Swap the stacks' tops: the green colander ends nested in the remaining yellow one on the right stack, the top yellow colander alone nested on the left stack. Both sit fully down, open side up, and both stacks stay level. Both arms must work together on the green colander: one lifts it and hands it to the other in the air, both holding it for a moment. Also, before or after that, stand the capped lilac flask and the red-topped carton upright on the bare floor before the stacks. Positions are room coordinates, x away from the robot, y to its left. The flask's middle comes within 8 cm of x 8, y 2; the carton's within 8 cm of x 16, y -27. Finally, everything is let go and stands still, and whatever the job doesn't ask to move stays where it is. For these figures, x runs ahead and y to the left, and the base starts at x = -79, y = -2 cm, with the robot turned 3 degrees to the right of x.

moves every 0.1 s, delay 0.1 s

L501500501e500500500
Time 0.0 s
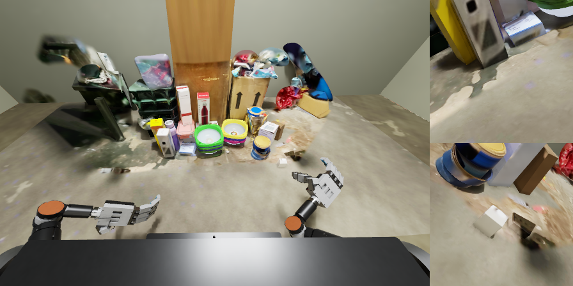C545 R617667358484571568402495483142e617637256 L386694328471541586595507529144e374643243 E500545

L503499506502502502500e500500502
L506498512506504504500e501499504
L510497517508506505500e502499505
L513496521510509507500e502499508
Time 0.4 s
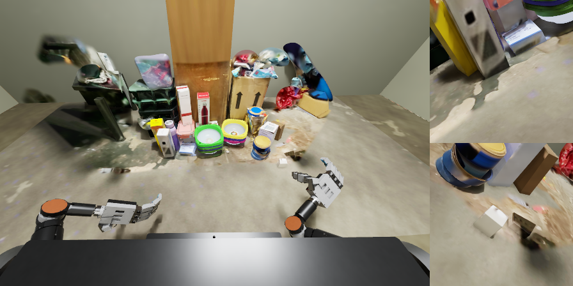C545 R617667358484571568402495483142e617637256 L389693333474533591597510524144e375642244 E500545

L517493525512511509500e502498509
L521491528514512511500e503498510
L525487532517514512500e503497511
L530484533519517513500e503497513
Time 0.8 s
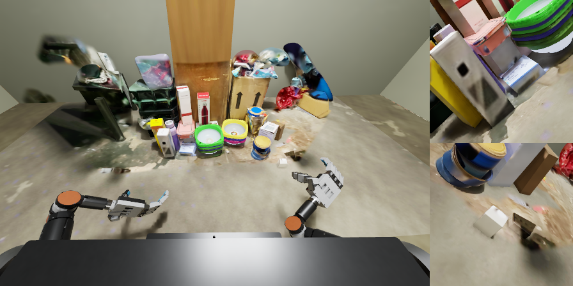C545 R617667358484571568402495483142e617637256 L398689346489507599597523509144e376641249 E500545

L534480533522519515500e503496513
L539476531524521516500e503496514
L544473528525523517500e503495515
L549469526527525518500e502494516
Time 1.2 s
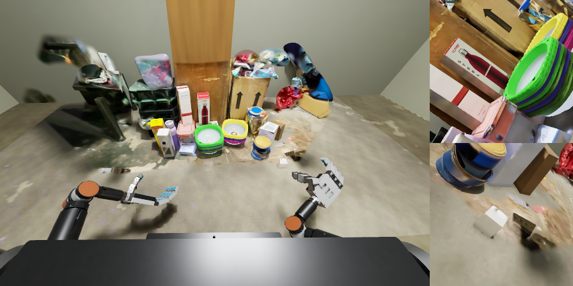C545 R617667358484571568402495483142e617637256 L415679360525472593587548490144e377639255 E500545

L554467520529527520500e502493517
L556465514530528521500e502493516
L559465506531529521500e501492517
L560467499533530522500e500491516
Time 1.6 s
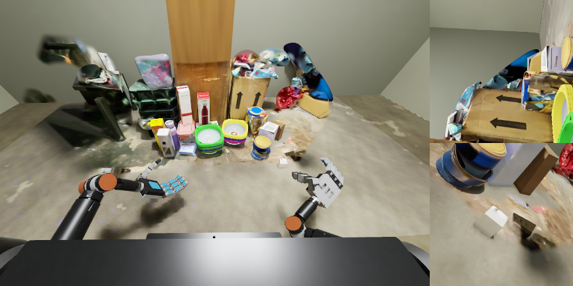C545 R617667358484571568402495483142e617637256 L440664366573454551559580488145e378636262 E500545

L559470492533531524500e500491517
L557473485534531524500e500490517
L554477479535531525500e499490516
L549483474535530525500e499489516
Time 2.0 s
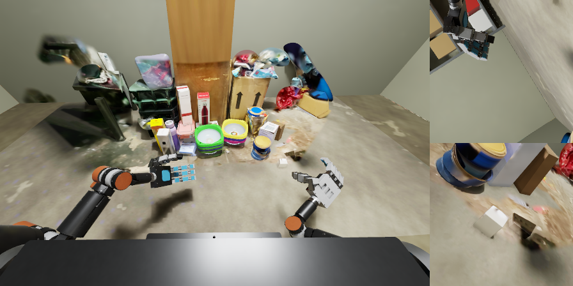C545 R617667358484571568402495483142e617637256 L465653360597479487523596516145e377632269 E500545

L544487472535530525500e499489515
L537493471535529525500e499489515
L532496471535528523500e497489514
L526500472535526523500e497489513
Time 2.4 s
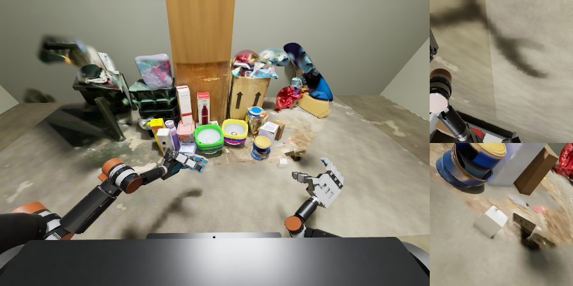C545 R617667358484571568402495483142e617637256 L482649347577537448504579562145e377627276 E500545

L520501475534525522500e497489513
L516502476533523520500e497489513
L513503480532521518500e497489512
L510504482529520517500e498489511
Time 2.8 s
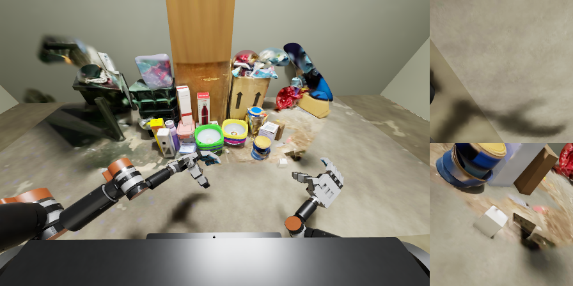C545 R617667358484571568402495483142e617637256 L490651337538583459512539591145e375622281 E500545

L507502485527517515500e498490510
L505502487525516513500e498491508
L504502488521514511500e498492507
L503501491517511509500e499493506
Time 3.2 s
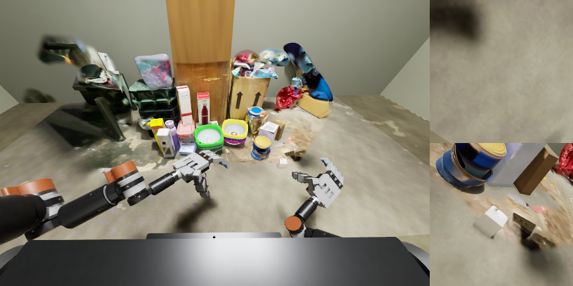C545 R617667358484571568402495483142e617637256 L492652332512599489531507595145e374618284 E500545

L503500493514509506500e499495505
L502500495510506504500e499496503
L501500497506503503500e500498502
Le500499501
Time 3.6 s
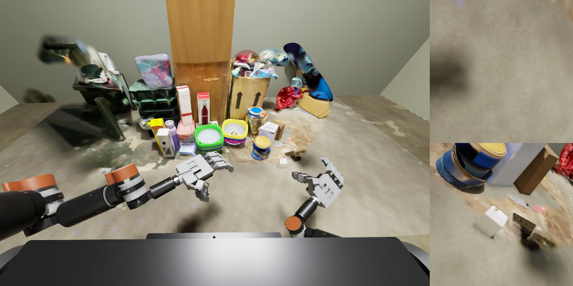C545 R617667358484571568402495483142e617637256 L493652330503600504540495592145e374617286 E500545

hold
hold
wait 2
R500501501e501500500
R498504504497499501500e504499501
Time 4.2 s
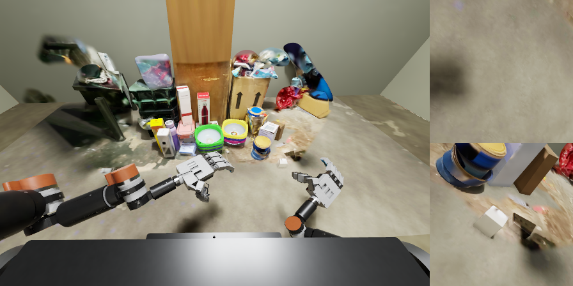C545 R618668358484572568402495483142e618637256 L493652329503600504540495592145e374616286 E500545

R496506508493497501500e508499502
R494508510490495501500e512498503
R490510512488493502500e514497504
R485511512486491501500e516496506
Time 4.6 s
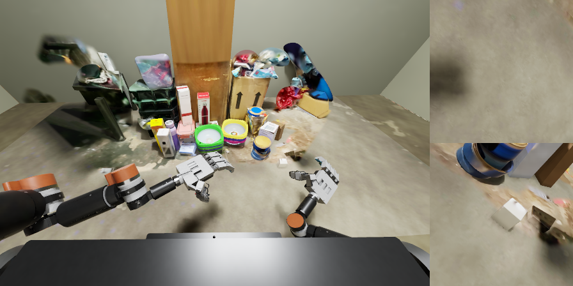C545 R614672362478581554403490476141e622636257 L493652329503600504540495592145e374616286 E500545

R480510511485489500500e518494507
R476507509485485500500e520494506
R471505504484482498500e522493505
R467502500484480496500e521491506
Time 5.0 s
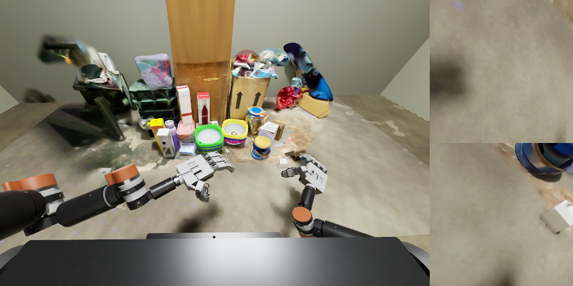C545 R603676365471592526411484458141e630633260 L493652329503600504540495592145e374616286 E500545

R464497495486478495500e521490506
R462493489488476494500e522489505
R463490484490474493500e522489504
R464487480492473492500e521489503
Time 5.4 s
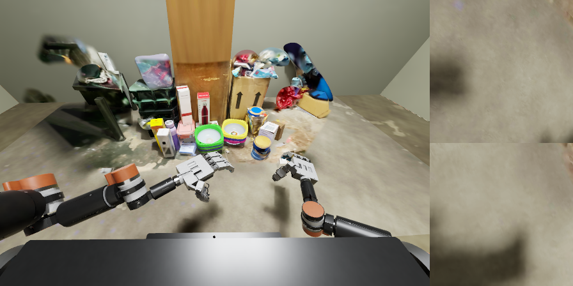C545 R586673360478597496430481431141e640629262 L493652329503600504540495592145e374616286 E500545

R467484476495474491500e520488503
R470482474497475492500e519488503
R473482474498476493500e517489502
R477483475500478494500e514490501
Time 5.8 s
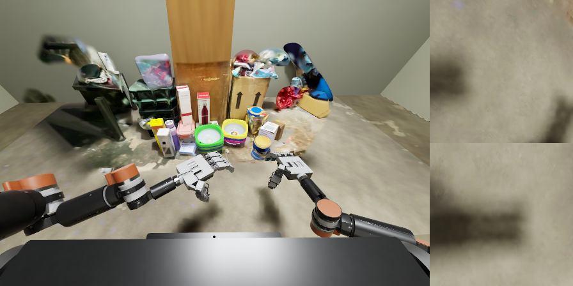C545 R572666348496599485461485409141e648624263 L493652329503600504540495592145e374616286 E500545

R482485477501482494500e512492500
R486487481501486495500e509493501
R490490486501489497500e507495500
R495495492501494499500e505497499
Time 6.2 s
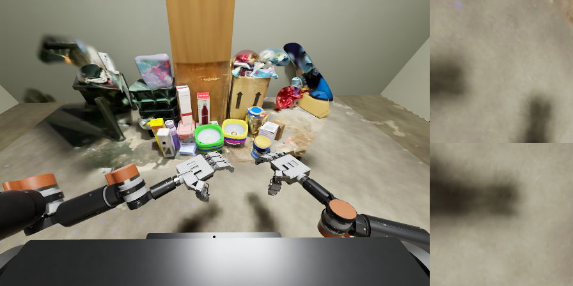C545 R565659340507599488483489402140e652621263 L493652329503600504540495592145e374616286 E500545

R498499497e502499500
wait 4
B505500501
B510500502
B514500502
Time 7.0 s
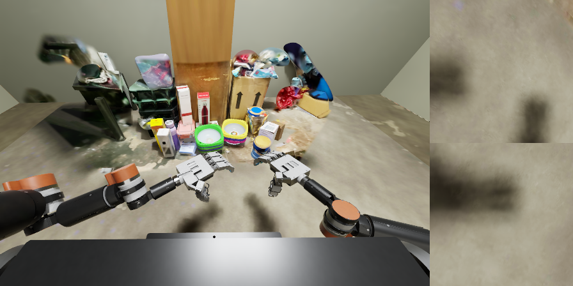C545 R565659339507599488484490402140e653621264 L493652330503600504540495592145e374616287 E500545

B518500502
B520500502
B520499503
B521499503
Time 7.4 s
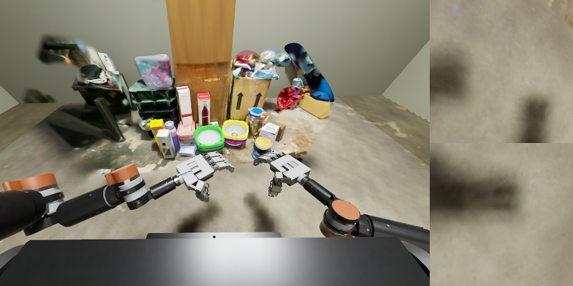C545 R567657342507599488483490402140e654619265 L495650333503600504541495591145e376615290 E500545

B521499503
B521499503
B520499503
B520499502
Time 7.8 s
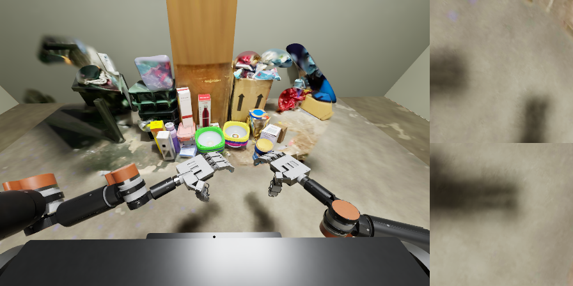C545 R569657341507599488483490402140e657619265 L497650332503600504541495591145e378614290 E500545

B520499502
B520499502
B521499503
B521499503
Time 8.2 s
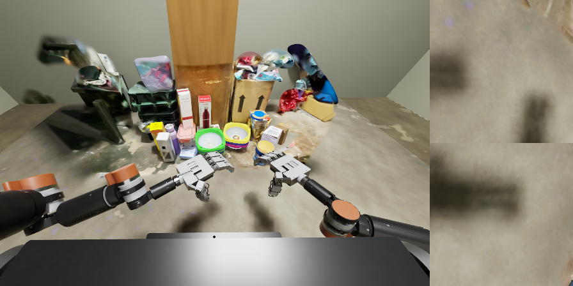C545 R565656345507599488485490402140e653618270 L493649336503600504539495592145e374613292 E500545

B521499503
B521499503
B520499503
B520499502
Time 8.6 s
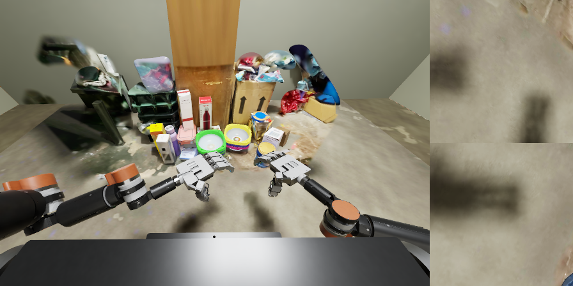C545 R565657341507599488484490402140e652618265 L493650332503600504540495591145e374614289 E500545

B520499502
B520499503
B521499503
B521499503
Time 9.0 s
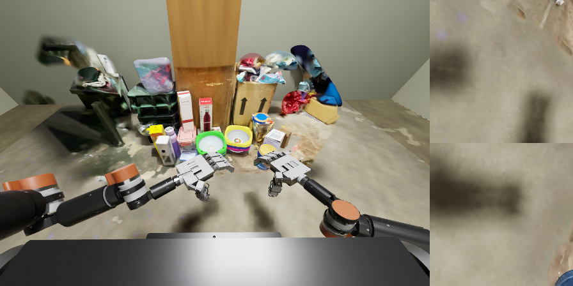C545 R566658342507599488484490402140e654619266 L494650332503600504540495592145e375615289 E500545

B521499502
B521499503
B520499503
B520499503
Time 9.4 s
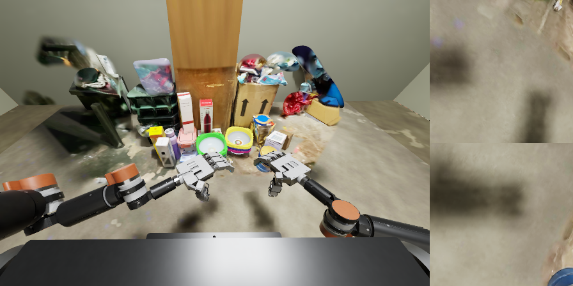C545 R568658340507599488483490402141e656620264 L496651331503600504540495591145e377615288 E500545

B520499502
B520499502
B521500502
B521500503
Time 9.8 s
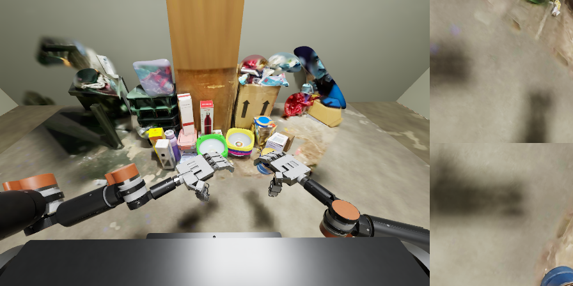C545 R567657340507599488484490402141e656619265 L496650331503600504540495592145e377614288 E500545

B521500503
B520500503
B520500503
B520500502
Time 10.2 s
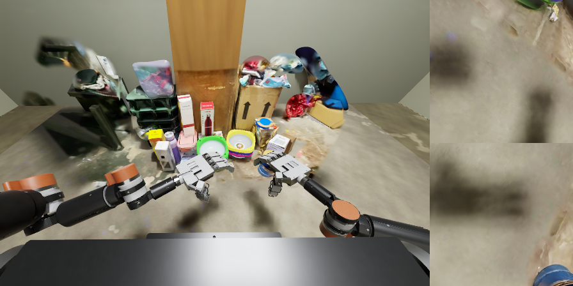C545 R570658341507599488483490402141e657619264 L498650332503600504541495591145e379615290 E500545

B520500502
B521500503
B521500503
B521500503
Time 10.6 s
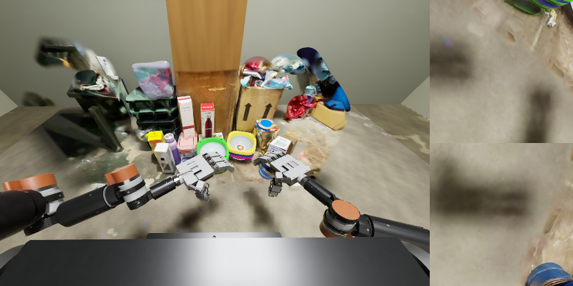C546 R568658338507599488484490402141e656619263 L496651329503600504539495592145e377615285 E500545

B521500503
B520500502
B520500502
B520501503
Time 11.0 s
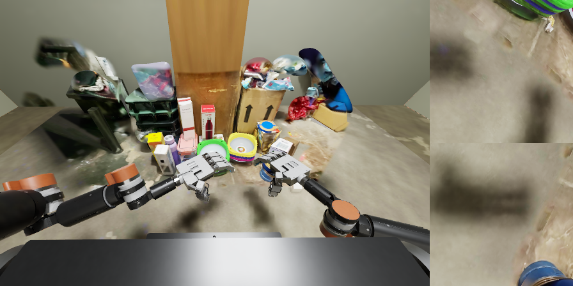C545 R567657340507599488484490402141e655618265 L495649331503600504540495591145e376614288 E500545

B520501503
B521501503
B521501502
B521501502
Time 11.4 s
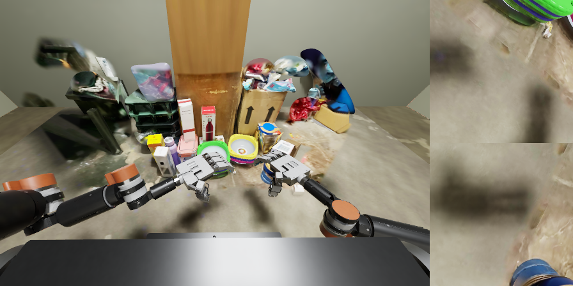C545 R566659339507599488483490402141e653621263 L494652331503600504541495591145e375616289 E500545

B521501503
B520501503
B520501503
B520501503
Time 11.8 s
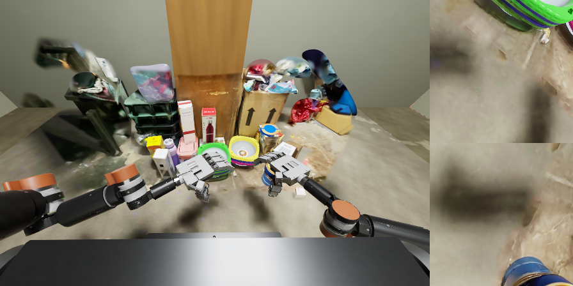C545 R567655342507599488483490402141e655617266 L496648333503600504540495591145e376612290 E500545

B520501502
B521501502
B521501502
B521501503
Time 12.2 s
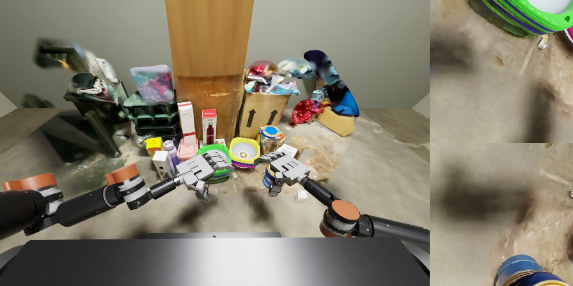C545 R566657343507599488484490402141e654619267 L494650333503600504540495592145e375614290 E500545

B521502503
B521502503
B520502503
B520501502
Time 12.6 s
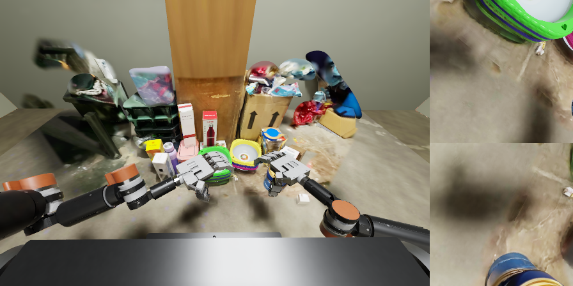C545 R567657340507599488484490402141e655618265 L495649331503600504540495591145e376614288 E500545

B520501503
B520501502
B521501503
B521501503
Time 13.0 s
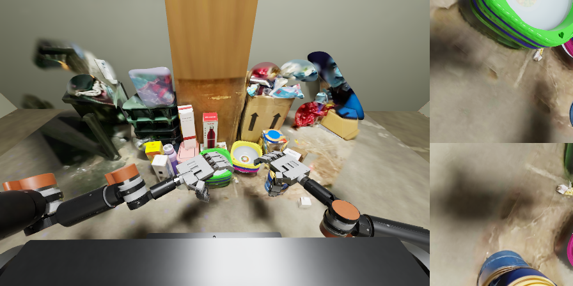C545 R566658342507599488484490402141e654620267 L494651333503600504540495592145e375615289 E500545

B521501503
B521501503
B521501503
B521501502
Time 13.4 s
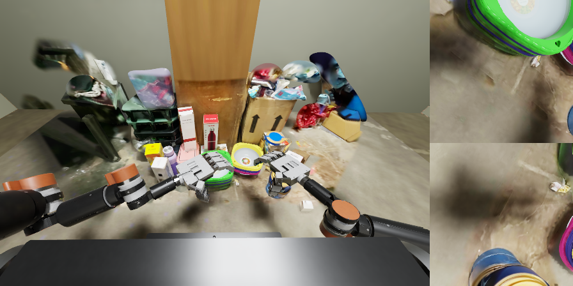C545 R566651339507599488484490402141e654613263 L495644330503600504540495591145e376608287 E500545

B521501502
B520501502
B520502503
B520502503
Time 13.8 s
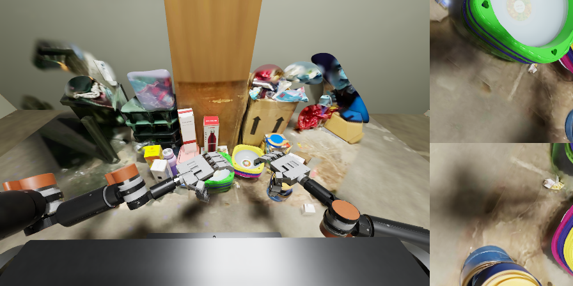C545 R569659339507599488483490402141e656620263 L497652331503600504541495591145e377616288 E500545

B520502503
B521501503
B521501503
B521501502
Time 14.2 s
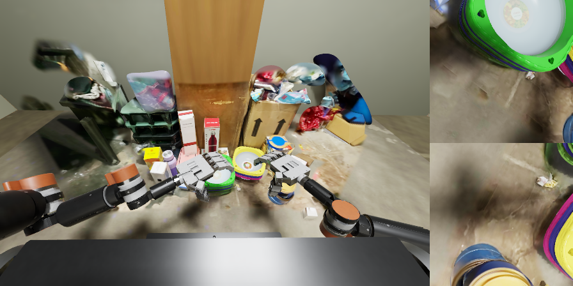C545 R566658341507599488484490402141e654619265 L494650332503600504540495591145e375615289 E500545

B521501502
B521501502
B521501503
B520501503
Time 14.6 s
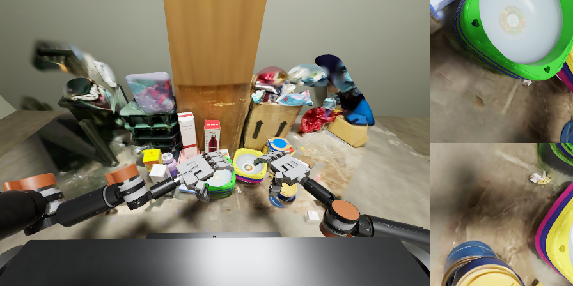C545 R568656342507599488483490402141e655618266 L496649333503600504541495591145e376613291 E500545

B520501503
B520501503
B520501502
B521501502
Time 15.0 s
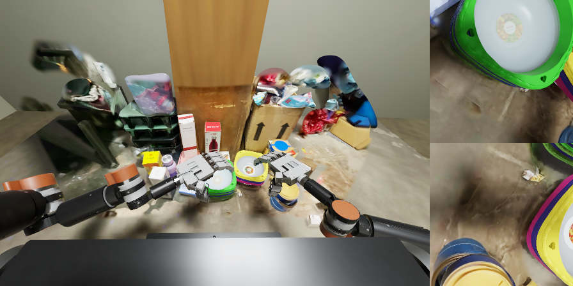C546 R566660340507599488483490402141e653621264 L494653332503600504541495591145e374617290 E500545

B521501503
B521501503
B521502503
B521502502
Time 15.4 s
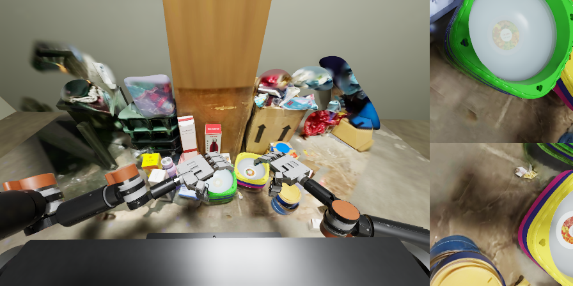C545 R567655344507599488484490402141e655616269 L495647335503600504540495592145e377612291 E500545

B521502502
B520501502
B520501503
B520501503
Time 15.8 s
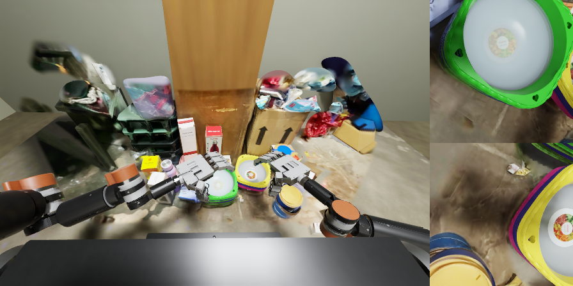C545 R565661338507599488484490402141e653623262 L493654328503600504540495591145e374618286 E500545

B520501503
B521501503
B521501502
B521501502
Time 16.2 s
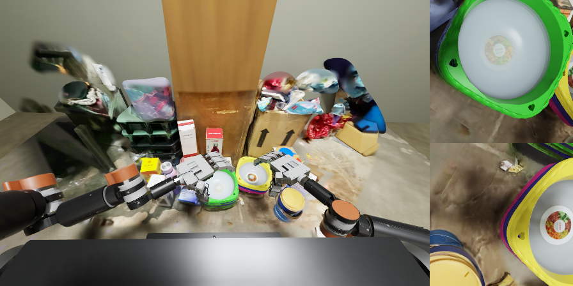C545 R564658339507599488483490402141e652620263 L492651330503600504541495591145e373615288 E500545

B521501503
B521501503
B521501503
B521501503
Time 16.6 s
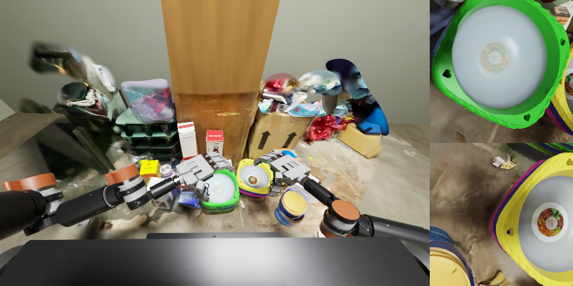C545 R566657343507599488483490402141e654619266 L495650334503600504540495591145e375614291 E500545

B521501502
B520501502
B520501502
B520501503
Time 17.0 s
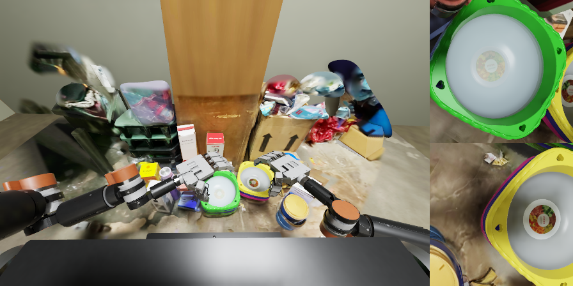C545 R566657340507599488483490402141e653619264 L494650331503600504541495591145e375614289 E500545

B520502503
B521502503
B521502503
B516501502
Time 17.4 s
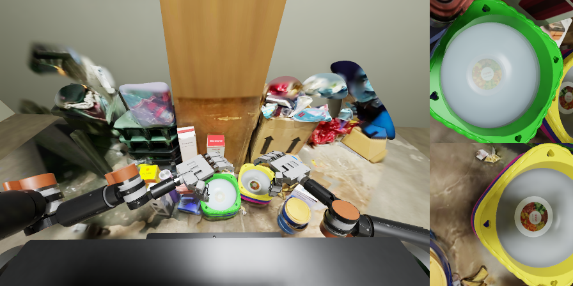C545 R569655343507599488484490402141e657617267 L497648334503600504540495591145e378612291 E500545

B511501501
B506501501
hold
hold
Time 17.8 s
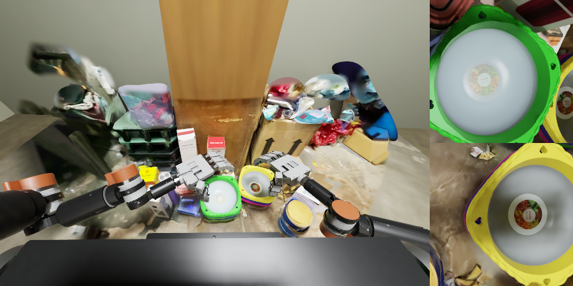C545 R568657337507599488483490402141e655618261 L496650329504600504541495591145e377614288 E500545

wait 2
L500503502e501500501
L503509505e505500501
L506517508501500502500e511501501
L507526510501501504500e516502500
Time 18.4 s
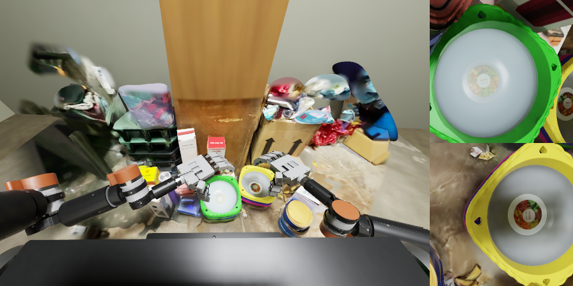C545 R568657337507599488483490402141e655618260 L497654331502600505541494591145e379614288 E500545

L508533510501502505500e519503500
L508539508500502506500e522502499
L507544504500503507500e524502499
L505546500500505508500e525501498
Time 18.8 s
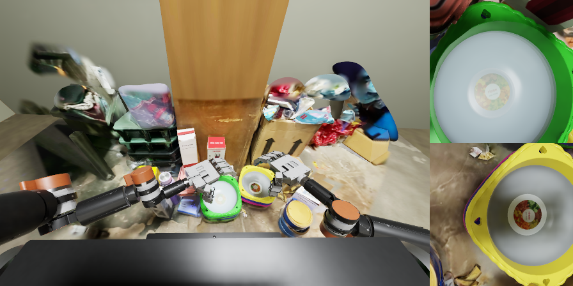C545 R568657337507599488483490402141e655618260 L500671335493600506545498589145e388615287 E500545

L502548495499506509500e526500498
L499546491499506509500e525500497
L498543487498506509500e523499496
L494539486497506509500e521498497
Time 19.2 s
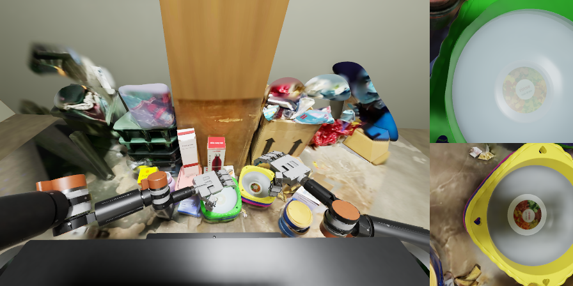C545 R568657337507599488483490402141e655618260 L500692331480598505553506584145e398615287 E500545

L494530487498506508500e517498497
L494522490499505506500e512499497
L497513493499502503500e507500498
L499505497e503500499
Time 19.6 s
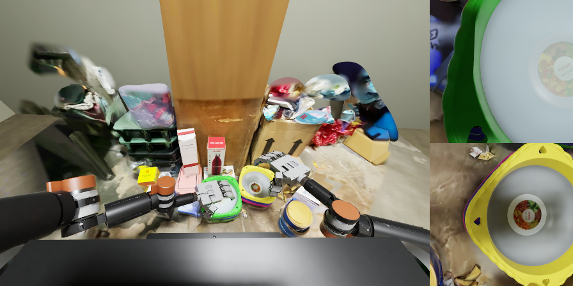C545 R568657337507599488483490402141e655618260 L498702327471596505558513581145e404614286 E500545

hold
hold
hold
hold
L500501500500500500460
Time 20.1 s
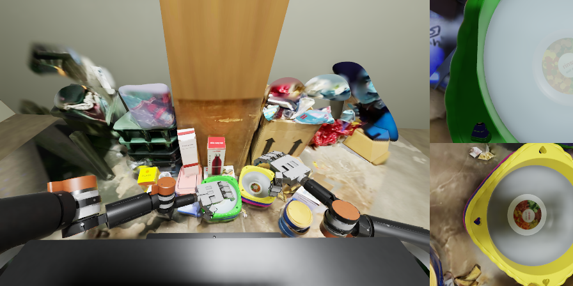C545 R568657337507599488483490402141e655618260 L498702327471596504558514581145e404614285 E500545

L500502500500500500460
L499502500500500500471
L500502500500500500467
L500503501
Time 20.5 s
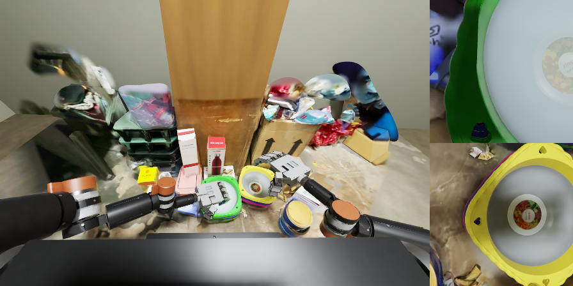C545 R568657337507599488483490402141e655618260 L497703327471596504558514581064e405615285 E500545

L500503500
L500502500
L500502500
L500503500
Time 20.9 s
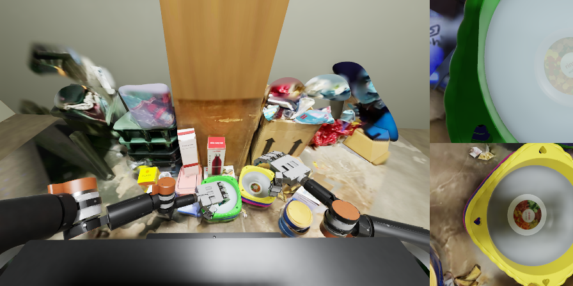C545 R568657337507599488483490402141e655618260 L497704327471596504558514581065e406615284 E500545

L500503500
L500502500
L500502500
L500503500
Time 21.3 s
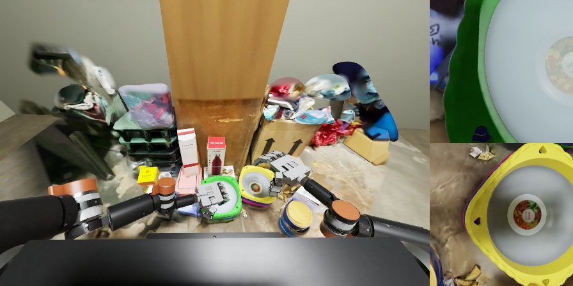C545 R568657337507599488483490402141e655618260 L497705327471596504558514581065e407616283 E500545

L500503500
L500502499
L500502499
L499503500
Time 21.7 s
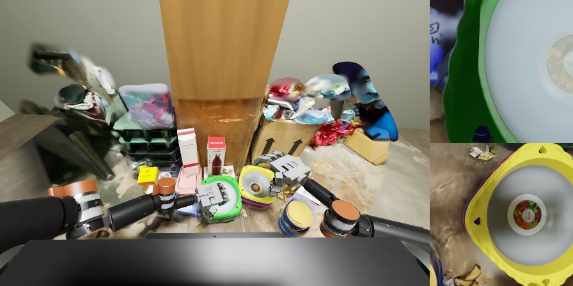C545 R568657337507599488483490402141e655618260 L497706327471596504558514581065e408616283 E500545

L500503500
L500503500
L500502500
L500502500
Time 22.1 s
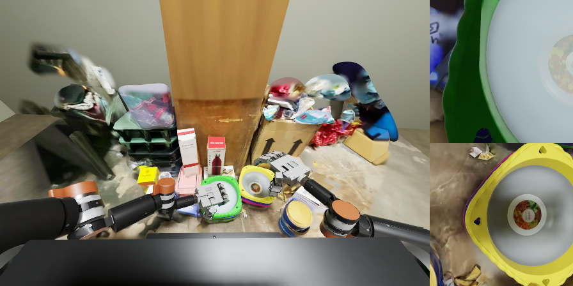C545 R568657337507599488483490402141e655618260 L497707327471596504558514581065e409616282 E500545

L500503500
L500500500
L500500500
hold
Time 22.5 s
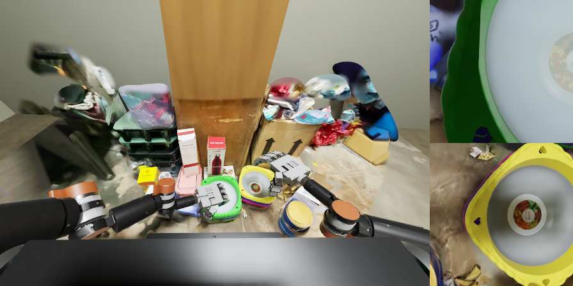C545 R568657337507599488483490402141e655618260 L497707327471596504558514581066e410616282 E500545

L500500499
L499499499
hold
hold
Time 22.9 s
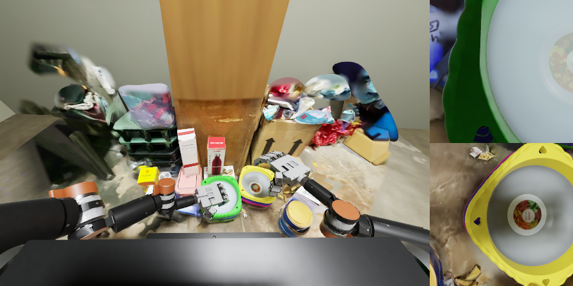C545 R568657337507599488483490402141e655618260 L497707327471596504558514580066e409616282 E500545

hold
hold
L499500497
L497500494
L496501494
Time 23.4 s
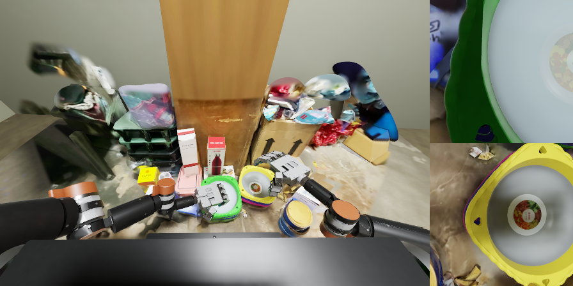C545 R568657337507599488483490402141e655618260 L497707326471596504558514581066e407617282 E500545

L497501494
L498500495
L499502497
L499504498
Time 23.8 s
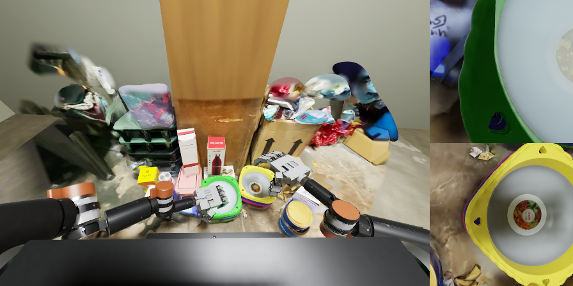C545 R568657337507599488483490402141e655618260 L496707324471596505558514581066e405618281 E500545

L499504498
L500504499
L500503499
L500503498
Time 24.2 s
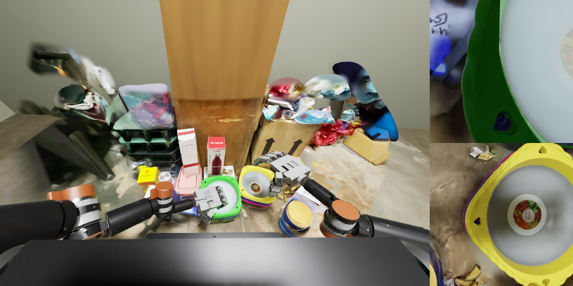C545 R568657337507599488483490402141e655618260 L495709324471596504558514581066e405619280 E500545

L500502499
L500501499
L500502500
L500503500
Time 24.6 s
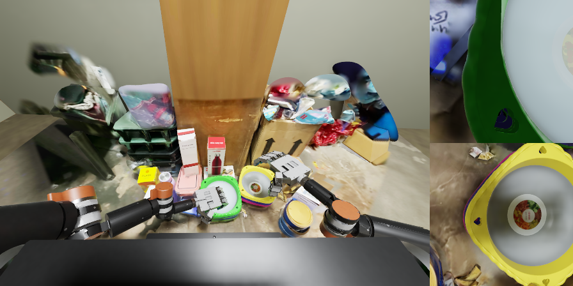C545 R568657337507599488483490402141e655618260 L495710323471596505558514581066e406619280 E500545

L500502499
L500502499
L500503500
L500503500
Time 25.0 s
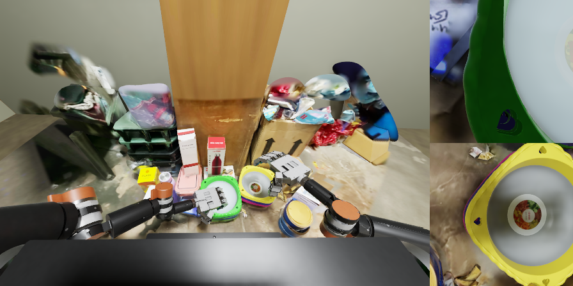C545 R568657337507599488483490402141e655618260 L495711323471596505558514580066e407619279 E500545

L501502499
L501502499
L500502500
L500502500
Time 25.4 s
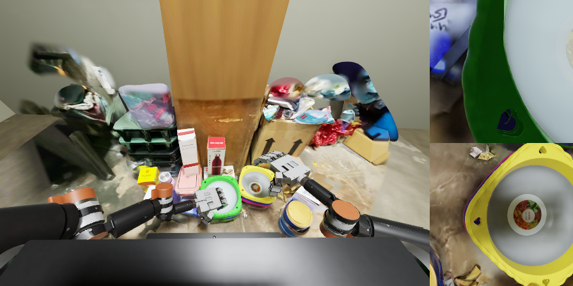C545 R568657337507599488483490402141e655618260 L495712323471596504558514581066e409619279 E500545

hold
hold
hold
hold
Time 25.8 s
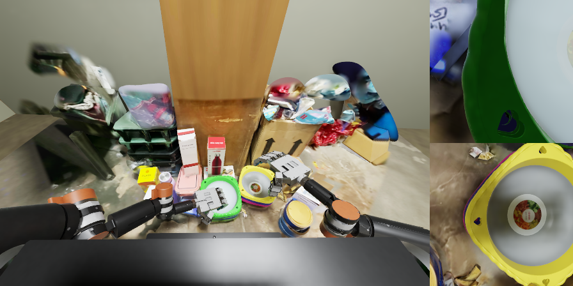C545 R568657337507599488483490402141e655618260 L495712323471596504558514581066e409619279 E500545

L500500499500501500460
L500500500500501500460
L500501500500500501478
L501501500500500501471
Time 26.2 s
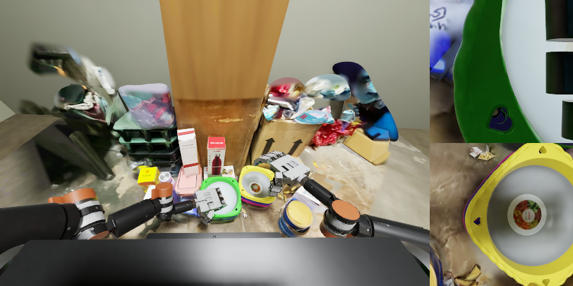C545 R568657337507599488483490402141e655618260 L495712323471596505558514580003e410619279 E500545

hold
hold
hold
hold
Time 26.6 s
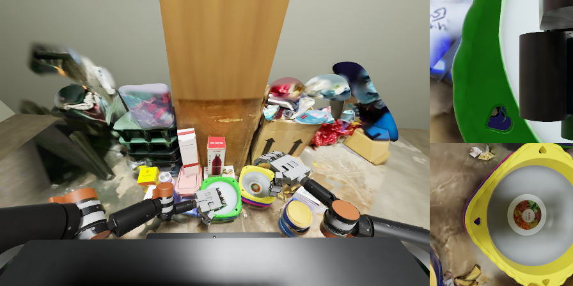C545 R568657337507599488483490402141e655618260 L496712323470595505558514580000e409619279 E500545

hold
L500479500505500494500
L500457501511500488500
L496457498513502488500
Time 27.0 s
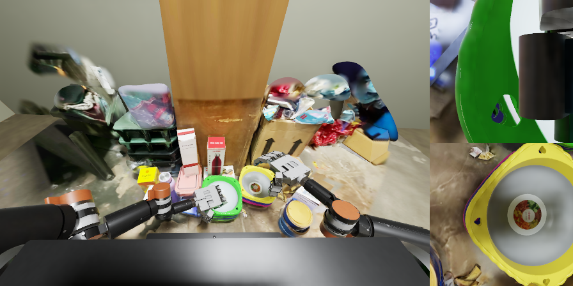C545 R568657337507599488483490402141e655618260 L496702324480597513559501581000e400623276 E500545

L497458502512500488500
L500456503512500488500
L501455503512500488500
L499455500511500489500
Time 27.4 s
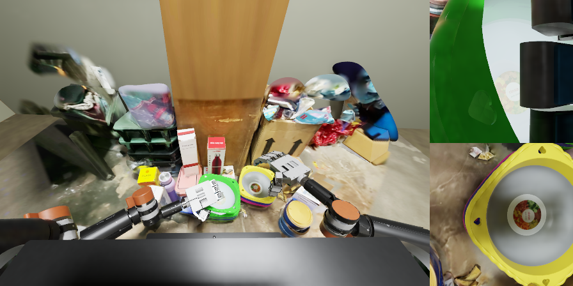C545 R568657337507599488483490402141e655618260 L497681326498594533557474578000e386630267 E500545

L497455497510501490500
L492457488504501494500
L487460478
L484463471
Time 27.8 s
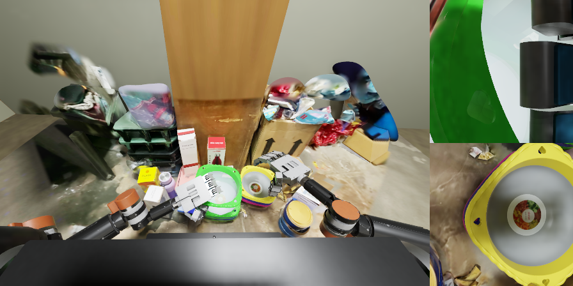C545 R568657337507599488483490402141e655618261 L493662320507592539554463576000e376631263 E500545

L482466467
L489482480
L497498496
hold
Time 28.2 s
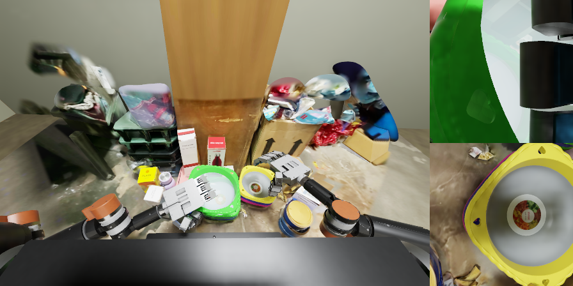C545 R568657337507599488483490402141e655618261 L489653312507591540554463575000e366628264 E500545

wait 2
L497502500499501499500e498501497
L489505501498501498500e491500493
L478508503497500498500e483499489
L467511503495500497500e475496486
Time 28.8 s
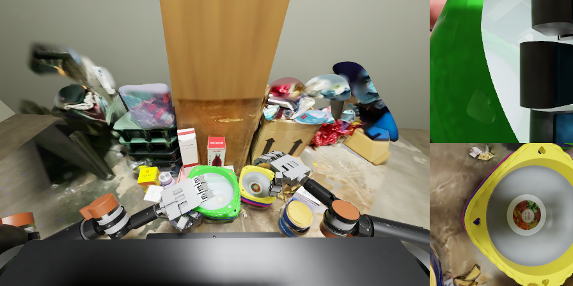C545 R568657337507599488483490402141e655618260 L484655313510592537554464576000e361627261 E500545

L457510504496500497500e469493483
L449507504497500496500e465490480
L445501502498501495500e463487479
L442495501499501495500e463483480
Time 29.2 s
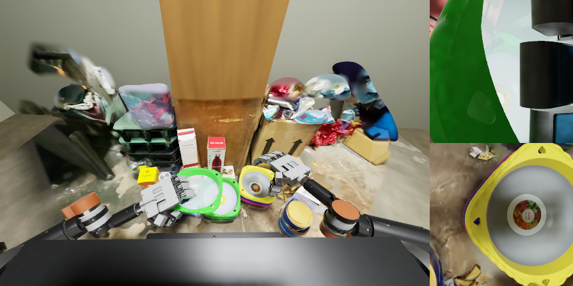C545 R568657337507599488483490402141e655618261 L463657314518593532553464577000e347623254 E500545

L442489500502502495500e464479482
L445484498503503496500e466477484
L451480495504504496500e470476487
L459479493505504497500e475477491
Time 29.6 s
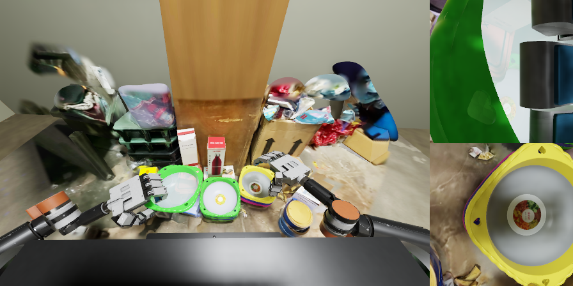C545 R568657337507599488483490402141e655618261 L439648312528590535553456572000e333614247 E500545

L468480493505504498500e480479493
L478484494504504498500e486484496
L488491497502502499500e492491498
L496497499e497497499
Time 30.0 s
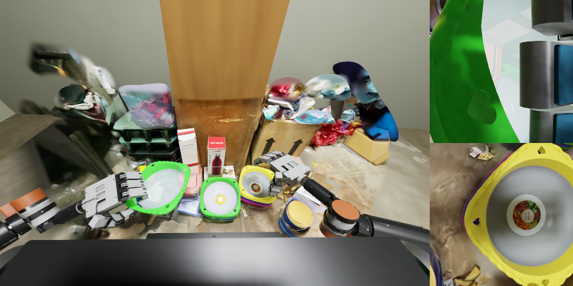C545 R568657337507599488483490402141e655618261 L429641310532587538555450567000e326607245 E500545

hold
hold
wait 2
R500502502e500500501
R499505505e498501502
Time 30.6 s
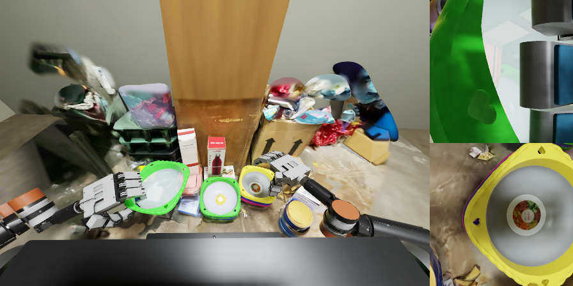C545 R568657338506599488483489402141e654619261 L429641310532587538555450567000e326607245 E500545

R497510508501502501500e495502503
R495515511501503503500e493503504
R495519513e491504505
R494523514501501501500e489504506
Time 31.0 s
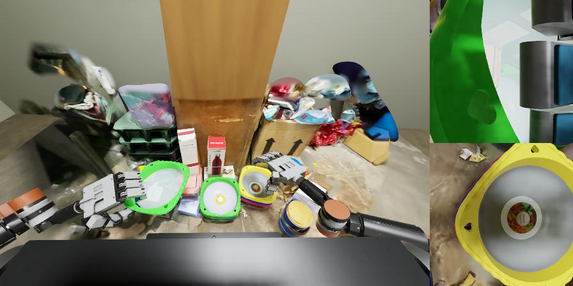C545 R566663342503599489480490403141e652620263 L429641310532587538555450567000e326607245 E500545

R493527514501502503500e488504507
R494531513e487504507
R495533511499500500500e486505507
R496536510e485504507
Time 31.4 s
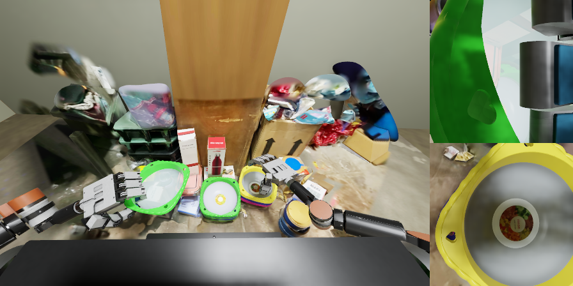C545 R563677348499599489479489403141e646621266 L429641310532587538555450567000e326607244 E500545

R498537507499499500500e485504507
R500537505497498499500e486503506
R503537503497498497500e485503507
R505535502497498498500e487503506
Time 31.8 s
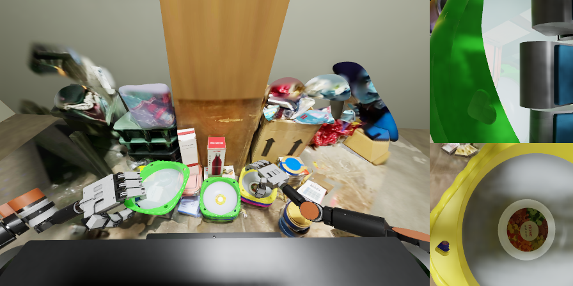C545 R563694350500599485481485403142e640623268 L429641310532587538555450567000e326607244 E500545

R507532501496499498500e488502505
R508527500497500497500e489502504
R507522499497499498500e491501503
R506516500497499498500e494501503
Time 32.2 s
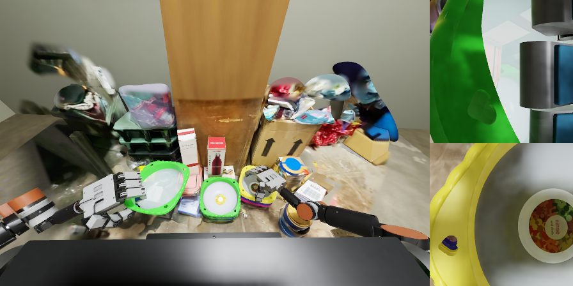C545 R566706350503598479482480404142e636624270 L429641310532587538555450567000e326607244 E500545

R504508501e496500502
R501502500e499500500
hold
hold
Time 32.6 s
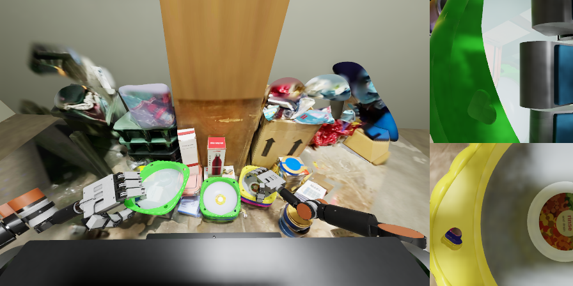C545 R567708350504597478482479404142e634624271 L429641310532587538555450567000e326607244 E500545

hold
hold
R500502500500500500460
R500502500500500500460
R500502500500500500474
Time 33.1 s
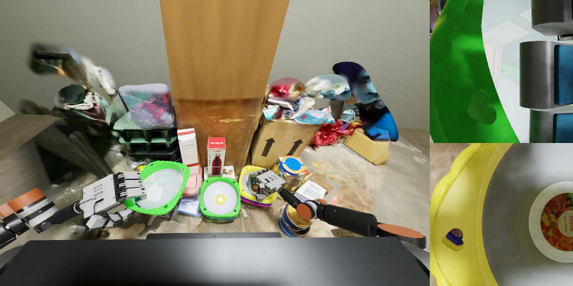C545 R567709350504597478482479404096e634624271 L429641310532587538555450567000e326607244 E500545

R500502500500500500471
R500502500
R500502500
R500502500
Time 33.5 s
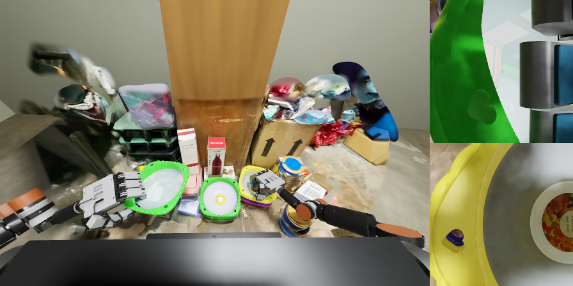C545 R567710350504597478482479404066e633624271 L429641310532587538555450567000e326607244 E500545

R500502501
R500502501
R500502500
R500502500
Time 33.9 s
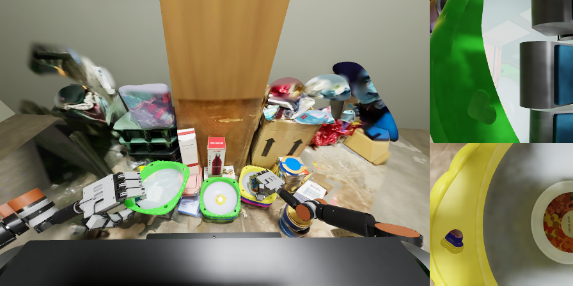C545 R567711350504597478482479404066e632624271 L429641310532587538555450567000e326607244 E500545

R500502500
R500502500
R500502500
R500502501
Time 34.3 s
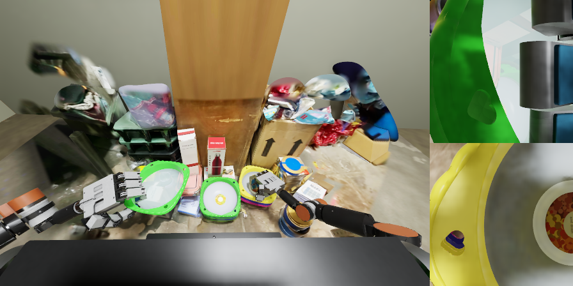C545 R567712350504597478482479404066e632624272 L429641310532587538555450567000e326607244 E500545

R500502501
R500502500
R500502500
R500502500
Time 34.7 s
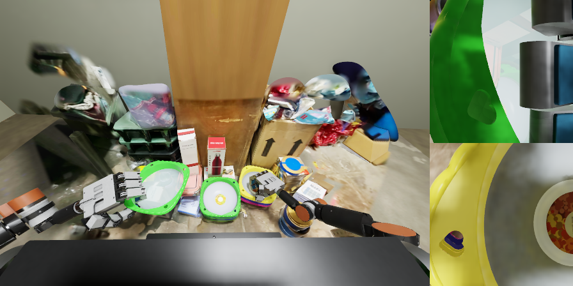C545 R567713350504597478482479404066e631624272 L429641310532587538555450567000e326607244 E500545

R500502500
R500502501
R500502501
R500500500
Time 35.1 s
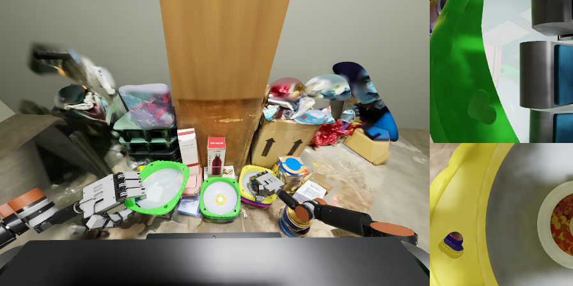C545 R567714350504597478482479404066e630624272 L429641310532587538555450567000e326607244 E500545

R500500500
hold
hold
hold
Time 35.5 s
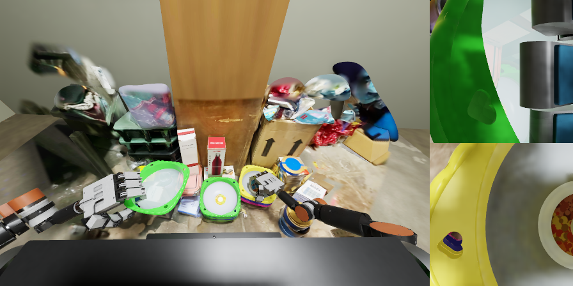C545 R567714350504597478482479404066e630624272 L429641310532587538555450567000e326607244 E500545

hold
R499500497
R498500493
R499500492
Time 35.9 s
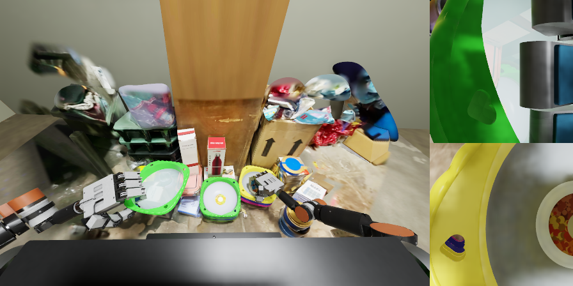C545 R566714349505597478482479404066e630625271 L429641310532587538555450567000e326607244 E500545

R499500494
R499500496
R499502496
R499504496
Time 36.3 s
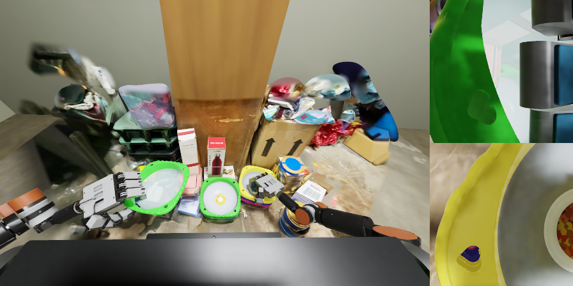C545 R566714347504597478482479404066e631626270 L429641310532587538555450567000e326607244 E500545

R499504497
R499503498
R500503497
R500503497
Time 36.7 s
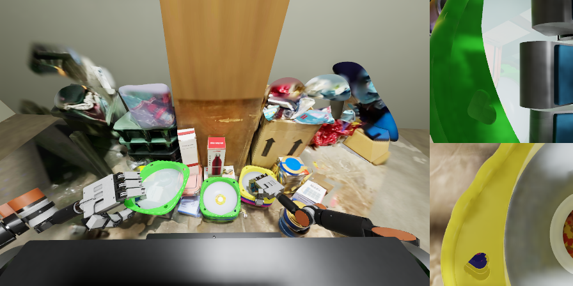C545 R566715346504597478482479404066e630626269 L429641310532587538555450567000e326607244 E500545

R499502498
R499502499
R500502499
R500502499
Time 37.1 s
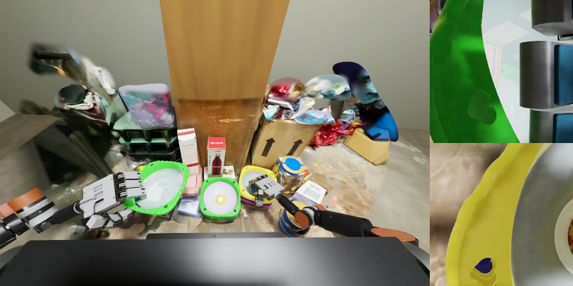C545 R566716345504597478482479404066e630626269 L429641310532587538555450567000e326607244 E500545

R500503500
R500503500
hold
R500502500
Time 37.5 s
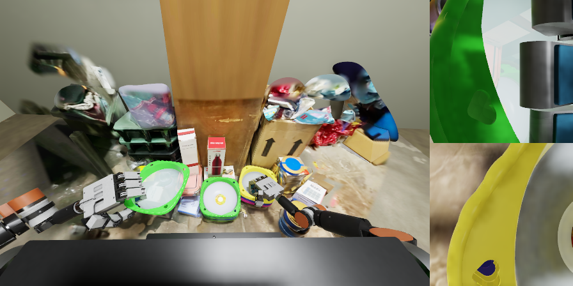C545 R566717345504597478482479404066e629627269 L429641310532587538555450567000e326607244 E500545

R500502500
R499502500
R499502500
R500502500
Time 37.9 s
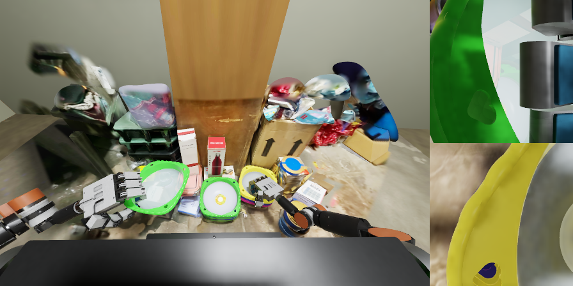C545 R566718345504597478482479404066e628627269 L429641310532587538555450567000e326607244 E500545

hold
hold
hold
hold
R500500501500501500460
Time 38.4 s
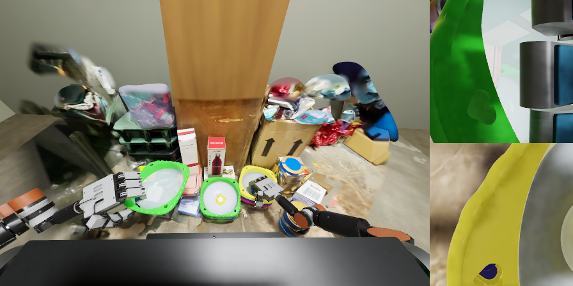C545 R566718345504597478482479404067e628627269 L429641310532587538555450567000e326607244 E500545

R500500501500501500460
R500500500500500500480
R500500501500500500474
hold
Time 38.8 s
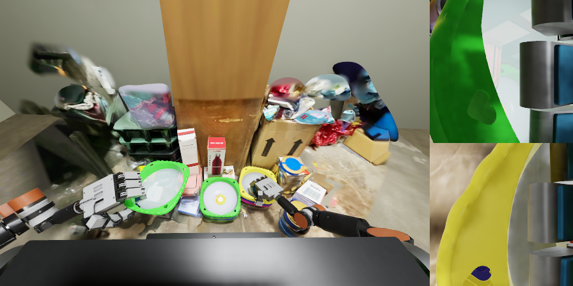C545 R566718345504597478481479404000e628627269 L429641310532587538555450567000e326607244 E500545

hold
hold
hold
hold
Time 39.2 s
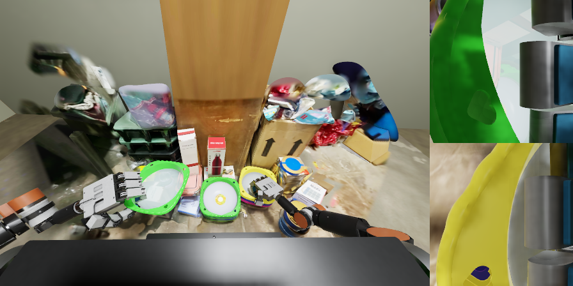C545 R566718345504597478481479404000e629627269 L429641310532587538555450567000e326607244 E500545

R500480499
R500460499
R501475500
R500495500
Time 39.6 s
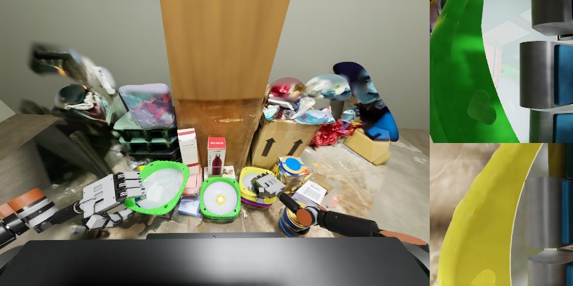C545 R566708345504597478481479404000e635626267 L429641310532587538555450567000e326607245 E500545

hold
hold
R500489501508500498500
R501478502516500497500
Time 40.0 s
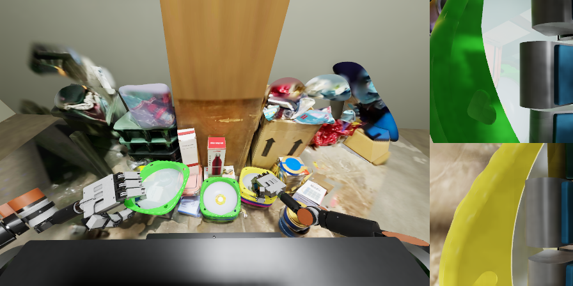C545 R566706346506599484481486403000e636627265 L429641310532587539555450567000e326607244 E500545

R500478500517500497500
R500477501517500497500
R498467496516500497500
R496457492517500496500
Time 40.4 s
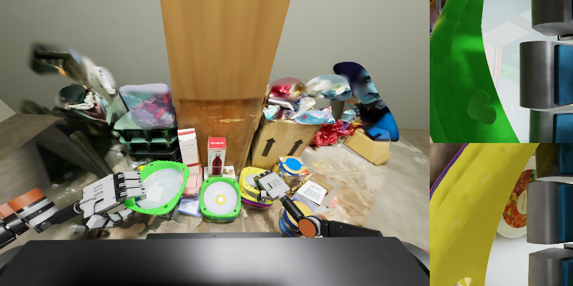C545 R566693346512599511481514403000e638628258 L429641310532587538555450567000e326607245 E500545

R494454488511500499500
R493454486505500500500
R492456484
R490459482
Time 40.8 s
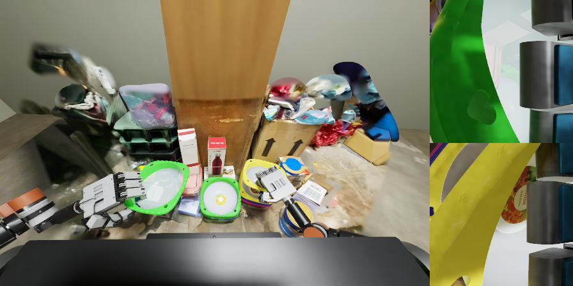C545 R563673340514596523482525405000e642629252 L429641310532587538555450567000e326607245 E500545

R494478490
R498496498
hold
hold
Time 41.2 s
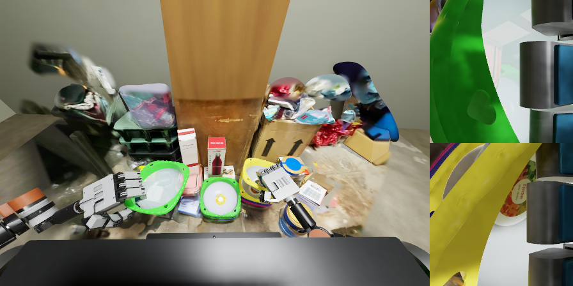C545 R561667337513597523481525405000e643630248 L429641310532587538555450567000e325607244 E500545

B497504498
B494508496
B492512494
B489514493
B488515493
B488515493
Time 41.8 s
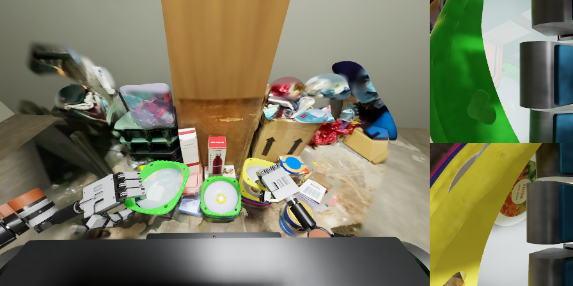C545 R561669339513597523482525405000e644632251 L429643310531587539555450567000e327609243 E500545

B487516492
B487516492
B487516492
B490512494
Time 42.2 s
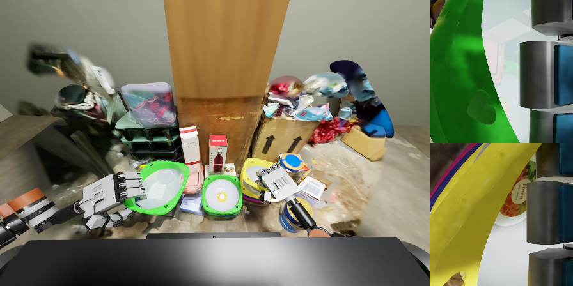C544 R563666339513597522481525405000e645628250 L431640312532587538556450566000e328605247 E500545

B494508496
B496505498
hold
hold
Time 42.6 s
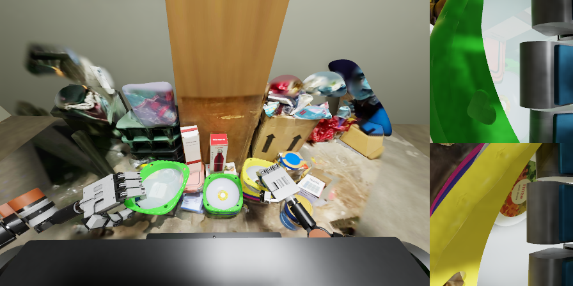C544 R554668339513597523481525405000e636630250 L422642311532587539555450567000e319607246 E500545

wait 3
R497500499499499500500e499500501
R489499498497498500500e496500506
R479496497496497501500e492501511
R469495494494495501500e488501515
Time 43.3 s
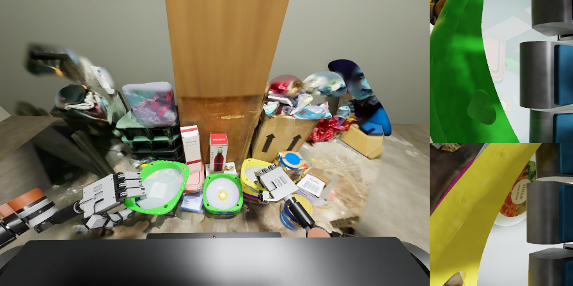C544 R549667338512597519484521404000e634630253 L422642311532587539555450567000e319607246 E500545

R463495490493493500500e485500519
R457494485492491500500e484499521
R455494481492489499500e483498521
R457494478493487499500e484497520
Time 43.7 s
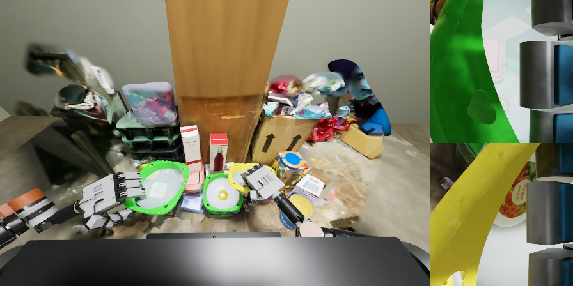C544 R531666332512599508498509400000e627630261 L422642311532587539555450567000e319607246 E500545

R462495476493487498500e486496518
R468496477495489498500e486496516
R475497481496491499500e490497512
R486498489498495499500e494498507
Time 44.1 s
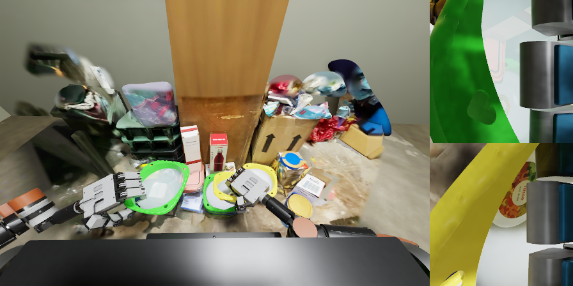C544 R517664322514599502515500401000e622629268 L422642311532587539555450567000e319607246 E500545

R495499496e498499502
hold
hold
hold
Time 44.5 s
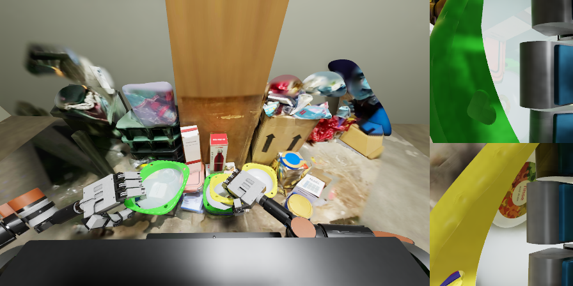C544 R516664321514599502516500401000e620627271 L422642311532587539555450567000e319607246 E500545

hold
R496501502499498500500e499497507
R487503509498496500500e495489522
R482504517497495500500e490480535
R483504524497494499500e489473540
R489501527498496498500e490473536
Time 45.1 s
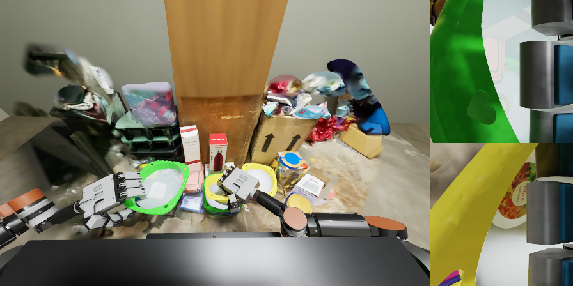C544 R509666327514599497523494403000e618622280 L422642311532587539555450567000e319607245 E500545

R495499520e493481522
R498499509e497493508
hold
hold
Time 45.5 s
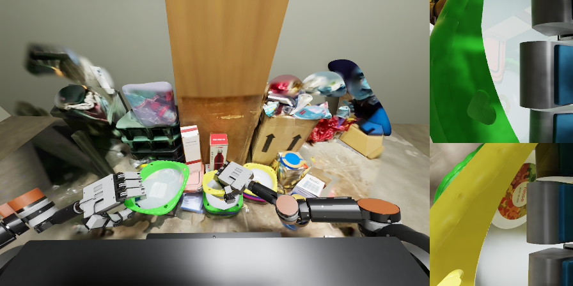C544 R508666332515599497524493403000e616616287 L422642311532587539555450567000e319607246 E500545

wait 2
R500506501501498499500
R500512502502497499500
R501513503502498499500
R501513503502498499500
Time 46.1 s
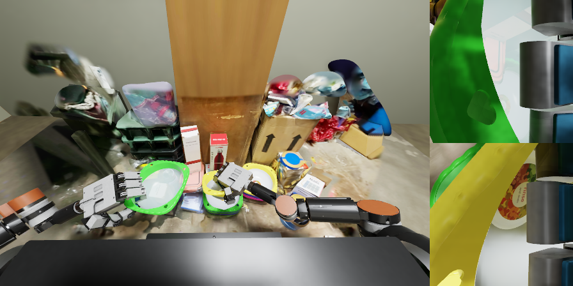C544 R508670333517599500527495404000e615617286 L422642311532587539555450567000e319607246 E500545

R500514503502498500500
R500514503502498500500
R500513503503498499500
R500513503503498499500
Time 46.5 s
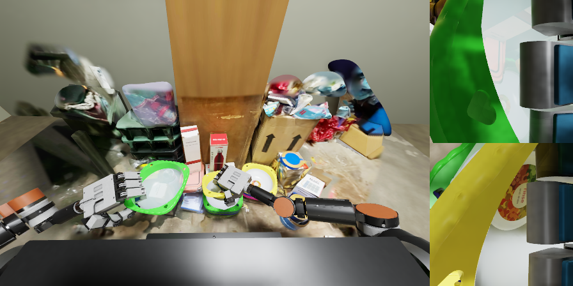C544 R508676334517599504530498405000e614618285 L422642311532587539555450567000e319607246 E500545

R501508502
R501507504
R500511505
R500512506
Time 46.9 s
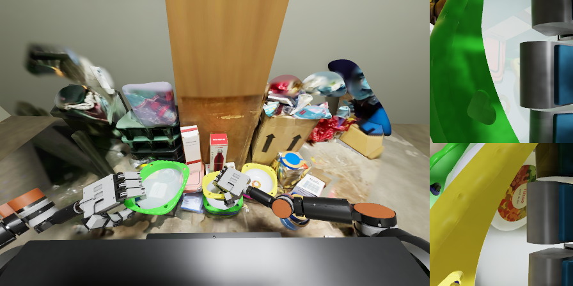C544 R508680335517598505531499405000e613618286 L422642311532587539555450567000e319607246 E500545

R500512506
R500509504
R500509499
R501511495
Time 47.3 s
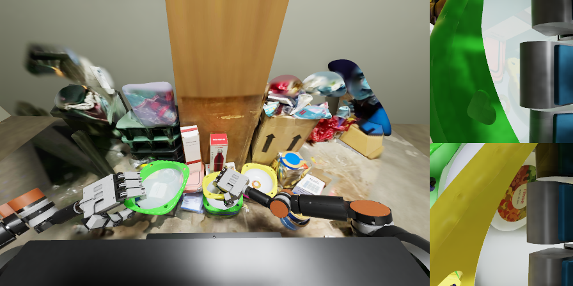C544 R507685337517598505531499405000e610617287 L422642311532587539555450567000e319607246 E500545

R501507496
R500508497498500499500
R501512496496500499500
R501512496496500498500
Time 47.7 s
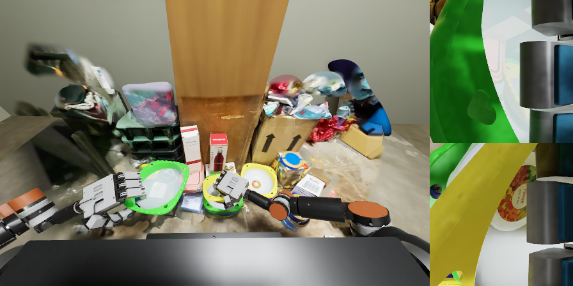C544 R508689335518598502531496405000e609618286 L422642311532587539555450567000e319607246 E500545

R501512496496500498500
R500512495496500499500
R501513497496500498500
R501513498496500498500
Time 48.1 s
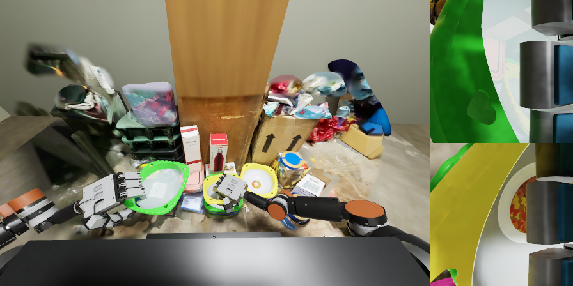C544 R508695333520598495531489406000e607618287 L422642311532587539555450567000e319607246 E500545

R500512499497500499500
R500511499497500499500
R501510499497500499500
R501509500498500499500
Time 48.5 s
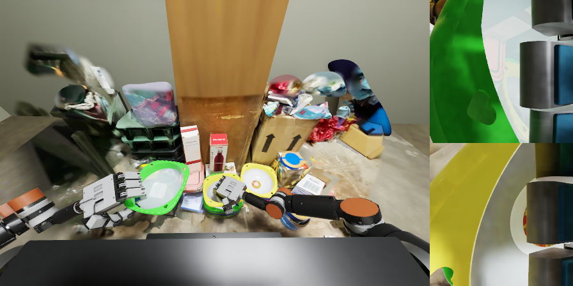C544 R508700332521597489531483406000e603616288 L422642311532587539555450567000e319607246 E500545

R501507500499499499500
R500506500498499499500
R500506501
R499506500499500499500
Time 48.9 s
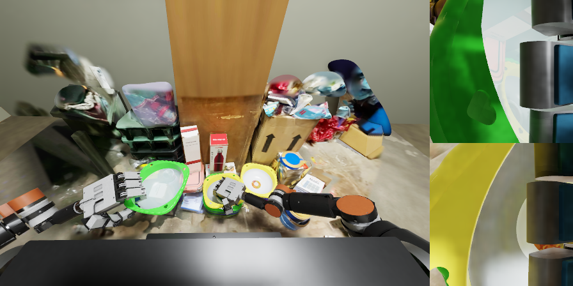C544 R508703332523597487531480407000e600615289 L422642311532587539555450567000e319607246 E500545

R499506500498500499500
R500505501
R500505501499500499500
R500504500
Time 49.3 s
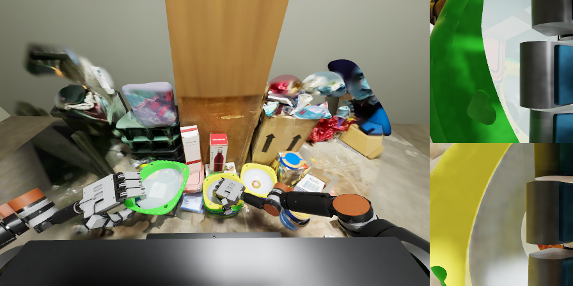C544 R508705332524596484531477408000e598614290 L422642311532587539555450567000e319607246 E500545

R500503500499500500500
R500503500
R500503501499500499500
R500503500
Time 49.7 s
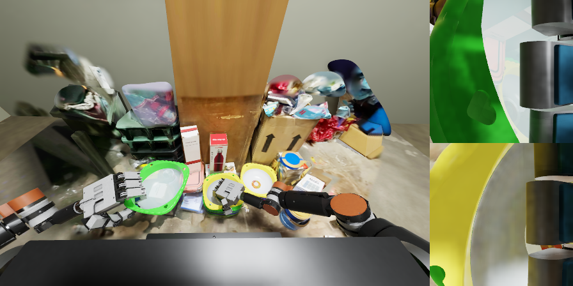C544 R508707332524595483530475408000e596614290 L422642311532587539555450567000e319607246 E500545

R500502501
R499503500
R499503500499500500500
R500502500
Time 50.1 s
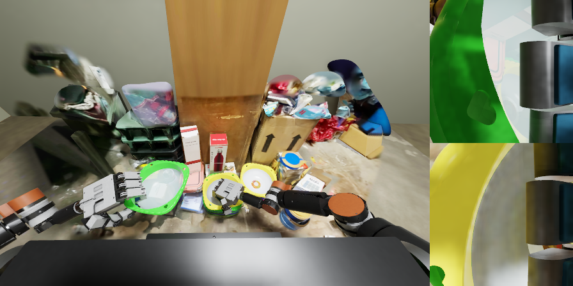C544 R508708332524595482530475408000e594614290 L422642311532587539555450567000e319607246 E500545

R501502501
R500502500499500499500
R500502500
R500502501
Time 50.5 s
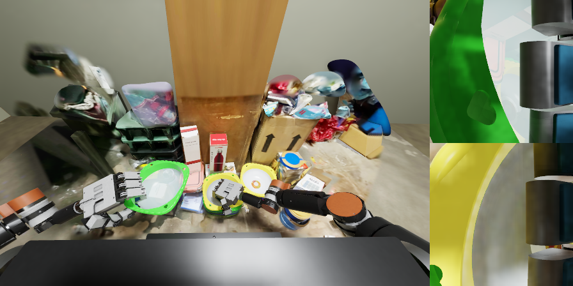C544 R508709332525595481530473408000e593613290 L422642311532587539555450567000e319607246 E500545

R500502500
R500502500499500500500
R500502500
hold
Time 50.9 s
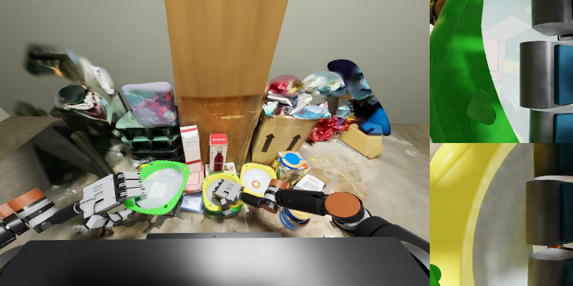C544 R508710332525595480530473409000e592613290 L422642311532587539555450567000e319607246 E500545

hold
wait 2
R500500494500500500540
R500500489500500500540
R500495489499500501540
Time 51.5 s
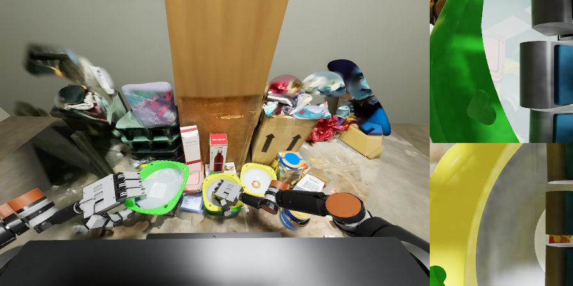C544 R508710330525595481530473409035e594614290 L422642311532587539555450567000e319607246 E500545

R500490491500500501533
R500476494500501500520
R500464495498501500506
R499462496498501502500
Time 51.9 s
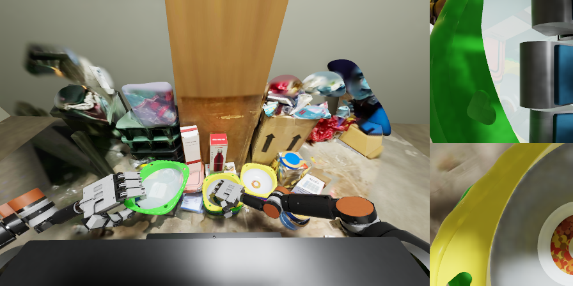C544 R508700327527595482531473409066e603616288 L422642311532587539555450567000e319607246 E500545

R499474497
R500470494498501502500
R501456495
R500453494
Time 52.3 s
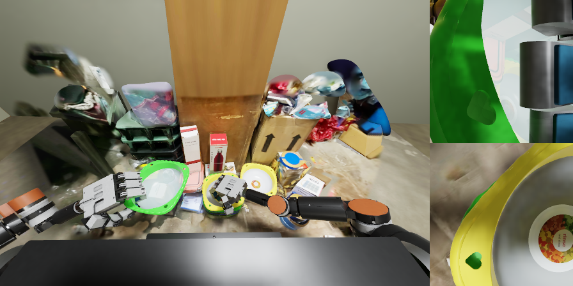C544 R508684325525595480530473409067e610615289 L422642311532587539555450567000e319607246 E500545

R501474498
R501495501
hold
hold
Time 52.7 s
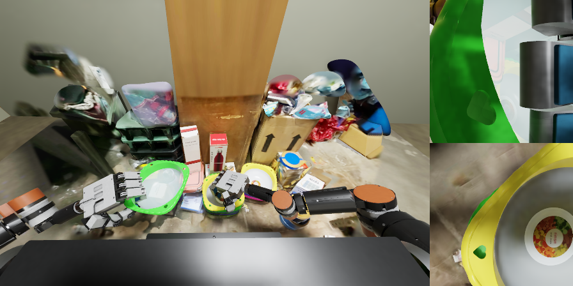C544 R508677325525595480530473409067e613609294 L422642311532587539555450567000e319607246 E500545

hold
R500505502
R500511505500501500500
R501513505499502500500
R501512504
R501512505500501501500e498515486
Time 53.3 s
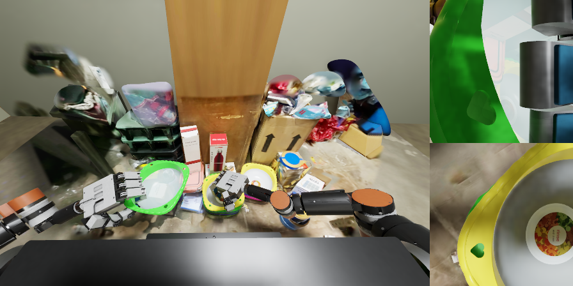C544 R509682327524595479529472408068e612612292 L422642311532587539555450567000e319607246 E500545

R501510504e498514487
R501510503499502500500
R501511505
R500511505500501501500
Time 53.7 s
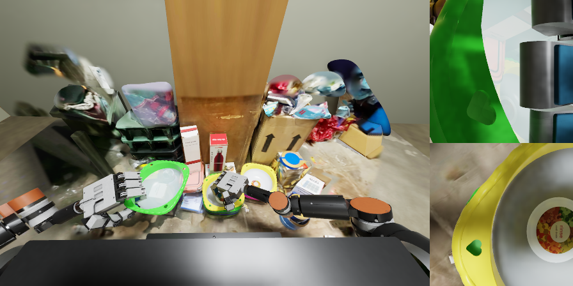C544 R509687329523595478527472408068e610617287 L422642311532587539555450567000e319607246 E500545

R501511504
R501511503
R500509504500501500500
R500506503
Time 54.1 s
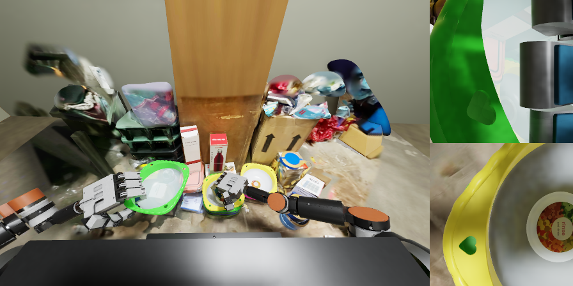C544 R509691331522595478526473408068e608621283 L422642311532587539555450567000e319607246 E500545

R501506502
R501506503500501500500
R501506503
R500505502
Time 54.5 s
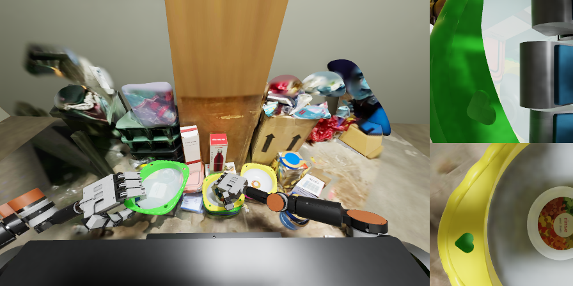C544 R510694332522595477525472407068e606621282 L422642311532587539555450567000e319607246 E500545

R501505503500500500500
R501504503
R501504503
R501504502
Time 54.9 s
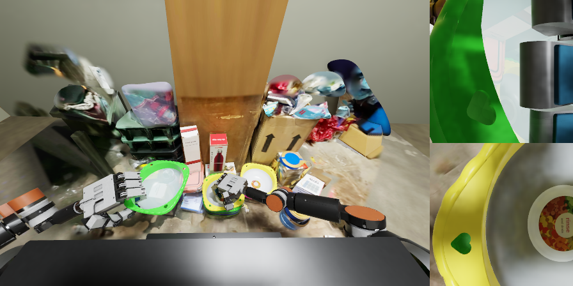C544 R510696333521595477525472407068e606620284 L422642311532587539555450567000e319607246 E500545

R501503502500501500500
R501502502
R500503501
R500503502
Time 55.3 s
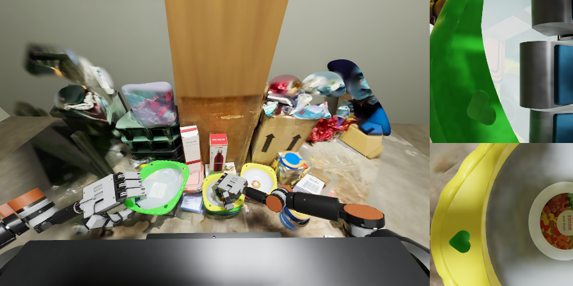C544 R510697333521595476524472407068e605619285 L422642311532587539555450567000e319607246 E500545

R500502501
R500501501
R500502501
R500502501
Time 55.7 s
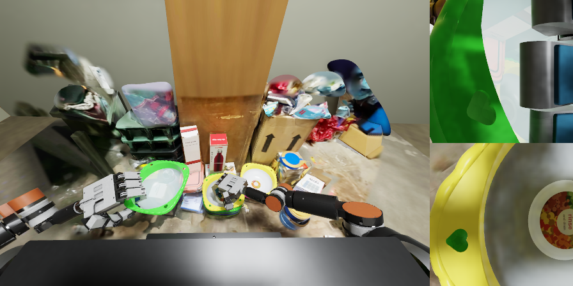C544 R510698334521595477524472407068e604618286 L422642311532587539555450567000e319607246 E500545

R501502501
R501502502
R500502502
R500502501
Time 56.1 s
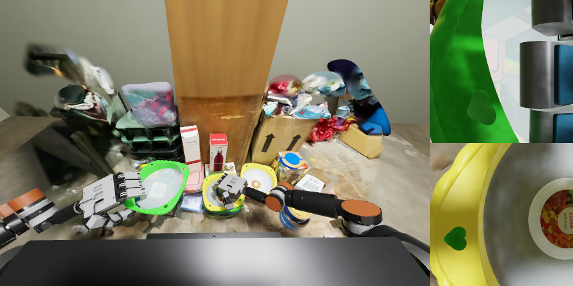C544 R510699334521595477524472407068e603617287 L422642311532587539555450567000e319607246 E500545

R500502501
hold
hold
hold
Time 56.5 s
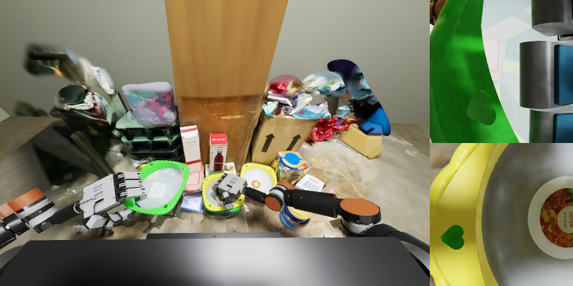C544 R510700334521595477524472407068e603617288 L422642311532587539555450567000e319607246 E500545

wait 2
R500501500500501501500
R500502500
R501503499
R500502500
R500502501
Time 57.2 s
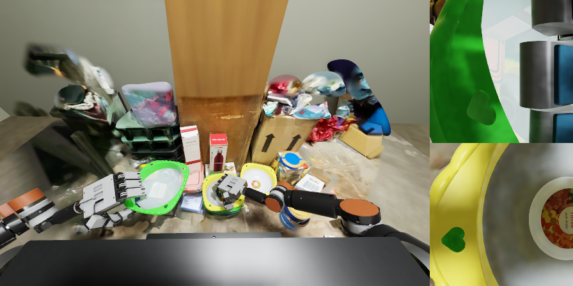C544 R510700334520595476524472407068e603617288 L422642311532587539555450567000e319607246 E500545

R500502501
R500503500
R500503500
R500502500
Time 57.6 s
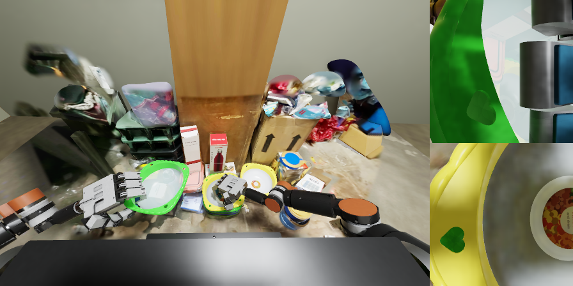C544 R510702334520595476524472407068e602616288 L422642311532587539555450567000e319607246 E500545

R500502501
R500502500
R500502500
R500503500
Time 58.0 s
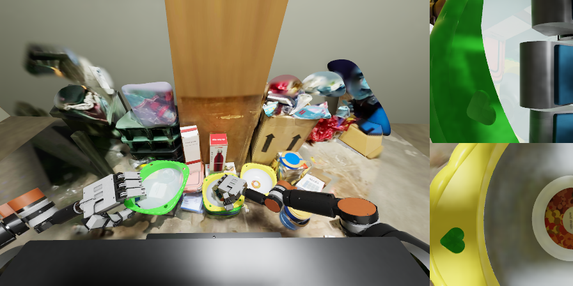C544 R510702334520595476524472407068e601616288 L422642311532587539555450567000e319607246 E500545

R500502500
R500502501
R500503501
R500502500
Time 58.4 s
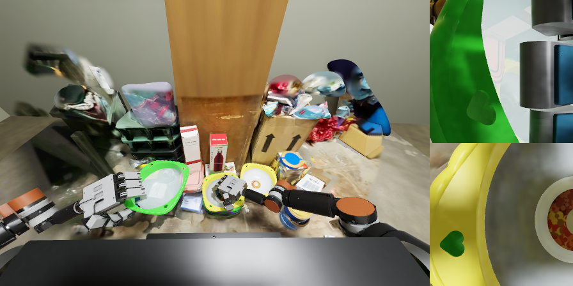C544 R510704335520595476524472407069e600616288 L422642311532587539555450567000e319607246 E500545

R500502500
R500502500
R500502500
R500502500
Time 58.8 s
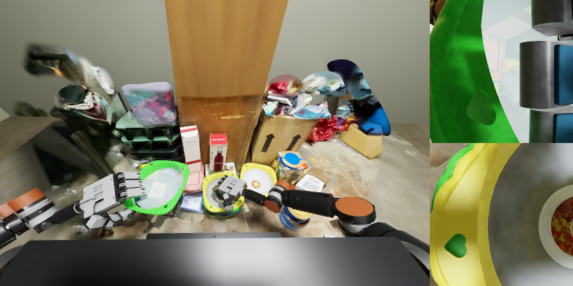C544 R510704335520595476524472407069e599616288 L422642311532587539555450567000e319607246 E500545

R500502500
R500503500
R500503500
R500502500
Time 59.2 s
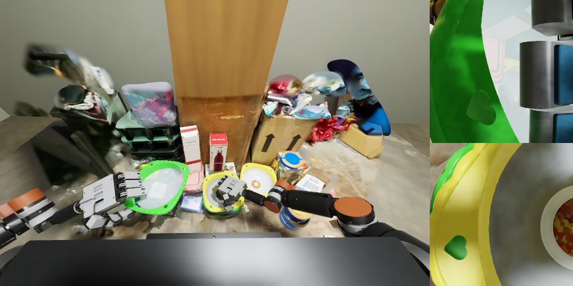C544 R510706334520595476524472407069e598616288 L422642311532587539555450567000e319607246 E500545

R500502500
R500502501
R500502501
R499502500
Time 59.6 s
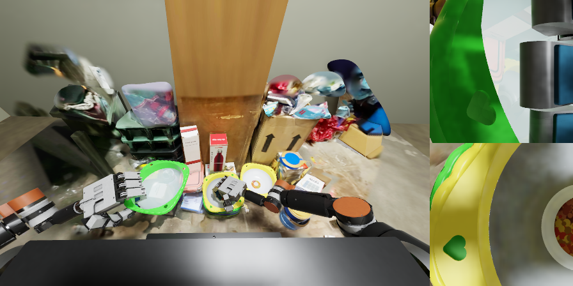C544 R510706335520595476524472407069e598616288 L422642311532587539555450567000e319607246 E500545

R499502500
R500502500
R500502500
R500502500
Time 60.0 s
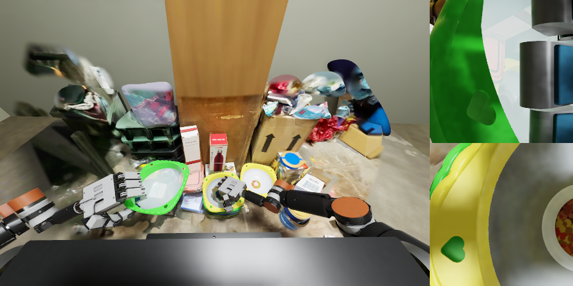C544 R510707335520595476524472407069e597616288 L422642311532587539555450567000e319607246 E500545

hold
hold
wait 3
R501481497
R501461495
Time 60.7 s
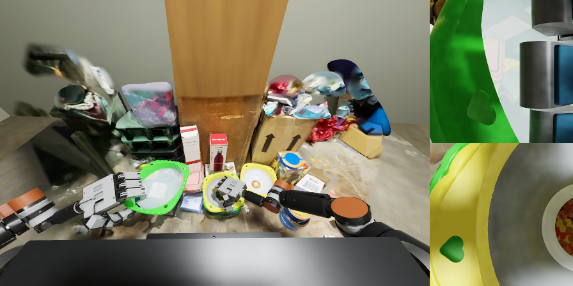C544 R510704334522595478525473407069e599618286 L422642311532587539555450567000e319607246 E500545

R499463493499502502500
R500473492499502503500
R500468490498501504500
R501476490497501502500e518488513
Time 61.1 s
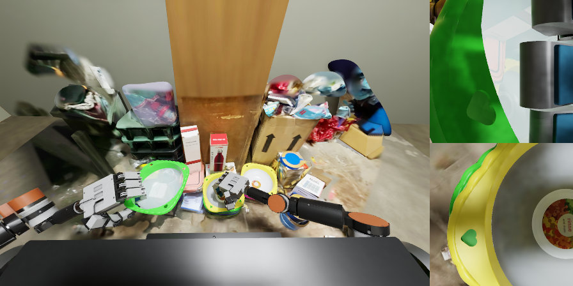C544 R511689332519596478524474406069e610621282 L422642311532587539555450567000e319607246 E500545

R504472488e519476526
R505457487
R503474492
R501495499
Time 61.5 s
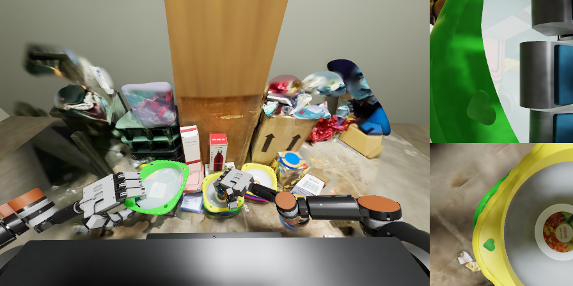C544 R512676327519595477524472407069e617614289 L422642311532587539555450567000e319607246 E500545

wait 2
R501500501e500500500
R502498503502500500500e502499500
R503494505504500501500e505499500
R505491507506501502500e507499499
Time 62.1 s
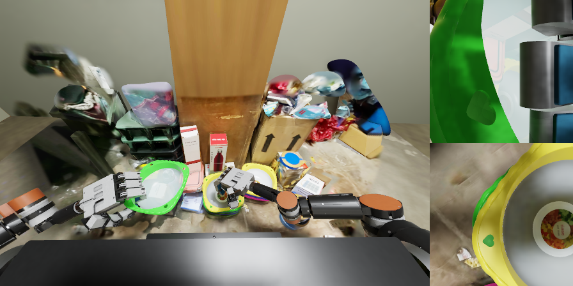C544 R513675328519596480524475406069e618613290 L422642311532587539555450567000e319607246 E500545

R506489510507501502500e509498499
R507487510508500502500e511498499
R508483510509500504500e513497498
R508480510510500505500e515496498
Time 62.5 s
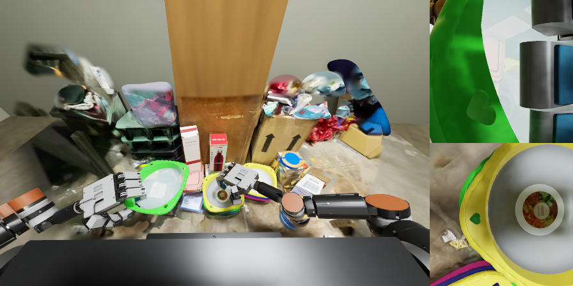C544 R515669332513599492524488404070e623612289 L422642311532587539555450567000e319607246 E500545

R509477510512499504500e516496498
R508475507513498505500e517496497
R508473505513498506500e518496496
R508472502513497506500e518495496
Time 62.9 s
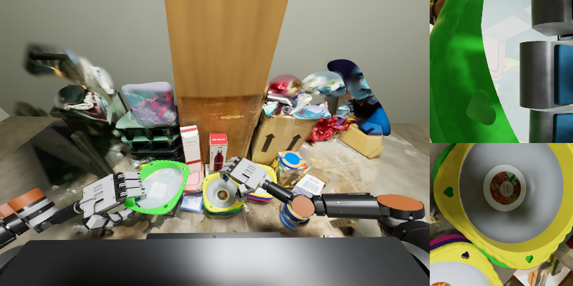C544 R519657335505599511527510404070e630610288 L422642311532587539555450567000e319607246 E500545

R507470498513495507500e519494495
R507470494514494506500e519494495
R508471490514493506500e519494494
R507472485513492506500e519493493
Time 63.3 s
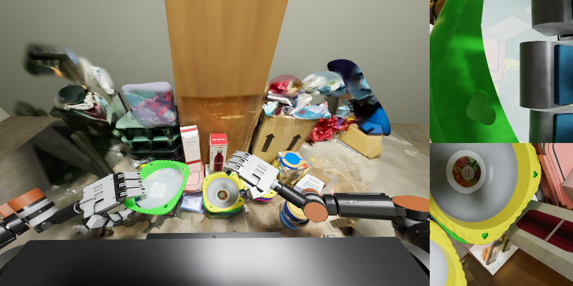C544 R521644332491595531534532412070e638608286 L422642311532587539555450567000e319607246 E500545

R507473483513492505500e518493493
R507476479512491505500e517493493
R507479477511490504500e517493493
R507483475510490503500e515493493
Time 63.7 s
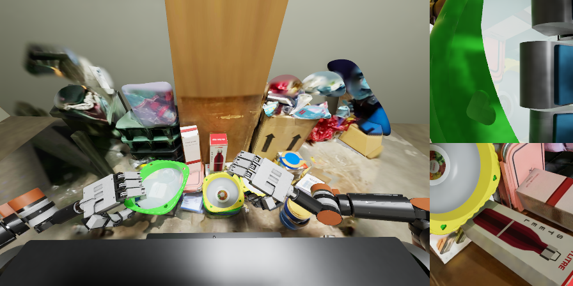C544 R523633322478586546542551425070e646605283 L422642311532587539555450567000e319607246 E500545

R507486475510490503500e514494493
R507489475509490502500e513494493
R507492477508491501500e512494493
R507495479507492500500e510495494
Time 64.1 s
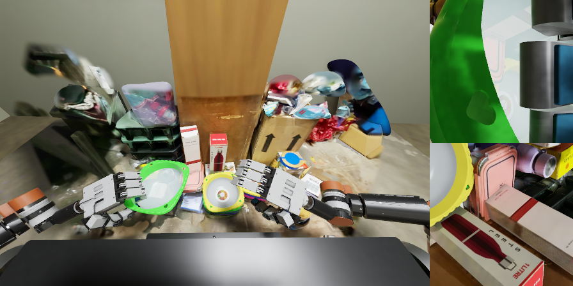C544 R526627311467578553551562440070e651602280 L422642311532587539555450567000e319607246 E500545

R506497482505493500500e508496495
R505498485504494500500e507497496
R504499489503496499500e505497497
R503499495e503498498
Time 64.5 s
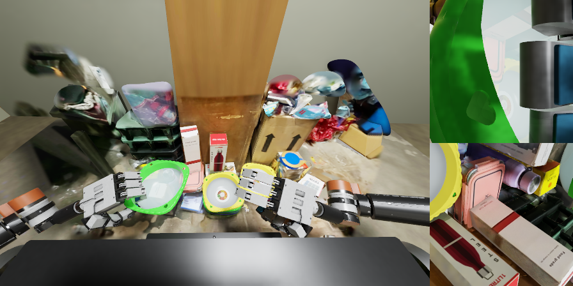C544 R528626303463575555556565450070e654601278 L422642311532587539555450567000e319607246 E500545

Re501500499
hold
hold
hold
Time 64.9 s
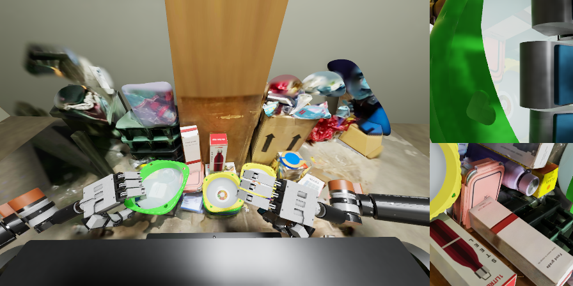C544 R529626303463575555557565450070e655601277 L422642311532587539555450567000e319608245 E500545

hold
L501501499e501502499
L507505497e505508498
L515510495502501500500e512516496
L523512493503501499500e518523494
L529514493503500498500e524527491
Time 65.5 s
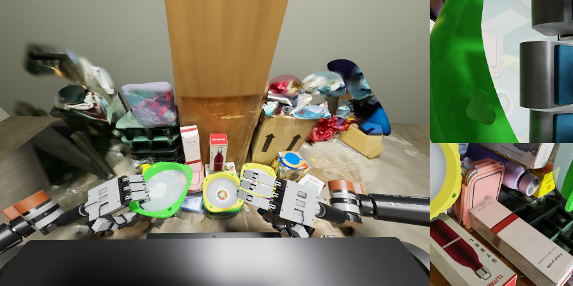C544 R529626303463575555557565450070e655601277 L428646309532585541556448565000e325614244 E500545

L535515492503500499500e530531489
L540514492504499499500e536532487
L544511494504498498500e542532485
L548508495504498498500e548530483
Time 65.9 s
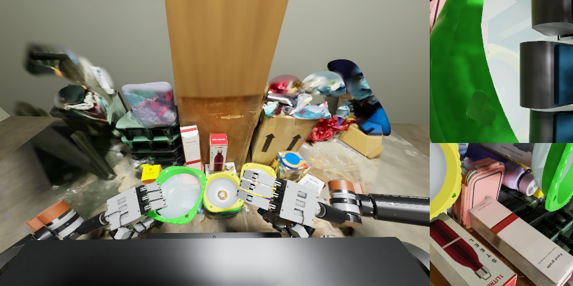C544 R529626303463575555557565450070e655601277 L445653306533582546555444562000e340627238 E500545

L549505498505496499500e552527482
L548500501504495499500e555522482
L548496504504494499500e558517483
L545493508504493499500e558512484
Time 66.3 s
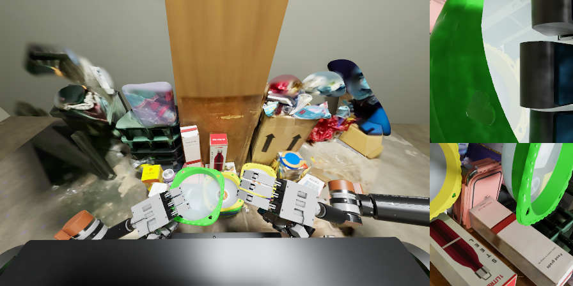C544 R529626303463575555557565450070e655601277 L467654306529579555550439561000e363637231 E500545

L541489510503493499500e557507486
L536487512503493500500e554502487
L531486513502493500500e550498490
L526486515501493500500e545495492
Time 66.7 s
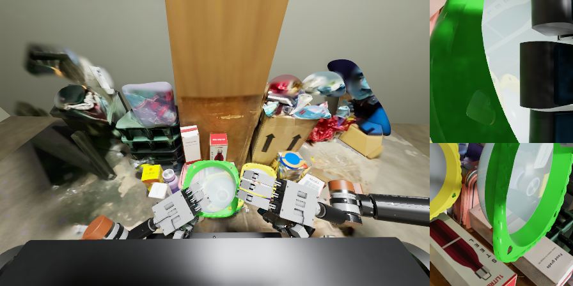C544 R529626303463575555557565450070e655601277 L483649312522576561544436563000e386639225 E500545

L520488513501494500500e538493494
L515489511501495500500e530493495
L510492509500496500500e522494497
L505495505e512496498
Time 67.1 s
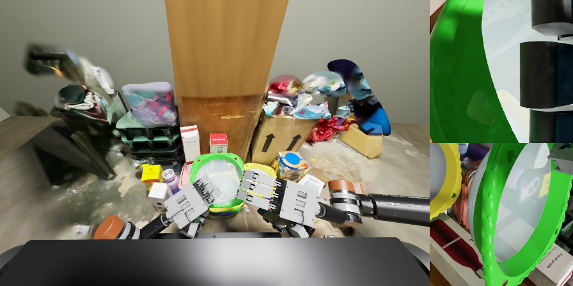C544 R529626303463575555557565450070e655601277 L489645317517575564539436566000e399637223 E500545

L502498502e504499500
hold
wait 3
R498505503501499501485
R496509507501499501485
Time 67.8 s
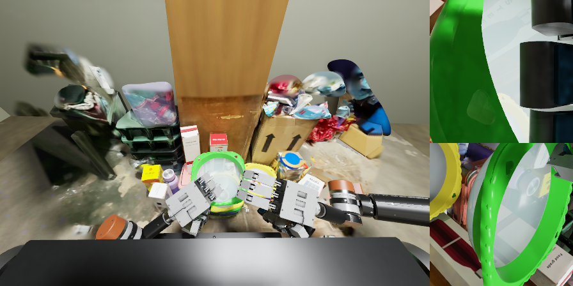C544 R529627304462574555556566451054e654601278 L490644317517575563538436566000e402636223 E500545

R495510507
R495510507500499501500
R495510508
R495510508500499500500e491509500
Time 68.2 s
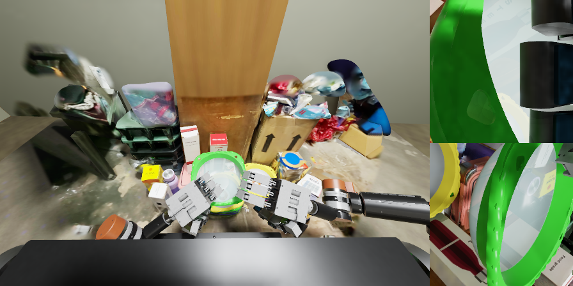C544 R527631308461574555556567451052e650603280 L490644317517575563538436566000e402636223 E500545

R495510507500498501500e491509500
R497506505
R496507505
R494508506
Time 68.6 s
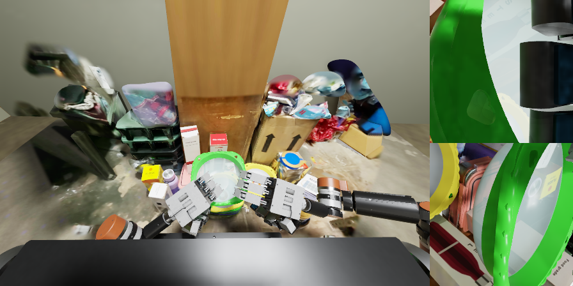C544 R525635310459573554556567452052e647606281 L490644317517575563538436566000e402636223 E500545

R494508506
R495508506
R495507505
R496506504
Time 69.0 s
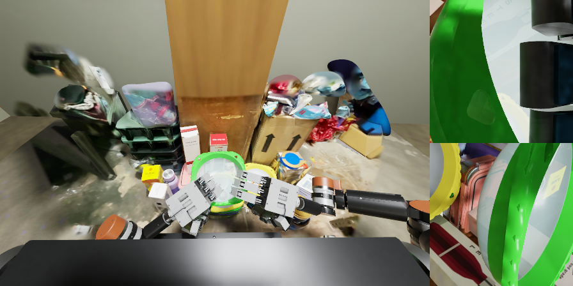C544 R523639313459573554556567452052e643607283 L490644317517575563538436566000e402636223 E500545

R497505504
R497505504
R497504503
R498502502
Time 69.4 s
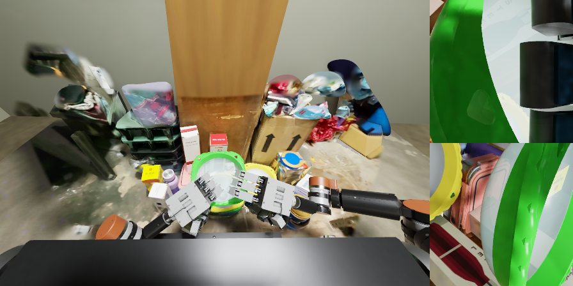C544 R521641315459573554556567452052e641608284 L490644317517575563538436566000e402636223 E500545

R497501502
R496500503
R496499503
R497500503
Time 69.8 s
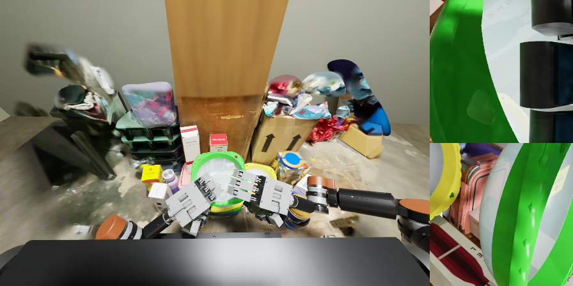C544 R520641316459573554556567452052e639609284 L490644317517575563538436566000e402636223 E500545

R497500502
R497499502
R498499502
R498500502
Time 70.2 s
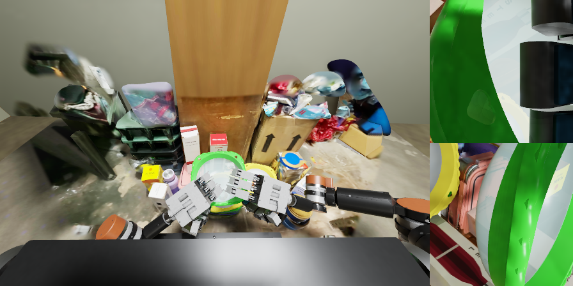C544 R519641317459573554556567452052e638609285 L490644317517575563538436566000e402636223 E500545

R498500502
R498500502
R498500502
R498499502
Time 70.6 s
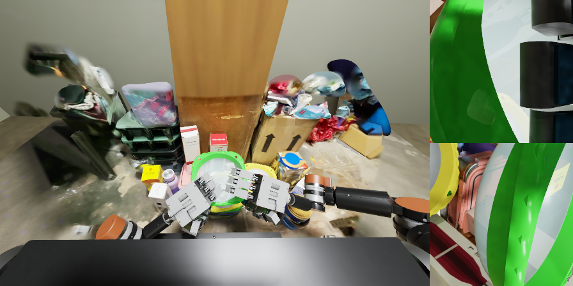C544 R518641317459573554556567452052e637609285 L490644317517575563538436566000e402636223 E500545

R498499502
R498500501
R498500501
R498499502
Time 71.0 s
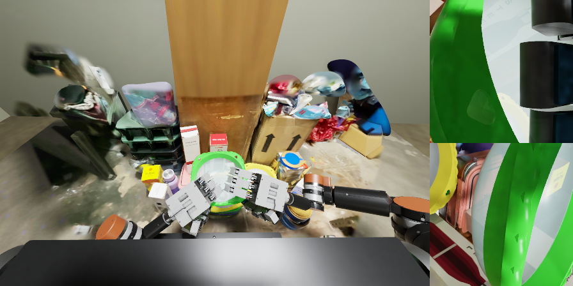C544 R517641318459573554556567452052e636609286 L490644317517575563538436566000e402636223 E500545

R499499502
R499500502
hold
hold
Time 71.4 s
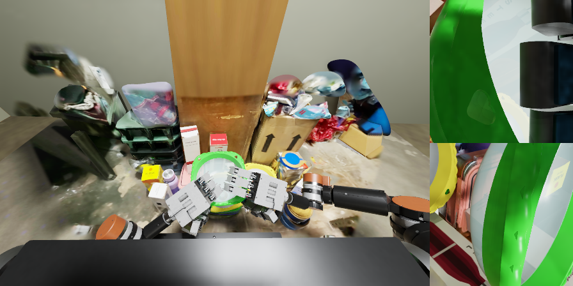C544 R517641319459573554556567452052e636609286 L490644317517575563538436566000e402636223 E500545

hold
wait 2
R499499500500500500460
R498499501500500500460
R498499502500500499491
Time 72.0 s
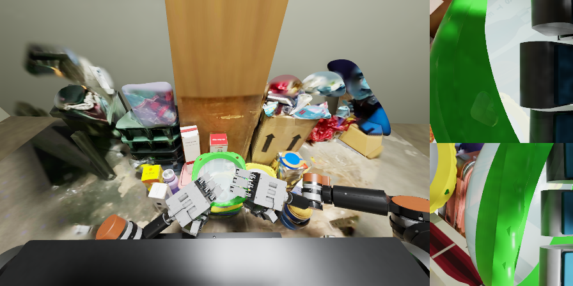C544 R516641319459573554557567452011e636609287 L490644317517575563538436566000e402636223 E500545

R498499501500500499487
R498499501
hold
R499499501
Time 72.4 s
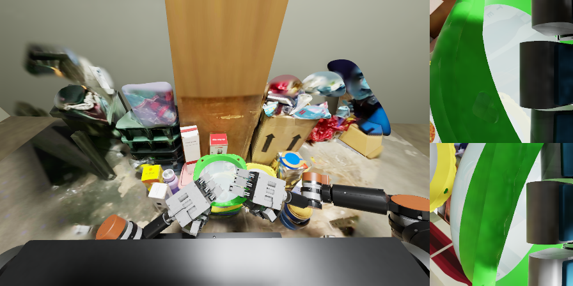C544 R516640319459574554557567452000e635608287 L490644317517575563538436566000e402636223 E500545

R498499502
R498499502e499504497
R498499501e499504497
R498499501
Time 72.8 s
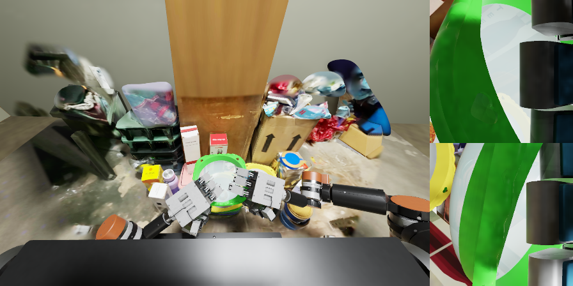C544 R515640320460573555557567452000e635609287 L490644317517575563538436566000e402636223 E500545

hold
hold
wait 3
L498500494500500500540
L495500488500500500540
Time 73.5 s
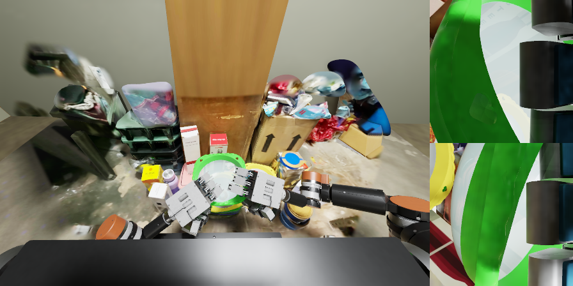C544 R515640320460574554557567452000e635609287 L489644317517575564538436566016e400636222 E500545

L496501490500500500540e482503497
R502503500 L499501490500500500527e480504500
R505507500 L500500486500501500514
R505507500 L500500487
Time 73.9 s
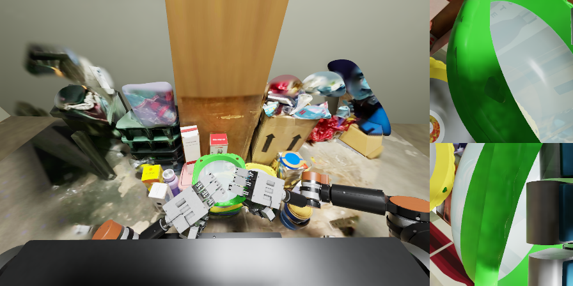C544 R516642320459573554557567452000e635610286 L488644311517575564538435566060e395637220 E500545

R505509500 L500501489
R506512500 L499500489e488501497
R506512500 L499500489e480503502
R506510499 L500500490
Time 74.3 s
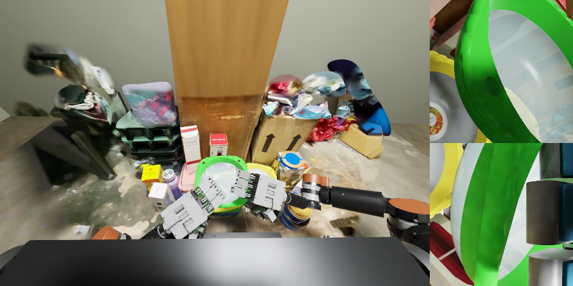C544 R518646320460573554557567452000e634611285 L488644307517575564538435566061e391637218 E500545

R505509499 L501500491
R504507500 L500500494
R504506500 L500500496e490501504
R505506500 L500500496
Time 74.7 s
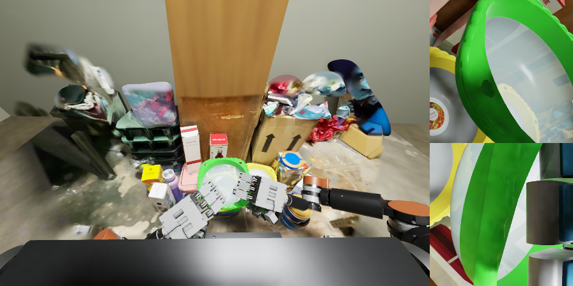C544 R520649320460573554557567452000e634612284 L488644304517575564538435566061e387637218 E500545

R505505500 L500500496
R505505500 L500500497
R504504499 L500500497
R504504499 L500500497
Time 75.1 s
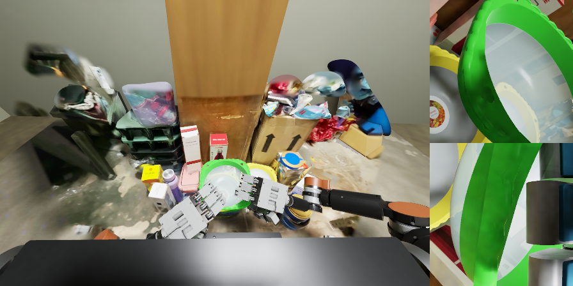C544 R522651320459574554557567452000e634612284 L488644303517575564538436566061e385638219 E500545

R504504500e499497503 L500500497
R503503500e499497504 L500500498
R503503500 L500500498
R503503500
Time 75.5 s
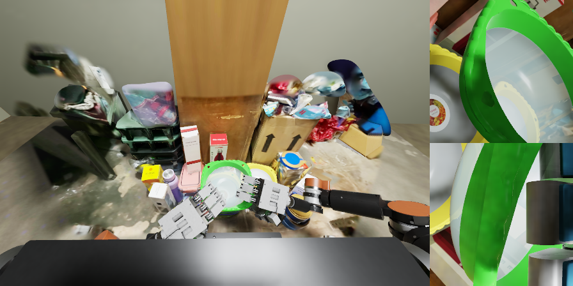C544 R524653320459574554557567452000e634612284 L488644302517575564538436566061e384638219 E500545

R502503500 L500500499
R502502500 L500500499
R502502500 L500500498
R502502500
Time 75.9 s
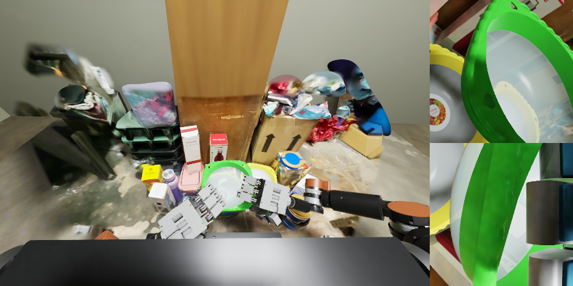C544 R525654320460574554557567452000e634612284 L488644302517575564538435566061e383638219 E500545

R501502500
R501502500 L500500499
R502501499 L500500498
R502501499
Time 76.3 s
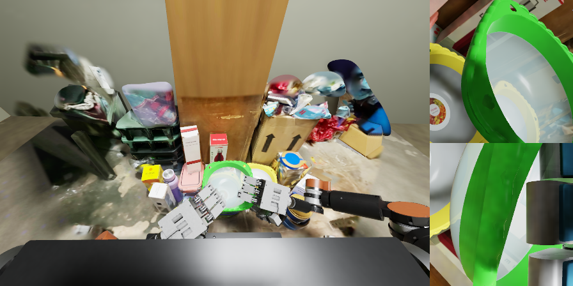C544 R525654320460574554557567452000e634612284 L488644301517575564538435566061e383638219 E500545

R502502500
R502502500 L500500499
R501502500 L500500498
R501502500 Le495500503
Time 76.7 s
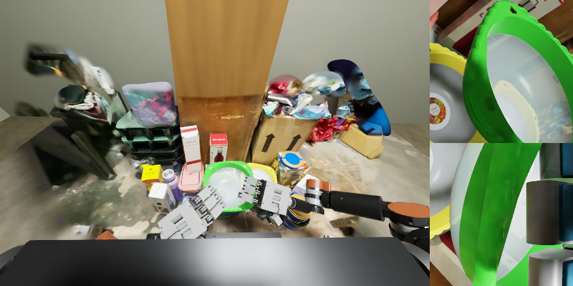C544 R526655320460574554557567452000e635613283 L488644301517575564538435566061e382638219 E500545

R501501500
hold
hold
hold
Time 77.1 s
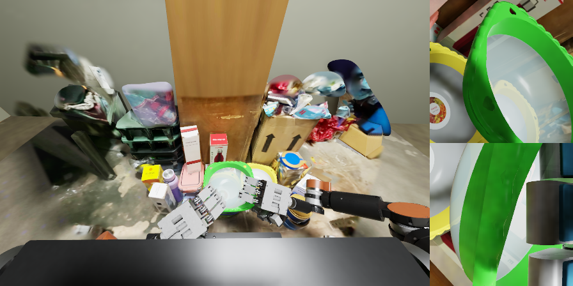C544 R526655320460574554557567452000e635613284 L488644301517575564538435566061e382638219 E500545

hold
B502496504
B504491508
B506487510
B507483513
B508482514
B508481515
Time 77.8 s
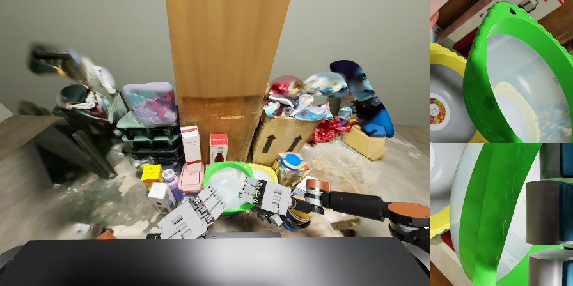C544 R536653322459574554557567452000e645611286 L498642302517575564538435566061e392636220 E500545

B508481515
B508481516
B508481516
B508482516
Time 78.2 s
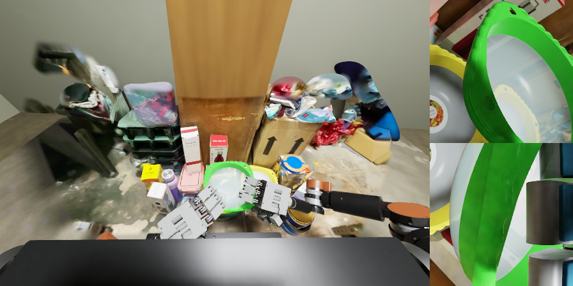C545 R530657320459574554558567453000e639615284 L492646300516575564538435567061e387640217 E500545

B508482516
B508482516
B508481516
B508481516
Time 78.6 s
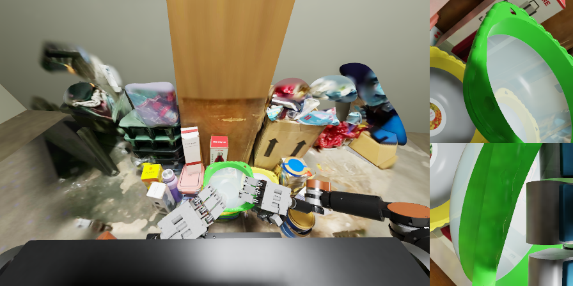C545 R535653323459574554558567453000e644610288 L497642303516575564537435567061e392636221 E500545

B509481516
B509481516
B509481516
B508481516
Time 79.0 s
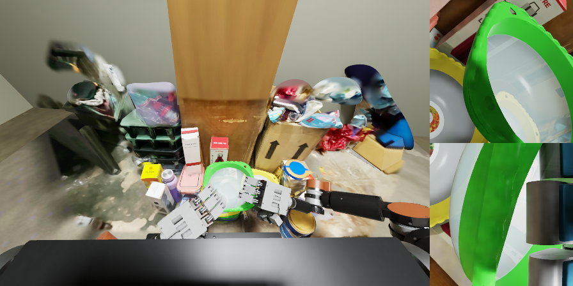C544 R530652322459574554558567453000e639609288 L492641302516575564537435567061e387634219 E500545

B508481516
B508482516
B508482516
B508482515
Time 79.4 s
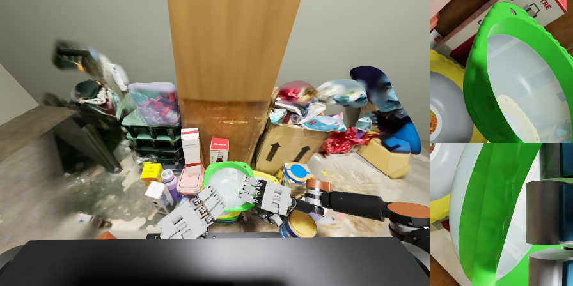C545 R537654321459574554558567453000e646611286 L499643302516575564538435567061e393637219 E500545

B508481515
B508481516
B508481516
B508481516
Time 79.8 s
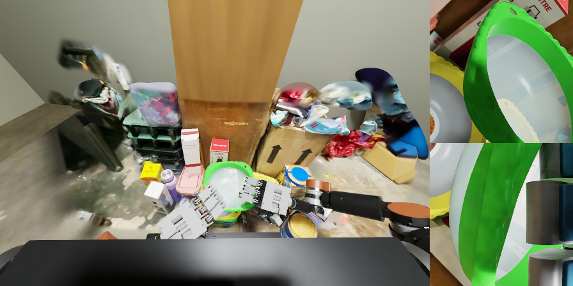C545 R535655319458574553558567453000e644613285 L497644299516575564537435567061e392638216 E500545

B508481516
B506486512
B504490508
B502494505
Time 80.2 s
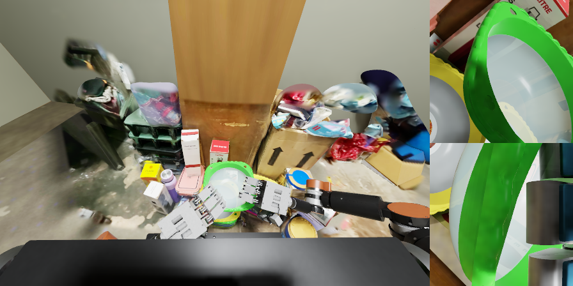C545 R532656319459574554557567452000e640613283 L494645300517575564538435566061e388638218 E500545

hold
hold
hold
hold
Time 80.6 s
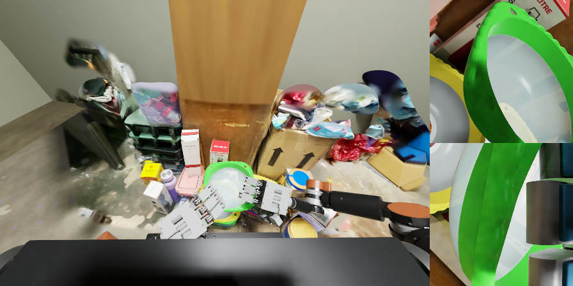C545 R532656319459574554557567452000e642613282 L494645300517575564538435566061e387638218 E500545

R502501498499502500500e504501496
R506502493496505500500e512503489
R512503486492508499500e522503480
R517503479489511498500e529502473
R519502474488511497500e532500469
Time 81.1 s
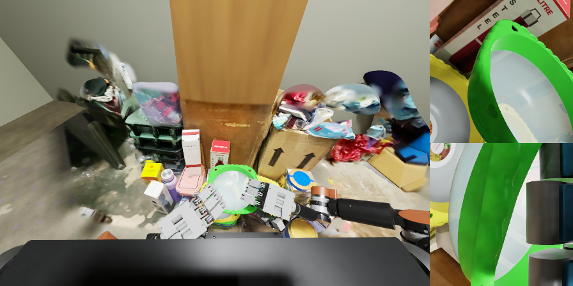C545 R536657313468580551552560439000e649614275 L494645300517575564538435566061e387638218 E500545

R520501470488509496500e531498467
R519498470489507496500e528495469
R514496474492504496500e522494476
R508497483495502497500e513496486
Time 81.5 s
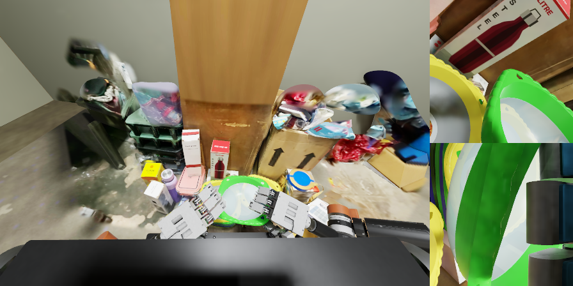C545 R544656301478589540548546425000e660613263 L494645300517575564538435566061e387638218 E500545

R503499494e505498495
hold
hold
hold
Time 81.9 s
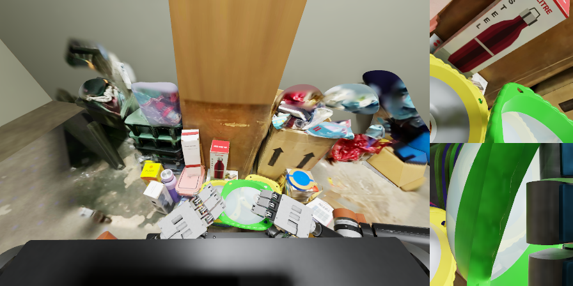C545 R545656299479590539548544424000e662612261 L494645300517575564538435566061e387638218 E500545

hold
R505505507498501499500e501498502
R518519525494504496500e503493507
R535531545489508494500e505488512
R548531559486511494500e506484514
R553524564488513494500e506483514
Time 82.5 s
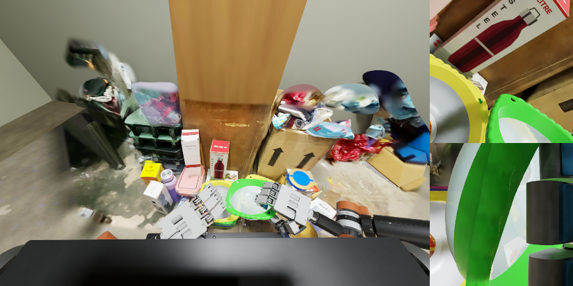C545 R559668317489596524541526413000e664608265 L494645300517575564538435566061e387638218 E500545

R548514556491513496500e505485511
R532505536494509499500e503490507
R512501514499503500500e501496502
R502500503
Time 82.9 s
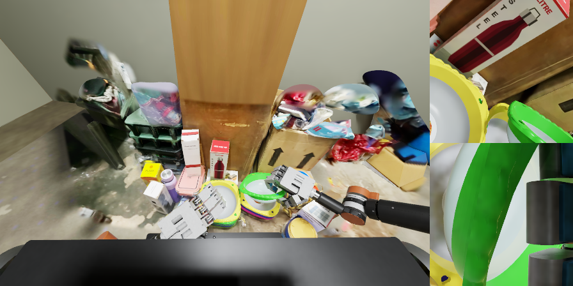C545 R573671333495599516530517406000e665603268 L494645300517575564538435566061e387638218 E500545

hold
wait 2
R501505502500499499500
R502510504
R502512505500498500500
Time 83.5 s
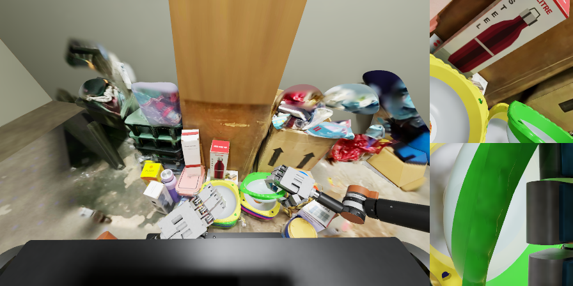C545 R573674334496599516531517406000e664604270 L494645300517575564538435566061e387638218 E500545

R502512505
R501507504
R501508504500499499500
R502512505500498499500
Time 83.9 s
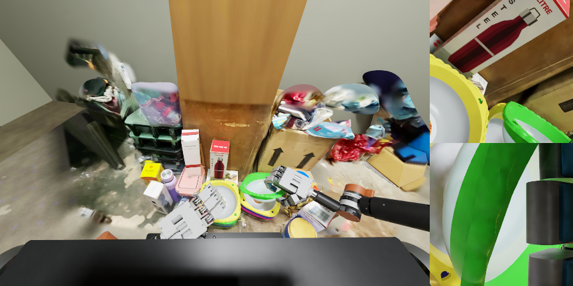C545 R574678336495599516533516407000e661605272 L494645300517575564538435566061e387638218 E500545

R502512505500498500500
R502512505
R502508504500499500500
R502508499
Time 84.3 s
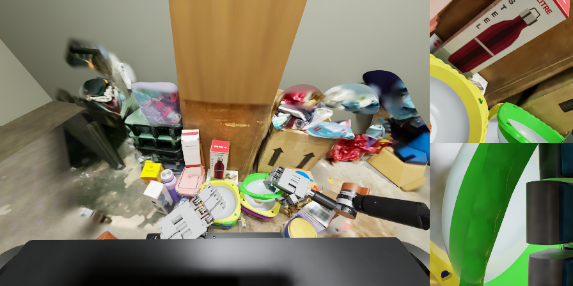C545 R575683338495599516535516408000e658607274 L494645300517575564538435566061e387638218 E500545

R503511497
R502508497
R502507497499500499500
R503511495497500498500
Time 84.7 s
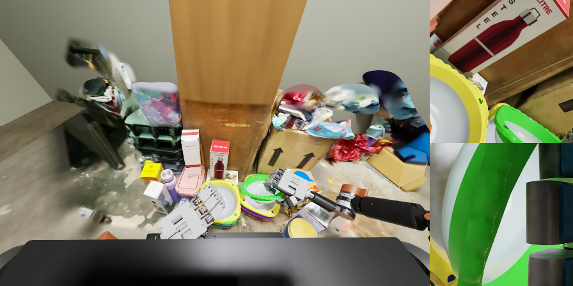C545 R576686337495599515535516408000e656609274 L494645300517575564538435566061e387638218 E500545

R503512494497500499500
R503512494497500499500
R503513494497500499500
R503512495497500499500
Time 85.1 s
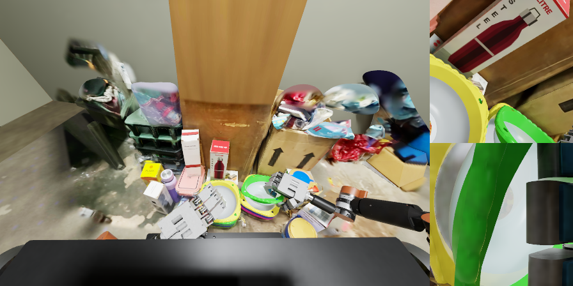C545 R578692335497599511535511407000e655610274 L494645300517575564538435566061e387638218 E500545

R503509495
R502510497498500499500
R501513497497500499500
R501513496497500499500
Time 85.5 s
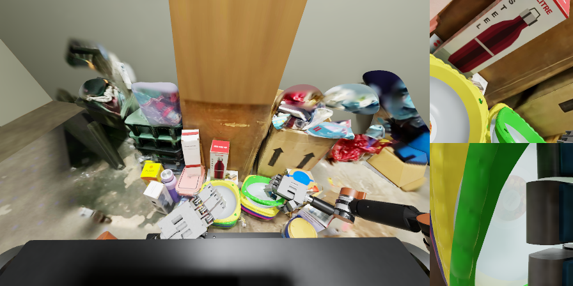C545 R578696333498600507535507407000e653611275 L494645300517575564538435566061e387638218 E500545

R502513496497500498500
R502514497497500498500
R502513497
R501512497498500499500
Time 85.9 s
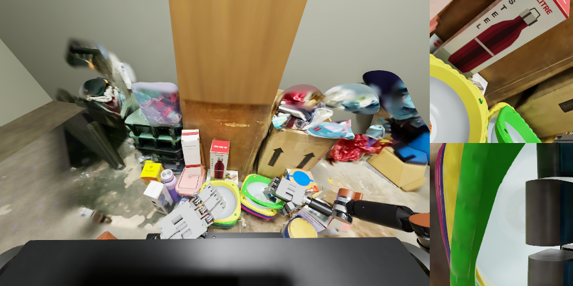C545 R579702332500600504536503407000e650613275 L494645300517575564538435566061e387638218 E500545

R501508497
R500507499498500500500
R500509499498500499500
R500508499498500499500
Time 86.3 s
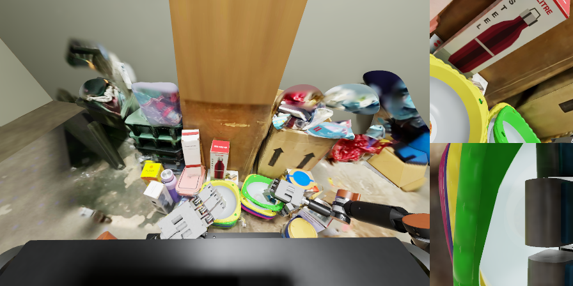C545 R579706332502600501536500407000e648615276 L494645300517575564538435566061e387638218 E500545

R500508499
R500507499499500499500
R499506499
R500506500499500499500
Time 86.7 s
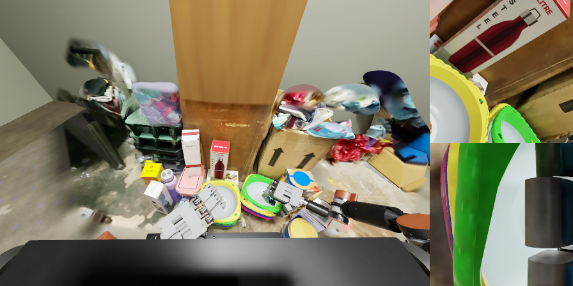C545 R579708332502600499535498406000e645617276 L494645300517575564538435566061e387638218 E500545

R500506499
R500505499498500500500
R500504499
R500504500
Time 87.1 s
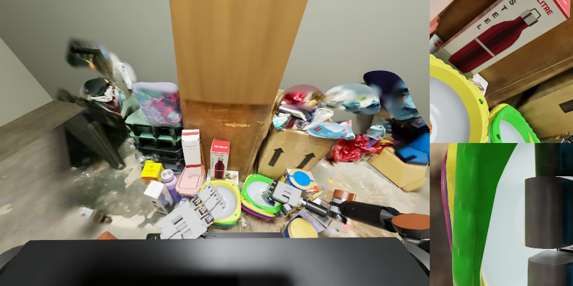C545 R579710332503600497535496407000e643618276 L494645300517575564538435566061e387638218 E500545

R500504499
R500503499
R500503499499500499500
R501503499
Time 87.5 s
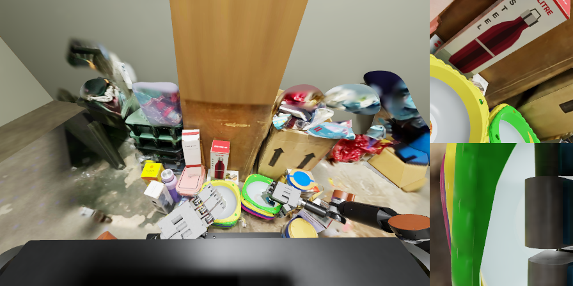C545 R579712331503600496535495407000e642619276 L494645300517575564538435566061e387638218 E500545

R501503500
R500503500
R500503500499500500500
R501503500
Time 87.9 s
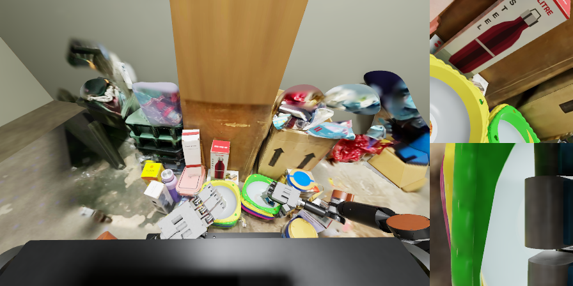C545 R579713332503600495535494407000e641619276 L494645300517575564538435566061e387638218 E500545

R501503499
R500503499
R500503499499500499500
R500503499
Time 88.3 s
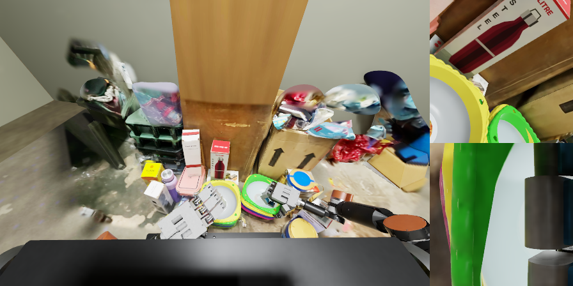C545 R579714331503600494535493407000e639620276 L494645300517575564538435566061e387638218 E500545

R501502500
hold
hold
hold
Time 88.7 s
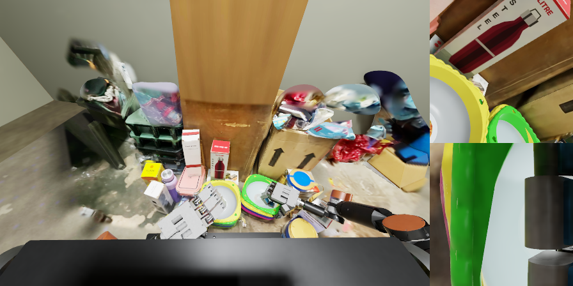C545 R579714331503600494536493407000e639620276 L494645300517575564538435566061e387638218 E500545

hold
R504501495500500499540
R506502490500500499540
R506497490499500500540
R504490492499500500532
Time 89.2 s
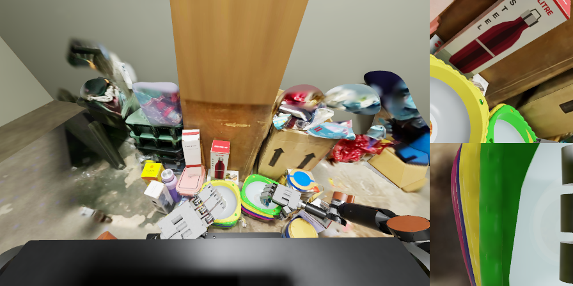C545 R581714328504600493536492407048e644617275 L494645300517575564538435566061e387638218 E500545

R503475496500500500518
R502463497500500500505
R504455496
R505451493
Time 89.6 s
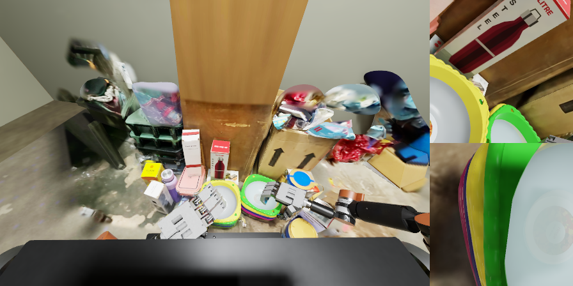C545 R582700325505600493536492407065e657608273 L494645300517575564538435566061e387638218 E500545

R505450492
R505450492
R505450492
R506450492
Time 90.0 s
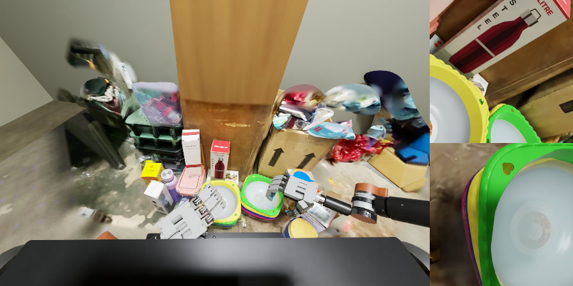C545 R583678321505600493536492407066e671594267 L494645300517575564538435566061e387638218 E500545

R505450492
R505450493e519479474
R503472497e510491482
R501493502
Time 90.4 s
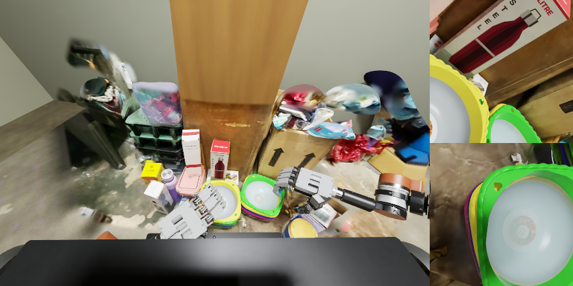C545 R585660318505600493535492407066e679586259 L494645300517575564538435566061e387638218 E500545

hold
hold
hold
R499506501
R498511503
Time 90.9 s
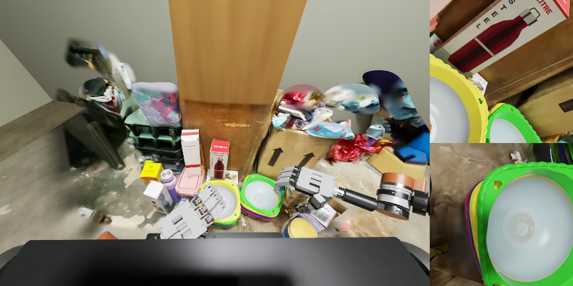C545 R585661318505600494536492407066e678586259 L494645300517575564538435566061e387638218 E500545

R498513503499501500500
R497513503
R497513502499501499500e495513500
R497513502e495513499
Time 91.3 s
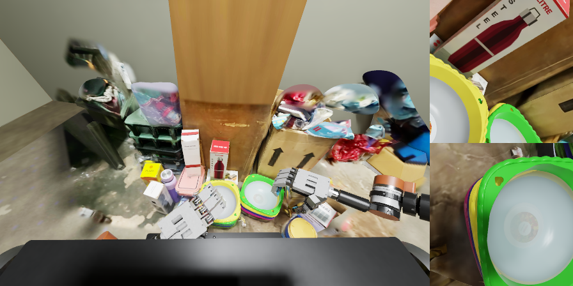C545 R584666320506600492534491406066e676590261 L494645300517575564538435566061e387638218 E500545

R497510502
R498510502
R498512503499501499500
R497513503
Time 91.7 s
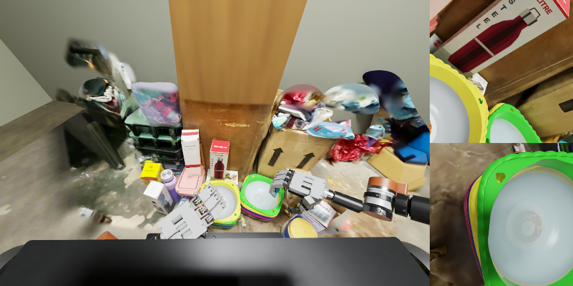C545 R583671321506599492533490406066e674594262 L494645300517575564538435566061e387638218 E500545

R497513502
R498513502499501499500
R498513503
R497509502
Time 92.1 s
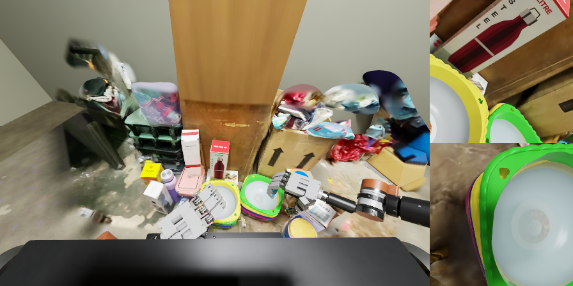C545 R582677322507599491532489406066e672597264 L494645300517575564538435566061e387638218 E500545

R497510502
R498512503499501499500
R498513502
R497513503
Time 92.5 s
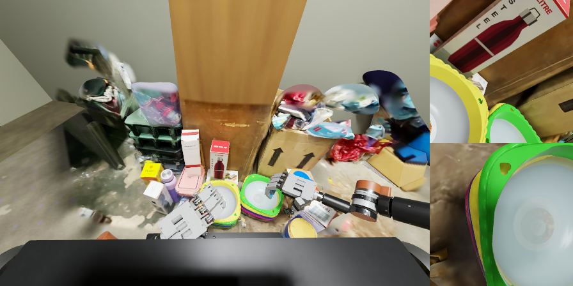C545 R581682324508599490531488406066e669600265 L494645300517575564538435566061e387638218 E500545

R497513503499501499500
R497513502
R497510502
R498510502
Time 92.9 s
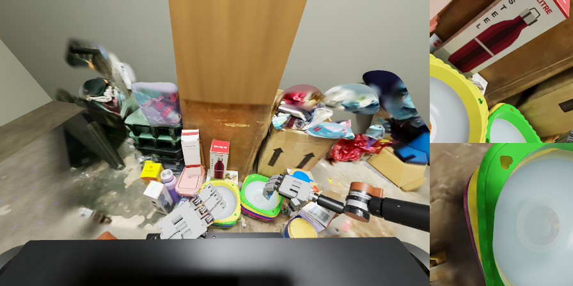C545 R580687325509599489530487406066e666603267 L494645300517575564538435566061e387638218 E500545

R498512502499501499500
R497513502
R497512503
R498512503500500499500
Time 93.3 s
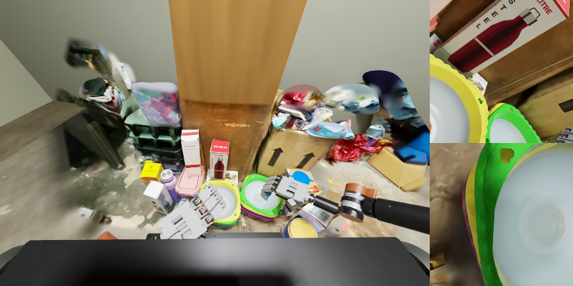C545 R579693326510599488529486405067e663606268 L494645300517575564538435566061e387638218 E500545

R498512503
R497510502499501500500
R499506500
R499505500
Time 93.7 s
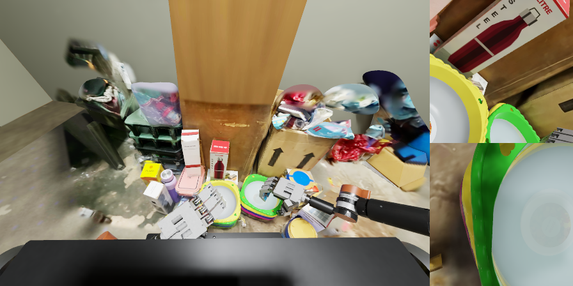C545 R579697327511599488528485405067e660609270 L494645300517575564538435566061e387638218 E500545

R498507502
R498507502500500499500
R499507501
R499506501
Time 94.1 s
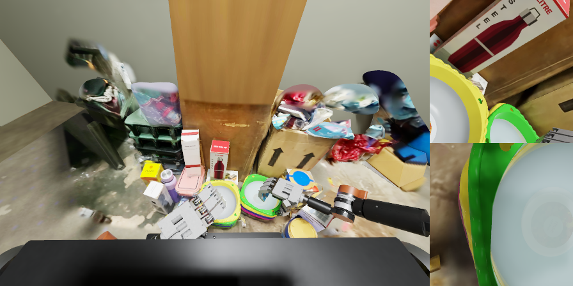C545 R578700328511599488528485405067e658610270 L494645300517575564538435566061e387638218 E500545

R499505501499501500500
R499505501
R499504500
R499504500
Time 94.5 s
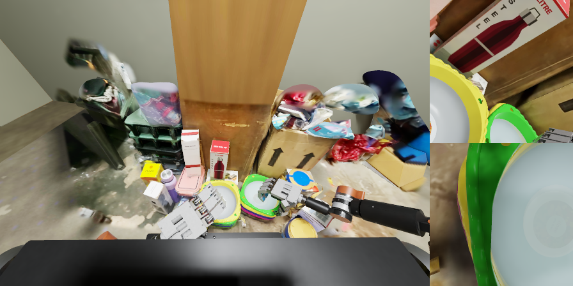C545 R578702328511598487527484405067e657611271 L494645300517575564538435566061e387638218 E500545

R499504501
R499503500
R499503500500500499500
R499503501
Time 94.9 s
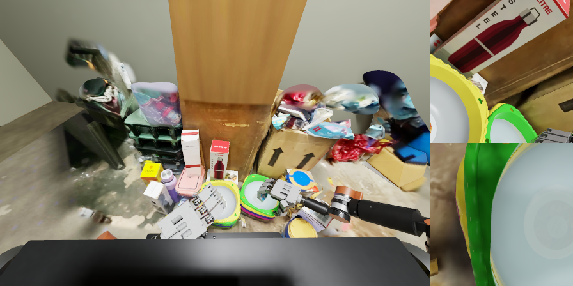C545 R577703329512598487527484405067e655612271 L494645300517575564538435566061e387638218 E500545

R499502501
R500502500
R500502500
R499502500
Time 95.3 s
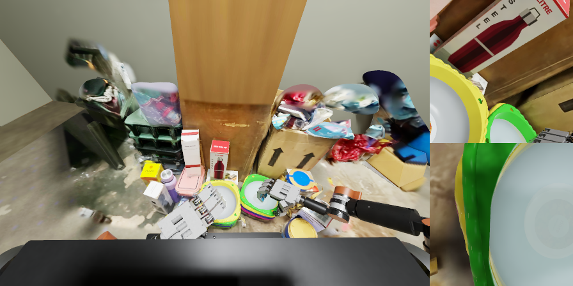C545 R577704329512598487527484405067e655613271 L494645300517575564538435566061e387638218 E500545

R499502500
R500503500
R500503500499500500500
R499502500
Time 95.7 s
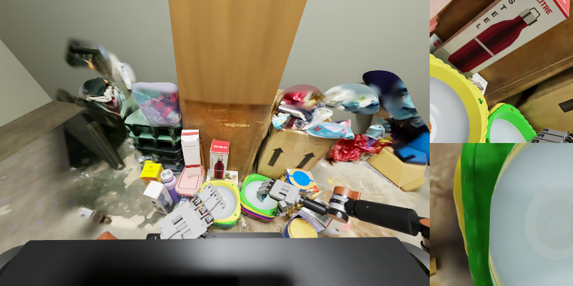C545 R577705329512598486527483405067e654613272 L494645300517575564538435566061e387638218 E500545

R499502501
R499502501
hold
hold
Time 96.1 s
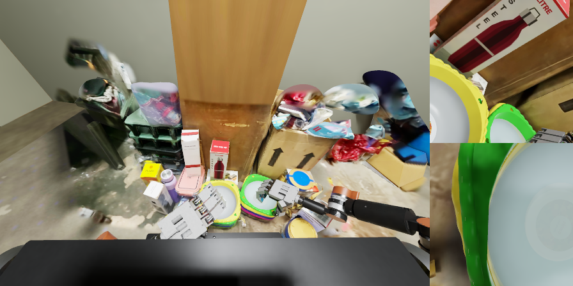C545 R577706330512598486527483405067e653613272 L494645300517575564538435566061e387638218 E500545

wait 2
R501501500
R501502500
R500502500
R500502500
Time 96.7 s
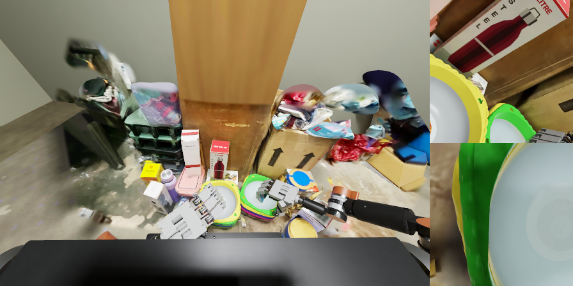C545 R577707330512598486527483405067e653614272 L494645300517575564538435566061e387638218 E500545

R500502500
R501503500500501499500
R501503500
R500502500
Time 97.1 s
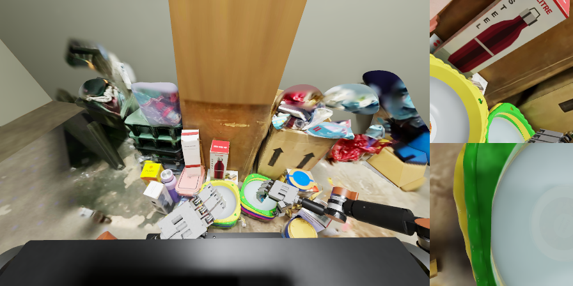C545 R577708330513598486526483405067e652614272 L494645300517575564538435566061e387638218 E500545

R500502500
R500502500
R501502500
R501502500
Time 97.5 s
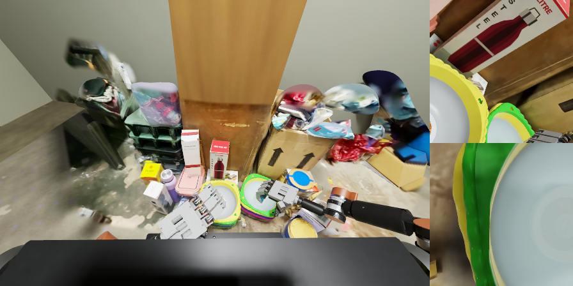C545 R577708330513598486526483405067e651615272 L494645300517575564538435566061e387638218 E500545

R500503501
R500503501
R500502500
R501502500
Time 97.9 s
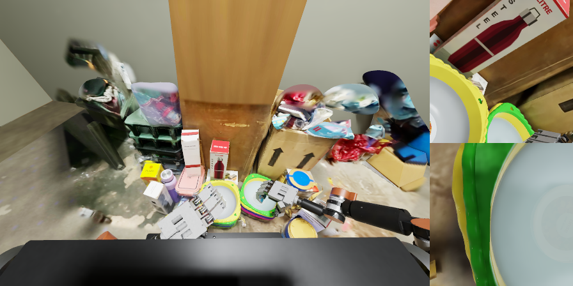C545 R577709330513598486526483405067e651615272 L494645300517575564538435566061e387638218 E500545

R501502500
R500503500
R500503500
R501502500
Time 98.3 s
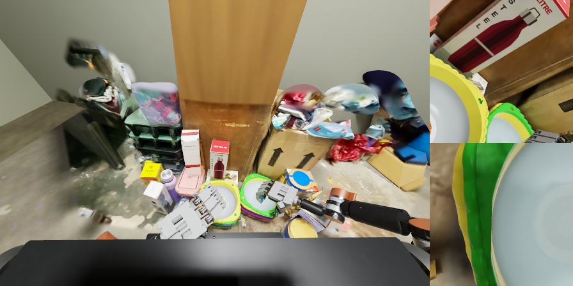C545 R577711330513598486526483405067e650616273 L494645300517575564538435566061e387638218 E500545

R501502500
R500502500
R500502500
R501503500
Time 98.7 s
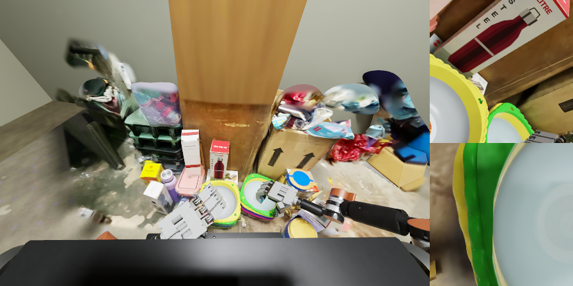C545 R578711330513598486526483405067e649616273 L494645300517575564538435566061e387638218 E500545

R501503500
R500502500
R500502500
R501503500
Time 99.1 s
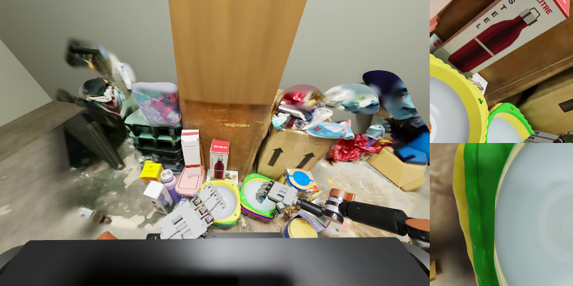C545 R578712330513598486526483405067e648617273 L494645300517575564538435566061e387638218 E500545

R501503500
R500502500
R500502501
R501502501
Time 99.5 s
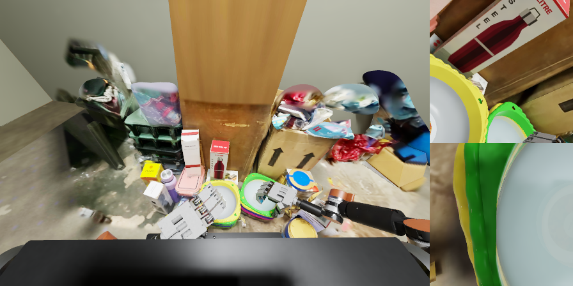C545 R578713330513598486526483405067e647617273 L494645300517575564538435566061e387638218 E500545

R501502500
hold
hold
hold
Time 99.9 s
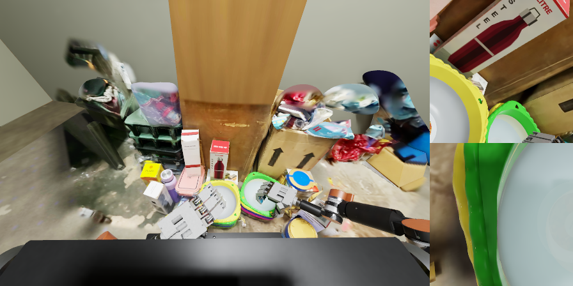C545 R578714330513598486526483405067e647617273 L494645300517575564538435566062e387638218 E500545

hold
R500498501
R499496502499499499500
R500492502
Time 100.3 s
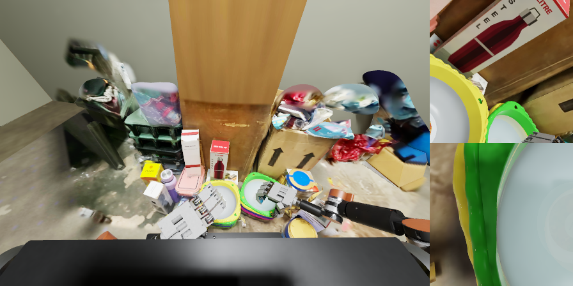C545 R578713330513598485526482405067e648616273 L494645300517575564538435566062e387638218 E500545

R500489501
R501474499
R501460498
R502475501
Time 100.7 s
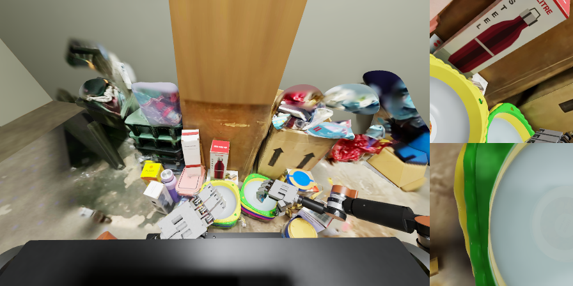C545 R578702330514598485527482405067e653612273 L494645300517575564538435566062e387638218 E500545

R501495501
R500500500
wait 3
R504479494
R507458488
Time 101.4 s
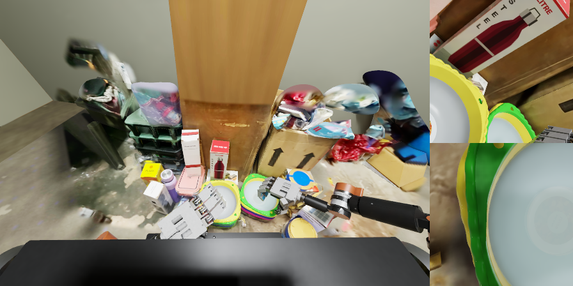C545 R578697329514598485527482405067e660607271 L494645300517575564538435566062e387638218 E500545

R509452487
R509453487
R509453487
R509453487
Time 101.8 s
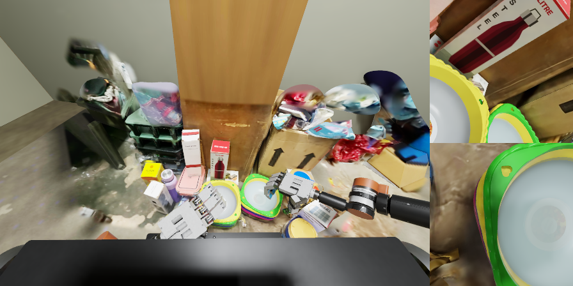C545 R582676322514598485527482405067e671597264 L494645300517575564538435566062e387638218 E500545

R509453488
R509453488
R505474494
R502495501
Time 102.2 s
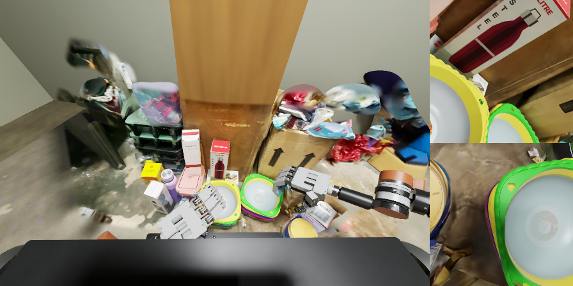C545 R585659317514598485526482405067e678587259 L494645300517575564538435566062e387638218 E500545

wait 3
B499504504
B498509508
B498514511
B497518513
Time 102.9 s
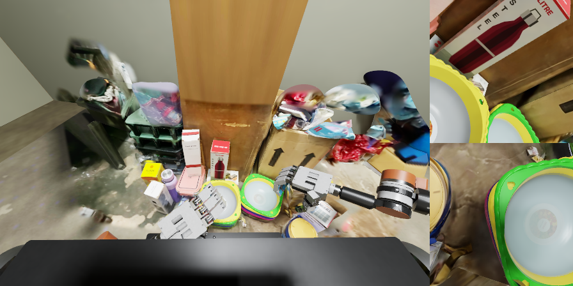C545 R584660318514598485527482405067e677586259 L493645300517575564538435566062e386638217 E500545

B496520514
B496520515
B495520515
B495520516
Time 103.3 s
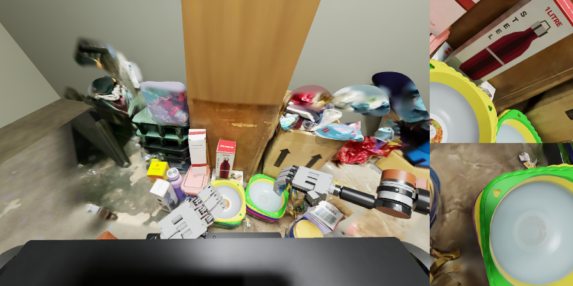C545 R584660321514598485527482405067e678587263 L492646303516575564538435566062e387639221 E500545

B495520516
B496521516
B496521516
B496521516
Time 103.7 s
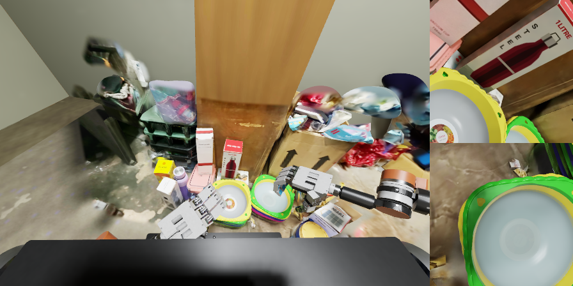C545 R586657321514598485529482406067e681584264 L495643301515575564537435567062e391636217 E500545

B496521516
B496520515
B497515512
B497511508
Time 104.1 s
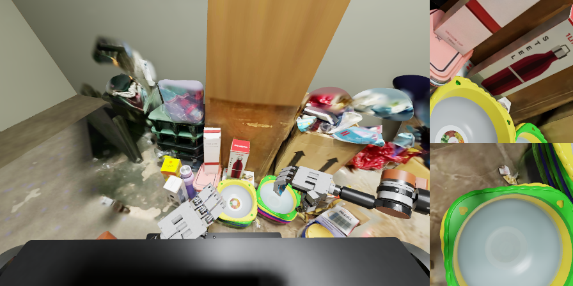C545 R586657320514598485527482405067e681584262 L495643302516575564538435566062e390636220 E500545

B498506505
hold
hold
hold
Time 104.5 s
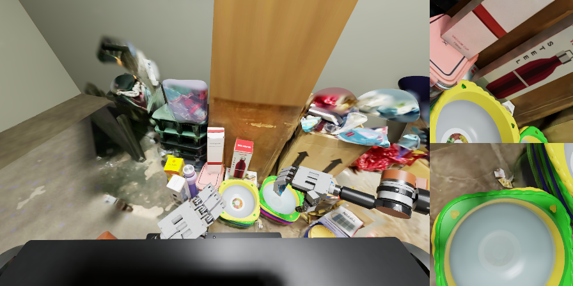C545 R587660319514598485528482406067e681588261 L496646301516575564537435567062e390639218 E500545

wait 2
R499500500501499500500e500502499
R497501503504497498500e498504502
R493504506507495495500e495505508
R488505508510493494500e492508512
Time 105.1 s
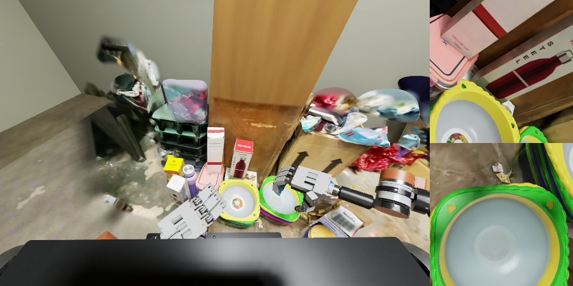C545 R586661321519598493531487406067e680589263 L496646301516575564537435567062e390639218 E500545

R484505510512491494500e490510514
R480504512514489493500e487512516
R476502515516488492500e485514518
R472500516518487492500e483515519
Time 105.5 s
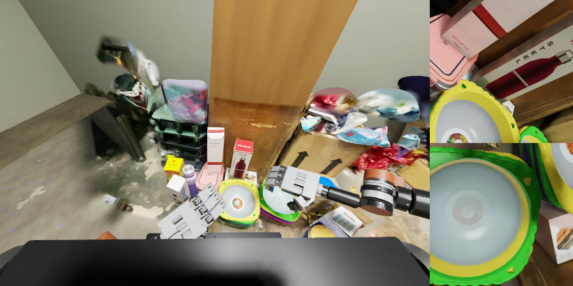C545 R578663327529594519546504411067e674594270 L496646301516575564537435567062e390639218 E500545

R469498516520487492500e481515518
R467495515520488493500e480515517
R465492513519488494500e479515516
R464489512519489495500e479514514
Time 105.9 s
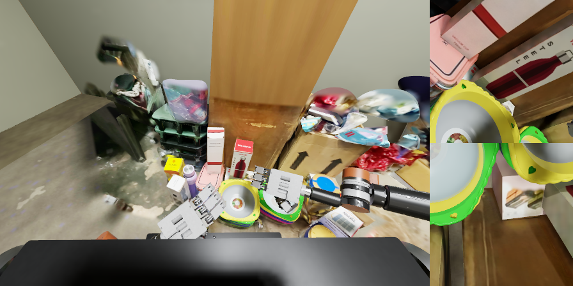C545 R564661334533578553564524427067e666600277 L496646301516575564537435567062e390639218 E500545

R465487510519490496500e479513512
R468487507517491496500e481512511
R471487506515493497500e482510509
R475488504512495499500e485509507
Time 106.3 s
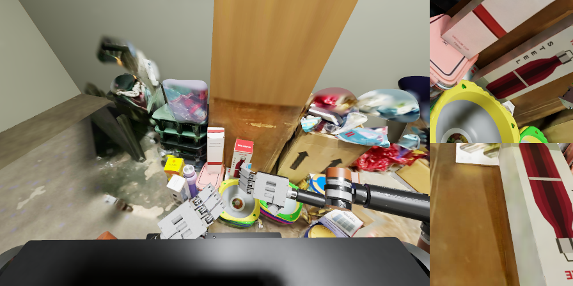C545 R550655339528557577575538445067e658605282 L496646301516575564537435567062e390639218 E500545

R482491501508496499500e489506504
R489495500505498499500e494504502
R496498500e498502500
hold
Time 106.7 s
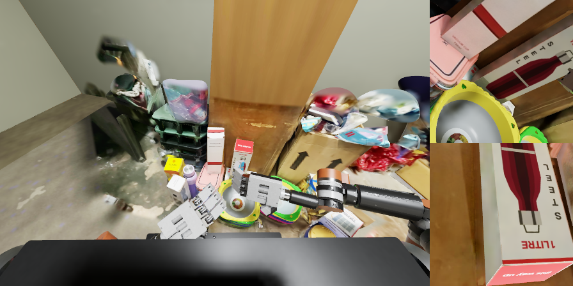C545 R545652339526550583577541451067e654607284 L496646301516575564537435567062e390639218 E500545

hold
hold
hold
hold
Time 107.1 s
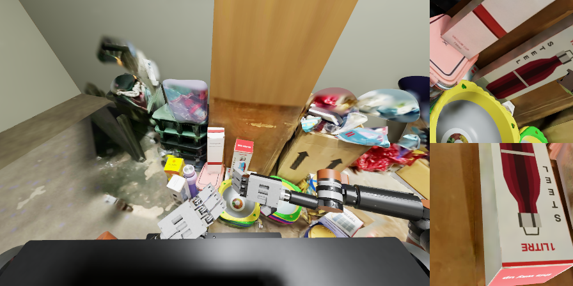C545 R545652339526550583577541451067e654607284 L496646301516575564537435567062e390639218 E500545

hold
R498500507502499500500e497496506
R494501522507497498500e490492515
R490502537513494496500e481488523
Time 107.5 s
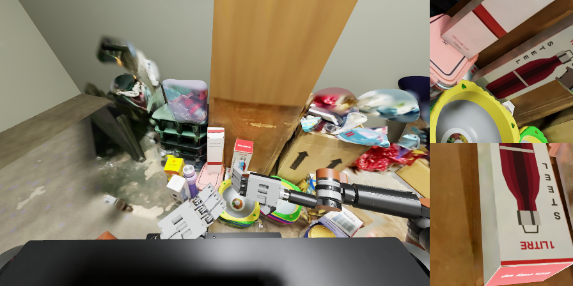C545 R544653343525545586578543455068e651605287 L496646301516575564537435567062e390639218 E500545

R488501542516492494500e477485526
R491501536514492493500e479485523
R494500523509494495500e486489515
R498499509503498498500e495496505
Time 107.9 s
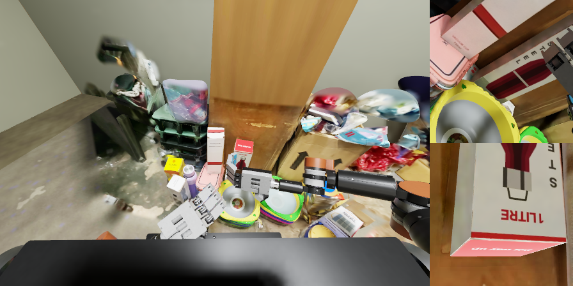C545 R539654358517526595586543472068e644600295 L496646301516575564537435567062e390639218 E500545

hold
hold
hold
hold
R502501505500499500533
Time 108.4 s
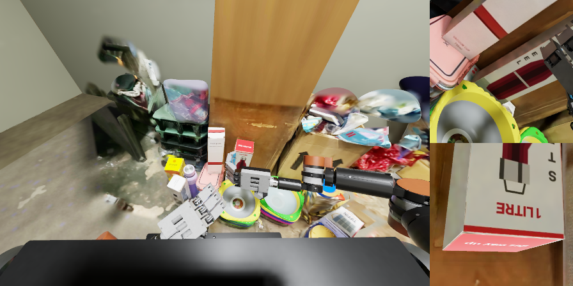C545 R539653359518526595586543473068e643599297 L496646301516575564537435567062e390639218 E500545

R504501511500499500533
R505500513501499499513
R505501512
R504501511500499500500
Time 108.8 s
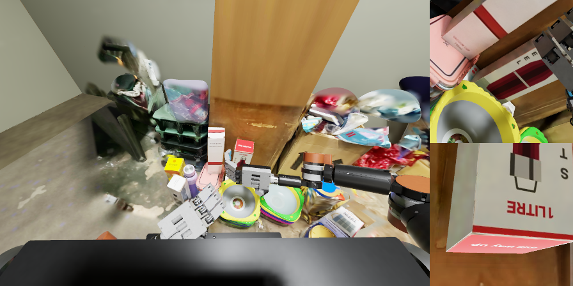C545 R541654363516525595587543474097e642597298 L496646301516575564537435567062e390639218 E500545

R503500512e494489508
R503499513e493489509
R504500512
R503500510
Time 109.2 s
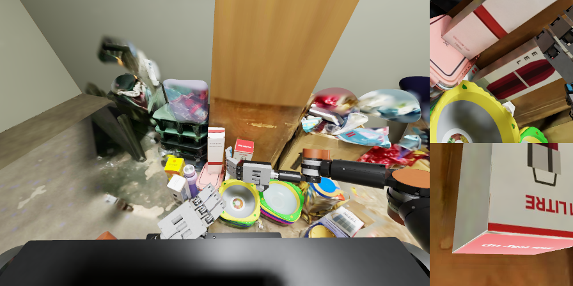C545 R543654368515526595587543475097e639594301 L496646301516575564537435567062e390639218 E500545

R502499509
R502499509
R501500507
R501500506
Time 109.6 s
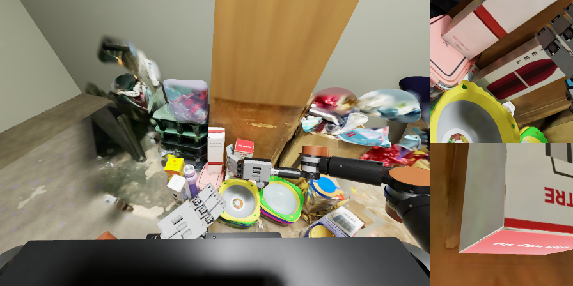C545 R543654372515525595587543475097e638593302 L496646301516575564537435567062e390639218 E500545

R502500506
R502499506
R501499505
R501500505
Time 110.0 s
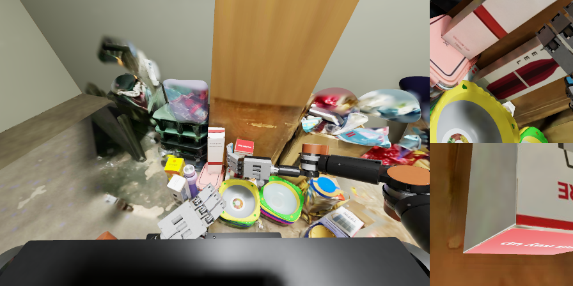C545 R544654375515525595587543475097e637593302 L496646301516575564537435567062e390639218 E500545

R501500504
R501500504
R501500504
R500499503
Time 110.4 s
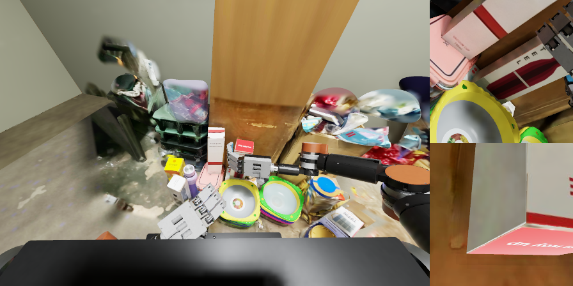C545 R544654376515525595587543475097e636593303 L496646301516575564537435567062e390639218 E500545

R500499503
R501500503
R501500502
R500500502
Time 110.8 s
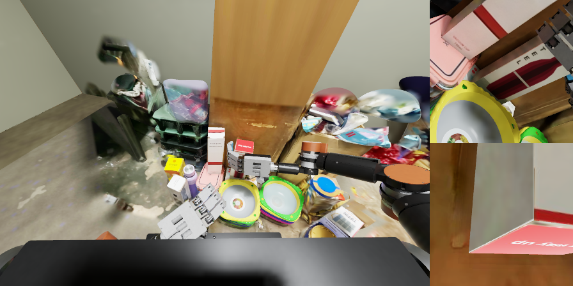C545 R545654377515525595587543475098e635593303 L496646301516575564537435567062e390639218 E500545

R500500502
R501499502
R501499503
R500500503
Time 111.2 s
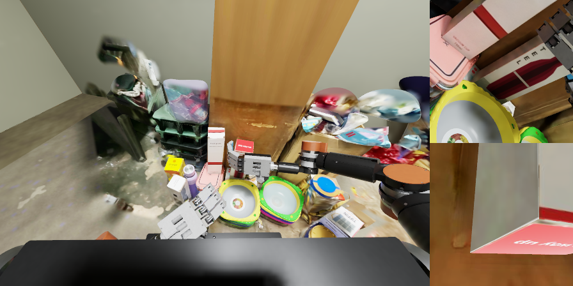C545 R545654378515525595587543475098e634593303 L496646301516575564537435567062e390639218 E500545

R500500502
R501500502
R501500502
R500500502
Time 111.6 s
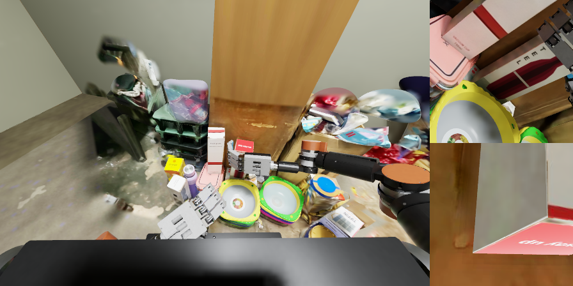C545 R545654379515525595587543475098e634593304 L496646301516575564537435567062e390639218 E500545

hold
hold
hold
hold
R499499500500500500464
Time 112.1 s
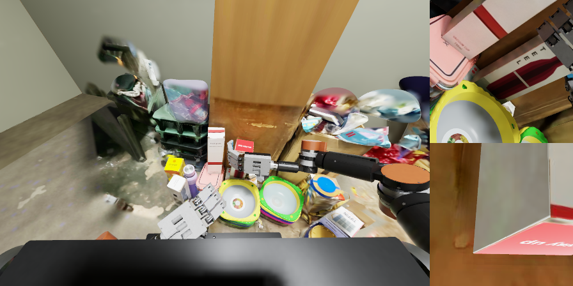C545 R545654380515525595587543475098e633593304 L496646301516575564537435567062e390639218 E500545

R498499501500500500464
R498499501
R498499501
hold
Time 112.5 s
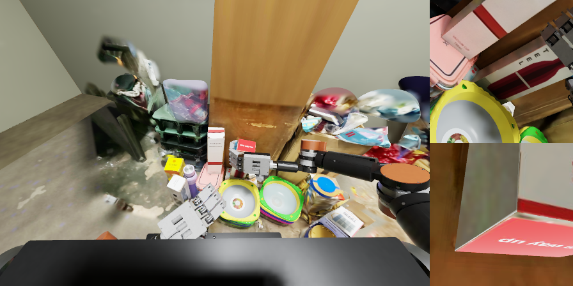C545 R544654380515526595587543474077e633593304 L496646301516575564537435567062e390639218 E500545

R499499500500500500507
hold
hold
hold
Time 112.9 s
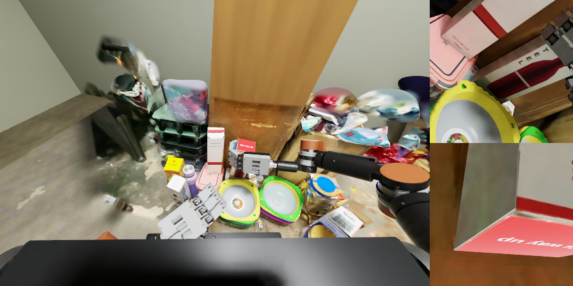C545 R544654380515526595587543475076e634592304 L496646301516575564537435567062e391639218 E500545

hold
R500480500
R500461500
R499459499
R499466495e512483496 L500498500e505484497
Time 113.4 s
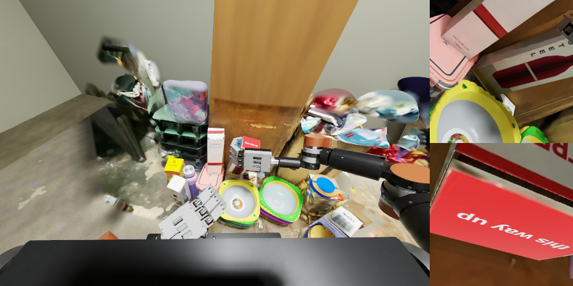C545 R544644379515526595587543474068e637589303 L496647301516575564538435566062e392637217 E500545

R499469494e510483496 Le506484497
R499469494e509482497 Le510482496
R499481497e507492498 L499504500e507492496
R500493499e504503498 L499505500e503502496
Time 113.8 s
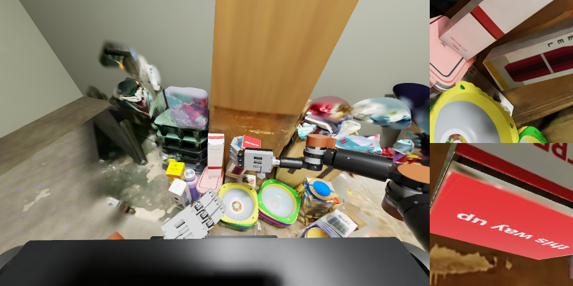C545 R543641377517526595586543473068e638588300 L494652301517575563539436566062e390636220 E500545

Re505510498 L499508500e500510498
Re505511498 L500509499e499512498
Re505512498 L500506499e499512498
Re505512498 L500504500e498512498
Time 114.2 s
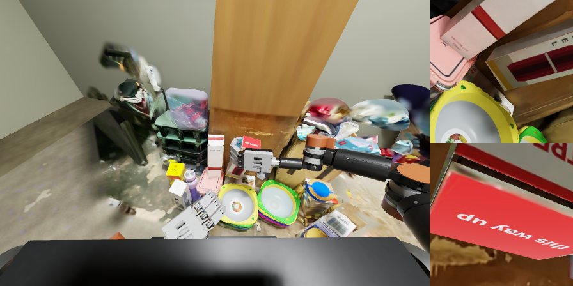C544 R548644376515526595587543474068e644590301 L500657300516575564538436567062e399638216 E500545

Re505512498 L500503500e497512499
Re505512498 Le496512499
Re505512498 Le496512499
Re505512498 Le495512499
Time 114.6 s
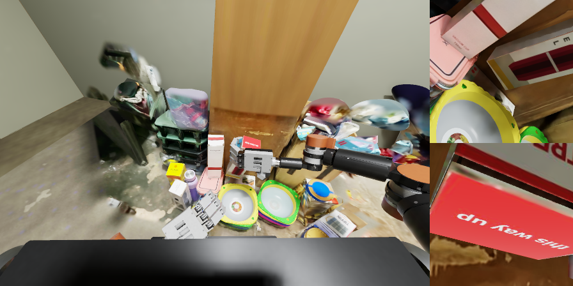C544 R548644376515526595587543474068e644590300 L500658300516575564538436567062e399638216 E500545

Re505512498 Le495512499
B496502494
B492503488
B487504483
B484504481
B483504478
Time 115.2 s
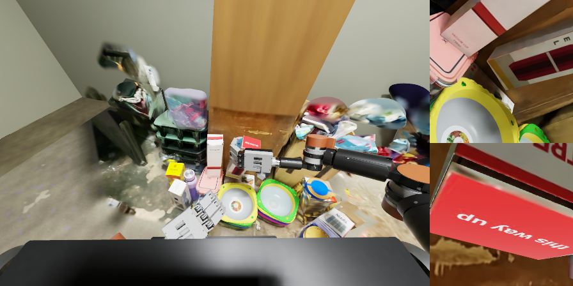C544 R549644374516526595586543474068e644590299 L500658299517575564538436566062e399638216 E500545

B483504478
B483503477
B482503477
B482502477
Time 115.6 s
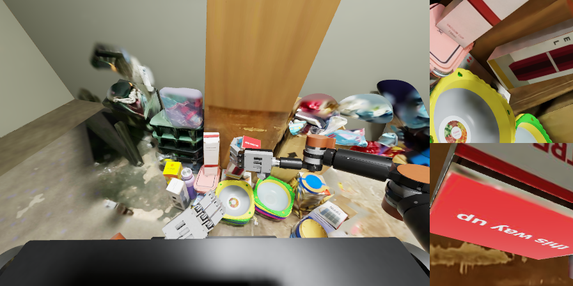C545 R542646375517526595586543473068e637592299 L493660299517575564538436566062e392640217 E500545

B482502477
B482502477
B482502476
B482502476
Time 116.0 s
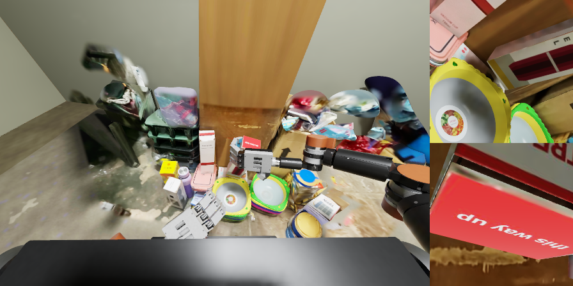C545 R545643378518526595586543472068e639589301 L495657302518575563539436566062e393637221 E500545

B482502476
B482502477
B482502477
B482502477
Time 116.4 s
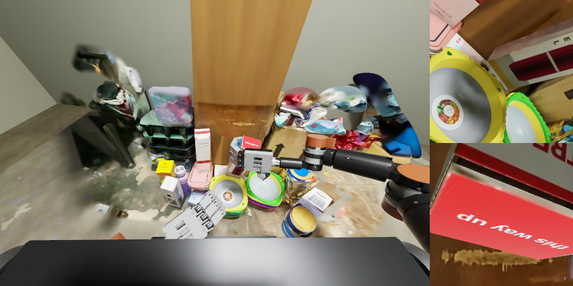C545 R546645373517526595586543473068e641591296 L497659298517575564539436566062e395639216 E500545

B483502477
B483502477
B483502476
B482502477
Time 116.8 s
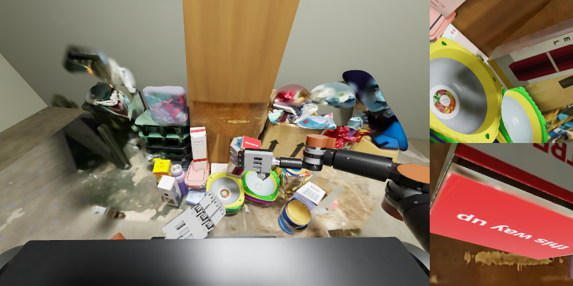C545 R542642378517526595586543473068e637588301 L493656302517575564539436566062e392636220 E500545

B482502477
B482502476
B482502476
B482502477
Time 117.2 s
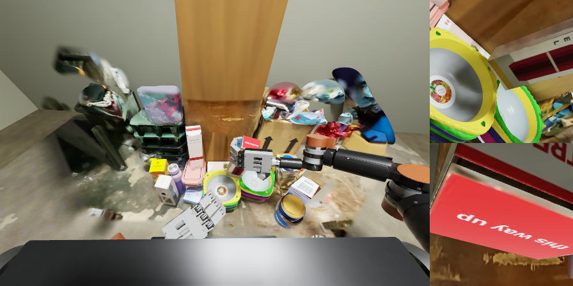C545 R548644379516526595587543474068e644590304 L500658303516575564538436566062e400638220 E500545

B482502477
B483502477
B483503477
B483503477
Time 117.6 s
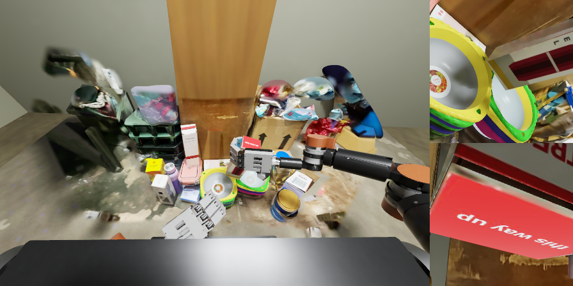C544 R548643374517526595586543473068e643589298 L499657299517575564539436566062e397637217 E500545

B483503477
B482503477
B482504476
B487503482
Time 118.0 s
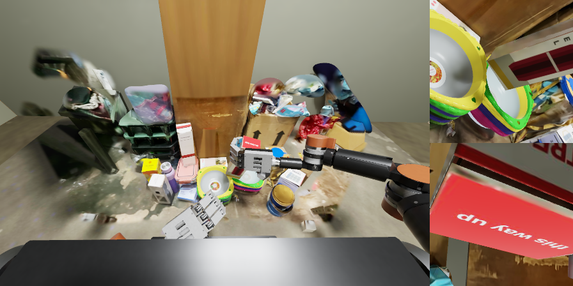C545 R546641376516526595587543474068e642587302 L498655300516575564538436566062e398635217 E500545

B491503488
B495502493
hold
hold
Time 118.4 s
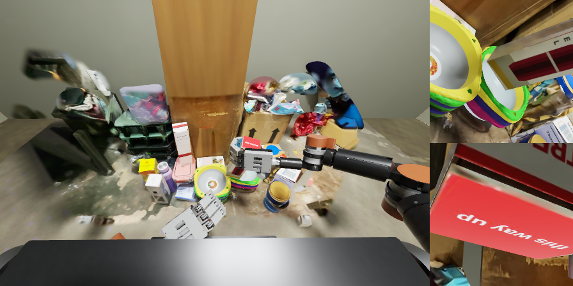C546 R543646373517526595586543473068e638592296 L494660298517575564539436566062e392640216 E500545

hold
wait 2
R500499500501501501500e501502498
R500498498501504502500e504505496
R502497493501507502500e508507493
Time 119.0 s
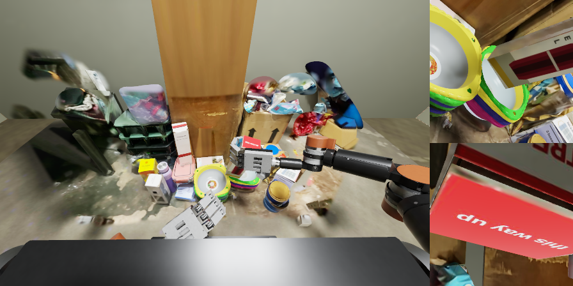C546 R543646373520525595585544471068e639594295 L494660298517575564539436566062e392640216 E500545

R505497489501509501500e511509491
R507501482499510499500e513511489
R509504475498510497500e514512487
R511507469496507495500e514511485
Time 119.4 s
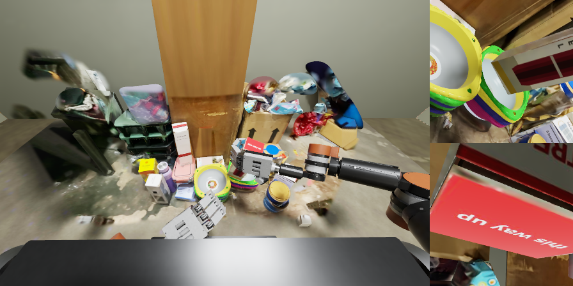C546 R546645366534523591581543459068e644598291 L494660298517575564539436566062e392640216 E500545

R511511464494504493500e514510485
R509509462495502491500e512509486
R506507464496499492500e510507488
R504506470496498494500e509506490
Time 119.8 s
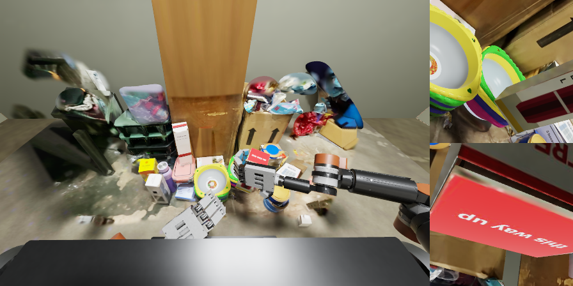C546 R550649350540525588584529454069e649601286 L494660298517575564539436566062e392640216 E500545

R503505481496499496500e505503494
R501501493e502501497
hold
hold
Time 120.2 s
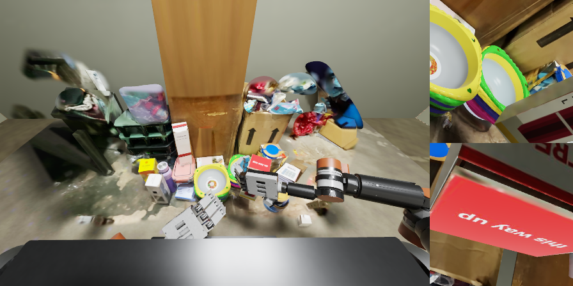C546 R551651345540527588585524454069e650603284 L494660298517575564539436566062e392640216 E500545

hold
hold
hold
hold
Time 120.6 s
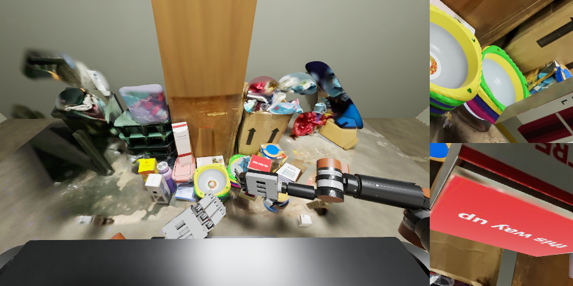C546 R551651345540527588585524454069e650603284 L494660298517575564539436566062e392640216 E500545

R499504501e499500501
R498517504499500501500e495504501
R497533506498501501500e489509501
R497548505497502500500e483514500
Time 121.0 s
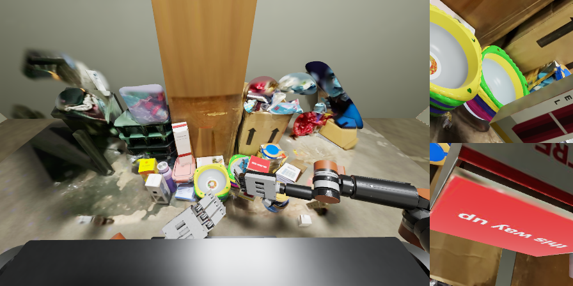C546 R550659347540528587585525453069e647605284 L494660298517575564539436566062e392640216 E500545

R497555503498501500500e479517500
R499559501e478519498
R500559499501500499500e476519497
R502554496502500498500e476518496
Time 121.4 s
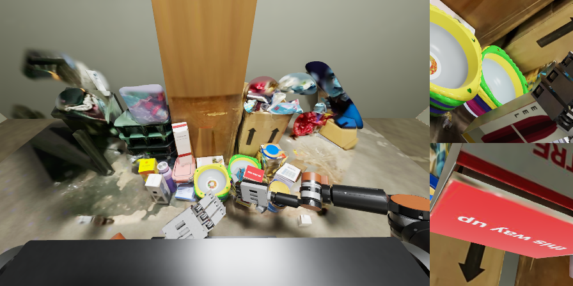C546 R550684348541528587584524452069e639613283 L494660298517575564539436566062e392640216 E500545

R502546493502498498500e478517494
R501536492503497499500e481514494
R501524494503498499500e485510495
R501514496e492506497
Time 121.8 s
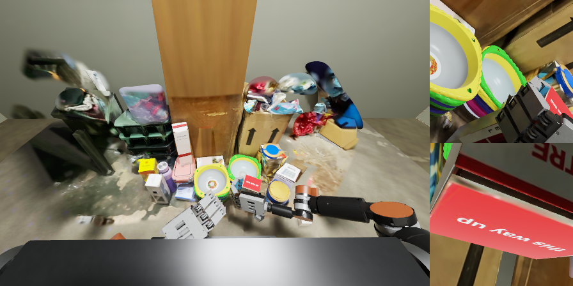C546 R551700346539524589586525455069e631619281 L494660298517575564539436566062e392640216 E500545

R500505498e497502499
hold
hold
hold
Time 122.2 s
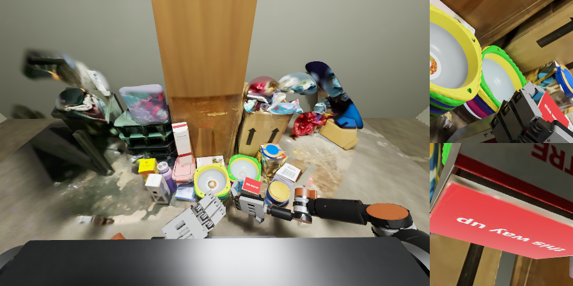C546 R551701345539524589586524455069e629620281 L494660298517575564539436566062e392640216 E500545

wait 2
R500501500
R500502500
R500502500
R500502500
R499502500
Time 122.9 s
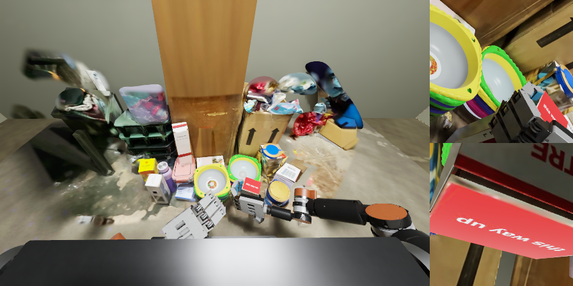C546 R551702345539524589586525455069e628620281 L494660298517575564539436566062e392640216 E500545

R499502500501500500500
R500502499
R500503499
R500502500
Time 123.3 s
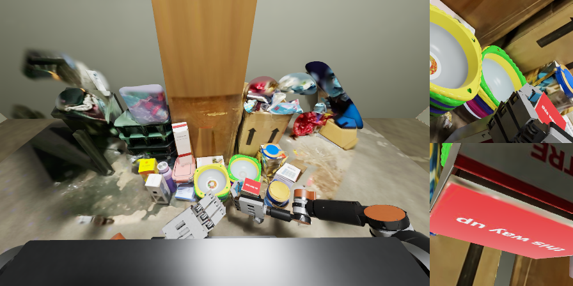C546 R551703345539523589586525455069e628621280 L494660298517575564539436566062e392640216 E500545

R500502500
R500502500
R500502500
R500502500
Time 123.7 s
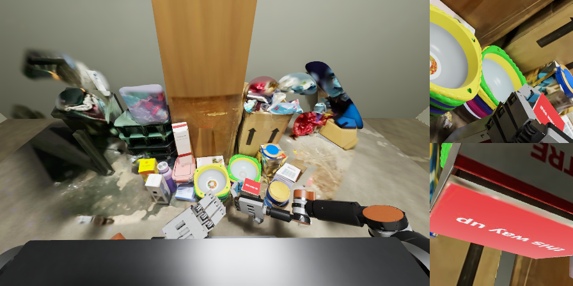C546 R551704345539523589586525455069e627621280 L494660298517575564539436566062e392640216 E500545

R500502499
R500503499
R500503500
hold
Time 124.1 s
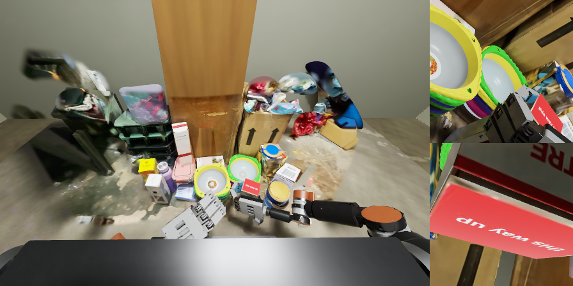C546 R551705345539523589586525455069e626622279 L494660298517575564539436566062e392640216 E500545

R500502500
R500503500
R500500500
R500500500
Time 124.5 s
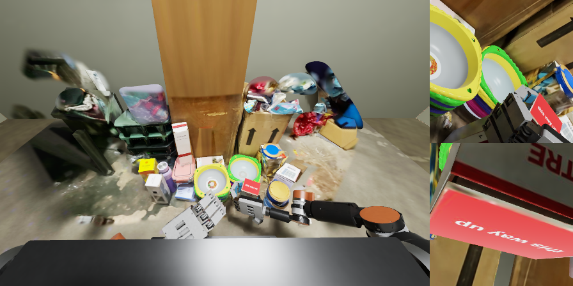C546 R550706345539523589586525456068e625622279 L494660298517575564539436566062e392640216 E500545

R501500501
R501498500
hold
hold
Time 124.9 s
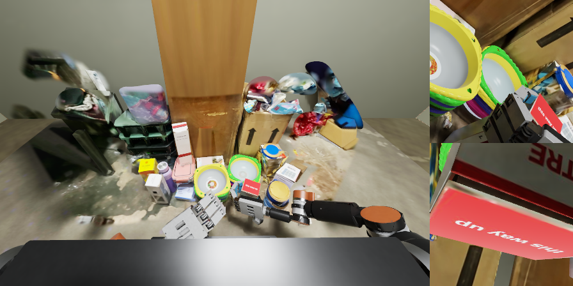C546 R551706345539523589586525456068e626622280 L494660298517575564539436566062e392640216 E500545

hold
hold
R502500500500500500540
R503500499500500500540
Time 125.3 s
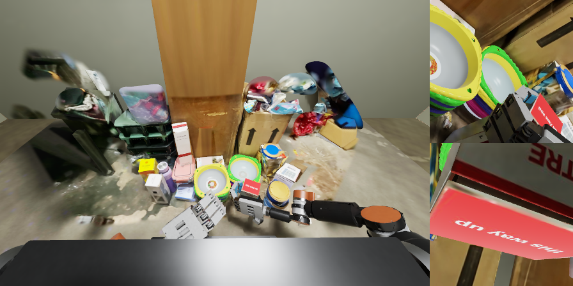C546 R551706345539523589586525456087e626622279 L494660298517575564539436566062e392640216 E500545

R504500498500500500523
R504500497500500500510
R502500498500500500505
hold
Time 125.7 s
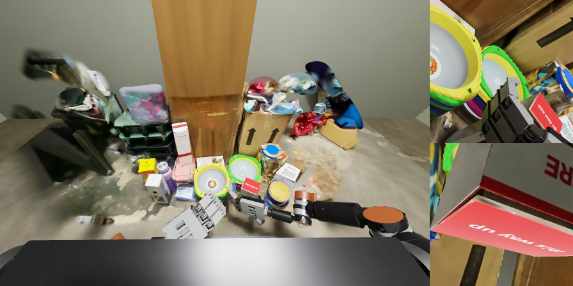C546 R552706345539523589586525456108e628622279 L494660298517575564539436566062e392640216 E500545

R499490492
R498480484
R496468481
R492458480
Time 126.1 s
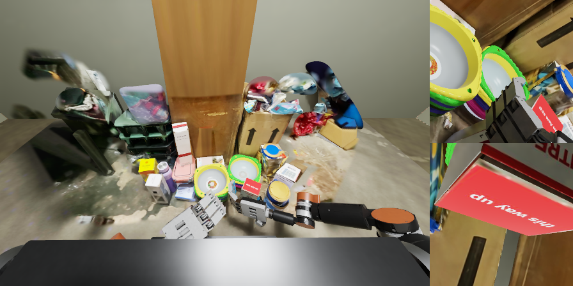C546 R551697339539522589586525456110e635621276 L494660298517575564539436566062e392640216 E500545

R492456482
R493456484
R503456482
R512456481
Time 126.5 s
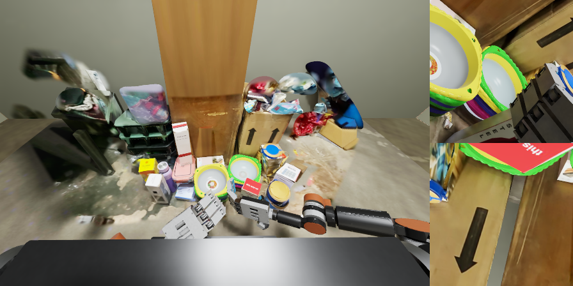C546 R549676331539522590587525457110e645622268 L494660298517575564539436566062e392640216 E500545

R509476489
R503496498
hold
hold
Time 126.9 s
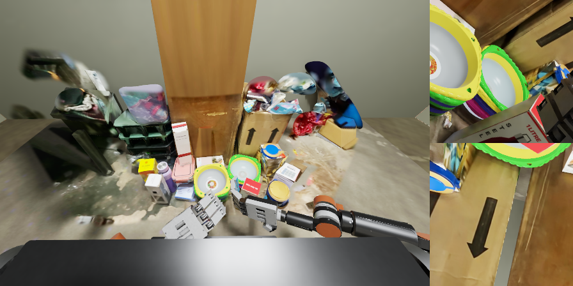C546 R551671329539523589586525456110e649623262 L494660298517575564539436566062e392640216 E500545

hold
L500500502499499501500e499500501
L498503507498498502500e499500504
L496507514497498502500e499501509
L494510522496496503500e498502514
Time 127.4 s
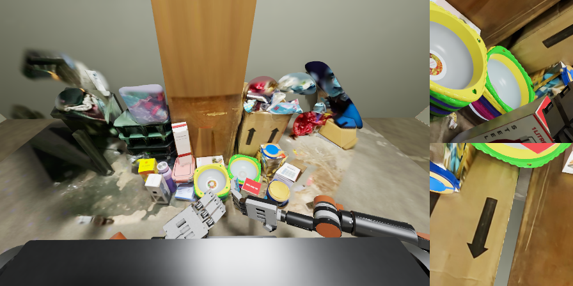C546 R551671329539523589586525456110e649623262 L493662301514578561538439569062e392641218 E500545

L492513528495494504500e497503518
L490515532493493505500e496503522
L486516537492492506500e496502525
L483517540492491507500e496501528
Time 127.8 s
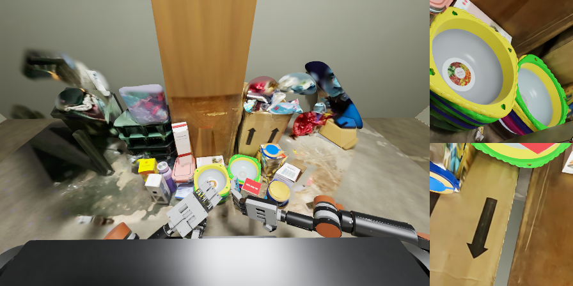C546 R551671329539523589586525456110e649623262 L488669315501585553534450579062e390642227 E500545

L479517542492489507500e495500530
L476516543491488507500e494499532
L472516543490487507500e494497534
L468513543491486507500e494495534
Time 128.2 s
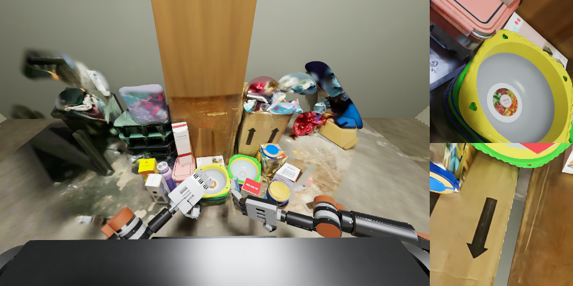C546 R551671329539523589586525456110e649623262 L477678334482591538522466591062e388641241 E500545

L465511542491486507500e495493535
L462509540491485507500e495492534
L460505537492484507500e495490534
L458500534494484507500e494488533
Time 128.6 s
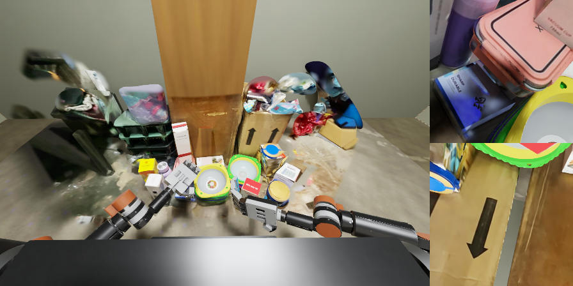C546 R551671329539523589586525456110e649623262 L460683351465592517502482598062e386638255 E500545

L458499530494483506500e494487531
L458496527494484506500e496487529
L461493523495485505500e495487526
L464492518496486504500e496487523
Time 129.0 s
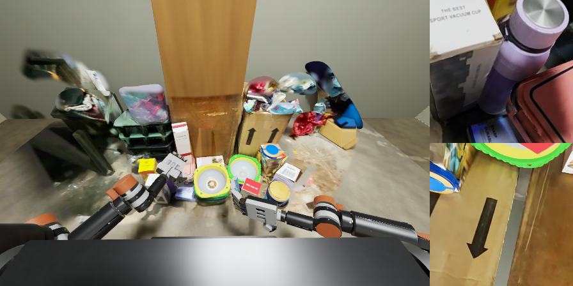C546 R551671329539523589586525456110e649623262 L441683363456590497477491597063e384633268 E500545

L467491515497487504500e496488520
L472492512497488503500e497489517
L478492508498491502500e497491513
L484493505499494501500e496494508
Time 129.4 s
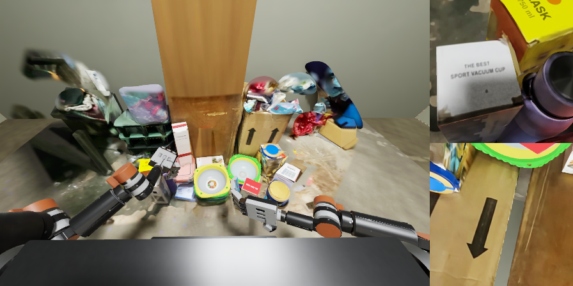C546 R551671329539523589586525456110e649623262 L429680368453587485460494592062e383628275 E500545

L491496503499497501500e498496505
L497498502e500498502
hold
hold
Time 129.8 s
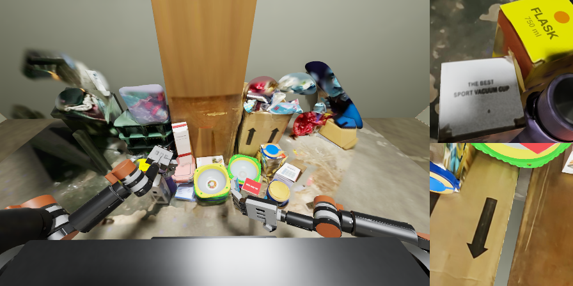C546 R551671329539523589586525456110e649623262 L426679369453586483458495591062e382627277 E500545

hold
hold
L498502505500500500519
L496505510500500500519
L495506511500500500509
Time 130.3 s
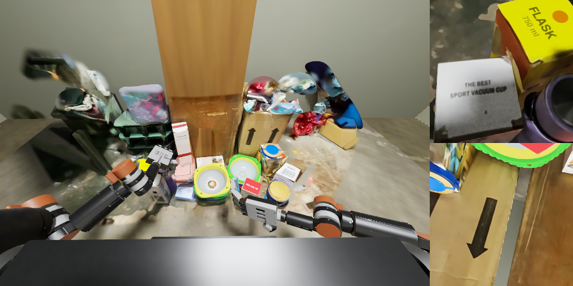C546 R551671329539523589586525456110e649623262 L425680371453586483458495591079e382627278 E500545

L495506511
L495505511
L495505511
L495505511
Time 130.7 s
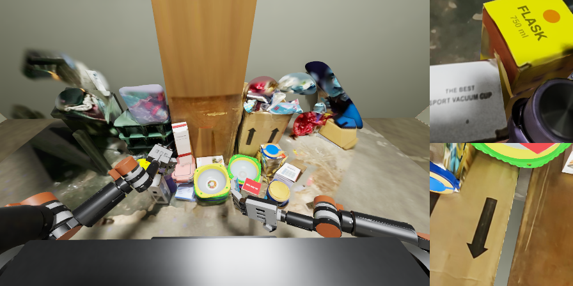C546 R551671329539523589586525456110e649623262 L423683376453586483458495591080e383625279 E500545

L497503507
L497503507
L496505510
L496505511
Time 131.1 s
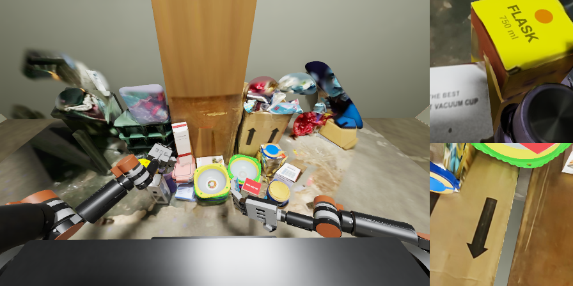C546 R551671329539523589586525456110e649623262 L422685379453586483458495591081e385624281 E500545

L496505511
L496505510
L496504509
L496504509
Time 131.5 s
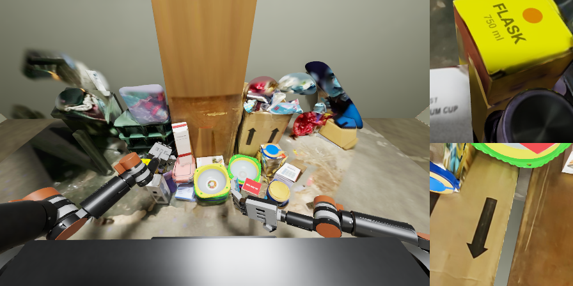C546 R551671329539523589586525456110e649623262 L420688384453586483458495591081e388622283 E500545

L497503508
L498501504
L499503501
L500506501
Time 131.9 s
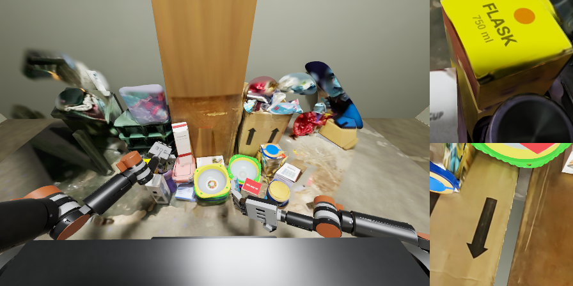C546 R551671329539523589586525456110e649623262 L419689386453586483458495591081e390621284 E500545

L501507500
L500506499
L500505499
L500505500
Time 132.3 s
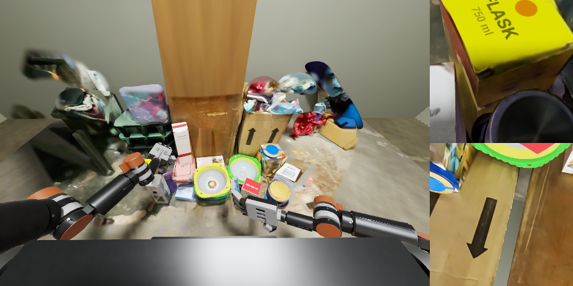C546 R551671329539523589586525456110e649623262 L419692386453586483458495591081e392622284 E500545

L500505500
L500504500
L500503499
L500503499
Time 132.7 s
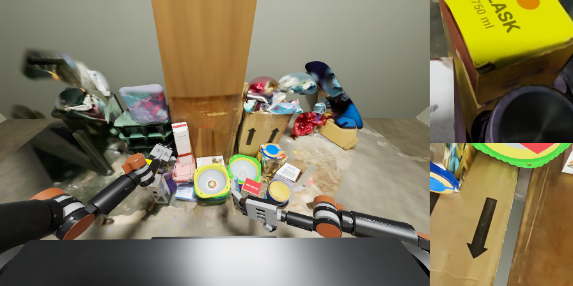C546 R551671329539523589586525456110e649623262 L419694386452586483458495591082e394622284 E500545

L500503500
L500503500
L500502500
L500502500
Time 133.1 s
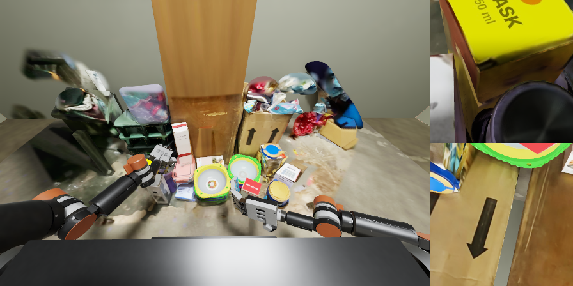C546 R551671329539523589586525456110e649623262 L419695386452586483458495591082e395622284 E500545

L500502500
L501502499
L501502499
L500502500
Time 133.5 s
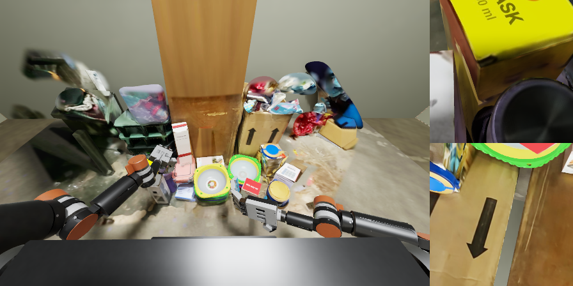C546 R551671329539523589586525456110e649623262 L419696386453586483458495591082e396622284 E500545

L500502500
L500502500
L500502500
L500502500
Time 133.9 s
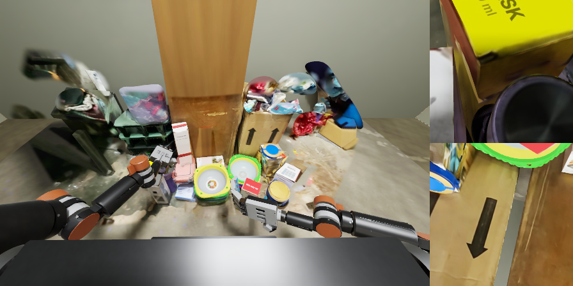C546 R551671329539523589586525456110e649623262 L419697386453586483458495591082e397621284 E500545

hold
hold
hold
hold
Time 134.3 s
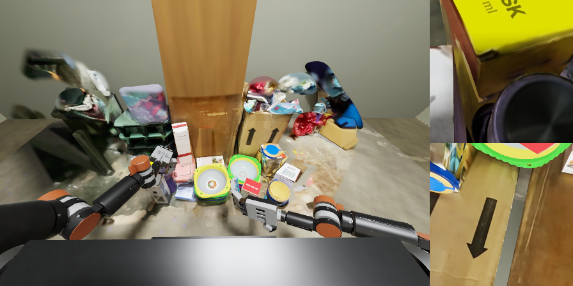C546 R551671329539523589586525456110e649623262 L419697386452586483458495591082e398621284 E500545

L500499500501500499460
L500499500501500500460
L499501499500500501491
L500500500500500499487
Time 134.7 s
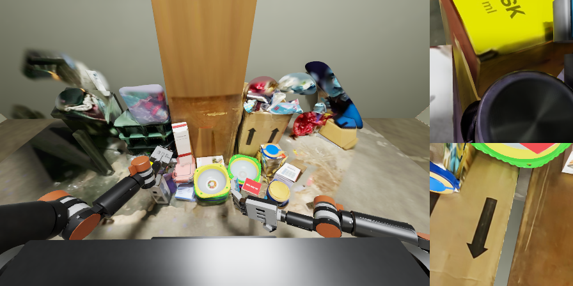C546 R551671329539523589586525456110e649623262 L419697386452586484458494591038e398622283 E500545

hold
hold
hold
hold
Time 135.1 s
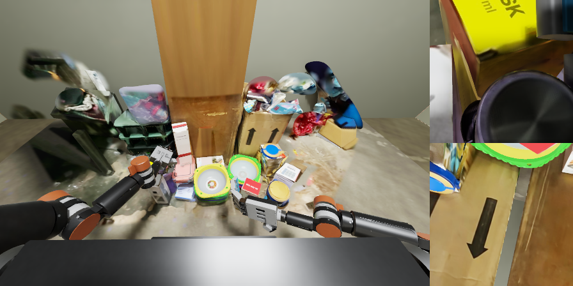C546 R551671329539523589586525456110e649623262 L419697386453587484458495591035e396622283 E500545

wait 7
L499478501
L500475500
L501466500
L501450500
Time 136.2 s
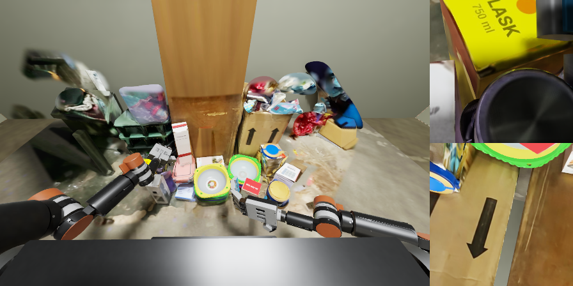C546 R551671329539523589586525456110e649623262 L419687386453586483458495591035e389621285 E500545

L499445501
L500445501
L500445502
L500444502e480465523
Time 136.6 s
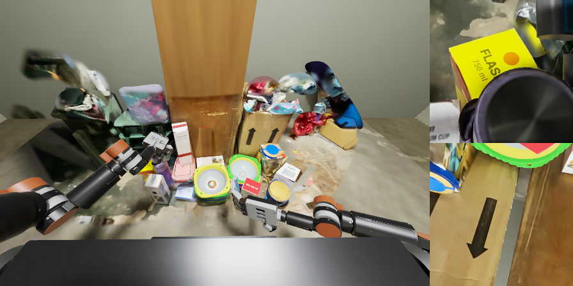C546 R551671329539523589586525456110e649623262 L419663386453587483458495591035e378614290 E500545

L501443502e481459525
L500443502
L501443502
L506448500e497463517
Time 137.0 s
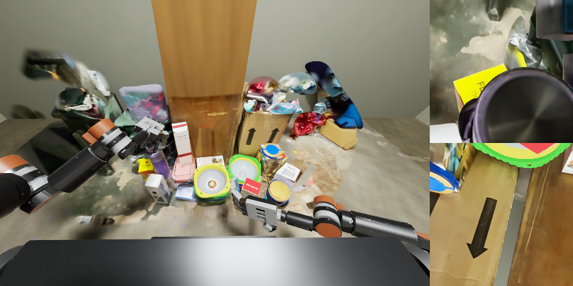C546 R551671329539523589586525456110e649623262 L419639386453586483458495591034e372600298 E500545

L512452498e503462516
L514464493
L517478487
L517482486
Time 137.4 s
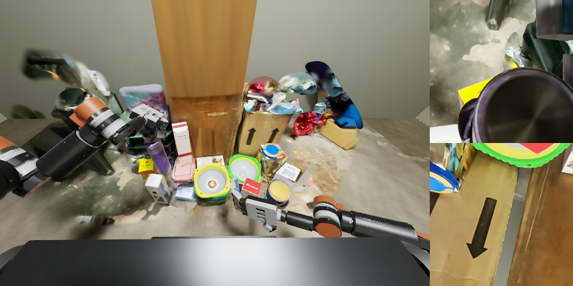C546 R551671329539523589586525456110e649623262 L425624382453587483458495591034e374590303 E500545

L517482486
L511490492
L503497498e501494502
Le499495501
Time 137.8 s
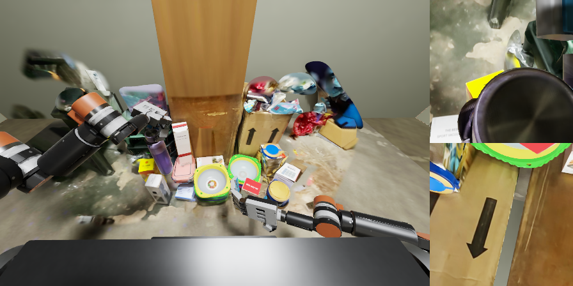C546 R551671329539523589586525456110e649623262 L429620378453587483458495591034e377588304 E500545

hold
hold
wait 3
L512507492500503501500e505503500
L540524470500510503500e515513497
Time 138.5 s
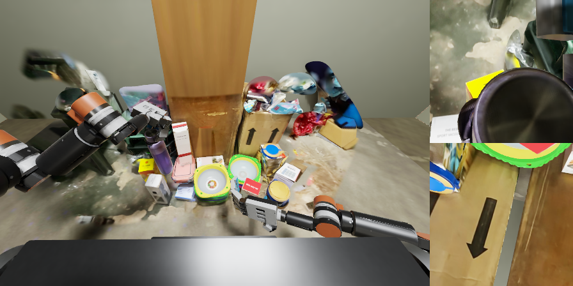C546 R551671329539523589586525456110e649623262 L431621377452587484460494591034e378589303 E500545

L570540442500519503500e525523494
L584546418499525501500e530527490
L582541406499526500500e531527488
L565528414499523498500e527522488
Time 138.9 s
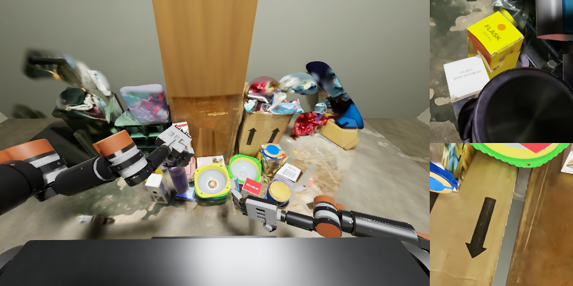C546 R551671329539523589586525456110e649623262 L464639344448585501493494600034e387597301 E500545

L539515443499515497500e515513492
L513505478500505499500e506504497
L502500496
hold
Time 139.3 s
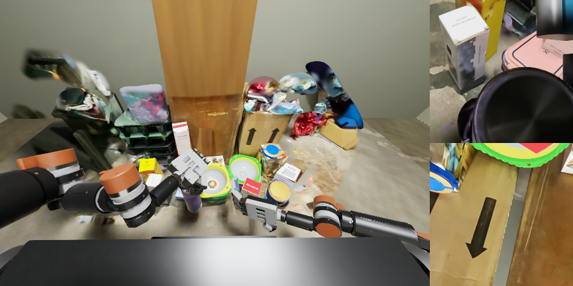C546 R551671329539523589586525456110e649623262 L474643330451587507505495600034e393602298 E500545

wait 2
L502505501e500501499
L506521503499500499500e502506496
L510540503499499498500e505511492
L511555502e508515489
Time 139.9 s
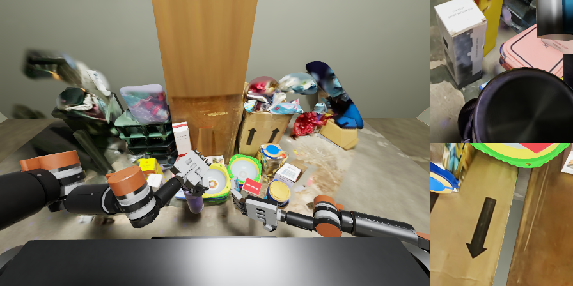C546 R551671329539523589586525456110e649623262 L477652331453588506504495600035e395605296 E500545

L512564499500503500500e509518487
L509567495500505501500e508518486
L505565492501506502500e510516486
L503557489500508502500e508514487
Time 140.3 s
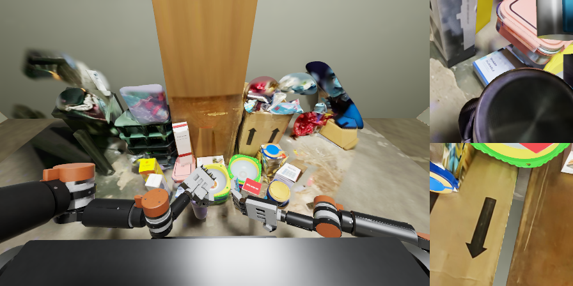C546 R551671329539523589586525456110e649623262 L481681330453588510510494599035e398612291 E500545

L500543489500507503500e505511490
L499526493500504502500e504506493
L500509496e501502498
hold
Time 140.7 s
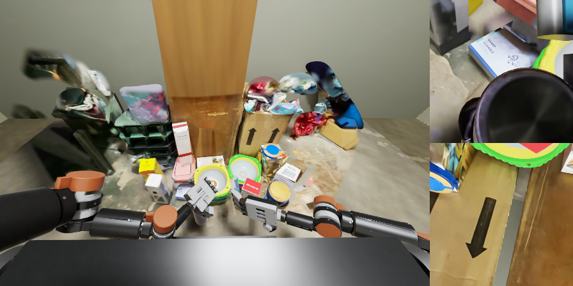C546 R551671329539523589586525456110e649623262 L481693327452587513518495598035e400615287 E500545

hold
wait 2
L500501500
L500502500
L500502500
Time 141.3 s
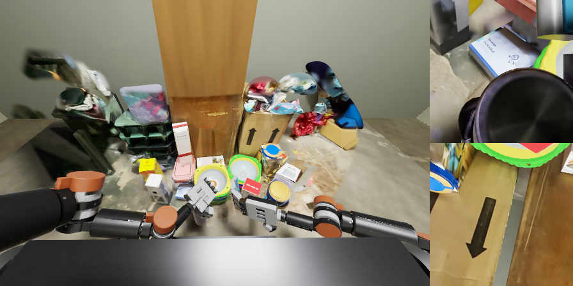C546 R551671329539523589586525456110e649623262 L481694327452587513518495598035e400616287 E500545

L500502500e496508493
L500502500e495510492
L499503499
L500502500
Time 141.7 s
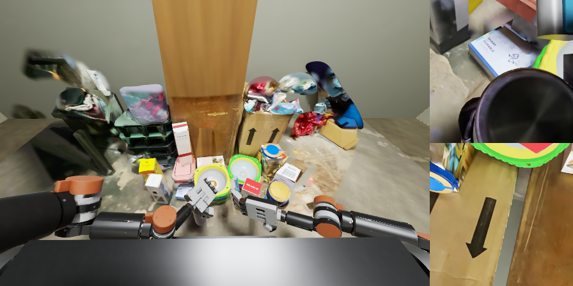C546 R551671329539523589586525456110e649623262 L481695327452587513518495598035e399618285 E500545

L500502500
L500502500
L500503500e497508492
L500503500e497509491
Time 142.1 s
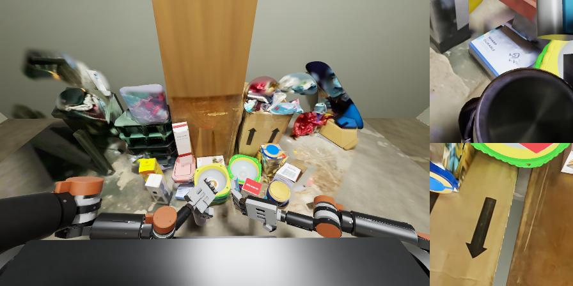C546 R551671329539523589586525456110e649623262 L482695327452586514518494598035e399619284 E500545

L499503499
L500502500
L500502500
L500502500
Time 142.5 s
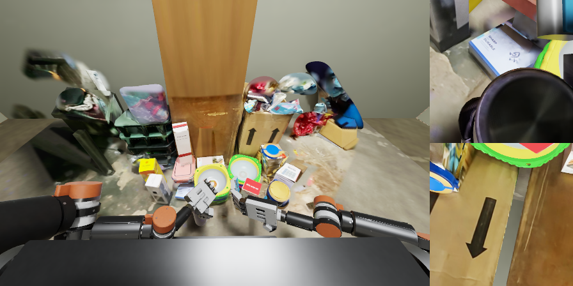C546 R551671329539523589586525456110e649623262 L481697327452587513518495598035e399621282 E500545

L500502500e498506493
L500502500e498507492
L499504499
L499503500
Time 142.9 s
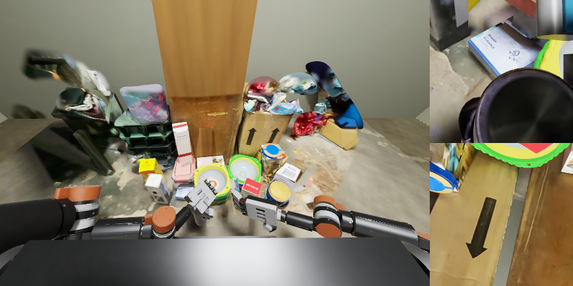C546 R551671329539523589586525456110e649623262 L482697327452587514518495598035e398623280 E500545

L500500500
L500500500
L500500500
L500499500
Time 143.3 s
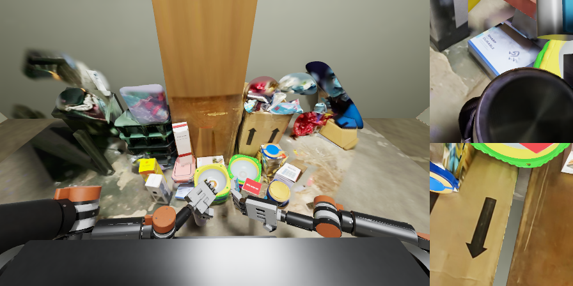C546 R551671329539523589586525456110e649623262 L482697327452587514518495598035e398623280 E500545

L500498500
hold
hold
hold
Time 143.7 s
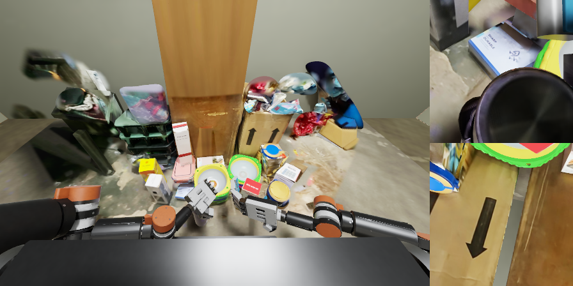C546 R551671329539523589586525456110e649623262 L482697327452587513518495598035e398623280 E500545

L499500500500500500540
L499500499500500500540
L500499498500500500540
L500499498500500500534
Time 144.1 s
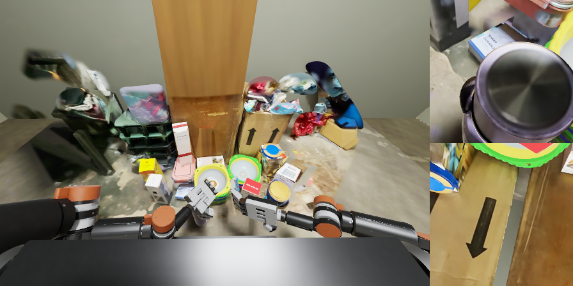C546 R551671329539523589586525456110e649623262 L481697327452587513518495598081e398623280 E500545

L499500497500500500516
L499500497e497506493
Le497506493
hold
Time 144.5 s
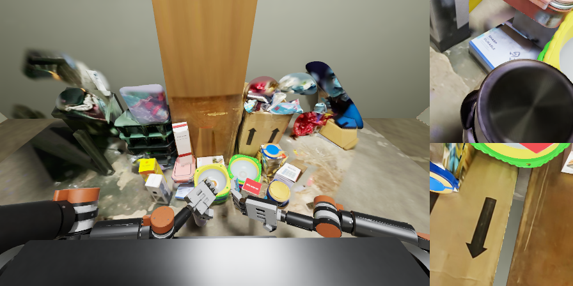C546 R551671329539523589586525456110e649623262 L481697326452587513518495598096e397624279 E500545

hold
hold
hold
hold
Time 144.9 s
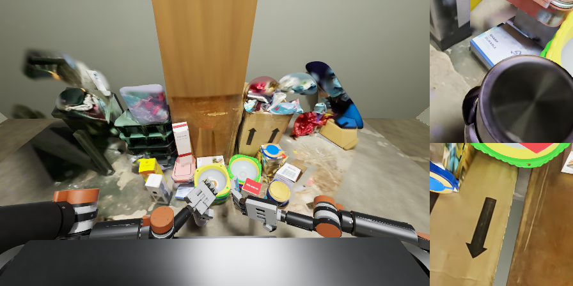C546 R551671329539523589586525456110e649623262 L481697326452587513518495598096e397624279 E500545

hold
L500478500
L500456500
L500453496
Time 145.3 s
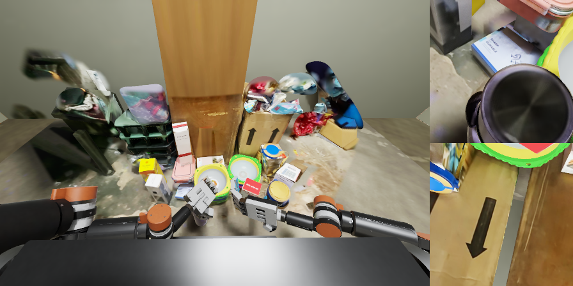C546 R551671329539523589586525456110e649623262 L481688326451586513518495598097e395622282 E500545

L499456491
L500457489
L500457490
L500476495
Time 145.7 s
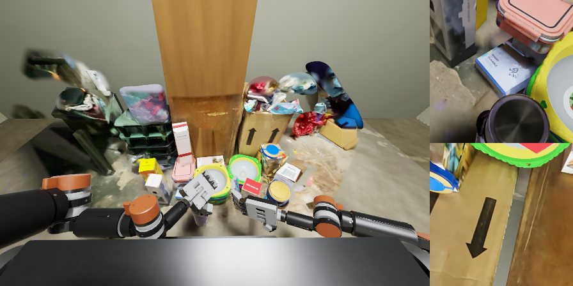C546 R551671329539523589586525456110e649623262 L480669321452586513518495598097e393617287 E500545

L501494499
hold
hold
hold
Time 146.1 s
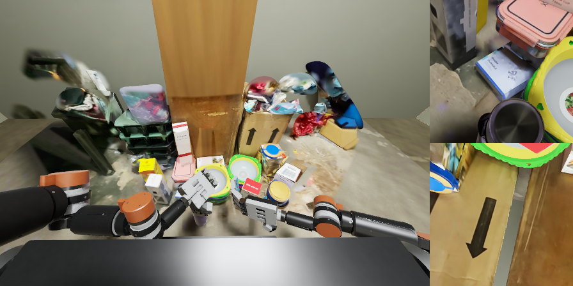C546 R551671329539523589586525456110e649623262 L480667321452587513518495598097e393615289 E500545

hold
hold
hold
hold
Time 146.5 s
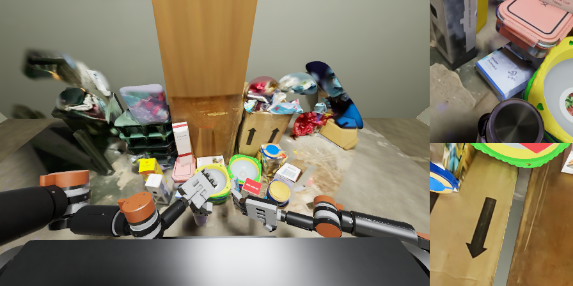C546 R551671329539523589586525456110e649623262 L480667321452587513518495598097e393615289 E500545

hold
hold
hold
hold
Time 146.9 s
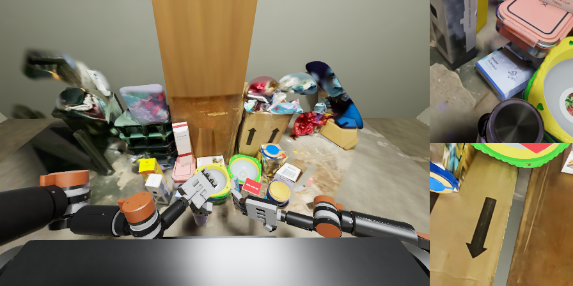C546 R551671329539523589586525456110e649623262 L480667321452587513518495598097e393615289 E500545

hold
hold
hold
hold
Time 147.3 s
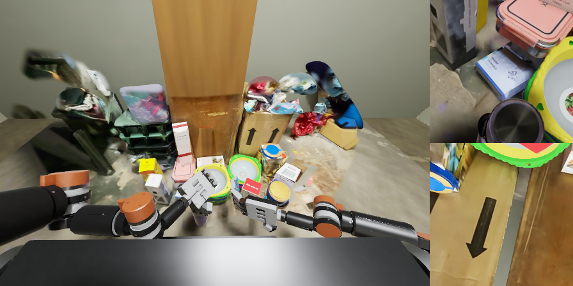C546 R551671329539523589586525456110e649623262 L480667321452587513518495598097e393615289 E500545

done
